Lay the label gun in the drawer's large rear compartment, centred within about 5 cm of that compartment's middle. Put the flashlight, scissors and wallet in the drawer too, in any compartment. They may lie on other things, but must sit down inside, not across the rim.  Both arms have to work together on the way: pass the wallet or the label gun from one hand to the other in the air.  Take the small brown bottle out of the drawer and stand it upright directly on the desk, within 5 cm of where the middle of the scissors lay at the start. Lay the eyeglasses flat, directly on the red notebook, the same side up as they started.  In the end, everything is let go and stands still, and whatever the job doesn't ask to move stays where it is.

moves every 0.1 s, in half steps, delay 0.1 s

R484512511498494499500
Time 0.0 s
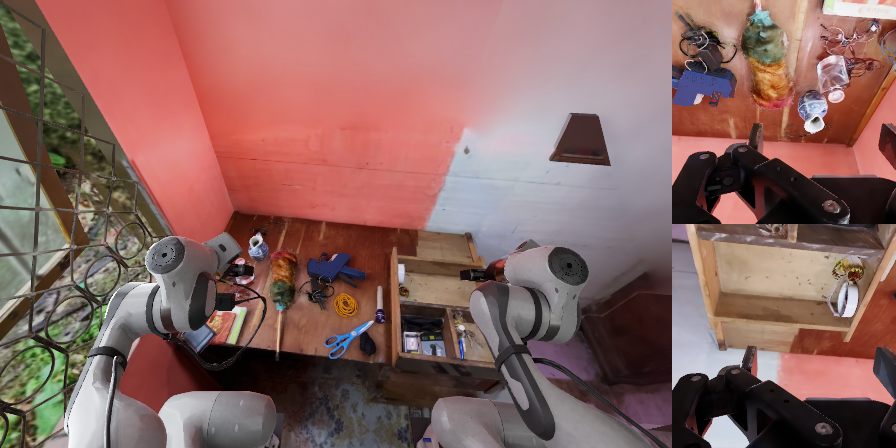C547 R606681362504587549400502505088e584639212 L425682365501587549400500504088e432641214

R467524523495488496500
R447542540493482496500
R438548547491480495500
R425556555490476497500
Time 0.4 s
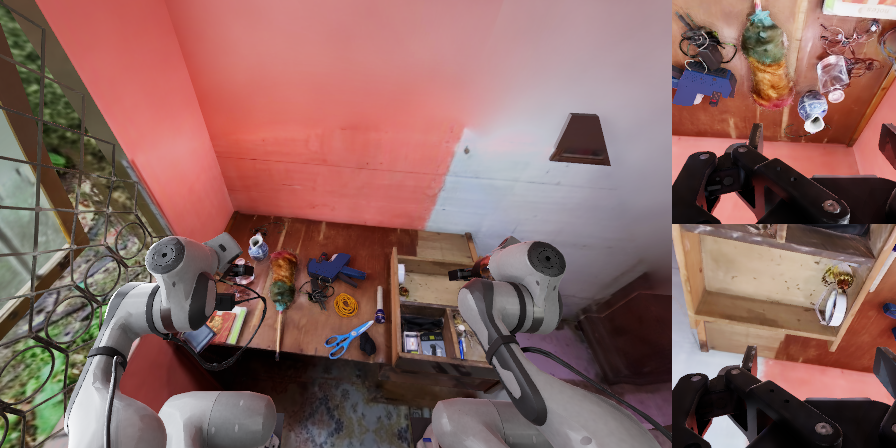C547 R598687367502589546400505494088e587634218 L425682365501587549400500504088e432641214

R419560562489472494500
R416564565487470494500
R416564563487470494500
R416560563487470494500
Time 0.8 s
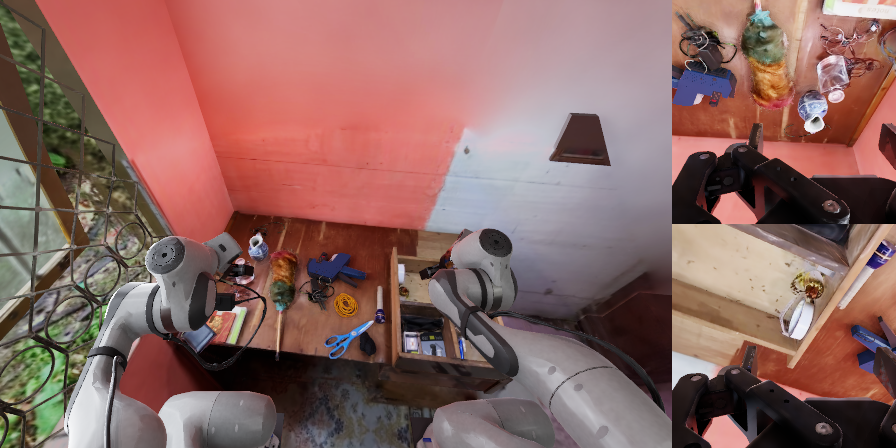C547 R581701379497593538404508473088e591621237 L425682365501587549400500504088e432641214

R416560563487470494500
R416562565487468494500
R416564565487468494500
R418562564487470494500
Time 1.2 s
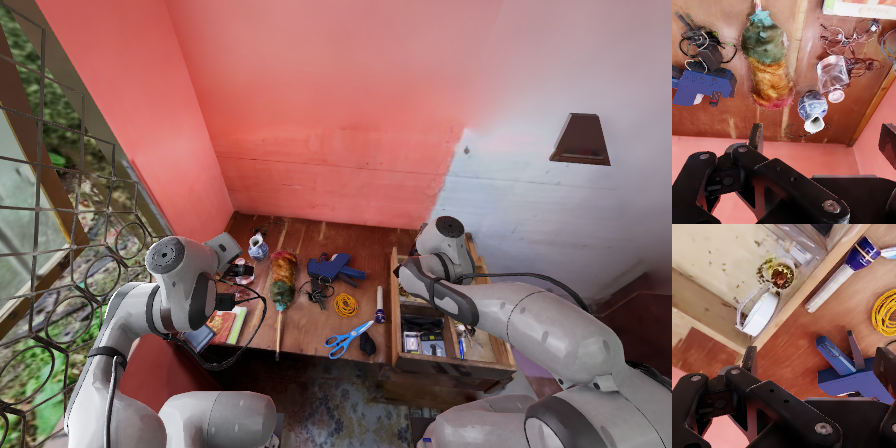C547 R563715391495596528414510450088e589614263 L425682365501587549400500504088e432641214

R416560563487470494500
R414562564487470494500
R416564563485470493500
R416562563485470493500
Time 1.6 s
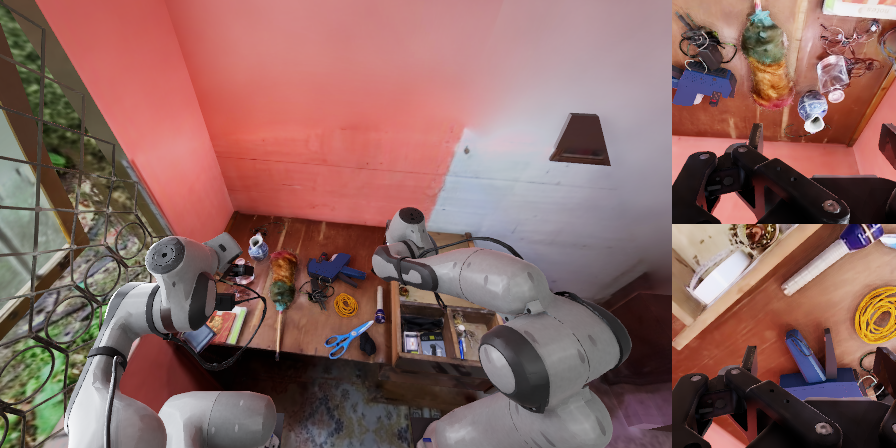C547 R546728404495598518428508431088e582615289 L425682365501587549400500504088e432641214

R418560564485470493500
R418560564487470494500
R416562565488470492500
R426570560488474492500
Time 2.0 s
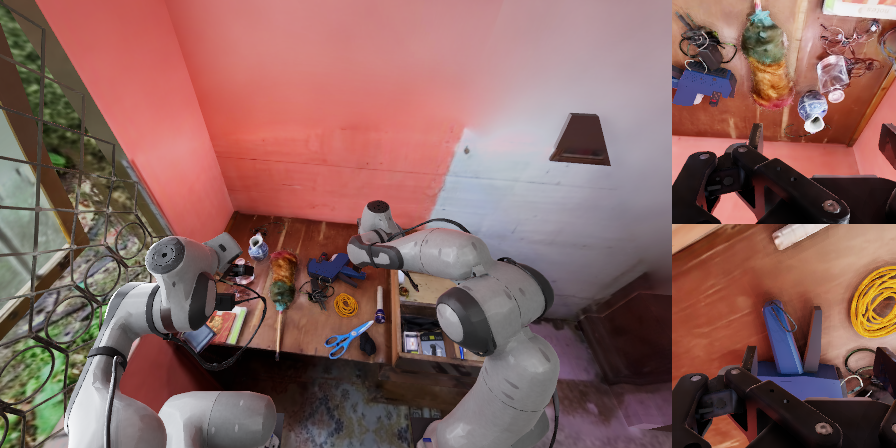C547 R528742416496600507446504416088e573625312 L425682365501587549400500504088e432641214

R434578554490478492500
R458580537493484496500
R474576523496492499500
R491558508
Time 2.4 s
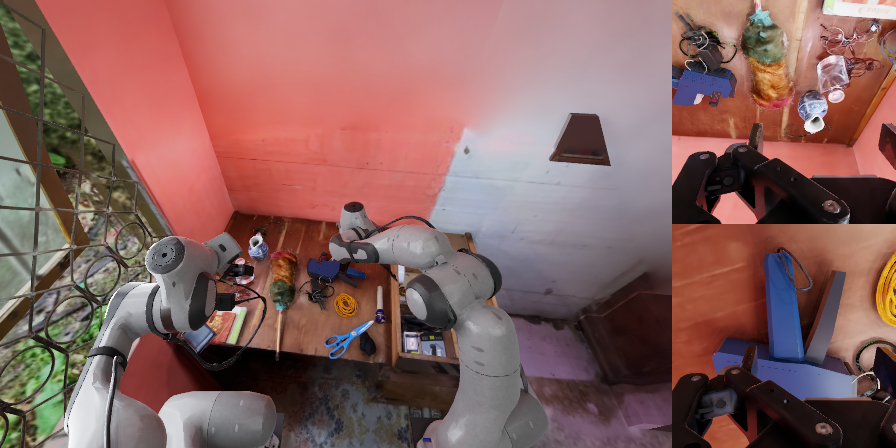C547 R516759425500600500458500409088e565639328 L425682365501587549400500504088e432641214

R498548506
R501524503
R501508503
R501496503
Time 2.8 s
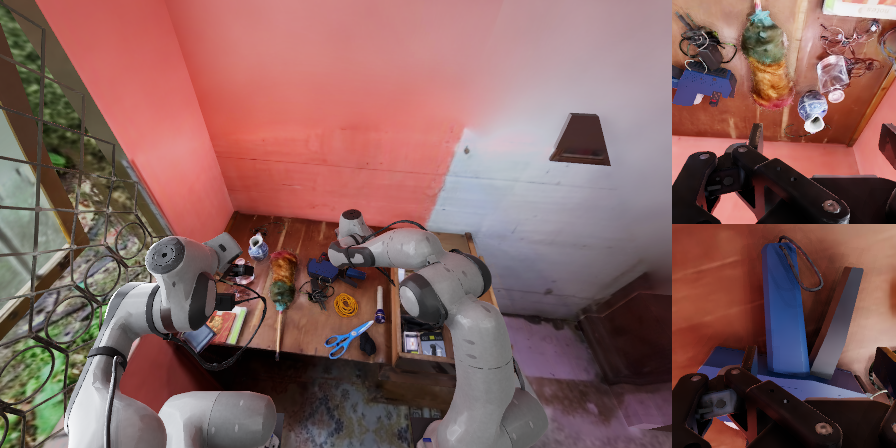C547 R515767425499600500459500409088e563644332 L425682365501587549400500504088e432641214

hold
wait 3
R502506501
R501512503
R501516503
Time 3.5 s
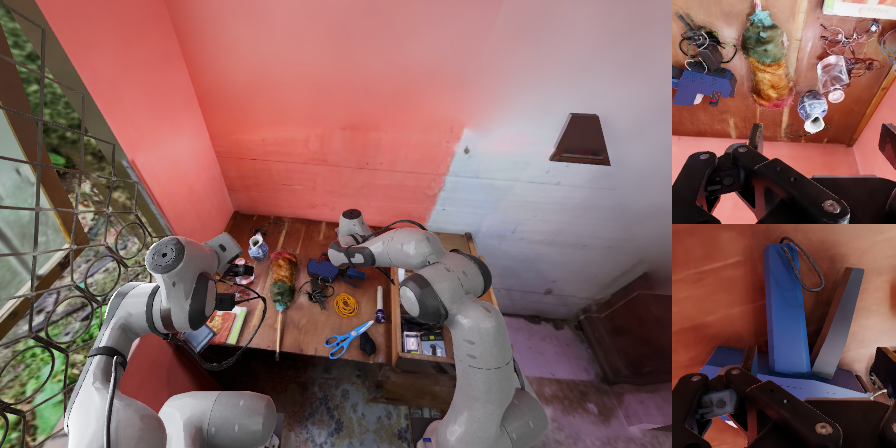C547 R515767425500600500459500409088e563644332 L425682365501587549400500504088e432641214

R500514506
R501512504
R501512504
R499516502
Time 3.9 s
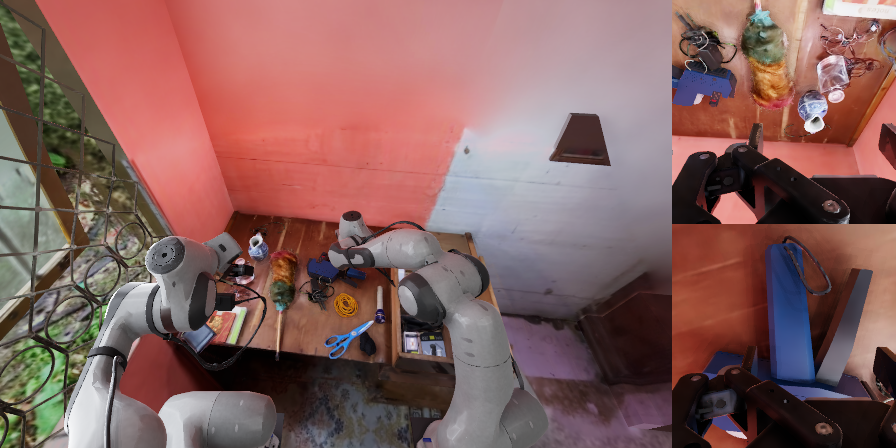C547 R516770426500600500459500409088e563646333 L425682365501587549400500504088e432641214

R499516502
R499514502
R499514502
R499514502
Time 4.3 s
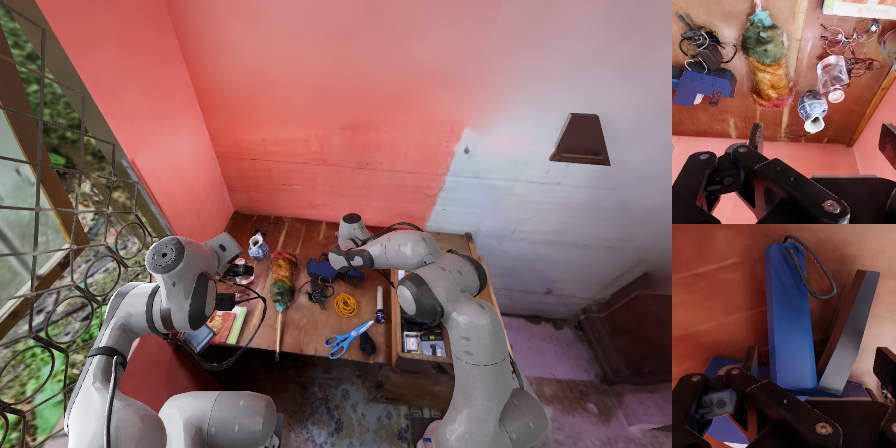C547 R516773426500600500459500409088e562647334 L425682365501587549400500504088e432641214

R499516502
R499514502
R499514502
R499514502
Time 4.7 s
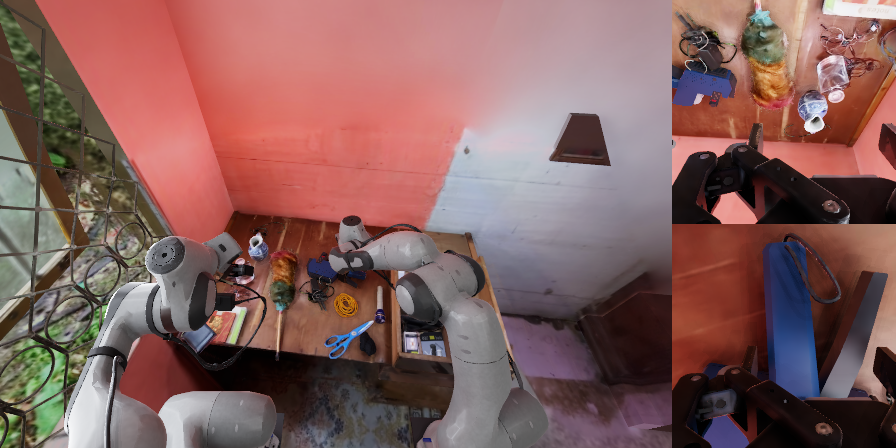C547 R516776426500600500459500409088e562649335 L425682365501587549400500504088e432641214

R499516502
R499516502
R499512504
R499506504
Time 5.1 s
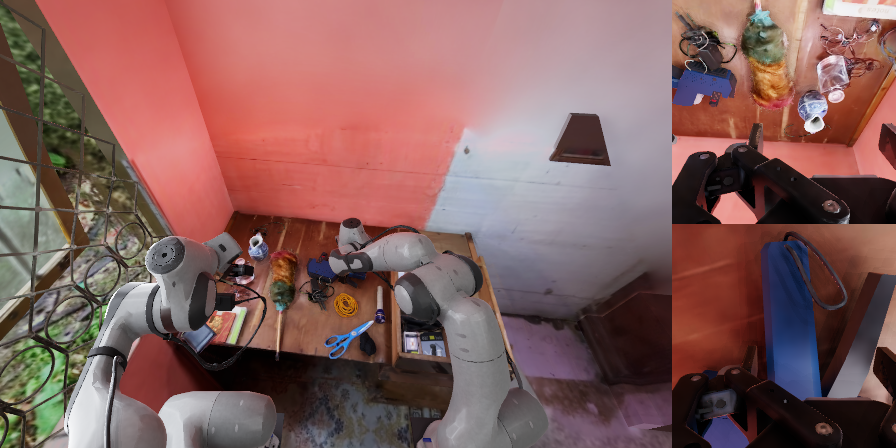C547 R516779426500600500459500409088e562650336 L425682365501587549400500504088e432641214

hold
hold
hold
R500500500500502500460
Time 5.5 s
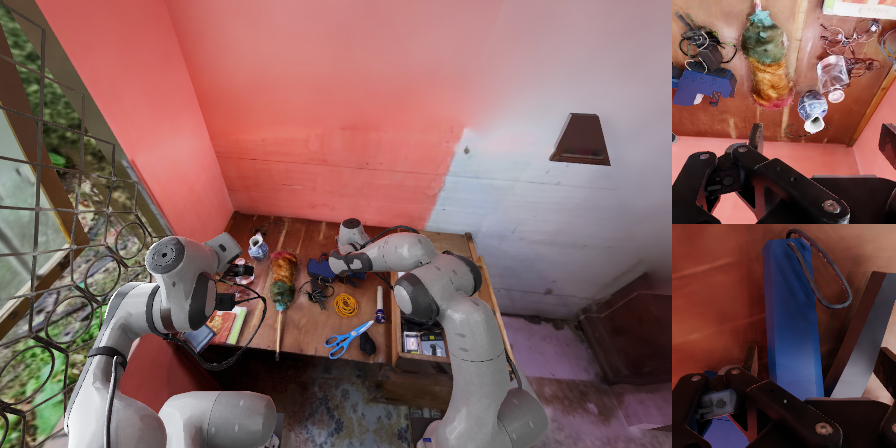C547 R516779426500600500459500409088e562651337 L425682365501587549400500504088e432641214

R500500500500502500460
R500498500500500500460
R500498500500500500460
R500498500500500500460
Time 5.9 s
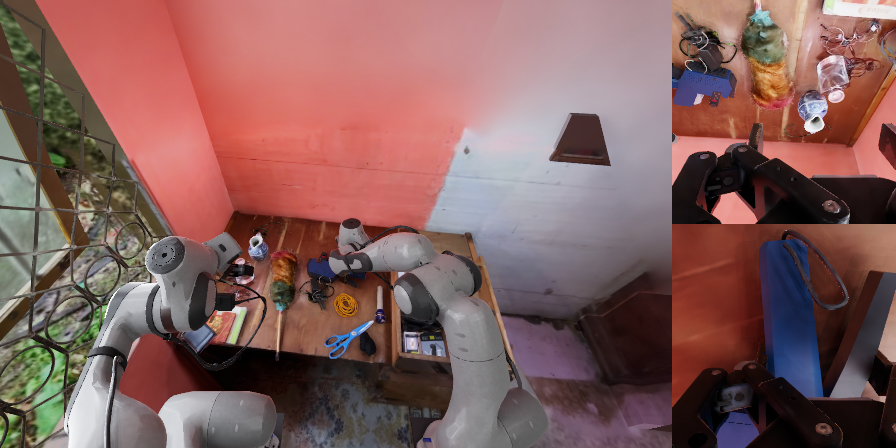C547 R516779426500600500458500409071e562651336 L425682365501587549400500504088e432641214

R500498500500500500460
R500482500500500500460
R500464500
R498436499
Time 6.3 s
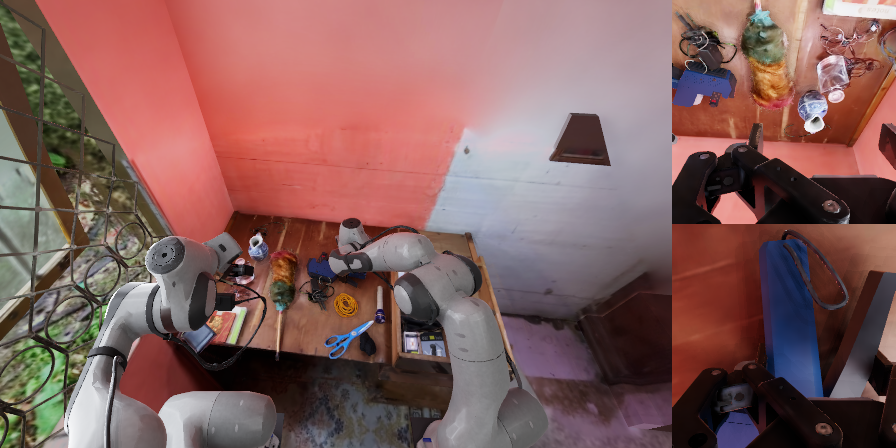C547 R516779426500600500458500409071e562651336 L425682365501587549400500504088e432641214

R499424497
R502408494
R504400495
R527400490
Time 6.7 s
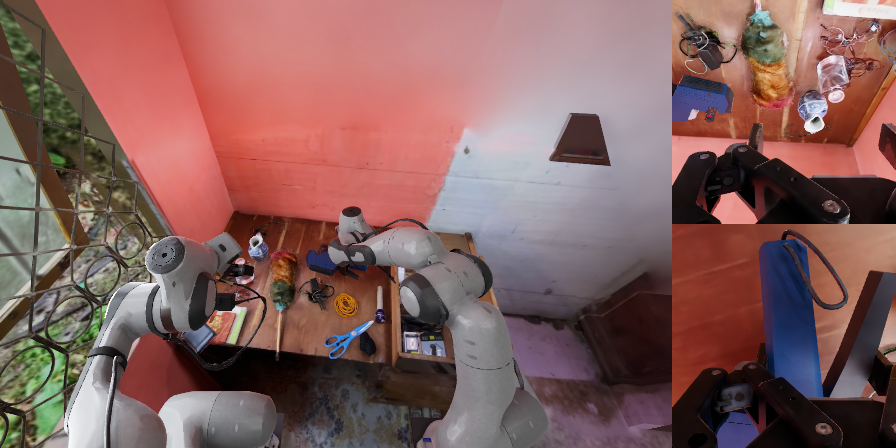C547 R516762427501600501458501409071e564642331 L425682365501587549400500504088e432641214

R547410484
R583444477499496502490
R600466472
R614490468
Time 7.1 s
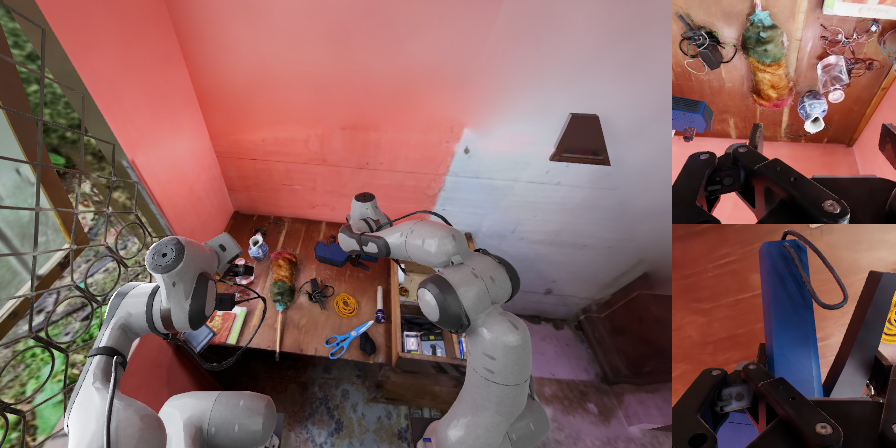C547 R526746425501600500459501409071e569633323 L425682365501587549400500504088e432641214

R616496468501496503490
R616498468
R616496468501496503490
R615496470499494502490
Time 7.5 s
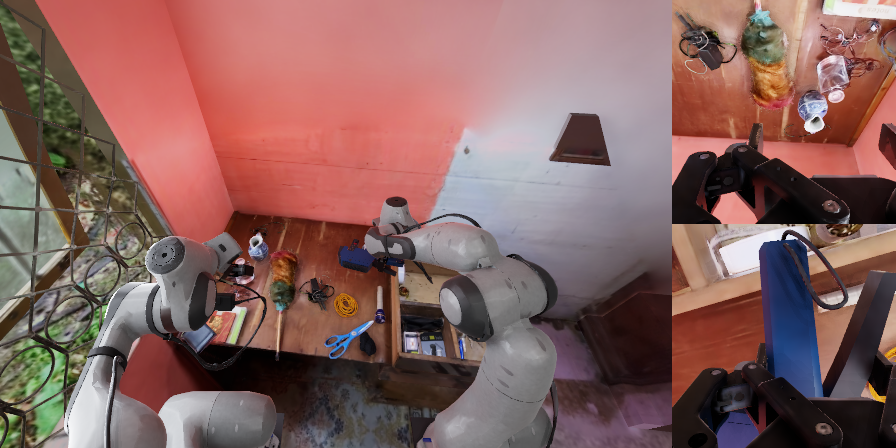C547 R554745418501600500461500408071e579625315 L425682365501587549400500504088e432641214

R616496468
R615498470501496503490
R617496471
R617498469502496501490
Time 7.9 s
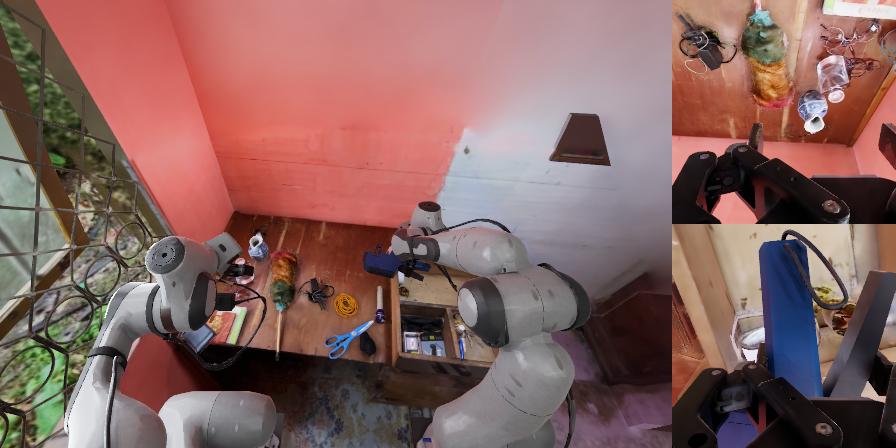C547 R579745411500600500464500407071e586621308 L425682365501587549400500504088e432641214

R615496470
R611498471502496501490
R610496473
R605498475501496503490
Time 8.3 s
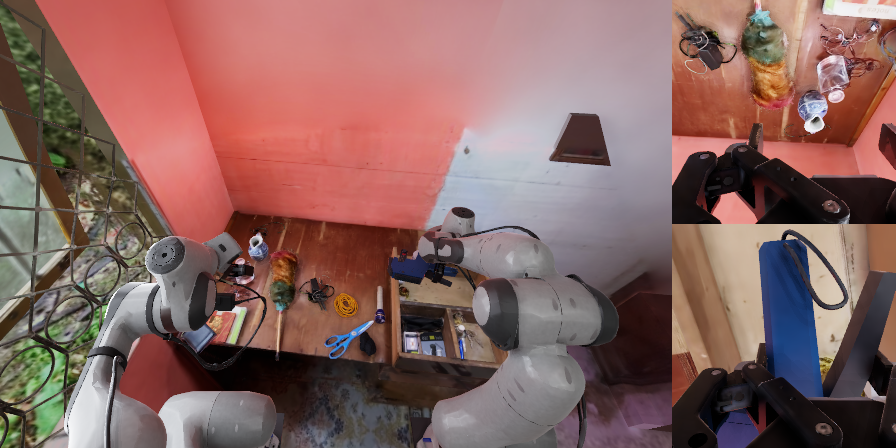C547 R604745405501600500465500406071e591619304 L425682365501587549400500504088e432641214

R598498477
R585508479499496502490
R575516482
R545544492
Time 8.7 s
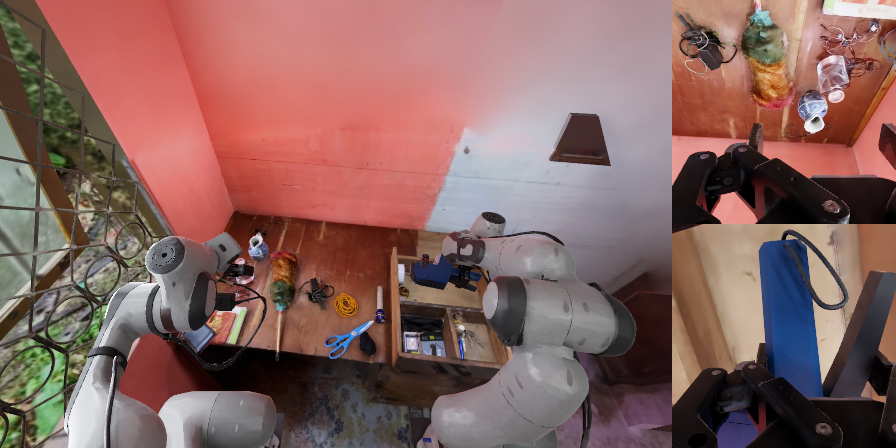C547 R625746400501600499467500405071e595619304 L425682365501587549400500504088e432641214

R523564499
R501574503
R499568502
R499556502
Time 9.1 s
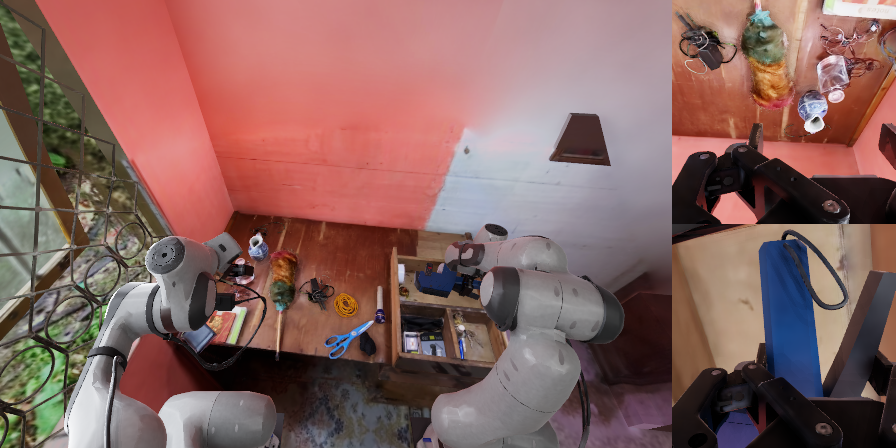C547 R630759399501600499468499405071e598623311 L425682365501587549400500504088e432641214

R499554502
R499548504
R497542503
R499532504
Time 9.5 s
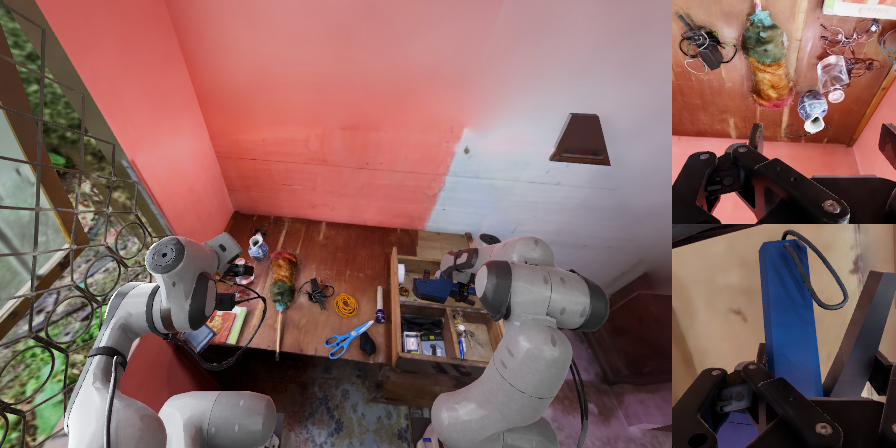C547 R630770399501600499468499405071e599627317 L425682365501587549400500504088e432641214

R499530502
R499524504
R499518504
R499506504
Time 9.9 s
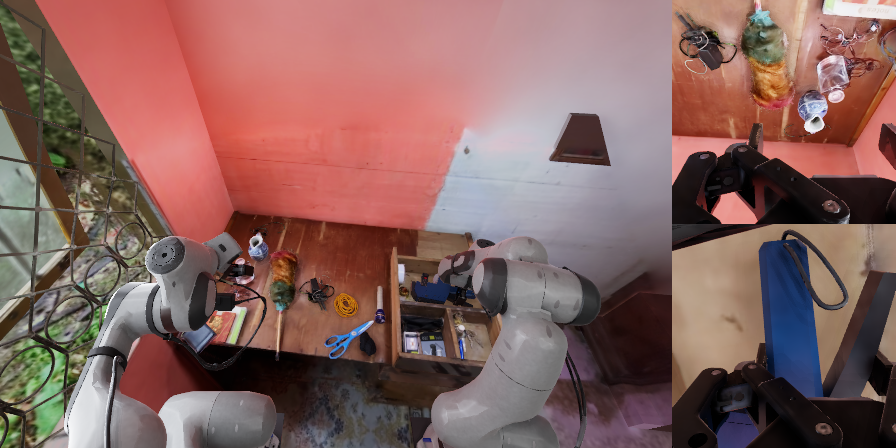C547 R630777399501600499468499405071e600630321 L425682365501587549400500504088e432641214

hold
hold
R497498501
hold
hold
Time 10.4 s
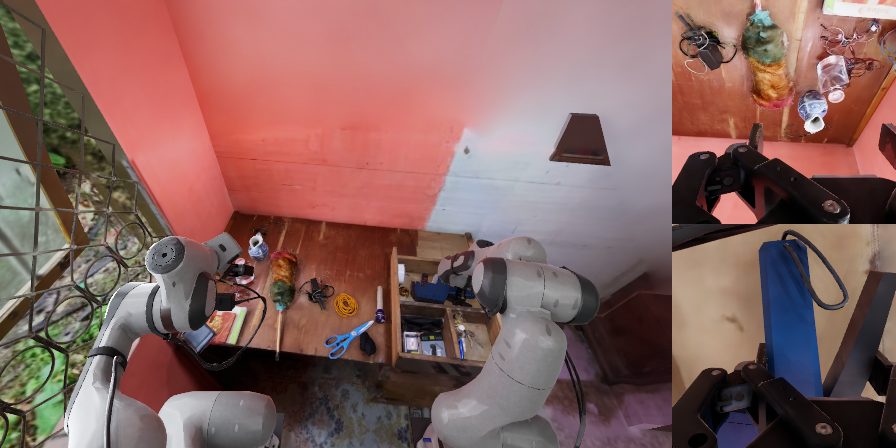C547 R630778399500600500468500405071e601631322 L425682365501587549400500504088e432641214

hold
R500498500502498501517 L484520497496492499500
R500498500502498501517 L470540494492484499500
R498498499500500500517 L448566491485476499500
R499500497498500499510 L439574493484470499500
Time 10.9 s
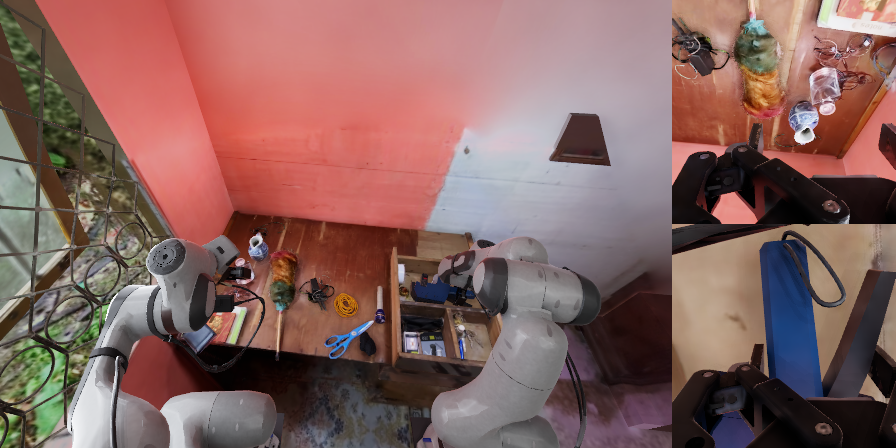C547 R630777400500600501469501405078e601630322 L423686364500589546400501498088e434640215

R499480497 L428588489479464499500
R501456498 L423596490477458499500
R501422496 L420602488475456498500
R500408494 L421602491475458498500
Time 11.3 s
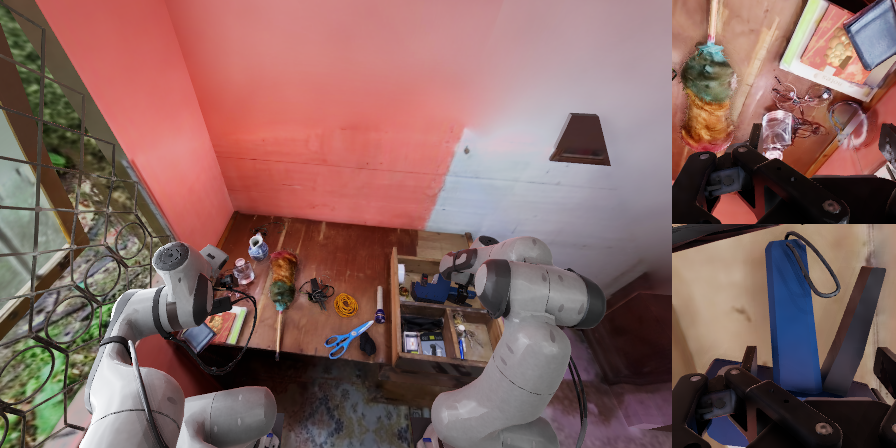C547 R630773400500600501469501405088e600628319 L409704361492595531404501472088e441631224

R496398492 L420600488475458498500
R492394491 L420596488477458501500
R470420484498494499500 L419598490477460501500
R451448476498490499500 L421600491475460498500
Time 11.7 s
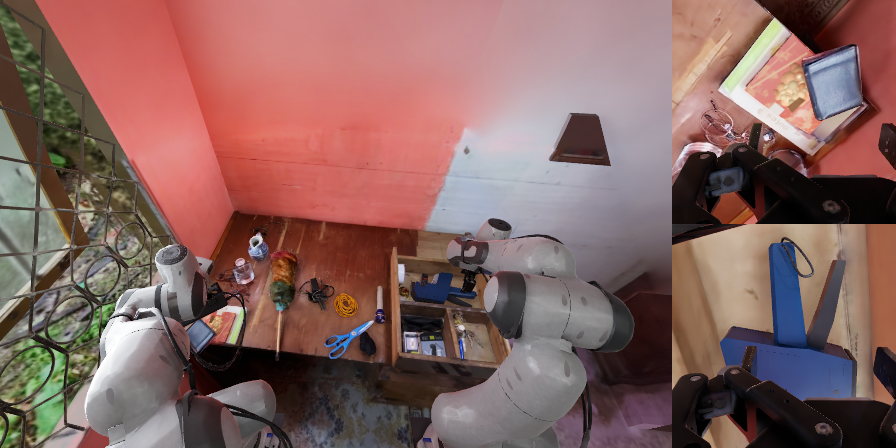C547 R629751400500600501469501405088e597620306 L392726357487599509418495443088e443618248

R417492464500484500500 L427602493477464499500
R399508456501480498500 L434602495481468500500
R385516452501476498500 L457596496489478501500
R385514452501476498500 L471590499494488500500
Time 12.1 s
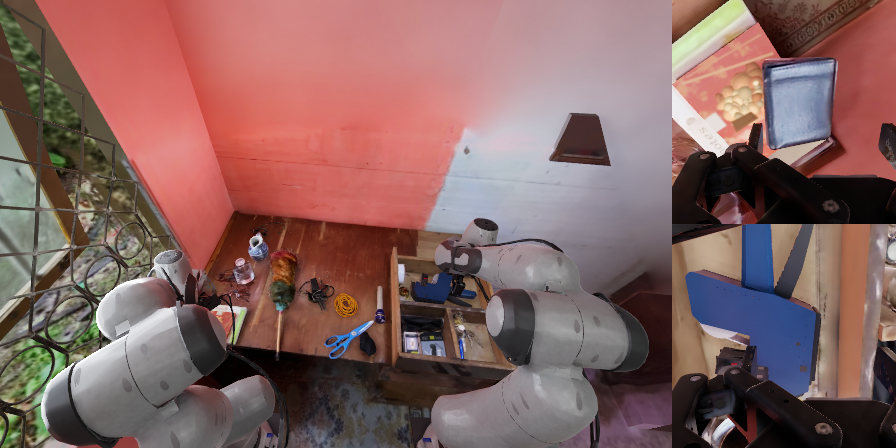C547 R610745392499600500483500401088e592616294 L377750354489599488437484424088e431613280

R387512455500478500500 L487570500
R385514454500478500500 L493556502
R385514454500476500500 L497526503
R385514454500476500500 L497508501
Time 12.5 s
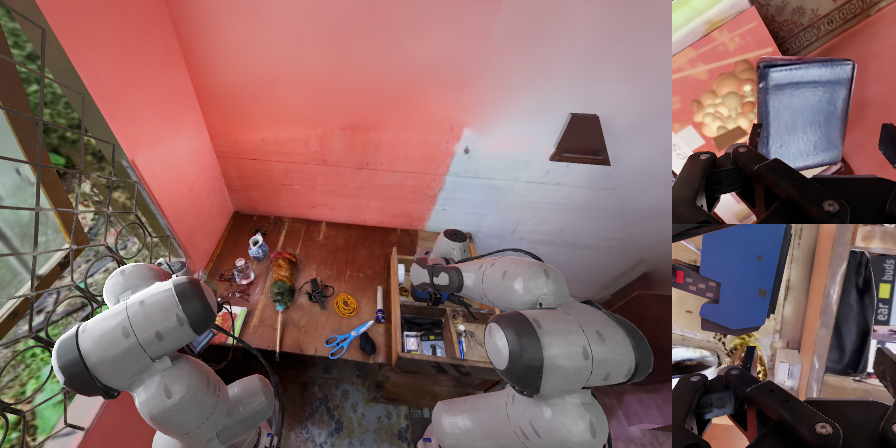C547 R585747383500600500501500400088e587614286 L374764354490599486440483422088e423615293

R385514454500478500500 L497496501
R383514453500478500500 L498498499
R385514454500478500500
R385512454500476500500
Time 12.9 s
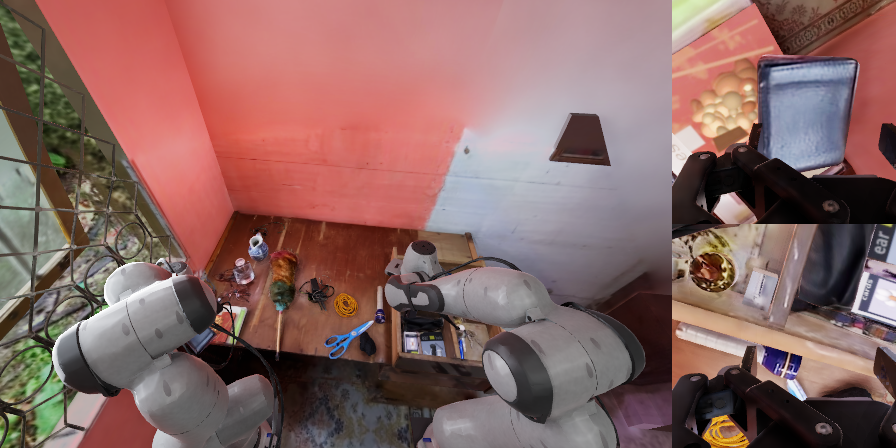C547 R560750373500600500520500402088e583613282 L374764354490599486440483422088e423615294

R384512456500476500500
R384514456500478500500
R382518455500478500500
R381516457500478500500
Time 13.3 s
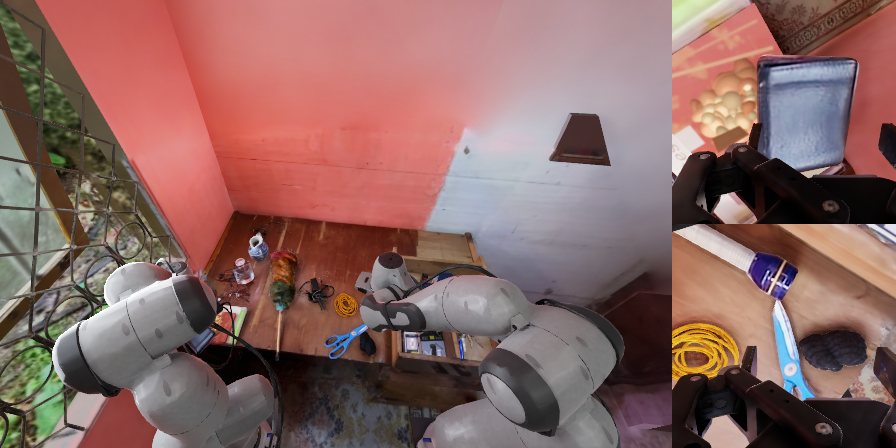C547 R536752363500600500538500407088e579614282 L374764354490599486440483422088e423615294

R389524460500478500500
R396534464501480498500
R428558476500486500500
R452572486500492500500
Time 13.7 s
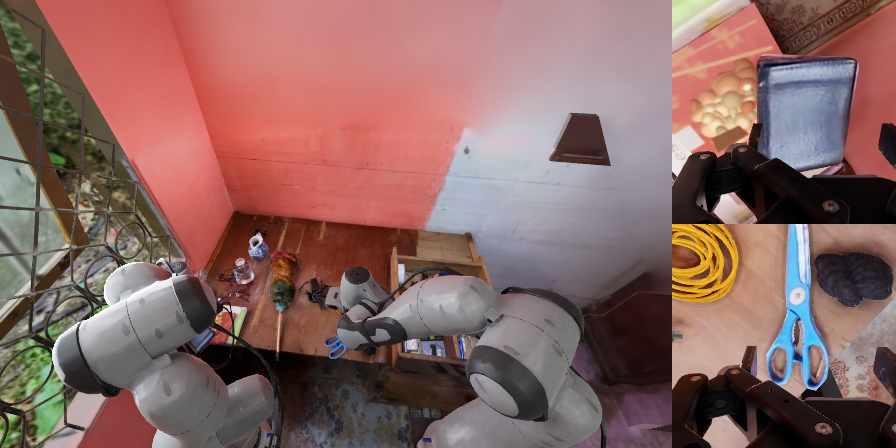C547 R513757355499600500552501414088e574616289 L374764354490598486440483422088e423615294

R485568499
R493556502
R499528502
R500510500
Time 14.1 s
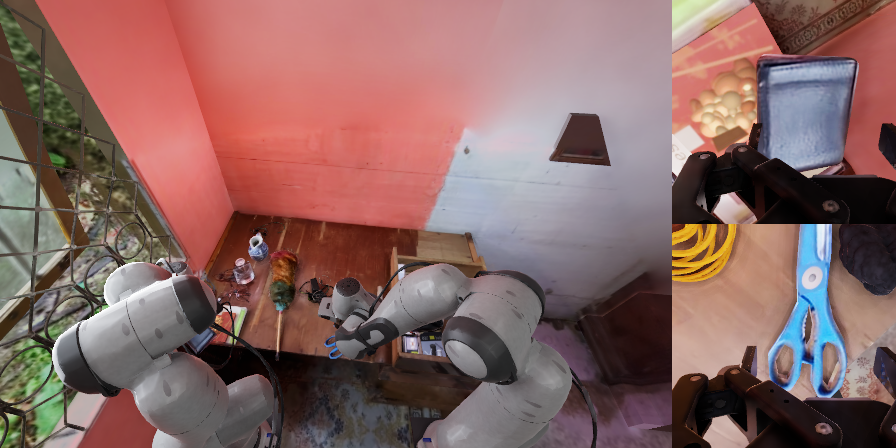C547 R509769354499600500554500416088e569620300 L374764354490598486440483422088e423615294

hold
hold
R501504498
R501504498
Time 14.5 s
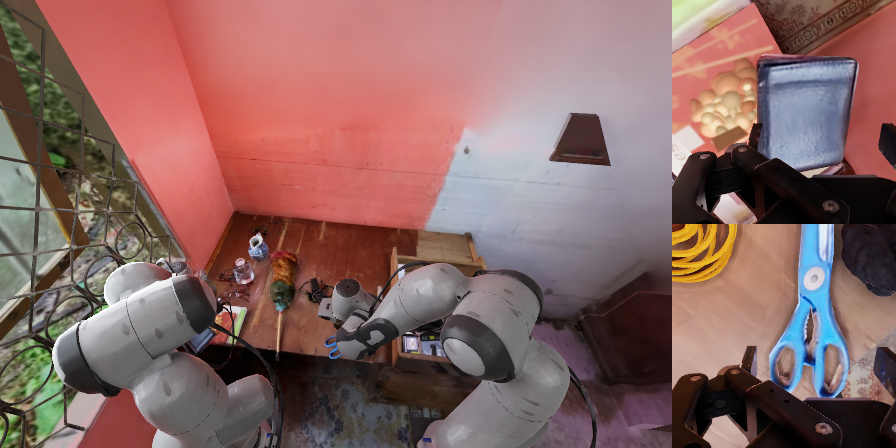C547 R509770354499600500554501416088e569620301 L374764354490598486440483422088e423615294

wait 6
R500504500 L502506501
R502506501 L503510503
R502508501 L506514506500502500500
R501508503 L508512509
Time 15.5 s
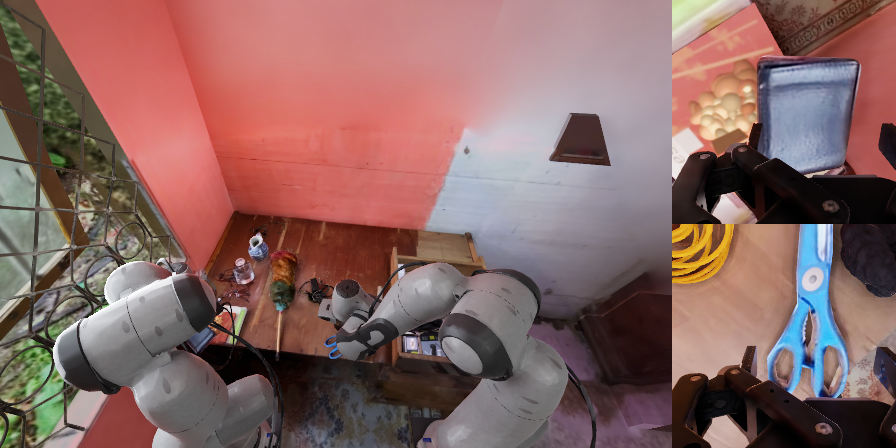C547 R509771354500600500554500416088e568621302 L374766354490598486440483422088e422616295

R502508501 L508512509500504500500
R502504501 L504508506
R502504501 L501510503
R502506501 L502512501
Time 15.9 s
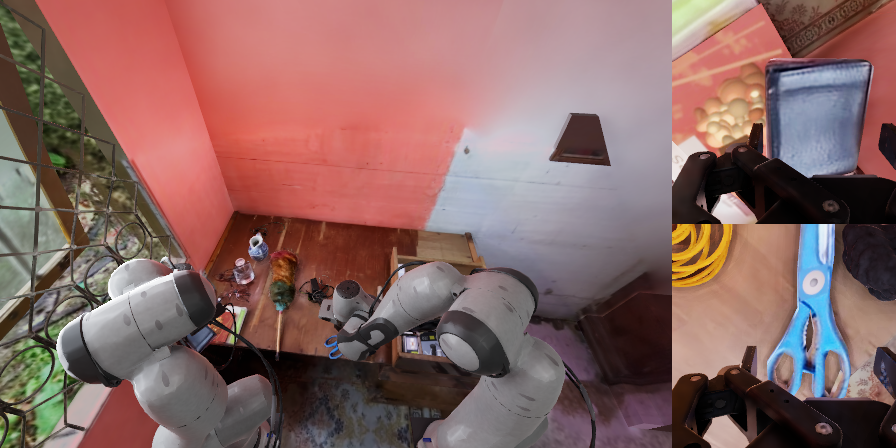C547 R510772354500600500554500416088e568621303 L375768355489598486439482423088e421617297

R502508501 L500516500
R502508501 L500516500
R500506500 L497514501
R500504500 L499508502
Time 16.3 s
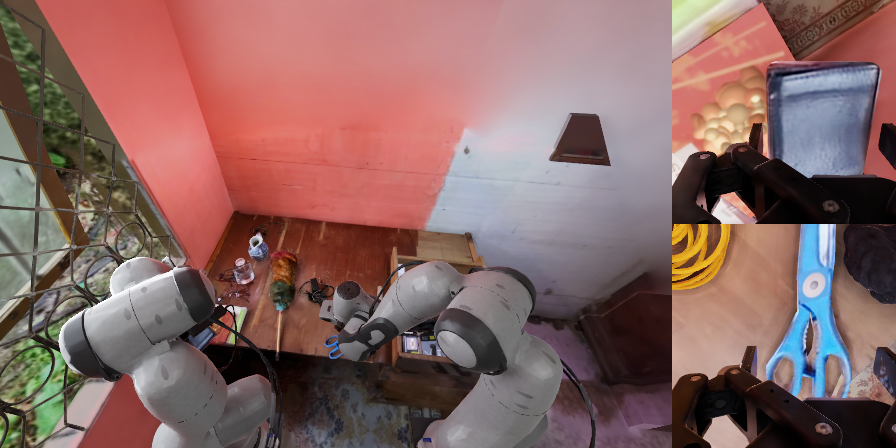C547 R510774354499600500554500416088e568622304 L375771355489598486438482423088e420617299

R500508500 L497506497
R499512502 L494504492
R499514502 L493506489503500499500
R499514502 L497508495508500494500
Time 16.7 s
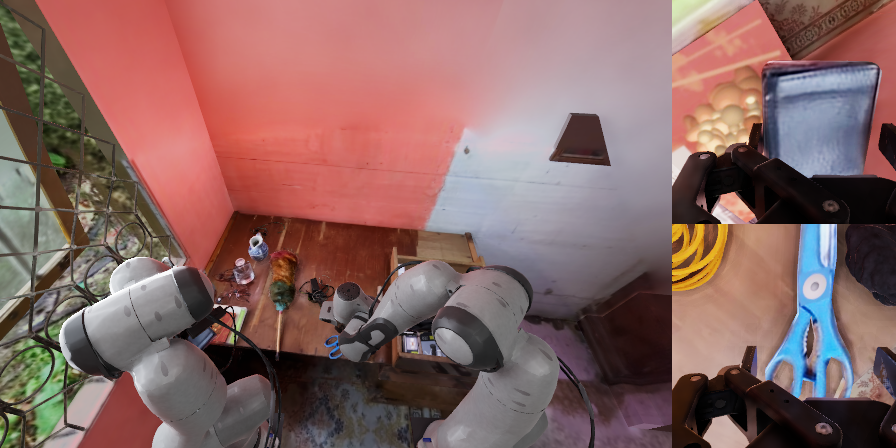C547 R510776354500600500554500416088e567623306 L374772354489598486439482423088e419618300

R500514500 L500508500514500490500
R500514500 L502508501514500488500
R500514500 L504508499512500489500
R499512502 L506508502512500489500
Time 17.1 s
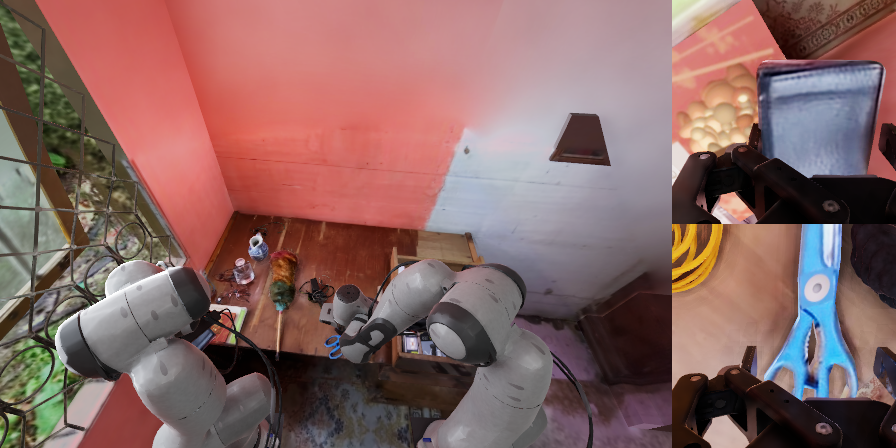C547 R510778354500600500554500416088e566624308 L374774354495600494438492422088e418618300

R500512500 L505506504511500491500
R498508499 L504504501508500494500
L504500501
hold
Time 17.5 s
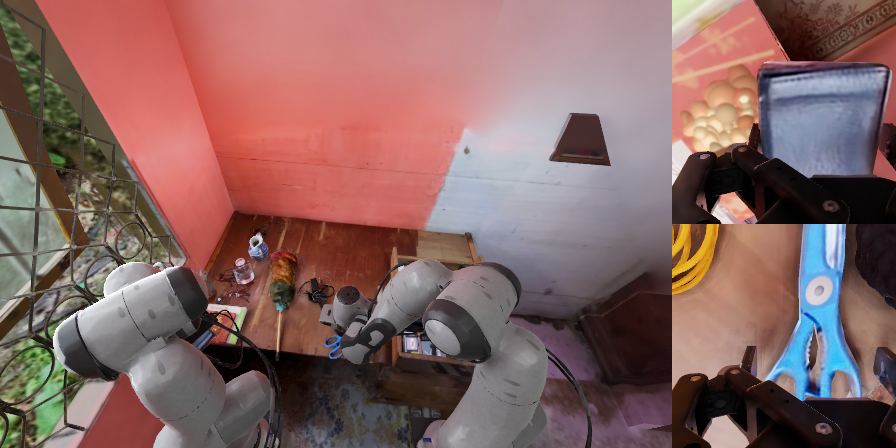C547 R510781354499600500554500416088e565625310 L374775354500600500438500421088e417618300

hold
hold
hold
R502498501500498500460 L502500501500500500460
R502498501500498500460 L502498501500500500460
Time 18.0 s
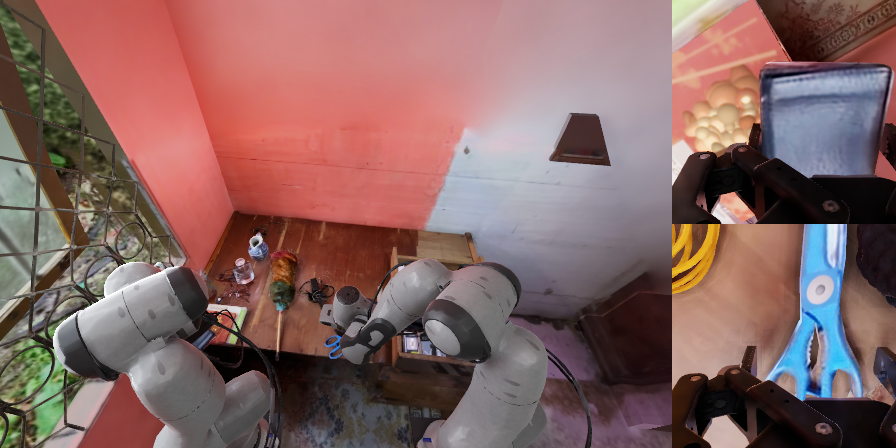C547 R510781354499600500554501416088e565625310 L374775354500600500438500422088e417618300

R502498501498500499460 L502498501500500500460
R500498500498500499460 L503500499500500500460
R500498500500500500460 L503482499500500500460
R498498499500500500460 L503464499500500500460
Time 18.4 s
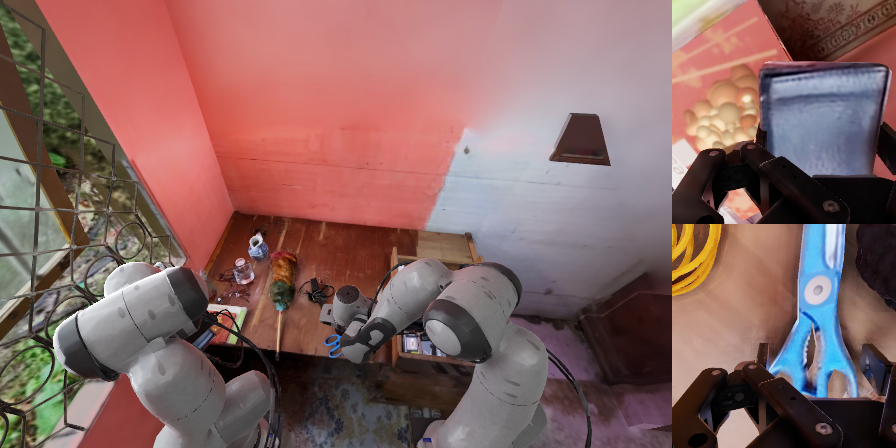C547 R510780354500600500554500416071e565625309 L374774354500600500438500422080e418618299

R499482497500500500460 L503434499
R500464500 L503422497
R501438498 L517408499
R503426497 L532402504496498499490
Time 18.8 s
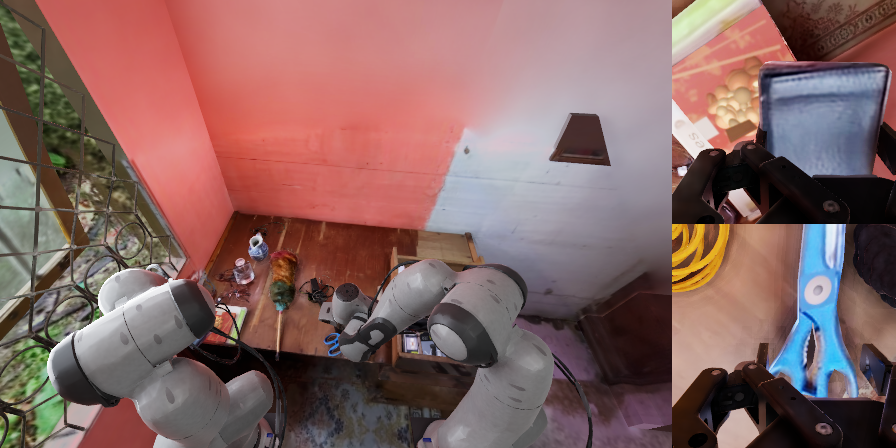C547 R510775355500600501554500416071e567623306 L375761355500600501438501422080e425614288

R504408495 L568414516497494497490
R507396498 L591432525496492494490
R529400509497504501490 L615466533496490492490
R547412517497508501490 L622482533497490491490
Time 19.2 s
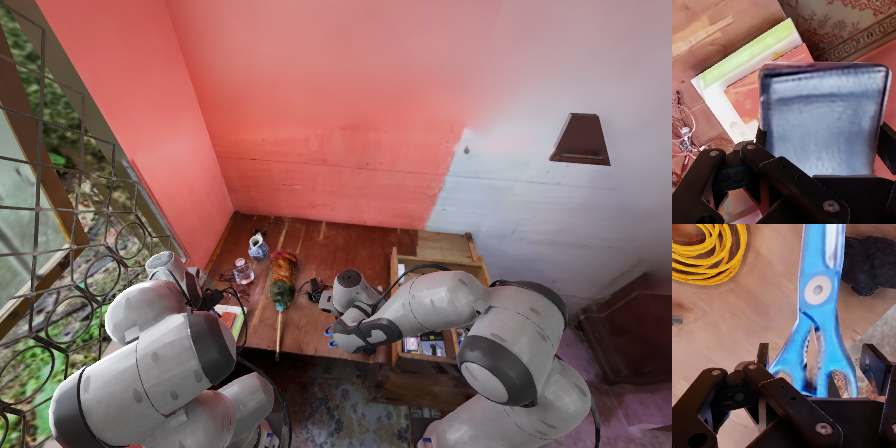C547 R511756355500600501553501415071e573616290 L389745359503600499441501419080e436613275

R579448536499512502490 L625492535497490491490
R596470546500516500490 L626492533496488492490
R611494553500518500490 L625490535496488492490
R610500555498518499490 L625490537498490493490
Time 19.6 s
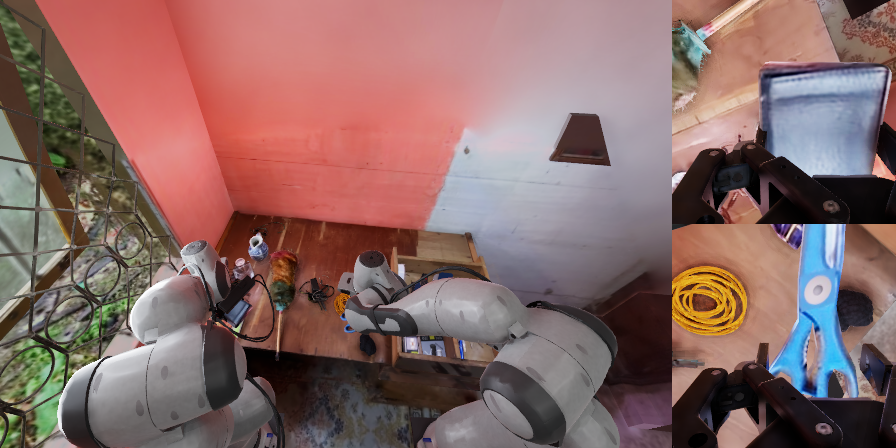C547 R528746363500600501544500410071e578613280 L416743366509600496448502415080e440613273

R610500555500518500490 L623490536497490491490
R610500555500518500490 L625494537496490492490
R608500556500518500490 L626492539496488492490
R607502558500518500490 L627492537496488492490
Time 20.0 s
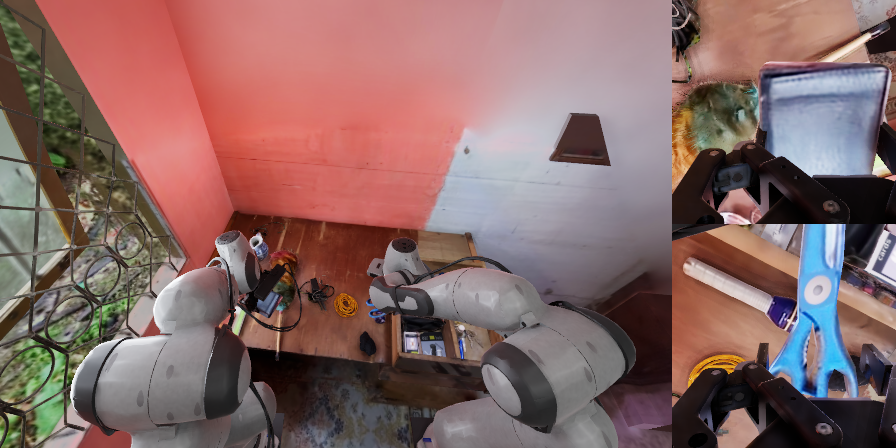C547 R552745375500600500530500405071e582613282 L442741373515599495454503411080e441613276

R607500560500516500490 L625492537497490491490
R607500558499516502490 L622494538497490491490
R600500554499516502490 L624494538496488492490
R595500550500516500490 L626494539496488492490
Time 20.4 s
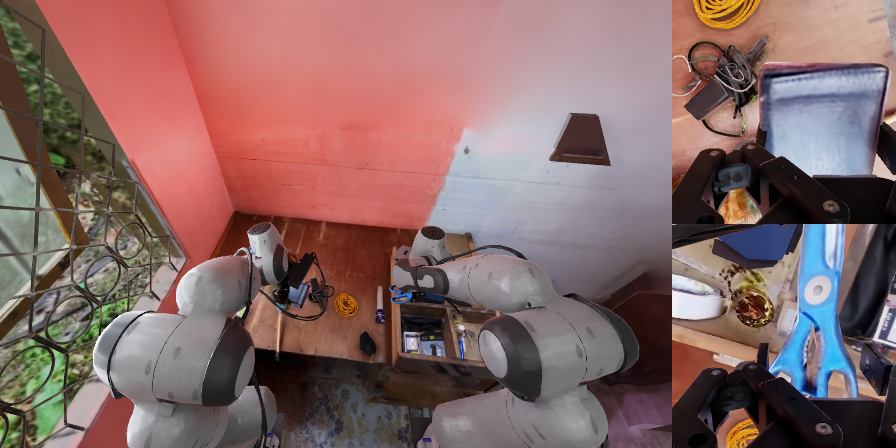C547 R575746387500600501517501401071e585614289 L468740380521598495462503408080e442613283

R586500547498514499490 L626494539496490492490
R582500544498514499490 L624494538496490492490
R579504543500512500490 L622494538496488492490
R573506541500512500490 L624492538496488492490
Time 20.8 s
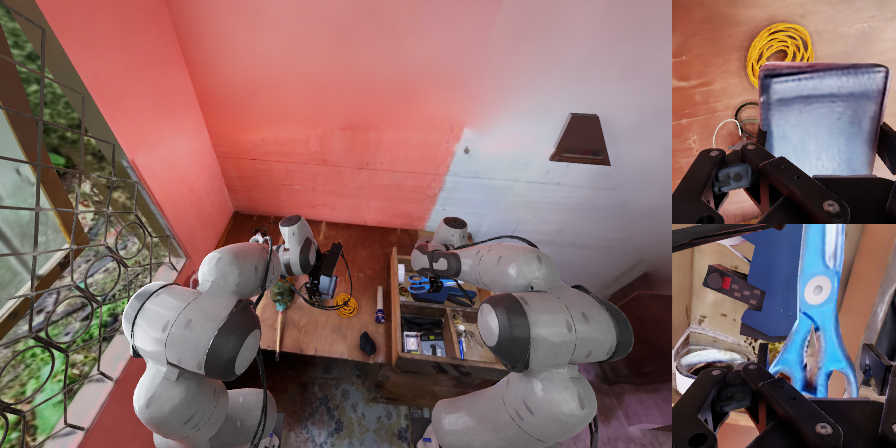C547 R593746397500600500505500400071e589616297 L494739388528596494469503405080e443615295

R553526530500508500490 L622494538496490492490
R539546523499506502490 L624494540496490492490
R515560511 L624494540497490495490
R506558508 L624494538497490495490
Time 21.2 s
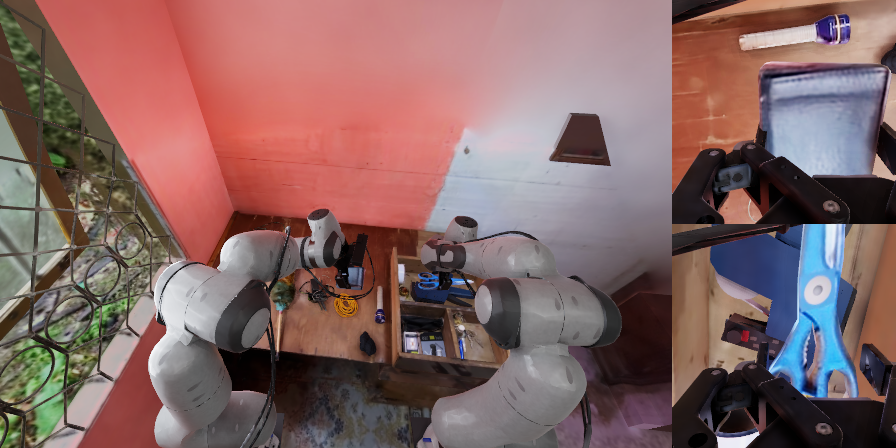C547 R604753402500600500499500400071e592620305 L520737395534594494477502403080e446620308

R497546503 L622494538496490494490
R497544501 L618494539496490492490
R497538501 L603496538497490495490
R497534501 L593496530497492495490
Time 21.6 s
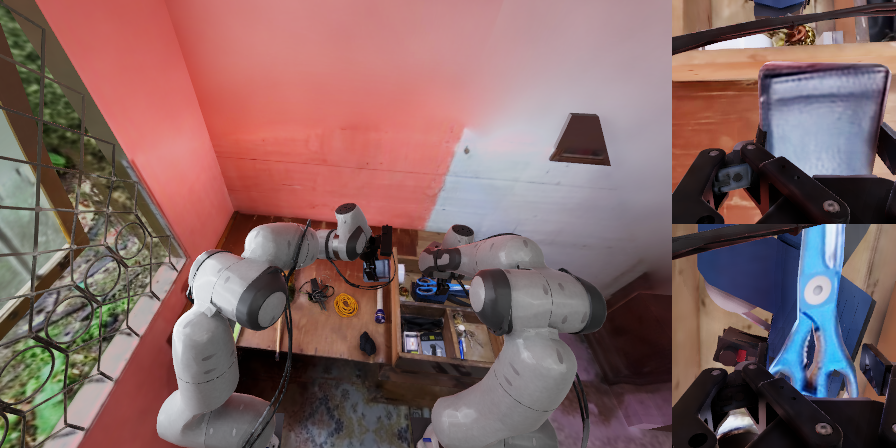C547 R604763402500600500499500400071e593623312 L545736402540592494484501401080e452628321

R497524501 L570496525499494497490
R497518501 L556498521499496497490
R497508501 L528500511
L510500503
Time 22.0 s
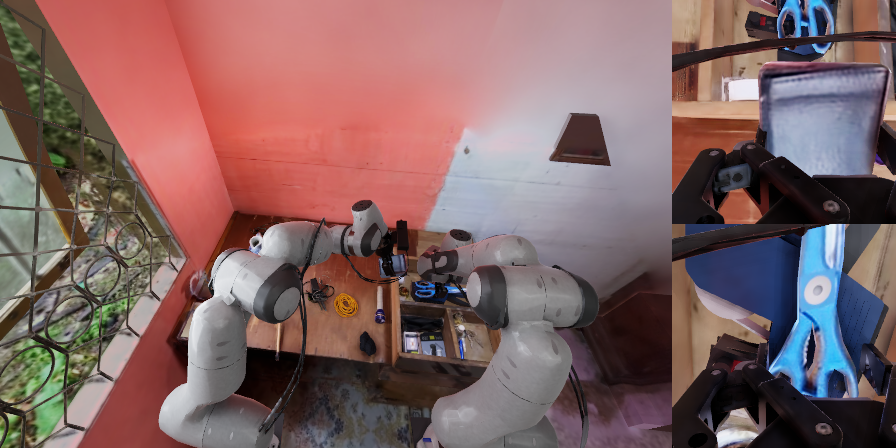C547 R604768402500600500499500400071e593625315 L560735407543590495488500401080e457634327

L495500503
hold
hold
hold
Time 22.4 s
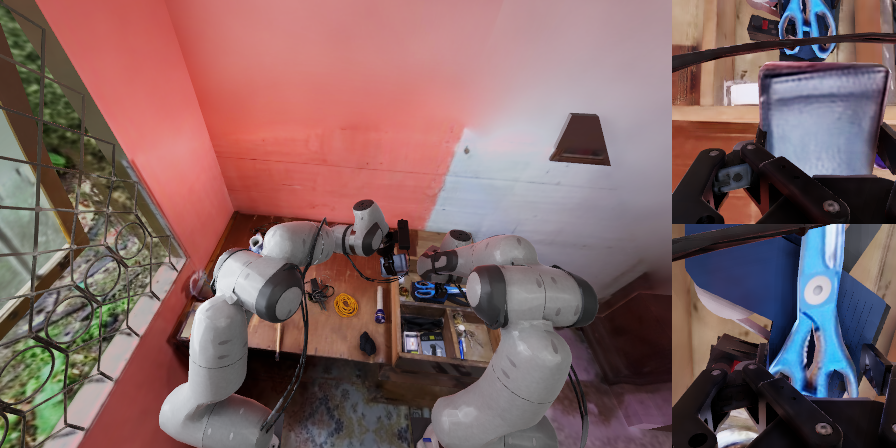C547 R604768402500600500499500400071e593625315 L560735407543590495488500401080e458635327

hold
hold
hold
hold
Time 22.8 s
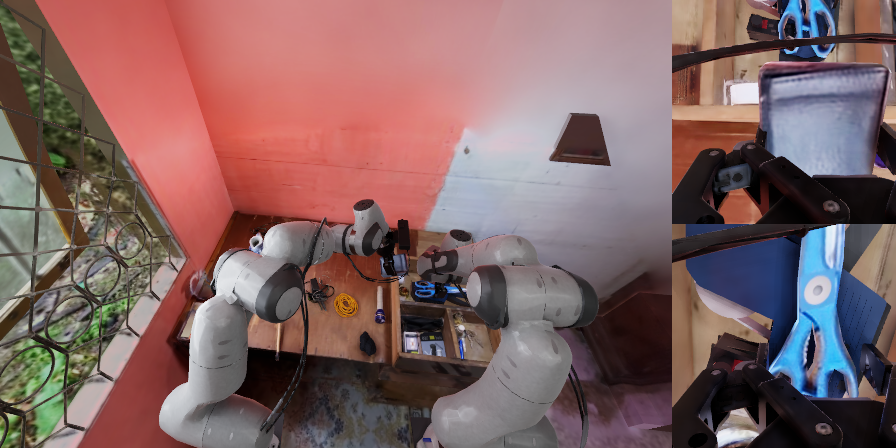C547 R604768402500600500499500400071e593625315 L560735407542590495488500401080e458635327

hold
R500500500500500500517
R500500500500500500517
R500500500500500500517
R500500500500500500510
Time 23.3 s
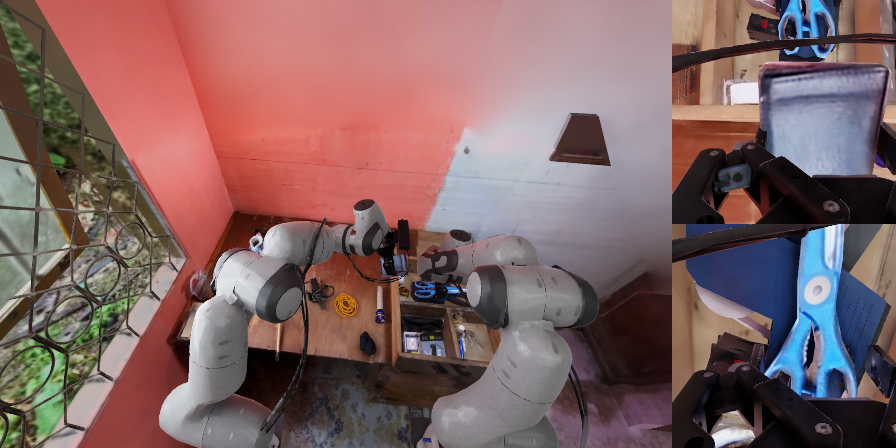C547 R604767402499600500499500400083e593625315 L560735407542590495488500401080e458635327

R500478500
R500454500
R501422498
R501408498
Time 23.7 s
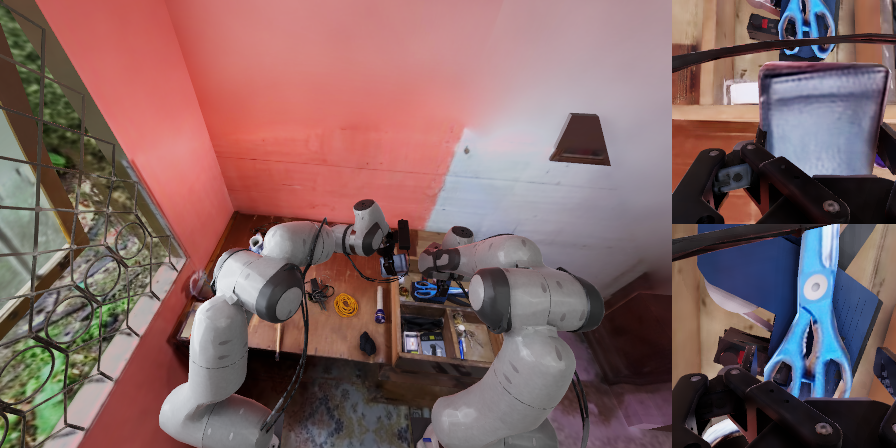C547 R604761403499600501499501400088e593623311 L560735407542590495488500401080e458635327

R494414498494508504500
R490426499489516509500
R482446503481528519500
R477456505477538524500
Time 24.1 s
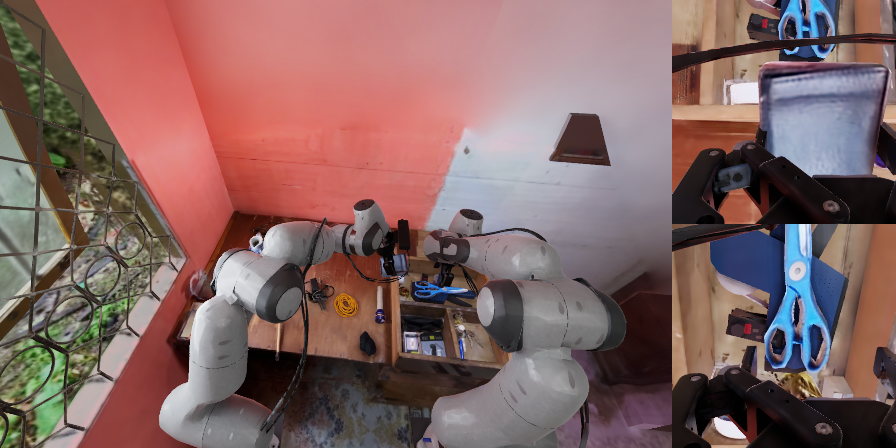C547 R602744402494600496490495401088e592619303 L560735407542590495488500401080e458635327

R475466506474542529500
R477472507474544529500
R477476507474544529500
R479476506474544529500
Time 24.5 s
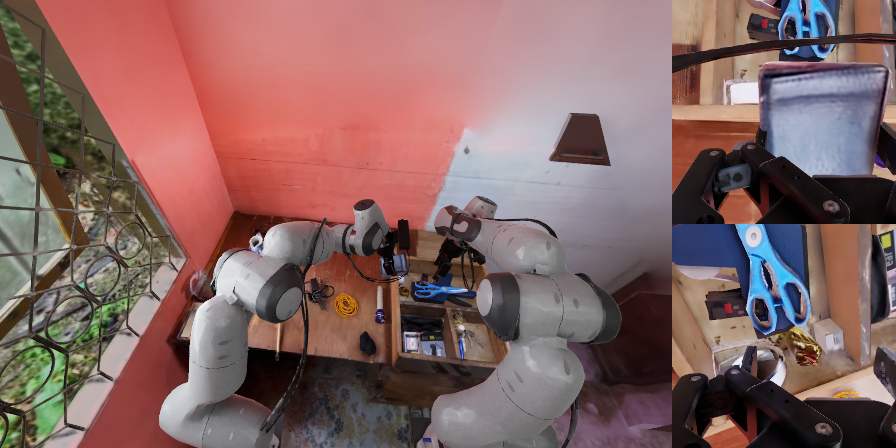C547 R597737402470594483463472411088e594621308 L560735407542590495488500401080e458635327

R477478505474544529500
R479480506474544529500
R479478506474544527500
R477476507474544527500
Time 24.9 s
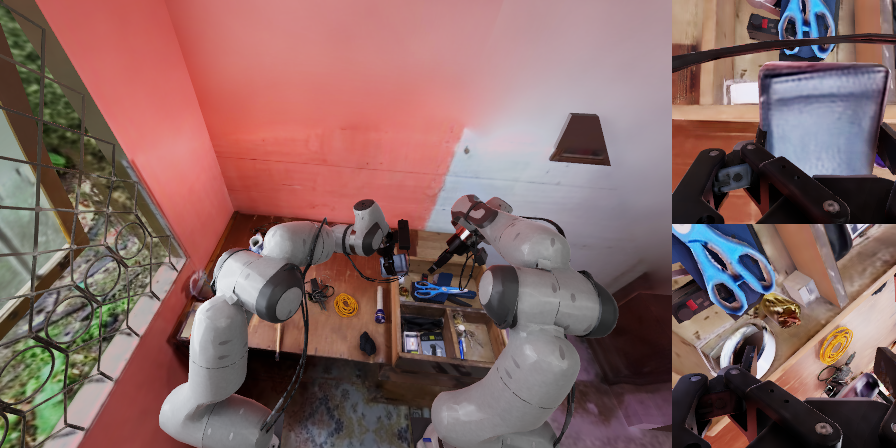C547 R592732403444581481446447435088e598624312 L560735407542590495488500401080e458635327

R477476505474544527500
R477478505474544529500
R477480505474544529500
R475480505476544528500
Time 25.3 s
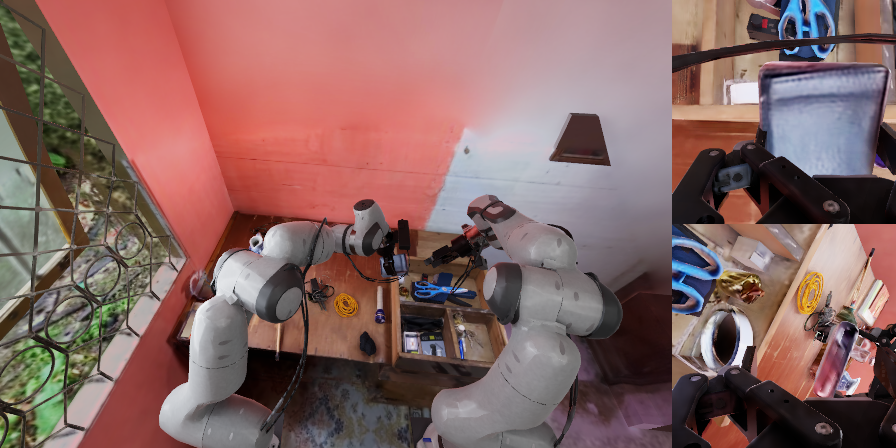C547 R588727404426566487442428462088e601625314 L560735407542590495488500401080e458635327

R473482504477540524500
R468484502480536523500
R458492505481530519500
R454502506484528516500
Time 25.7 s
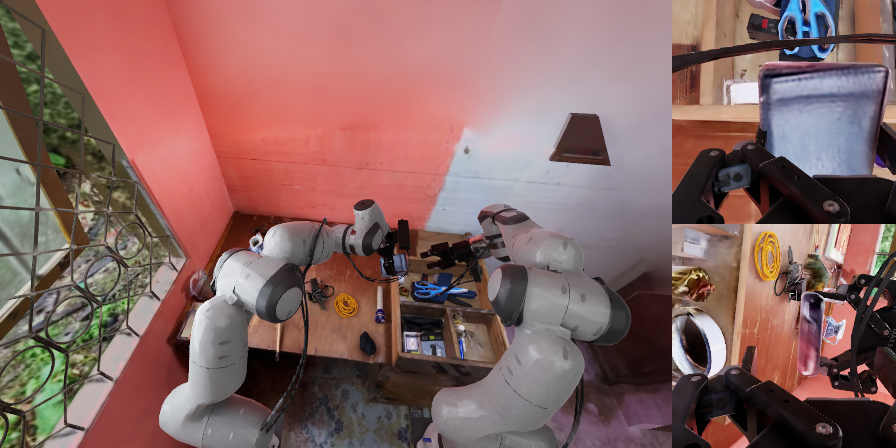C547 R581722405412547503453412495088e602624311 L560735407542590495488500401080e458635327

R449512507491516508500
R450520505495508503500
R460520506
R469518505
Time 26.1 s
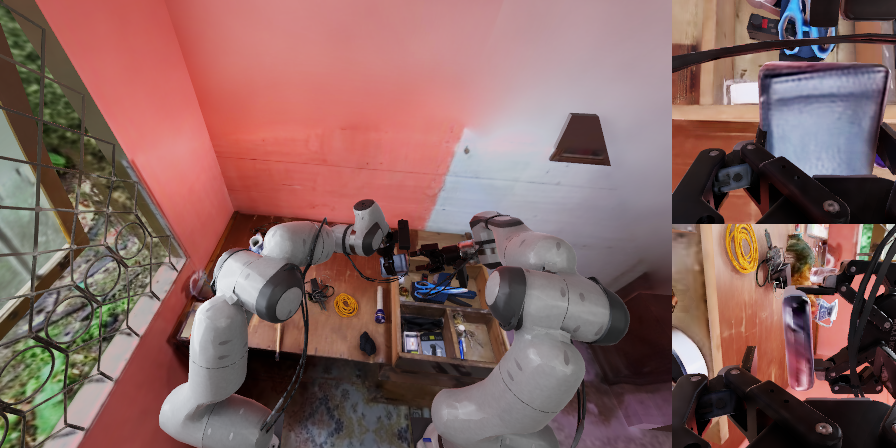C547 R571725406410542510458409505088e600623310 L560735407542590495488500401080e458635327

R487510502
R496506501
R502504501
hold
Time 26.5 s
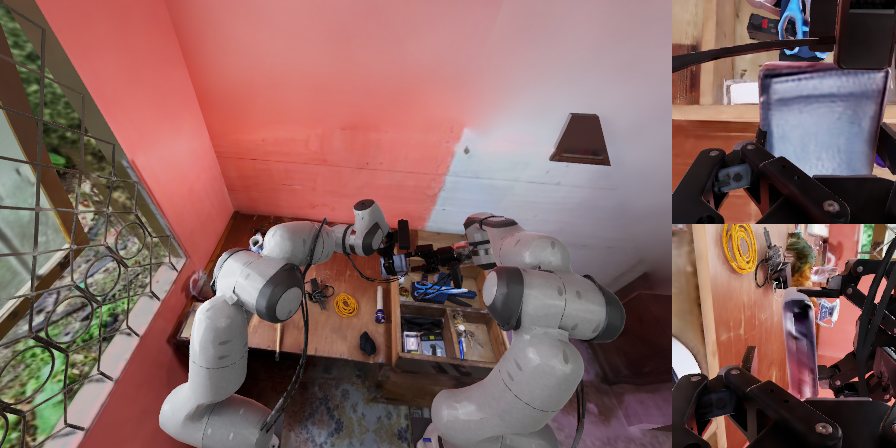C547 R568726407410542510458409505088e599623310 L560735407542590495488500401080e458635327

hold
hold
hold
hold
R491504501500500500460
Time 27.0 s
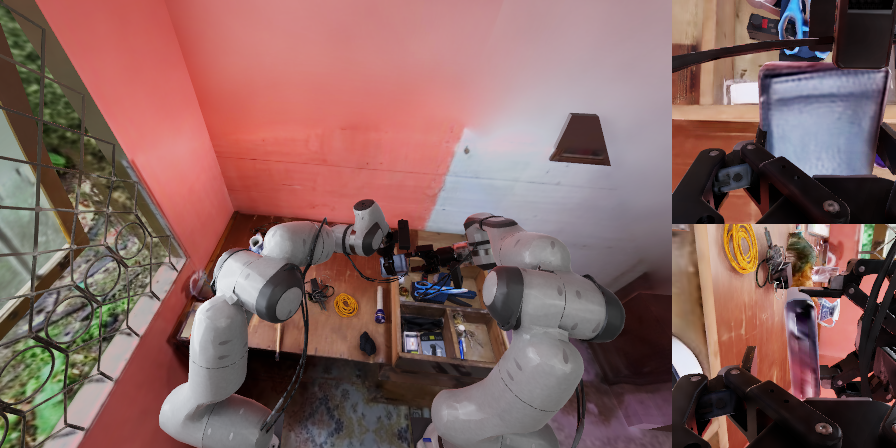C547 R568726407410542510458409505088e599623311 L560735407542590495488500401080e458635327

R482508503500500500460
R478510503500500500460
R480510502500500500460
R491504501502500501460
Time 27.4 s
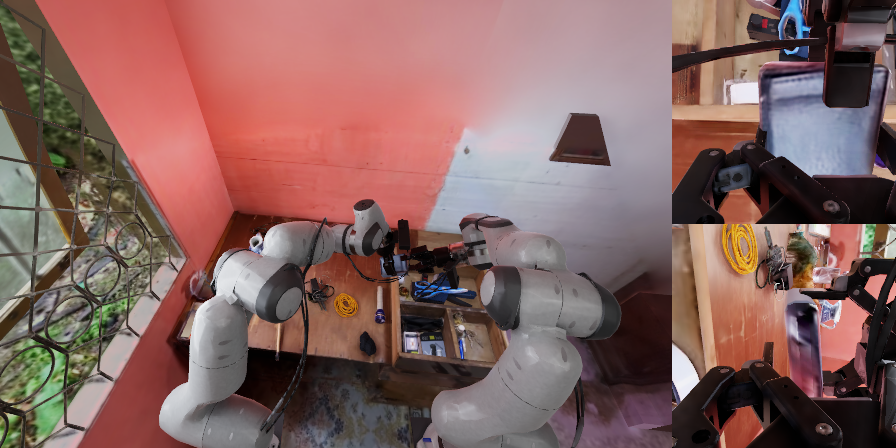C547 R565728407410542510458409505059e598623311 L560735407542590495488500401080e458635327

R498500499502500501460
R500500500500500500460
R499500497500500500467
R496496499500500500477
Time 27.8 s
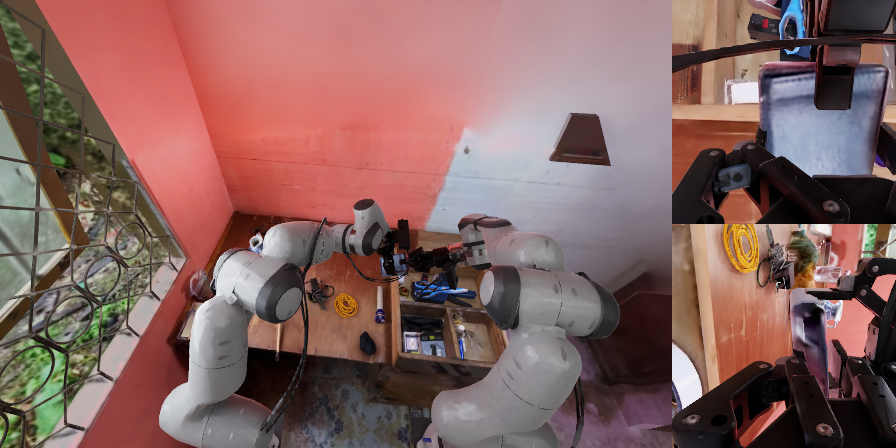C547 R565729407410543510458410505021e598624312 L560735407542591495488500401080e458635327

R494494498500500500482 L503504499
R494494498500500500482 L503504499
R494494498499500502482 L503504499
R494492498
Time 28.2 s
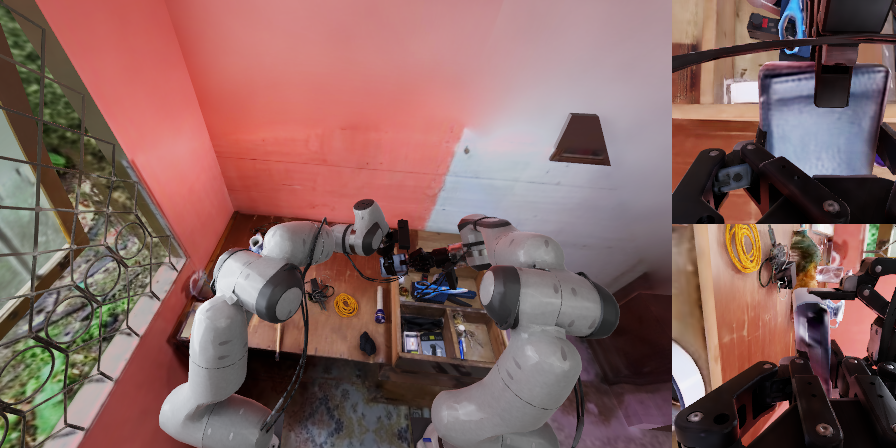C547 R565729407410543510457410505019e598624312 L560735407542591495488500401080e458635327

R494490498
R494490498
R494490500
R494490500 L500500500500500500514
R494490500 L500500500500500500508
R494490500 L480490502500500500508
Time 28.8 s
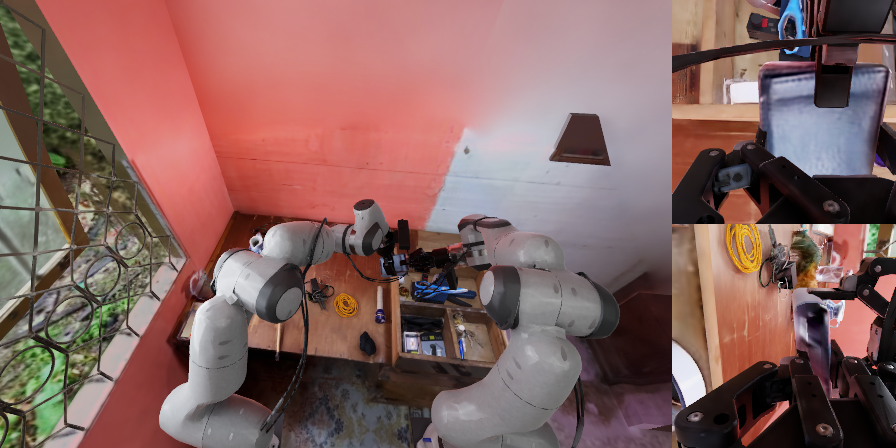C547 R565729407410543510457410505019e598624312 L560735407542591495488500401082e458635327

R498492499 L461478504
R518500497 L425470505501498504500
R533506494 L410470500500498506500
R558508491 L391486492503498511500
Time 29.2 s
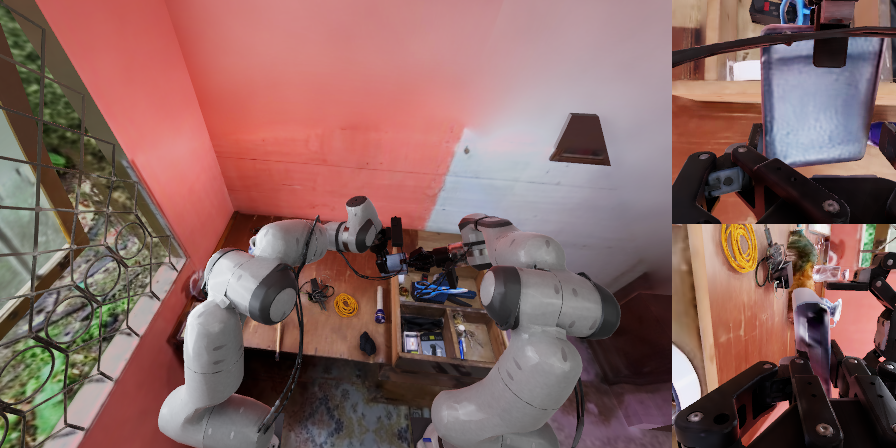C547 R566728407410542511458409505019e599624312 L550732408540591496489500401088e455631323

R566510490 L380498488503498516500
R582510489 L373508484502496520500
R588510487 L374510486502496520500
R590510487 L374512486504498520500
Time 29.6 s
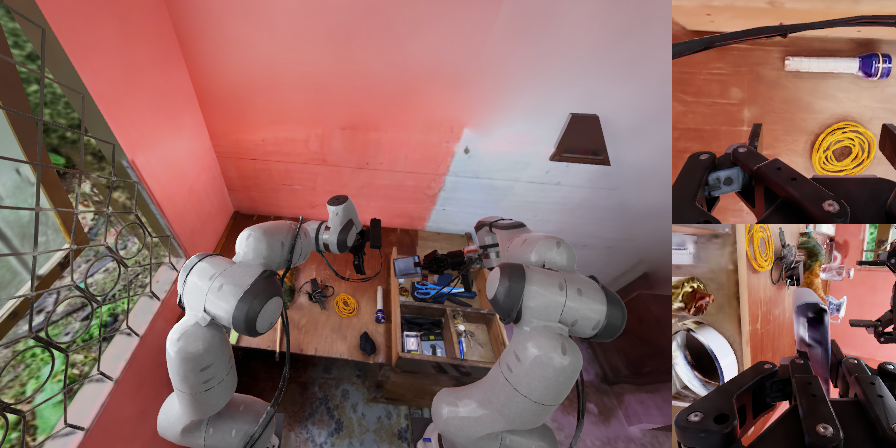C547 R581730405410542511458409505019e603625313 L526732406529596498492500400088e449624314

R586512488 L372512486504498520500
R575524491 L375508484503496522500
R568532491 L374510486503496522500
R553544492 L374510486503496522500
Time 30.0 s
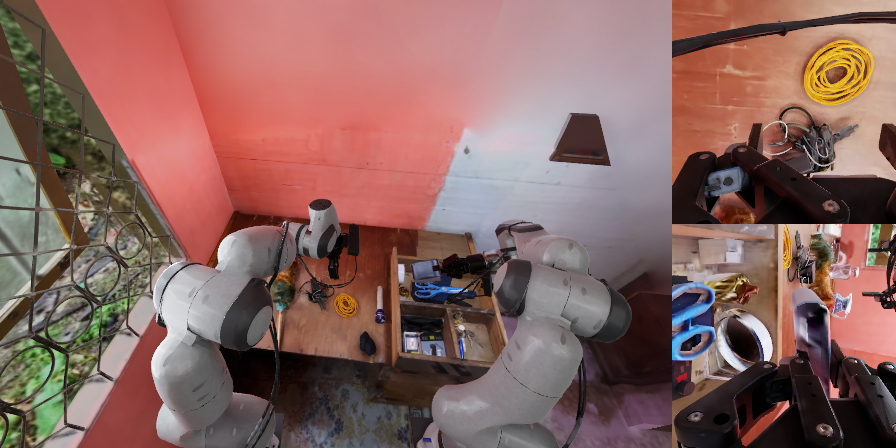C547 R598734403410542511458409505019e610629317 L501735403515599500494501400088e445619306

R542548495 L375510484504496520500
R527550496 L375510484506496521500
R518550497 L375512484506496521500
R509544497 L374512486503496522500
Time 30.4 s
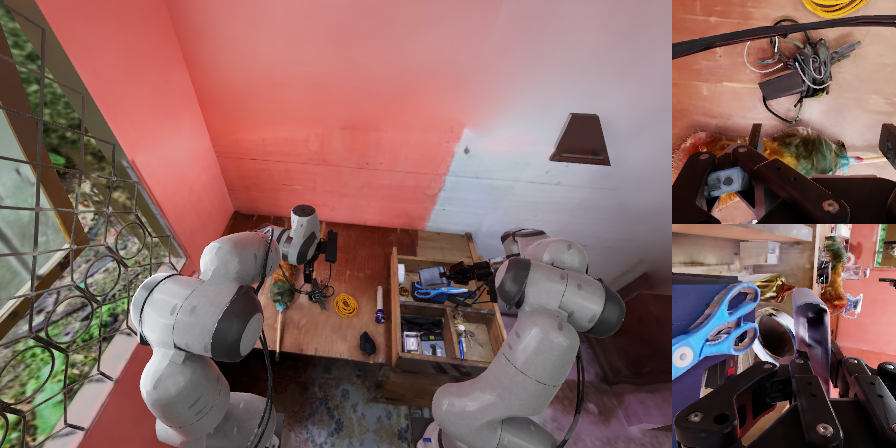C547 R606744402410542511458409505019e615635322 L475738400500600503496503400088e442616299

R506542500 L374510486503494522500
R502534501 L374508486503494522500
R502530501 L375510484506496521500
R500522500 L374512486504496520500
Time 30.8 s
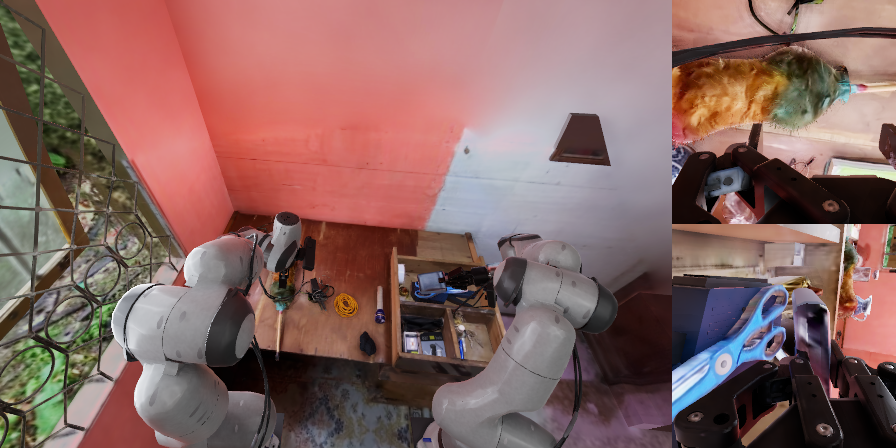C547 R607752402410542510458409505019e617640325 L449741398484599505499505400088e439615295

R502518501 L374512486504496520500
R501508503 L382522489504496520500
R501504503 L387532491505498518500
L413550495503498511500
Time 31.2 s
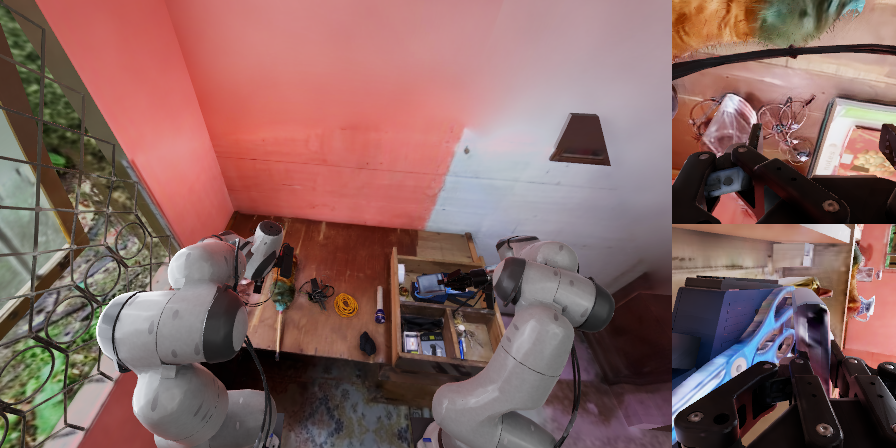C547 R607755402410542510458409505019e618641327 L427744395471596506500507400088e436615294

L436560502502498507500
L463554505
L475544506
L484518505
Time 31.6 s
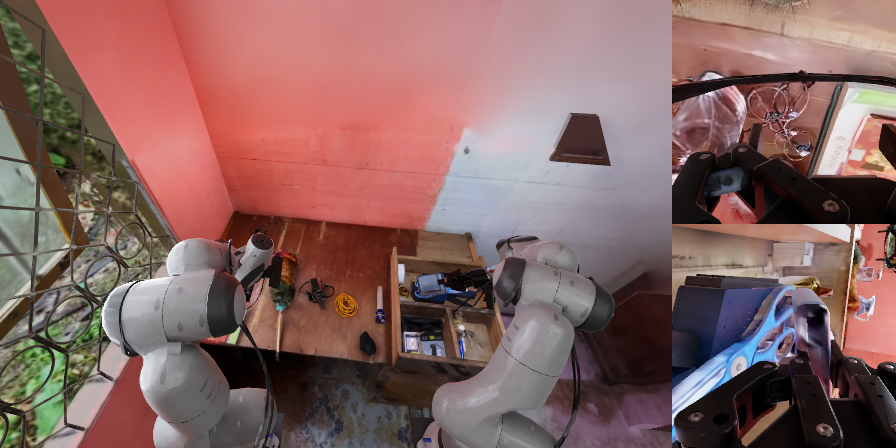C547 R607755402410542510458409505019e618641327 L413757395466594507500508400088e432617303

L491504503
L496494501
L496494499
L494494498
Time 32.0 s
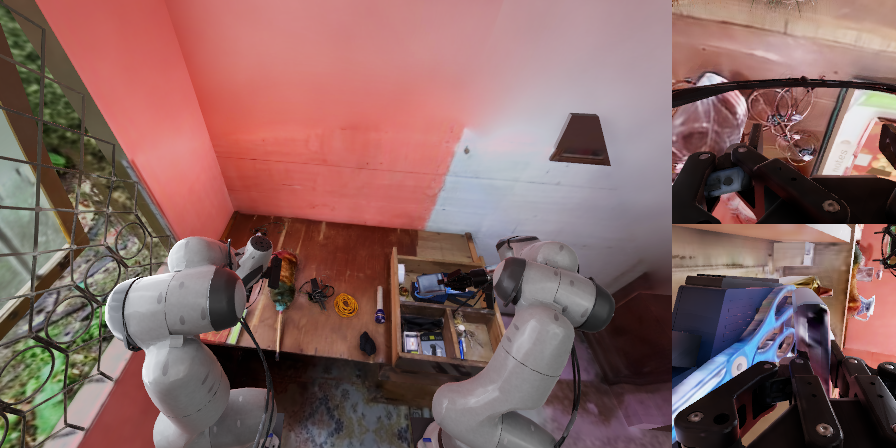C547 R607755402410542510458409505019e618641327 L412759395466594507500508400088e432618306

L494494498
L494496498
L495496496
L495496496
L495496496
L494496498
L494496498
L496496499
L496496499
L496496499
L496498499
L496498499
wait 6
R500500500500500500528 L497508501500500500479
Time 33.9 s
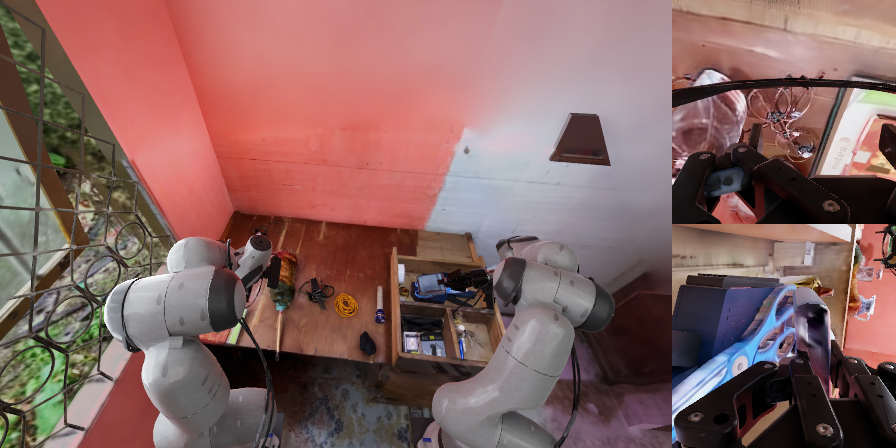C547 R607755402410542510458409505019e618641327 L412758395466594507501508400088e432618306

R500500500500500500528 L494516504500500500479
R500500500500500500528 L491528510500498500482
R500498500500500500518 L489532515501498498491
R518484497501500498508 L488534517
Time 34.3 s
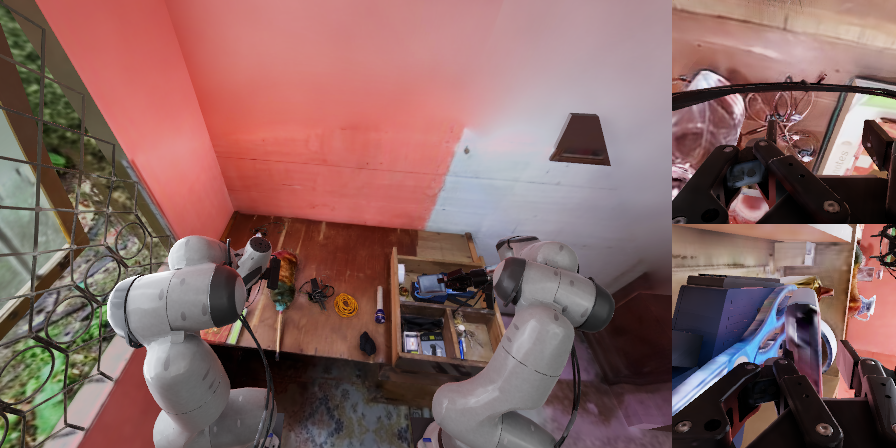C547 R607755402410542510458409505042e618641326 L411762396465594507501508400067e431619308

R535470495 L488534517
R545448490499500489500 L489532515
R540440488496500480500 L491528514
R507442485497496463500 L494520511
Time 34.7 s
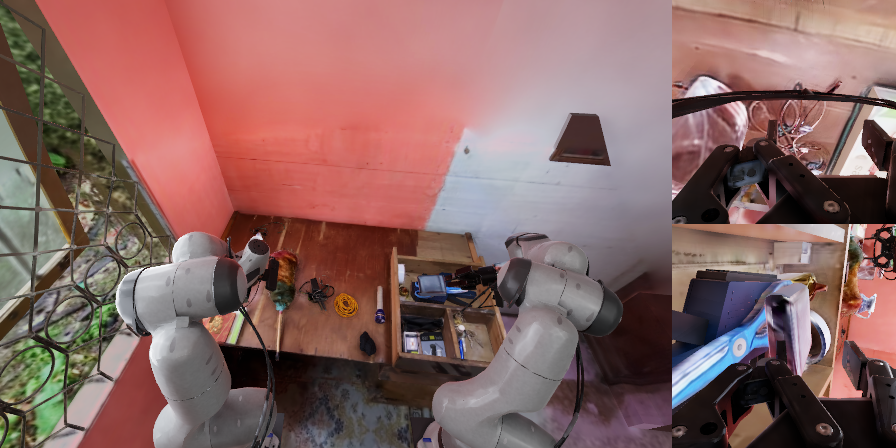C547 R614748402412547511453412505047e617638323 L408768398466594507502508400066e429623315

R483450482498492455500 L495516509
R477468467505476453500 L498510506
R491478457513462460500 L499506504
R505492453517456468500 L501502503
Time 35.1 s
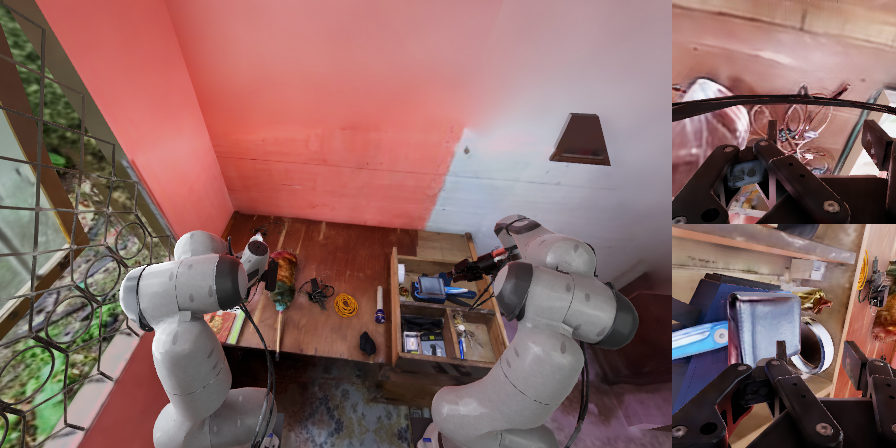C547 R612738397430571502429430494047e606625311 L407770399466594507502508400066e429624317

R507498454518454470500
R504498455518452472500
R504496457517450474500
R508500456518450476500
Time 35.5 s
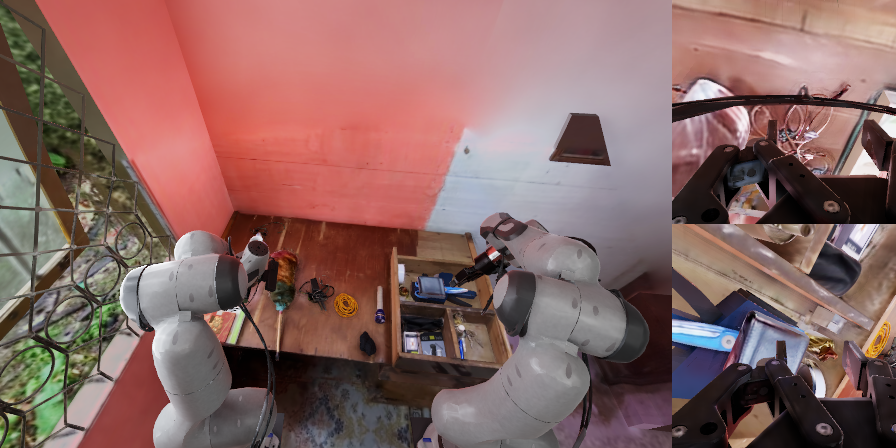C547 R614737389448585491424450458047e600619302 L407770399466594507502508400066e429624317

R505500458519450475500
R504500457519450475500
R504500457519450475500
R507502458518450476500
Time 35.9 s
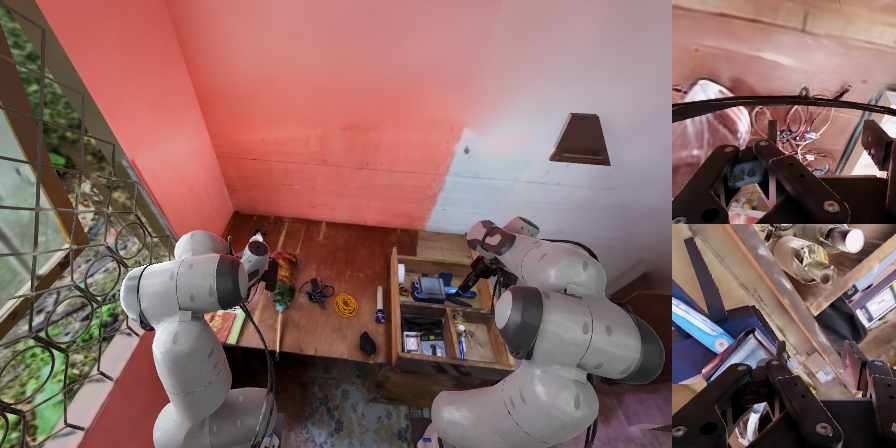C547 R615737381469594488440470426047e595615292 L407771400466594507502508400066e429624318

R507502458518450476500
R505506458518450476500
R505510458520452477500
R504524461517460480500
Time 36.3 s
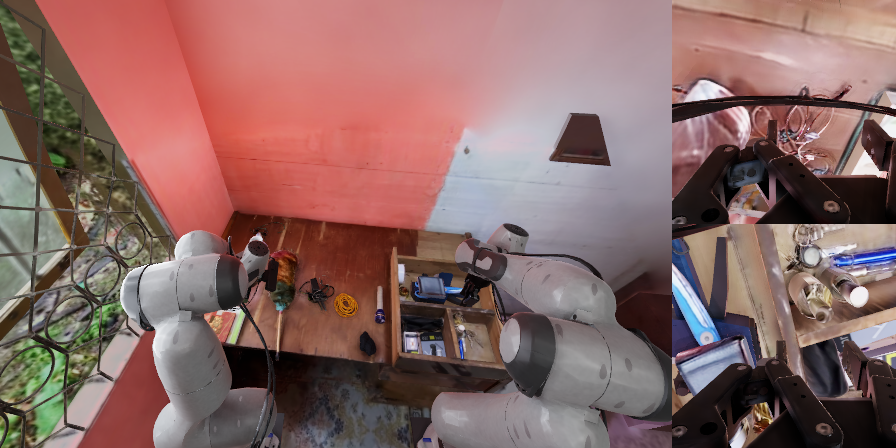C547 R617737373489599493469490405047e591613280 L407771400466594507502508400066e429624318

R504530468513468485500
R502540480507482492500
R503546490504492495500
R503530497
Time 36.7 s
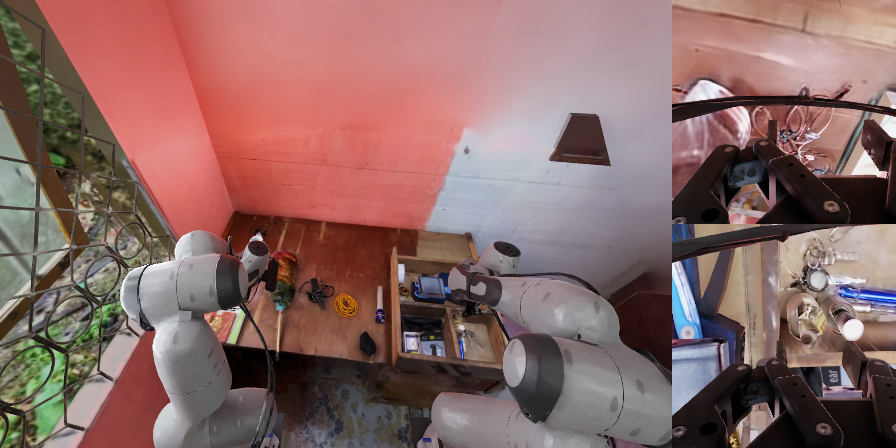C547 R617744368499600500488500401047e589613273 L408771400466594507502508400066e429624318

R502512501
R500494500
R499496497
hold
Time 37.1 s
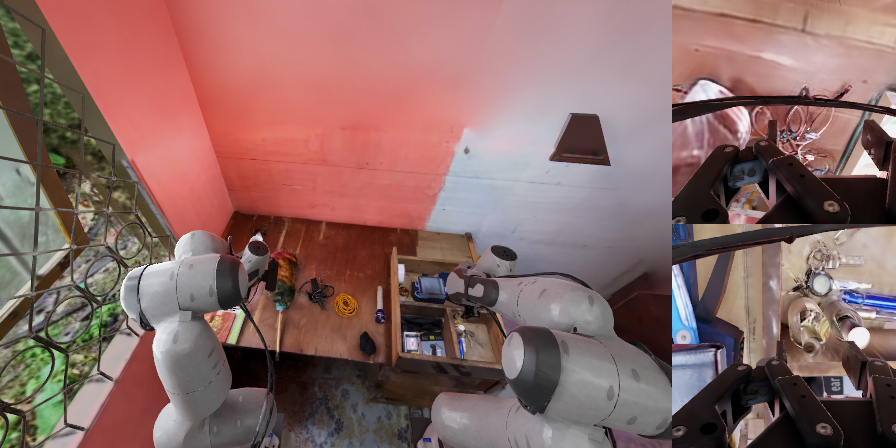C547 R618746368500600501489501401047e590613275 L408771400466594507502508400066e429624318

hold
hold
R499506496500500500522 L498506499500502500500
R499512496500500500522 L496510499500506500500
R501516498500500500519 L495514496500508500500
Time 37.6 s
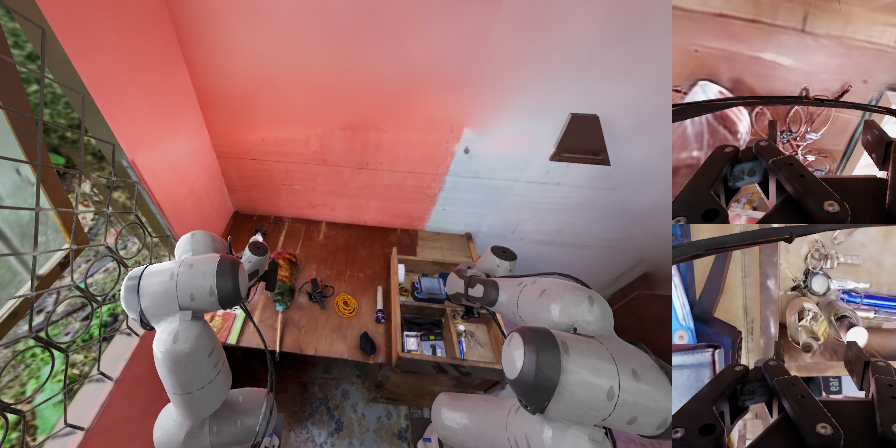C547 R617747367500600500489500401055e590613276 L407771400466594507500508400066e429624318

R502516501500500500509 L495512496500510500500
R502514501 L497508495500508500500
R502512501 L496510499
R500514500 L496512499
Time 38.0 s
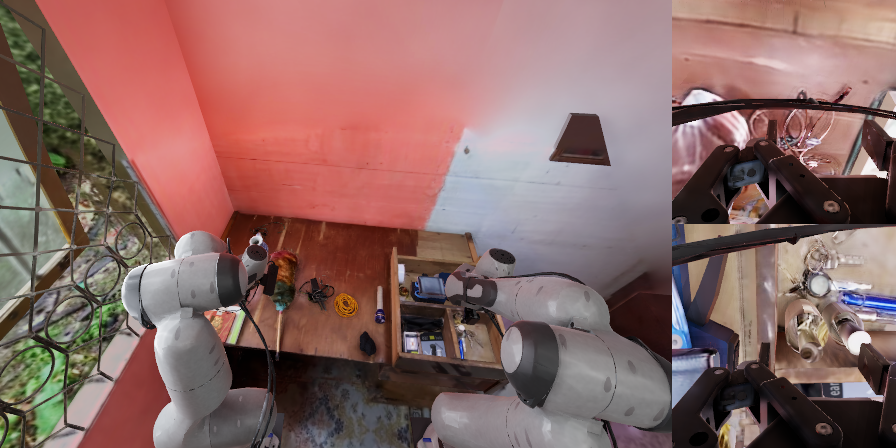C547 R618750367500600500489500401069e591613278 L406774399466594509495508400066e428625319

R500516500 L496514501
R500516500 L495514503
R502516501 L495512503
R501516503 L495514503
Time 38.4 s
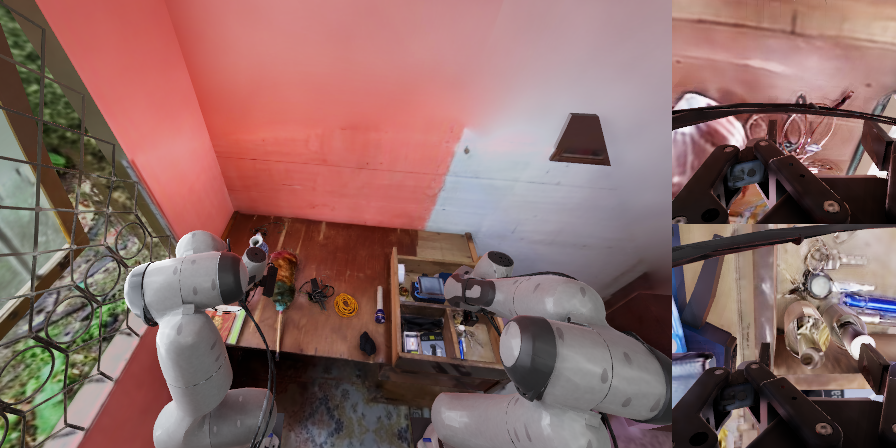C547 R618753367500600500489500401069e591613280 L405776399466594509495508400066e428627321

R499514502 L496512501
R499508502 L497506501
hold
hold
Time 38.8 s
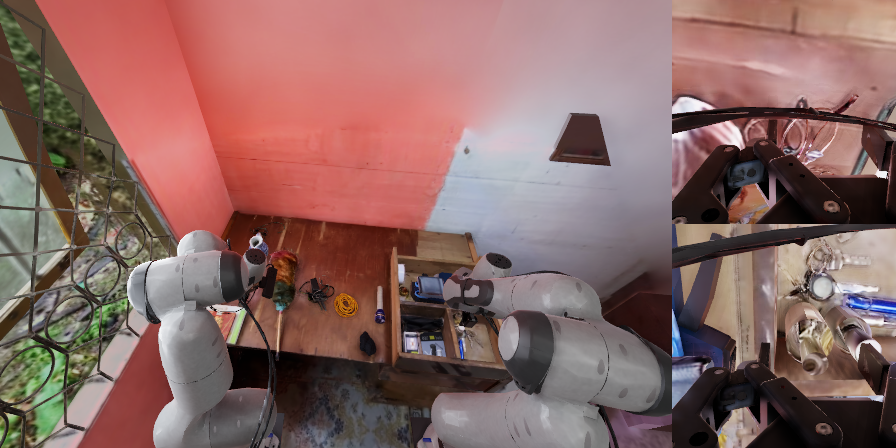C547 R618755367500600500489500401069e592613282 L405779399466594509495508400066e427628323

hold
hold
R500500500500500500460 L500498500500500500460
R500500500500500500460 L500498500500500500460
R500498500500500500460 L500498500500500500460
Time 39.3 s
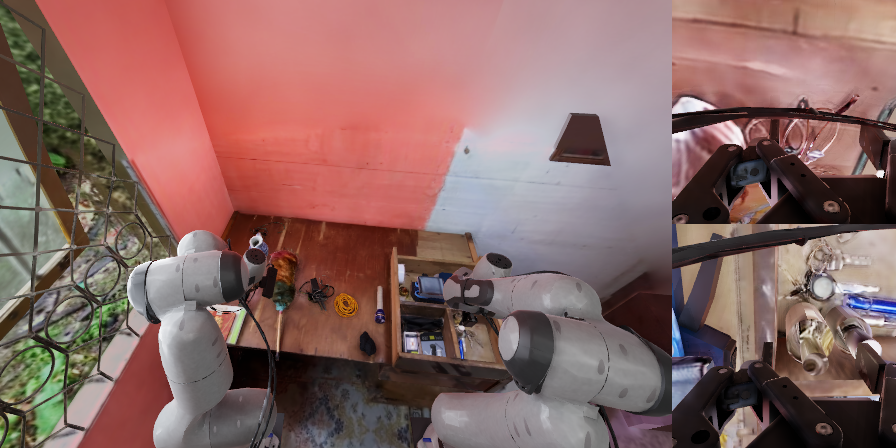C547 R618755367500600500489500401065e592613282 L405778399466594509495508400063e428628323

R500498500500500500460 L500498500500500500460
R500498500500500500460 L501498498500500500460
R500498500500500500460 L501498498500500500460
R500482500500500500460 L499480496
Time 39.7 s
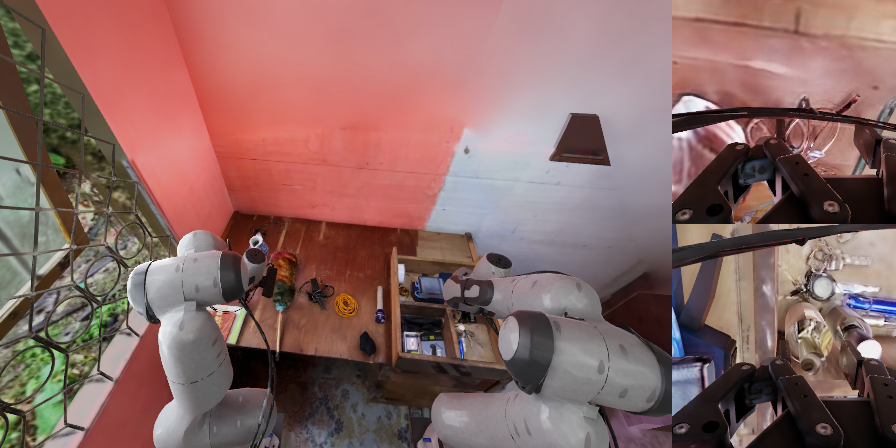C547 R618755367500600500489500401042e591613281 L405778400466594510495508400056e428628322

R500466500500500500460 L499464496
R501440498 L499436489
R501428498 L499426483
R501410498 L492434460
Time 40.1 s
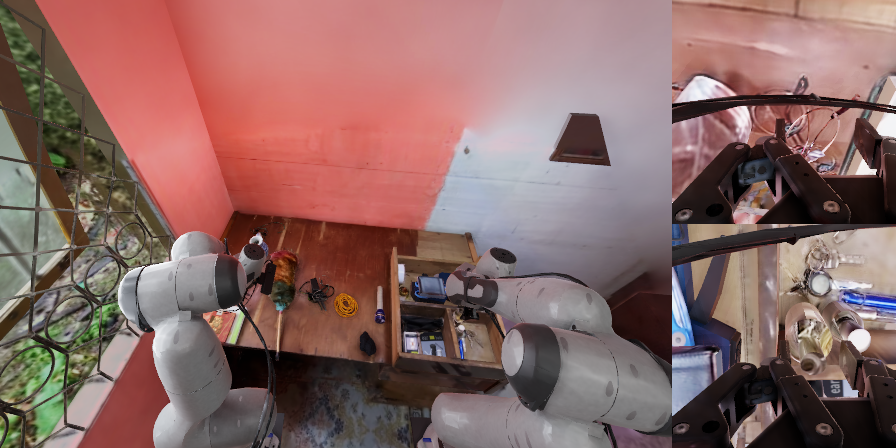C547 R617746367500600501489501401042e590613275 L404769399466593510495509401056e428623316

R501402498 L484452438
R493410496 L476480419
R487424496 L473494415
R458460495 L474502418
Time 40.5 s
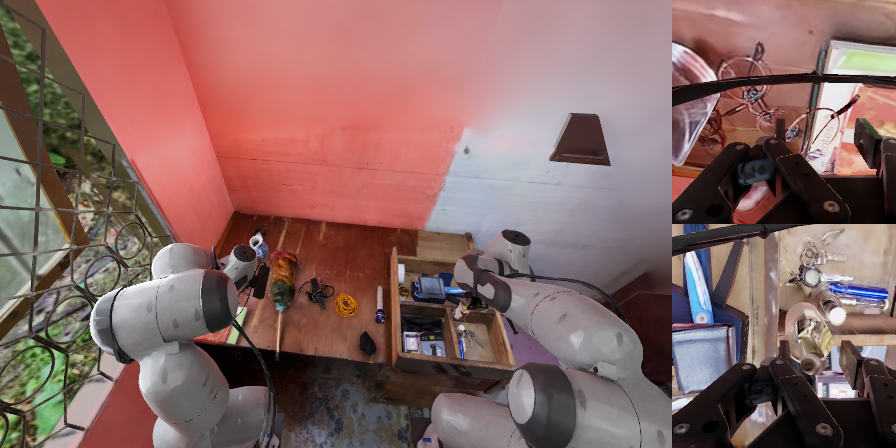C547 R616727367500600501489501401042e587613261 L401760386466594509495508400056e429617301

R435482493 L476500425
R400504490 L477500436
R386506488 L479506441
R377506489 L486524458
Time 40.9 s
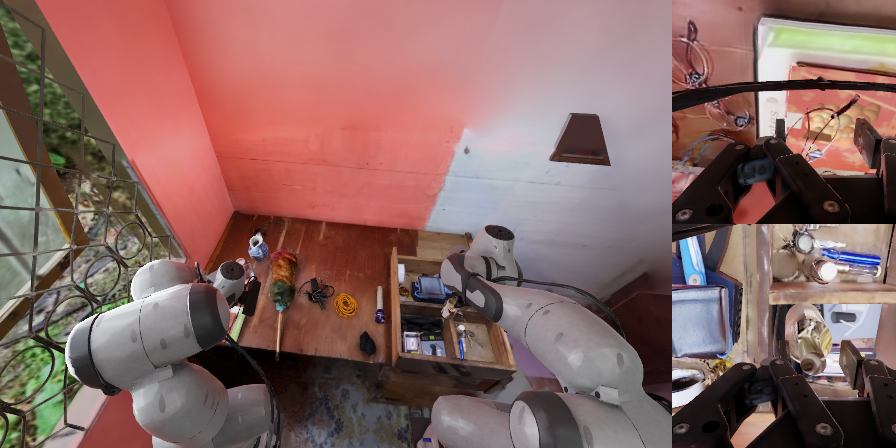C547 R604724366500600500489500401042e585614256 L396760372466594509495508400056e429614292

R379506490 L490534472
R379506490 L496540488
R379506490 L499538497
R379506490 L498528506
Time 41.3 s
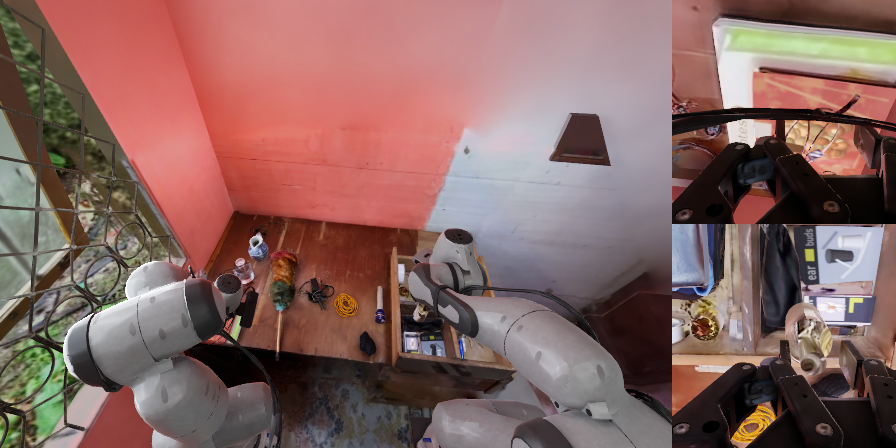C547 R575725363500600500490500401042e584615253 L394767365466594509495508400056e426615295

R381506491 L499522504
R380508492 L497510501
R382506493 L497504501
R391506494
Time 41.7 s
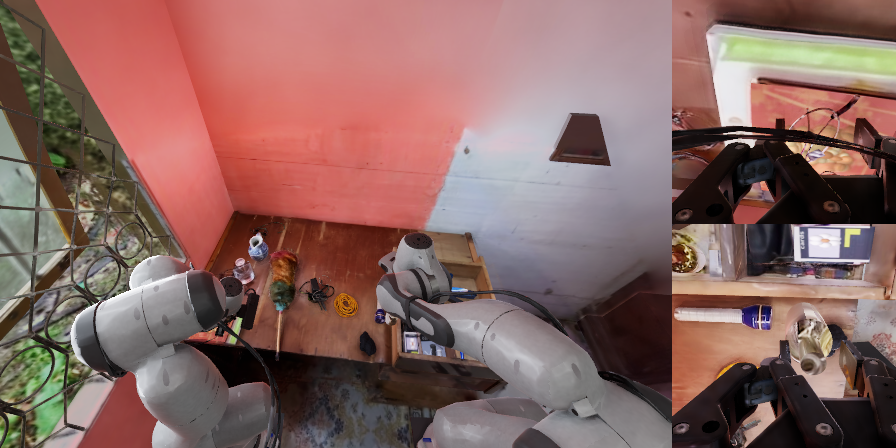C547 R549726361500600500489500401042e583614255 L394771366466594509495508400056e425617299

R394506495
R403512496
R407516495
R423532496
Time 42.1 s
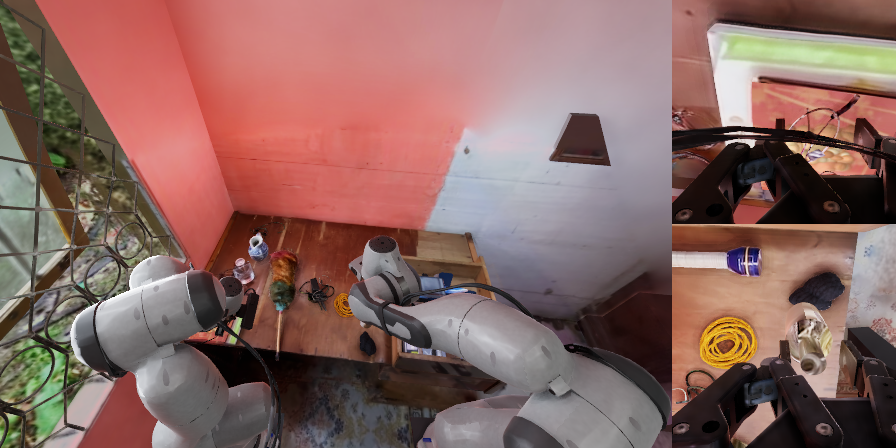C547 R527728359500600500489500401042e580613263 L394771366466594510495508400056e425617299

R435546498
R460562502
R472564503
R488560504
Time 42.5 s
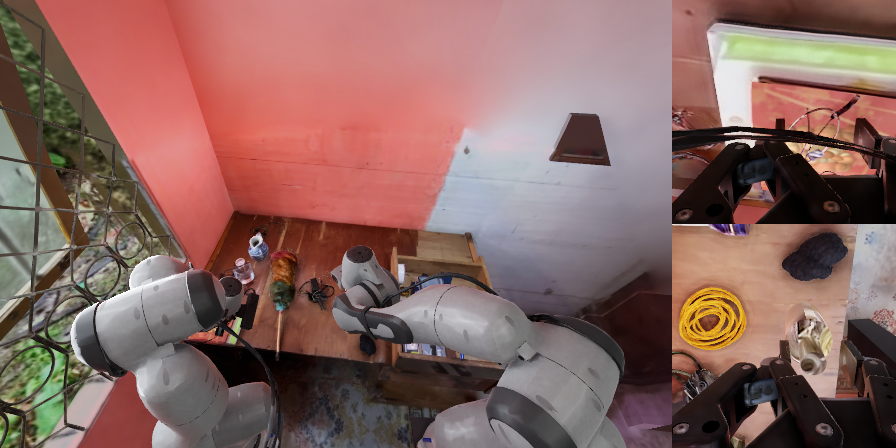C547 R516738358500600500489500401042e577613274 L394771366466594510495508400056e424617300

R493556502
R499550502
R499546502
R501538503
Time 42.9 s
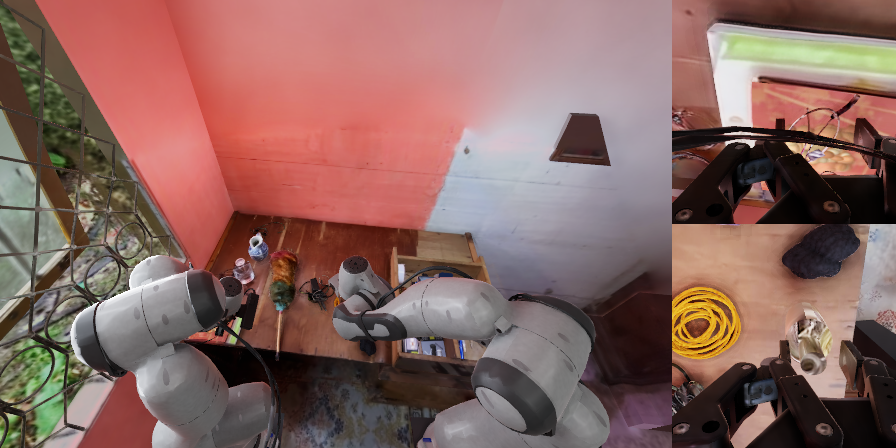C547 R514749358500600500489500401042e575614284 L394771366466594510495508400056e424617300

R501532503
R499524502
R499520502
R499512502
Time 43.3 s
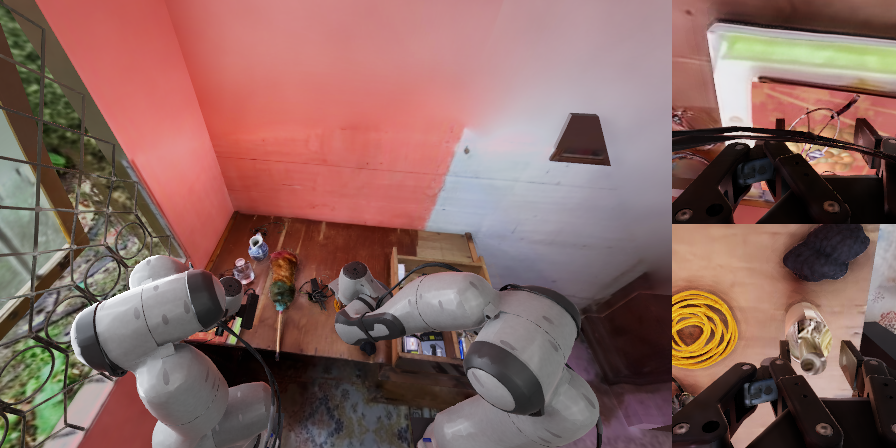C547 R514755358500600500489500401042e574615289 L394771366466594510495508400056e424617300

R501504503
hold
hold
R500500500500500500525 L502500501500500500515
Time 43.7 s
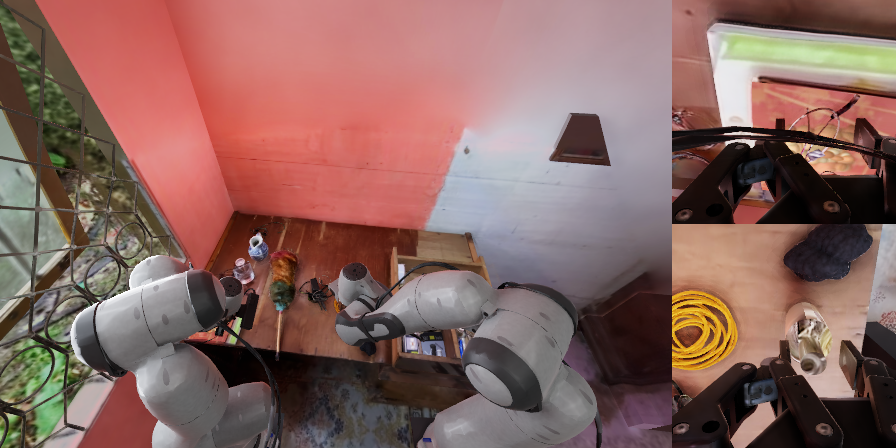C547 R514756358500600500489500401042e574616290 L394771366466594510495508400056e424617300

R500500500500500500525 L500498500500500500515
R500500500500500500525 L500498500500500500515
R500500500500500500517 L501498498500500500509
R500476500500500500507 L501484498
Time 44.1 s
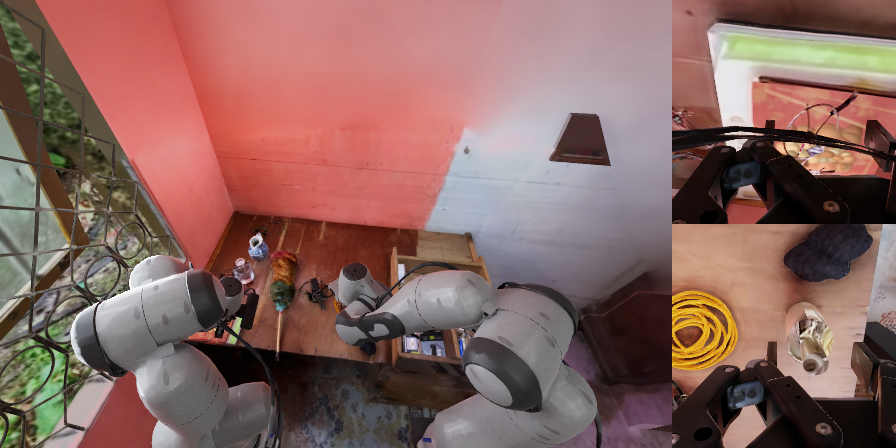C547 R514756358500600500489500401063e574615289 L394771366466594510494508400070e425617299

R500452500 L501468498
R509430505503510499500 L501444496
R515428511504518495500 L502434492
R529452522505532491500 L504422493
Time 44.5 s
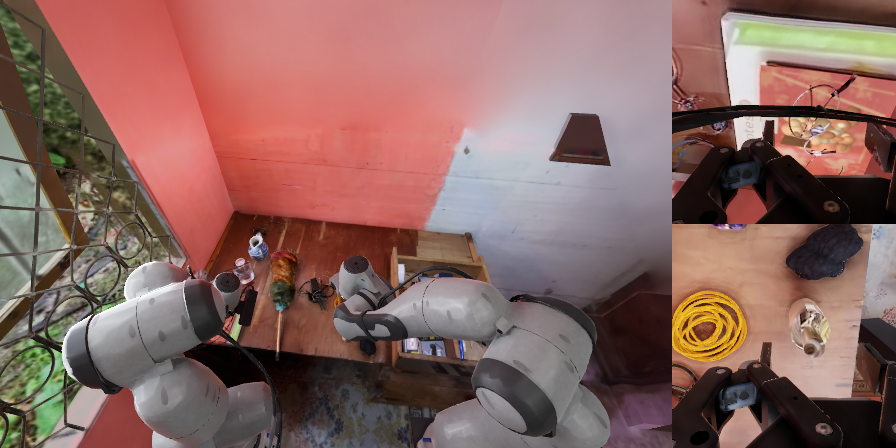C547 R515746359501600502484502401067e575614282 L393763366466594510494509401071e427615291

R538472533506546487500 L504414495
R546496540511552487500 L506420496
R543504541511556485500 L504430493
R542508539511558485500 L506468494
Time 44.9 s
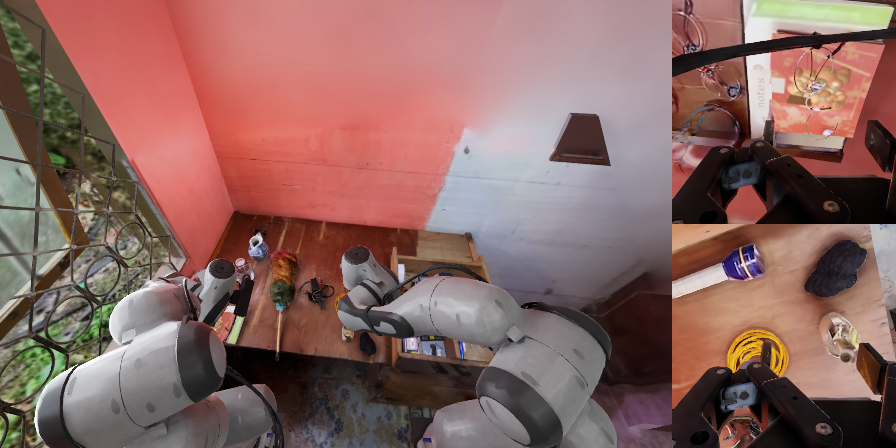C547 R523740365509599505456508410067e576614279 L393748367466593510494509401071e433613273

R541506541512558483500 L504490495
R543506541511556485500 L505506497
R542506539511556485500 L504504499
R541506541511558485500
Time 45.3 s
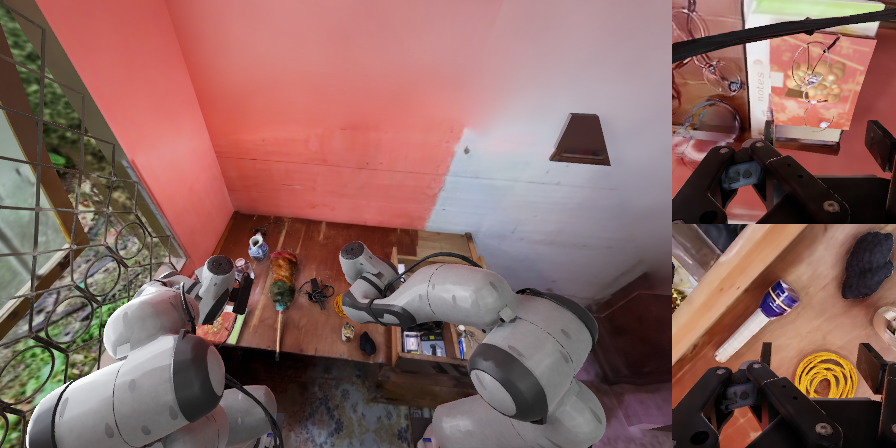C547 R533742374524597506421523443067e576615287 L393744366466594510494508401071e433613268

R543506541512558483500
R543510543511558485500
R545514544511558485500
R540530538509550486500
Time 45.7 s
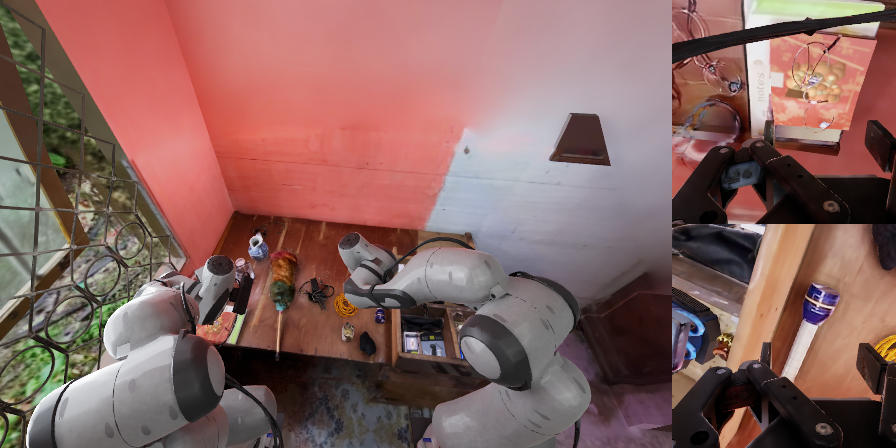C547 R541743381535594502408534479067e577617297 L393744366466594510494508401071e433613268

R533544534506542487500
R518568521504524493500
R510582514504510495500
R501574504
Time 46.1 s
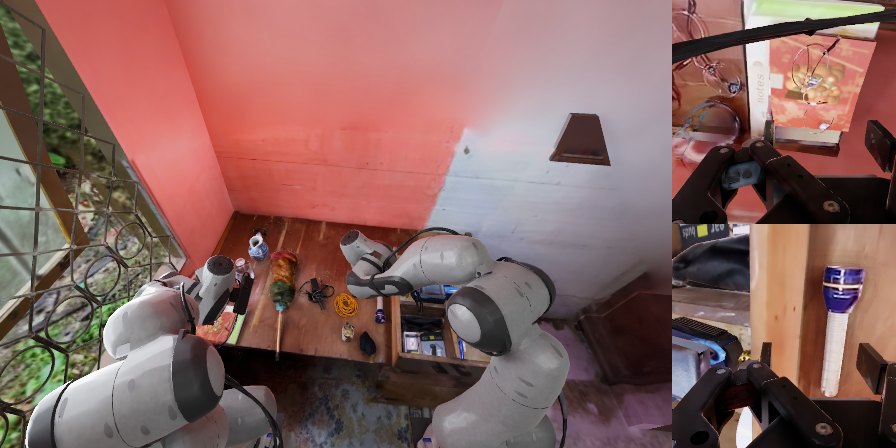C547 R549755387542591495410542509067e577623311 L394744366466594510494508401071e433613268

R499558502
R499524504
R501506503
R499498502
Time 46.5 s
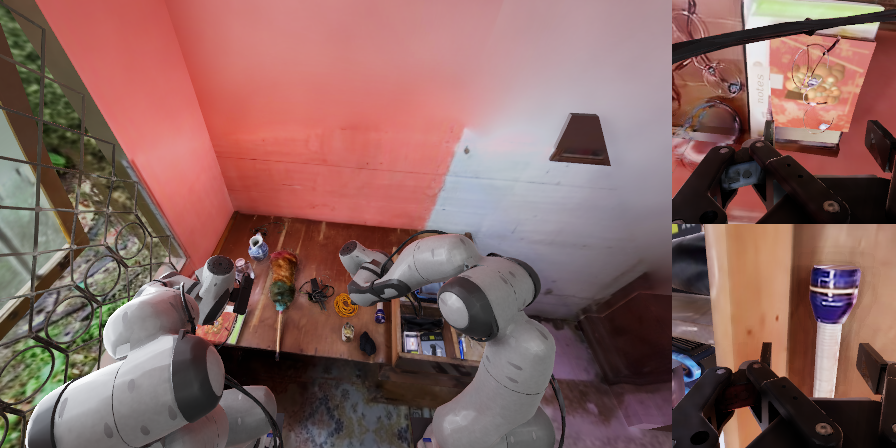C547 R549764388542591495410542510067e576627318 L394744366466594510494508400071e433613268

hold
hold
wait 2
R499506502500500500474
R499512502500500500474
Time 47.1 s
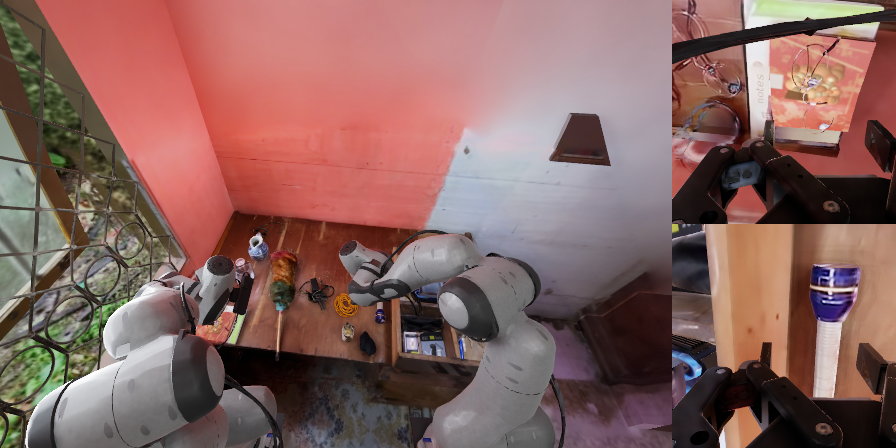C547 R549764388542590495410543510065e576627318 L394744366466594510494508400071e433613268

R499516504500498500477
R499516504500498500488
R499512504
R499512504
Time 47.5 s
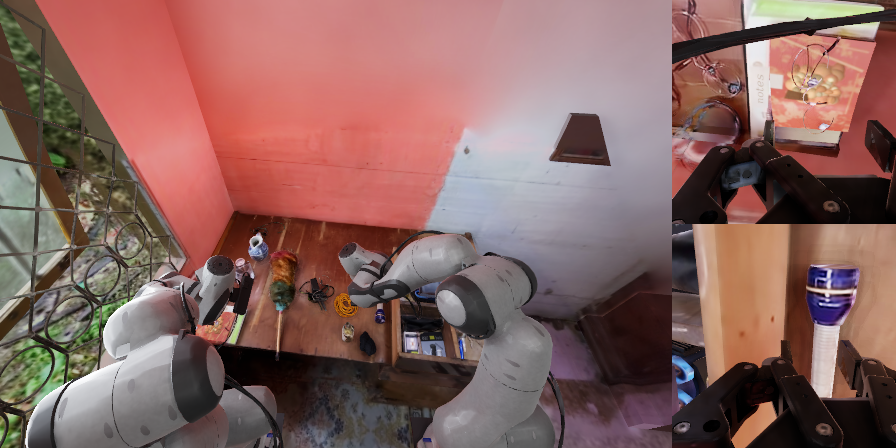C547 R549767388542590495410543509040e576629320 L394744366466594510494508400071e433613268

R499514504
R499516504
R499516504
R499514502
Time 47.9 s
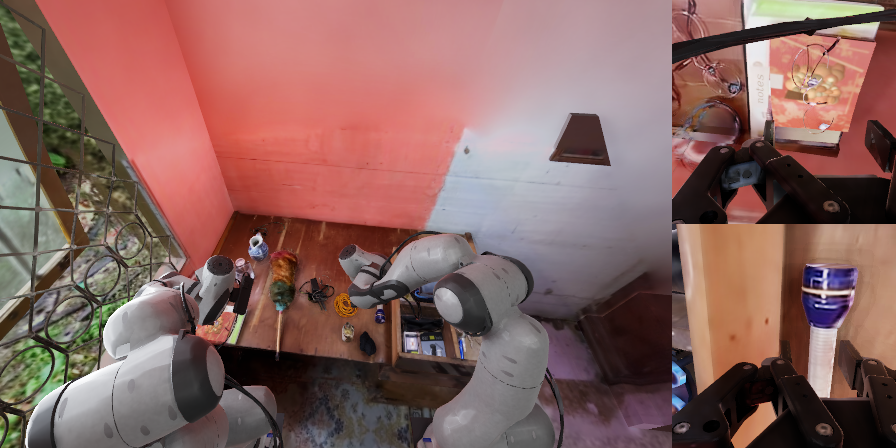C547 R549770388542590495410543509041e576630321 L394744366466594510494508401071e433613268

R499514502
R499516502
R499516504
R499516504
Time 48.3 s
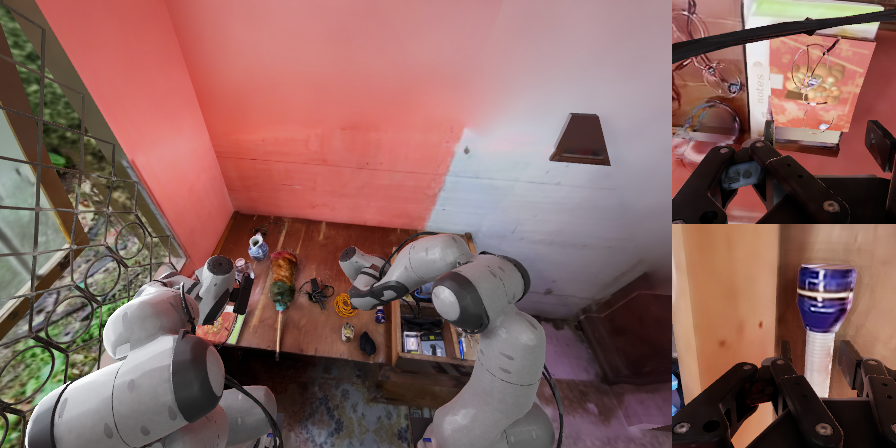C547 R549773388543590495410543509041e575631323 L394744366466594510494508401071e433613268

R499514504
R499512502
R499508502
hold
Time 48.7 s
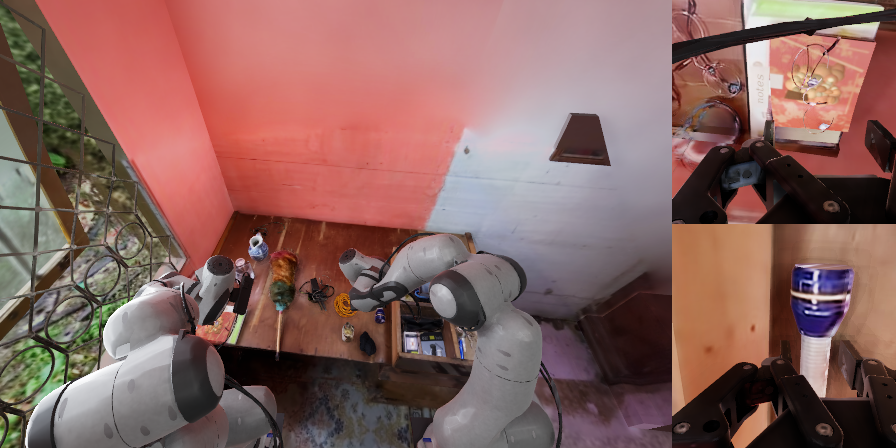C547 R549776388542590495410543509041e575633325 L394744366466594510494508401071e433613268

hold
hold
R499498502500498500460
R499498502500498500460
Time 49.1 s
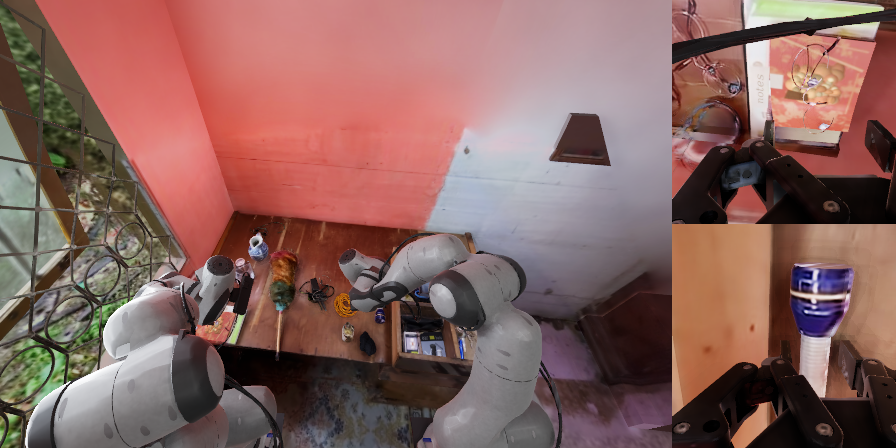C547 R549776388543590495410543509039e575633325 L394744366466594510494508401071e433613268

R500498500500500500463
R500498500500500500473
R498500499499500502478
R498500499500500500479
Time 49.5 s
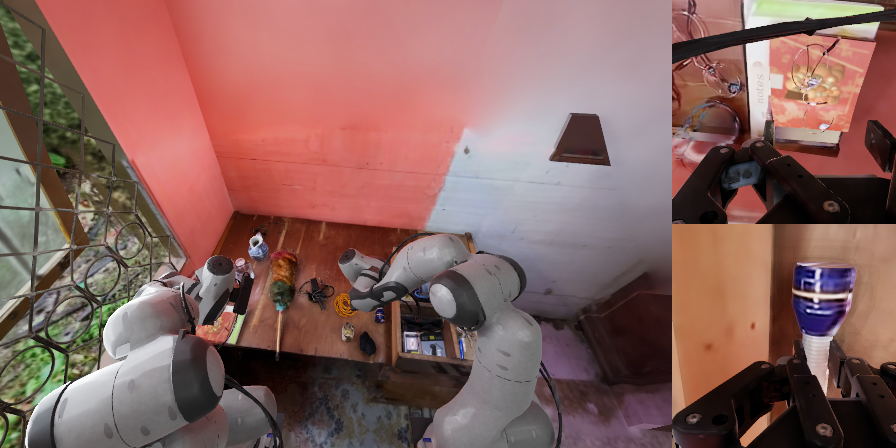C547 R549776388543590496410543509022e575632324 L394744366466594510494508401071e433613268

R498482499500500500479
R500464500
R501434498
R500420494
R500402494
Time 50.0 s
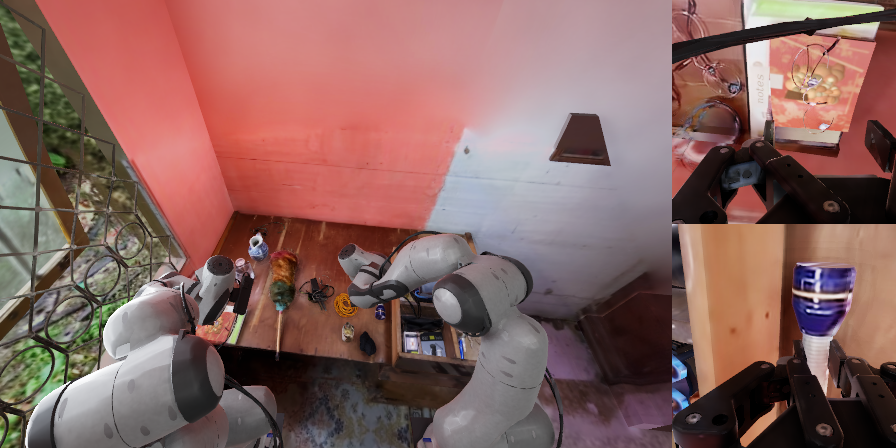C547 R549769389543590496410543509022e575630321 L394744366466594510494508401071e433613268

R502394494
R514408482496490505490
R526430466495480509490
R548468442493468516490
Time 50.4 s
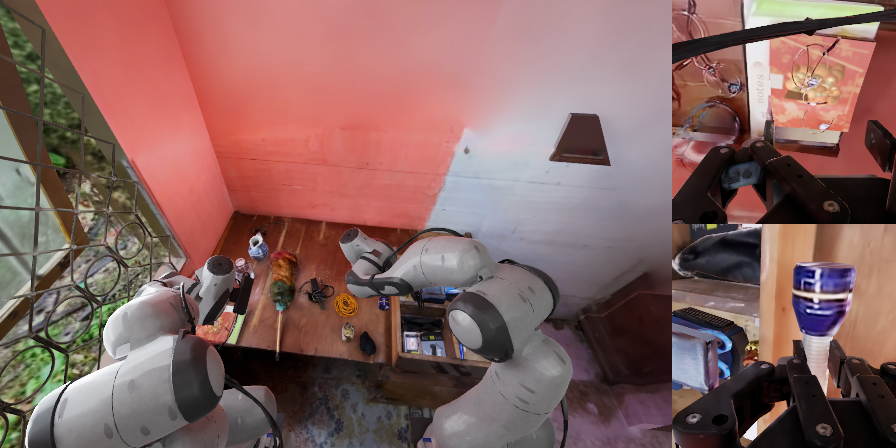C547 R550747387542591497409542504022e577620305 L394744366466594510494508401071e433613268

R561488429491456520490
R570500420490448524490
R571500418492446525490
R566498421492450525490
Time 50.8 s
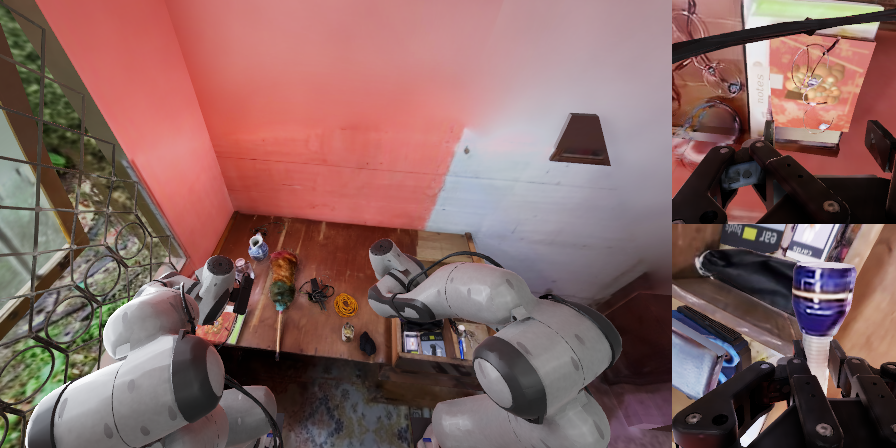C547 R562744373528596503409528470022e580614281 L394744366466594510494508400071e433613268

R563500424491450522490
R556502432491454522490
R557500436491456520490
R552504439494460519490
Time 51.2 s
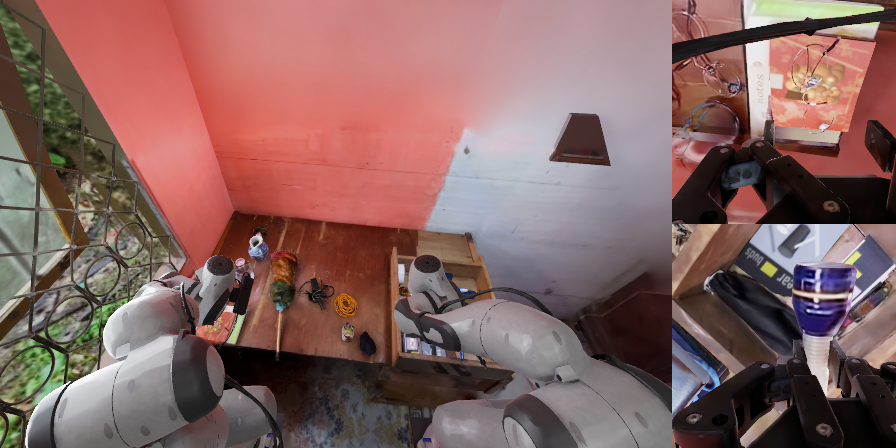C547 R576745359512599503423512438022e584614260 L394744366466594510494508400071e433613268

R547508440494462519490
R533534456496472513490
R524554472497482510490
R509568490499492504490
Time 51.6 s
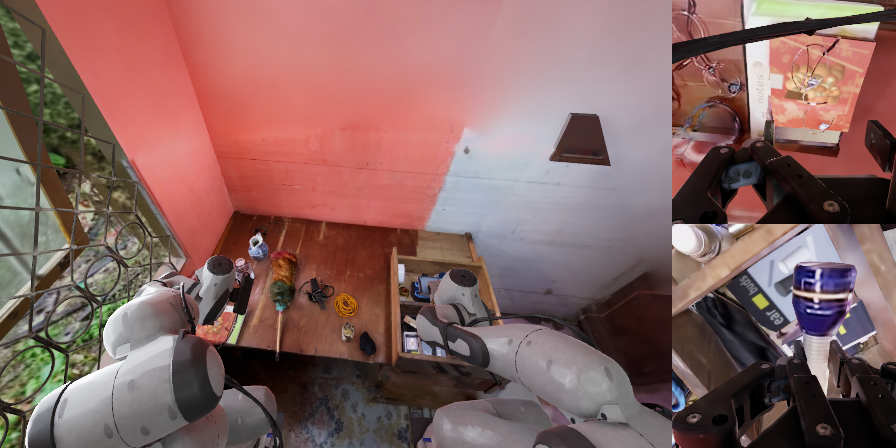C547 R585749348501600501439501421022e590616251 L394744366466594510494508400071e433613268

R504564499
R499552504
R500548500
R500540500
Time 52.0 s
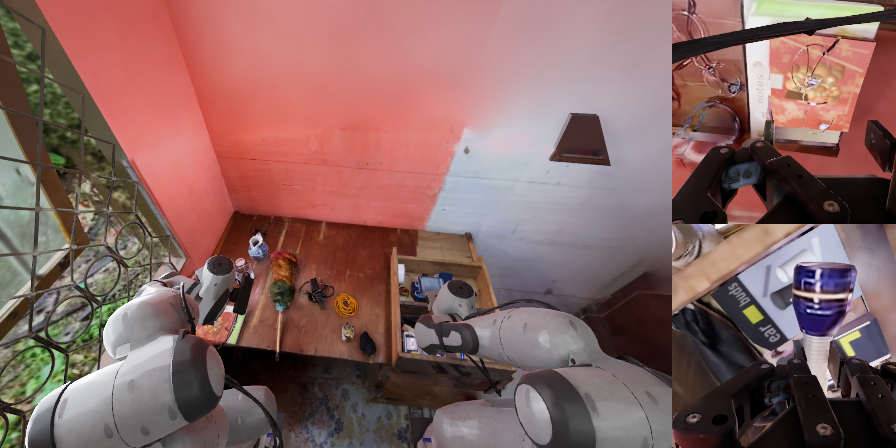C547 R585761347500600500441500420022e590613266 L394744366466594510494508400071e433613268

R500536500
R500526500
R501520503
R501510503
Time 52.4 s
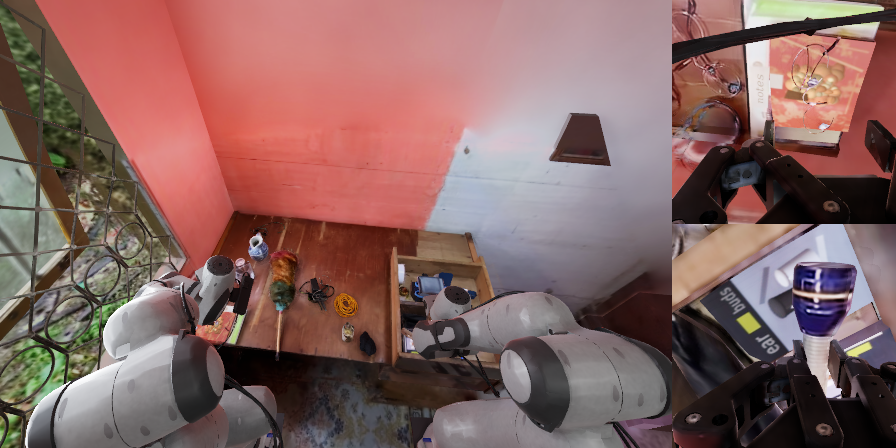C547 R585768347500600500441500420022e589613276 L394744366466594510494508400071e433613268

R500504500
hold
hold
hold
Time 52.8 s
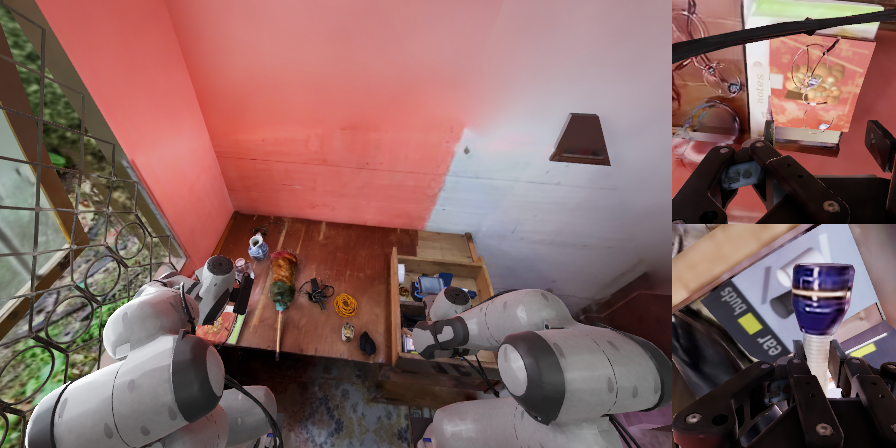C547 R585769347500600501440500420022e589613278 L394744366466594510494508400071e433613268

R501500498500500500515
R501500498500500500515
R501500498500500500515
R500498500500500500507
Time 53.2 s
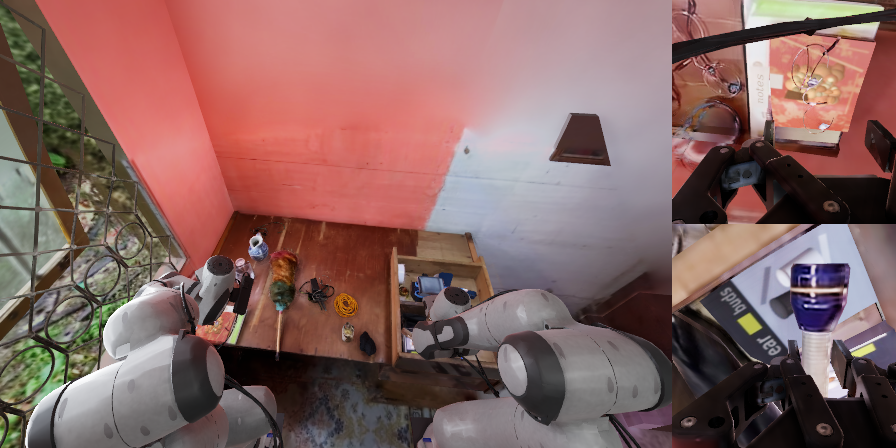C547 R585769347500600500440500420033e589613278 L394744366466594510494508400071e433613268

R500484500
R500470500
R501450498
R501440496
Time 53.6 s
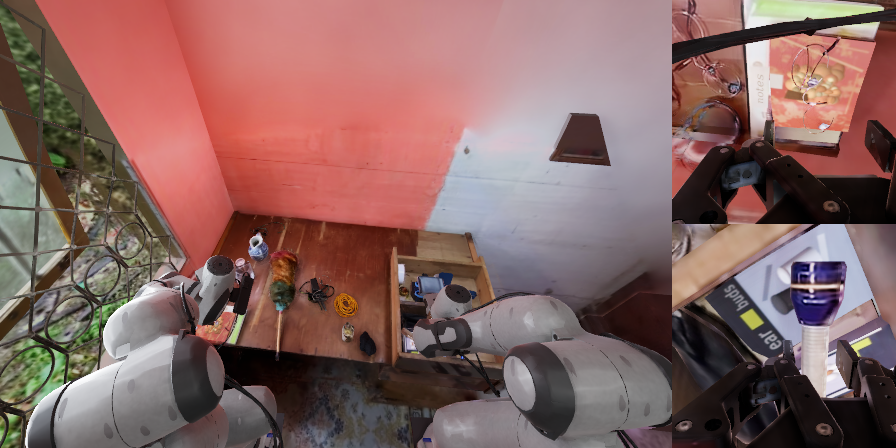C547 R585765348500600501440500420037e589613271 L394744366466594510494508400071e433613268

R501426496
R503418499
R503422499
R503434499
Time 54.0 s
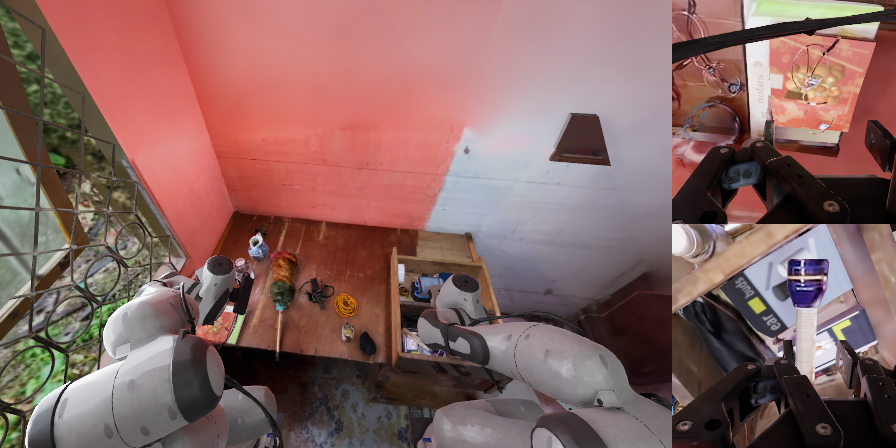C547 R585751347499600501441500420037e591615253 L394744366466594510494508400071e433613268

R503468499
R502492501
R502504501
hold
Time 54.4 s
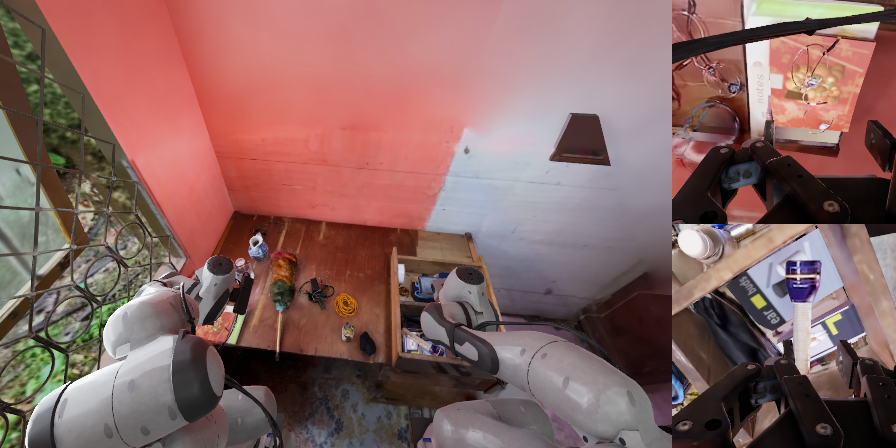C547 R585743347499600500441500420037e592618244 L394744366466594510494508400071e433613268

hold
hold
hold
hold
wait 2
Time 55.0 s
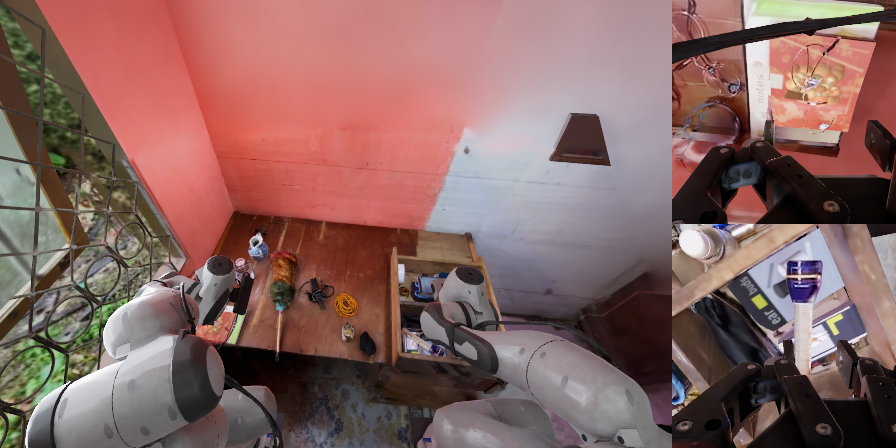C547 R585743347500600500440500420037e592618244 L394744366466594510494508400071e433613268

hold
hold
hold
hold
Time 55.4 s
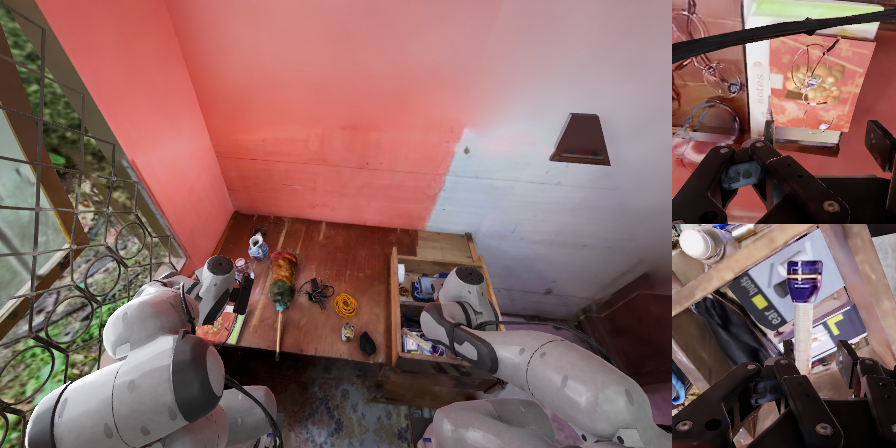C547 R585743347500600500440500420037e592618244 L394744366466594510494508400071e433613268

hold
hold
hold
hold
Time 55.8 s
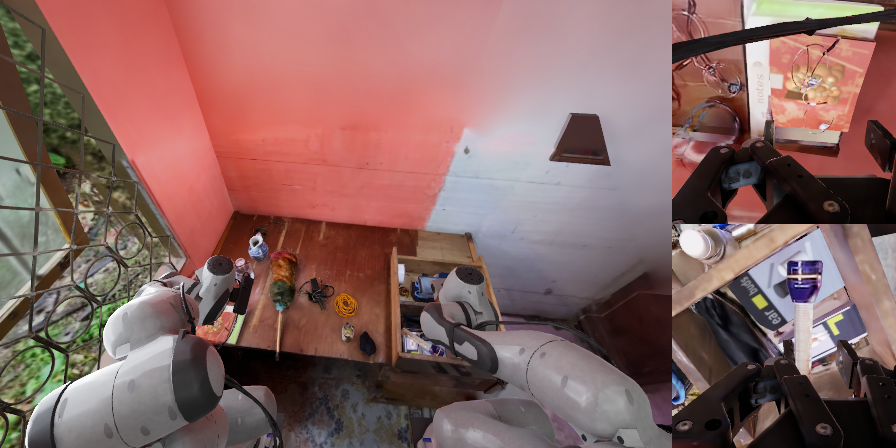C547 R585743347500600500440500420037e592618244 L394744366466594510494508400071e433613268

done
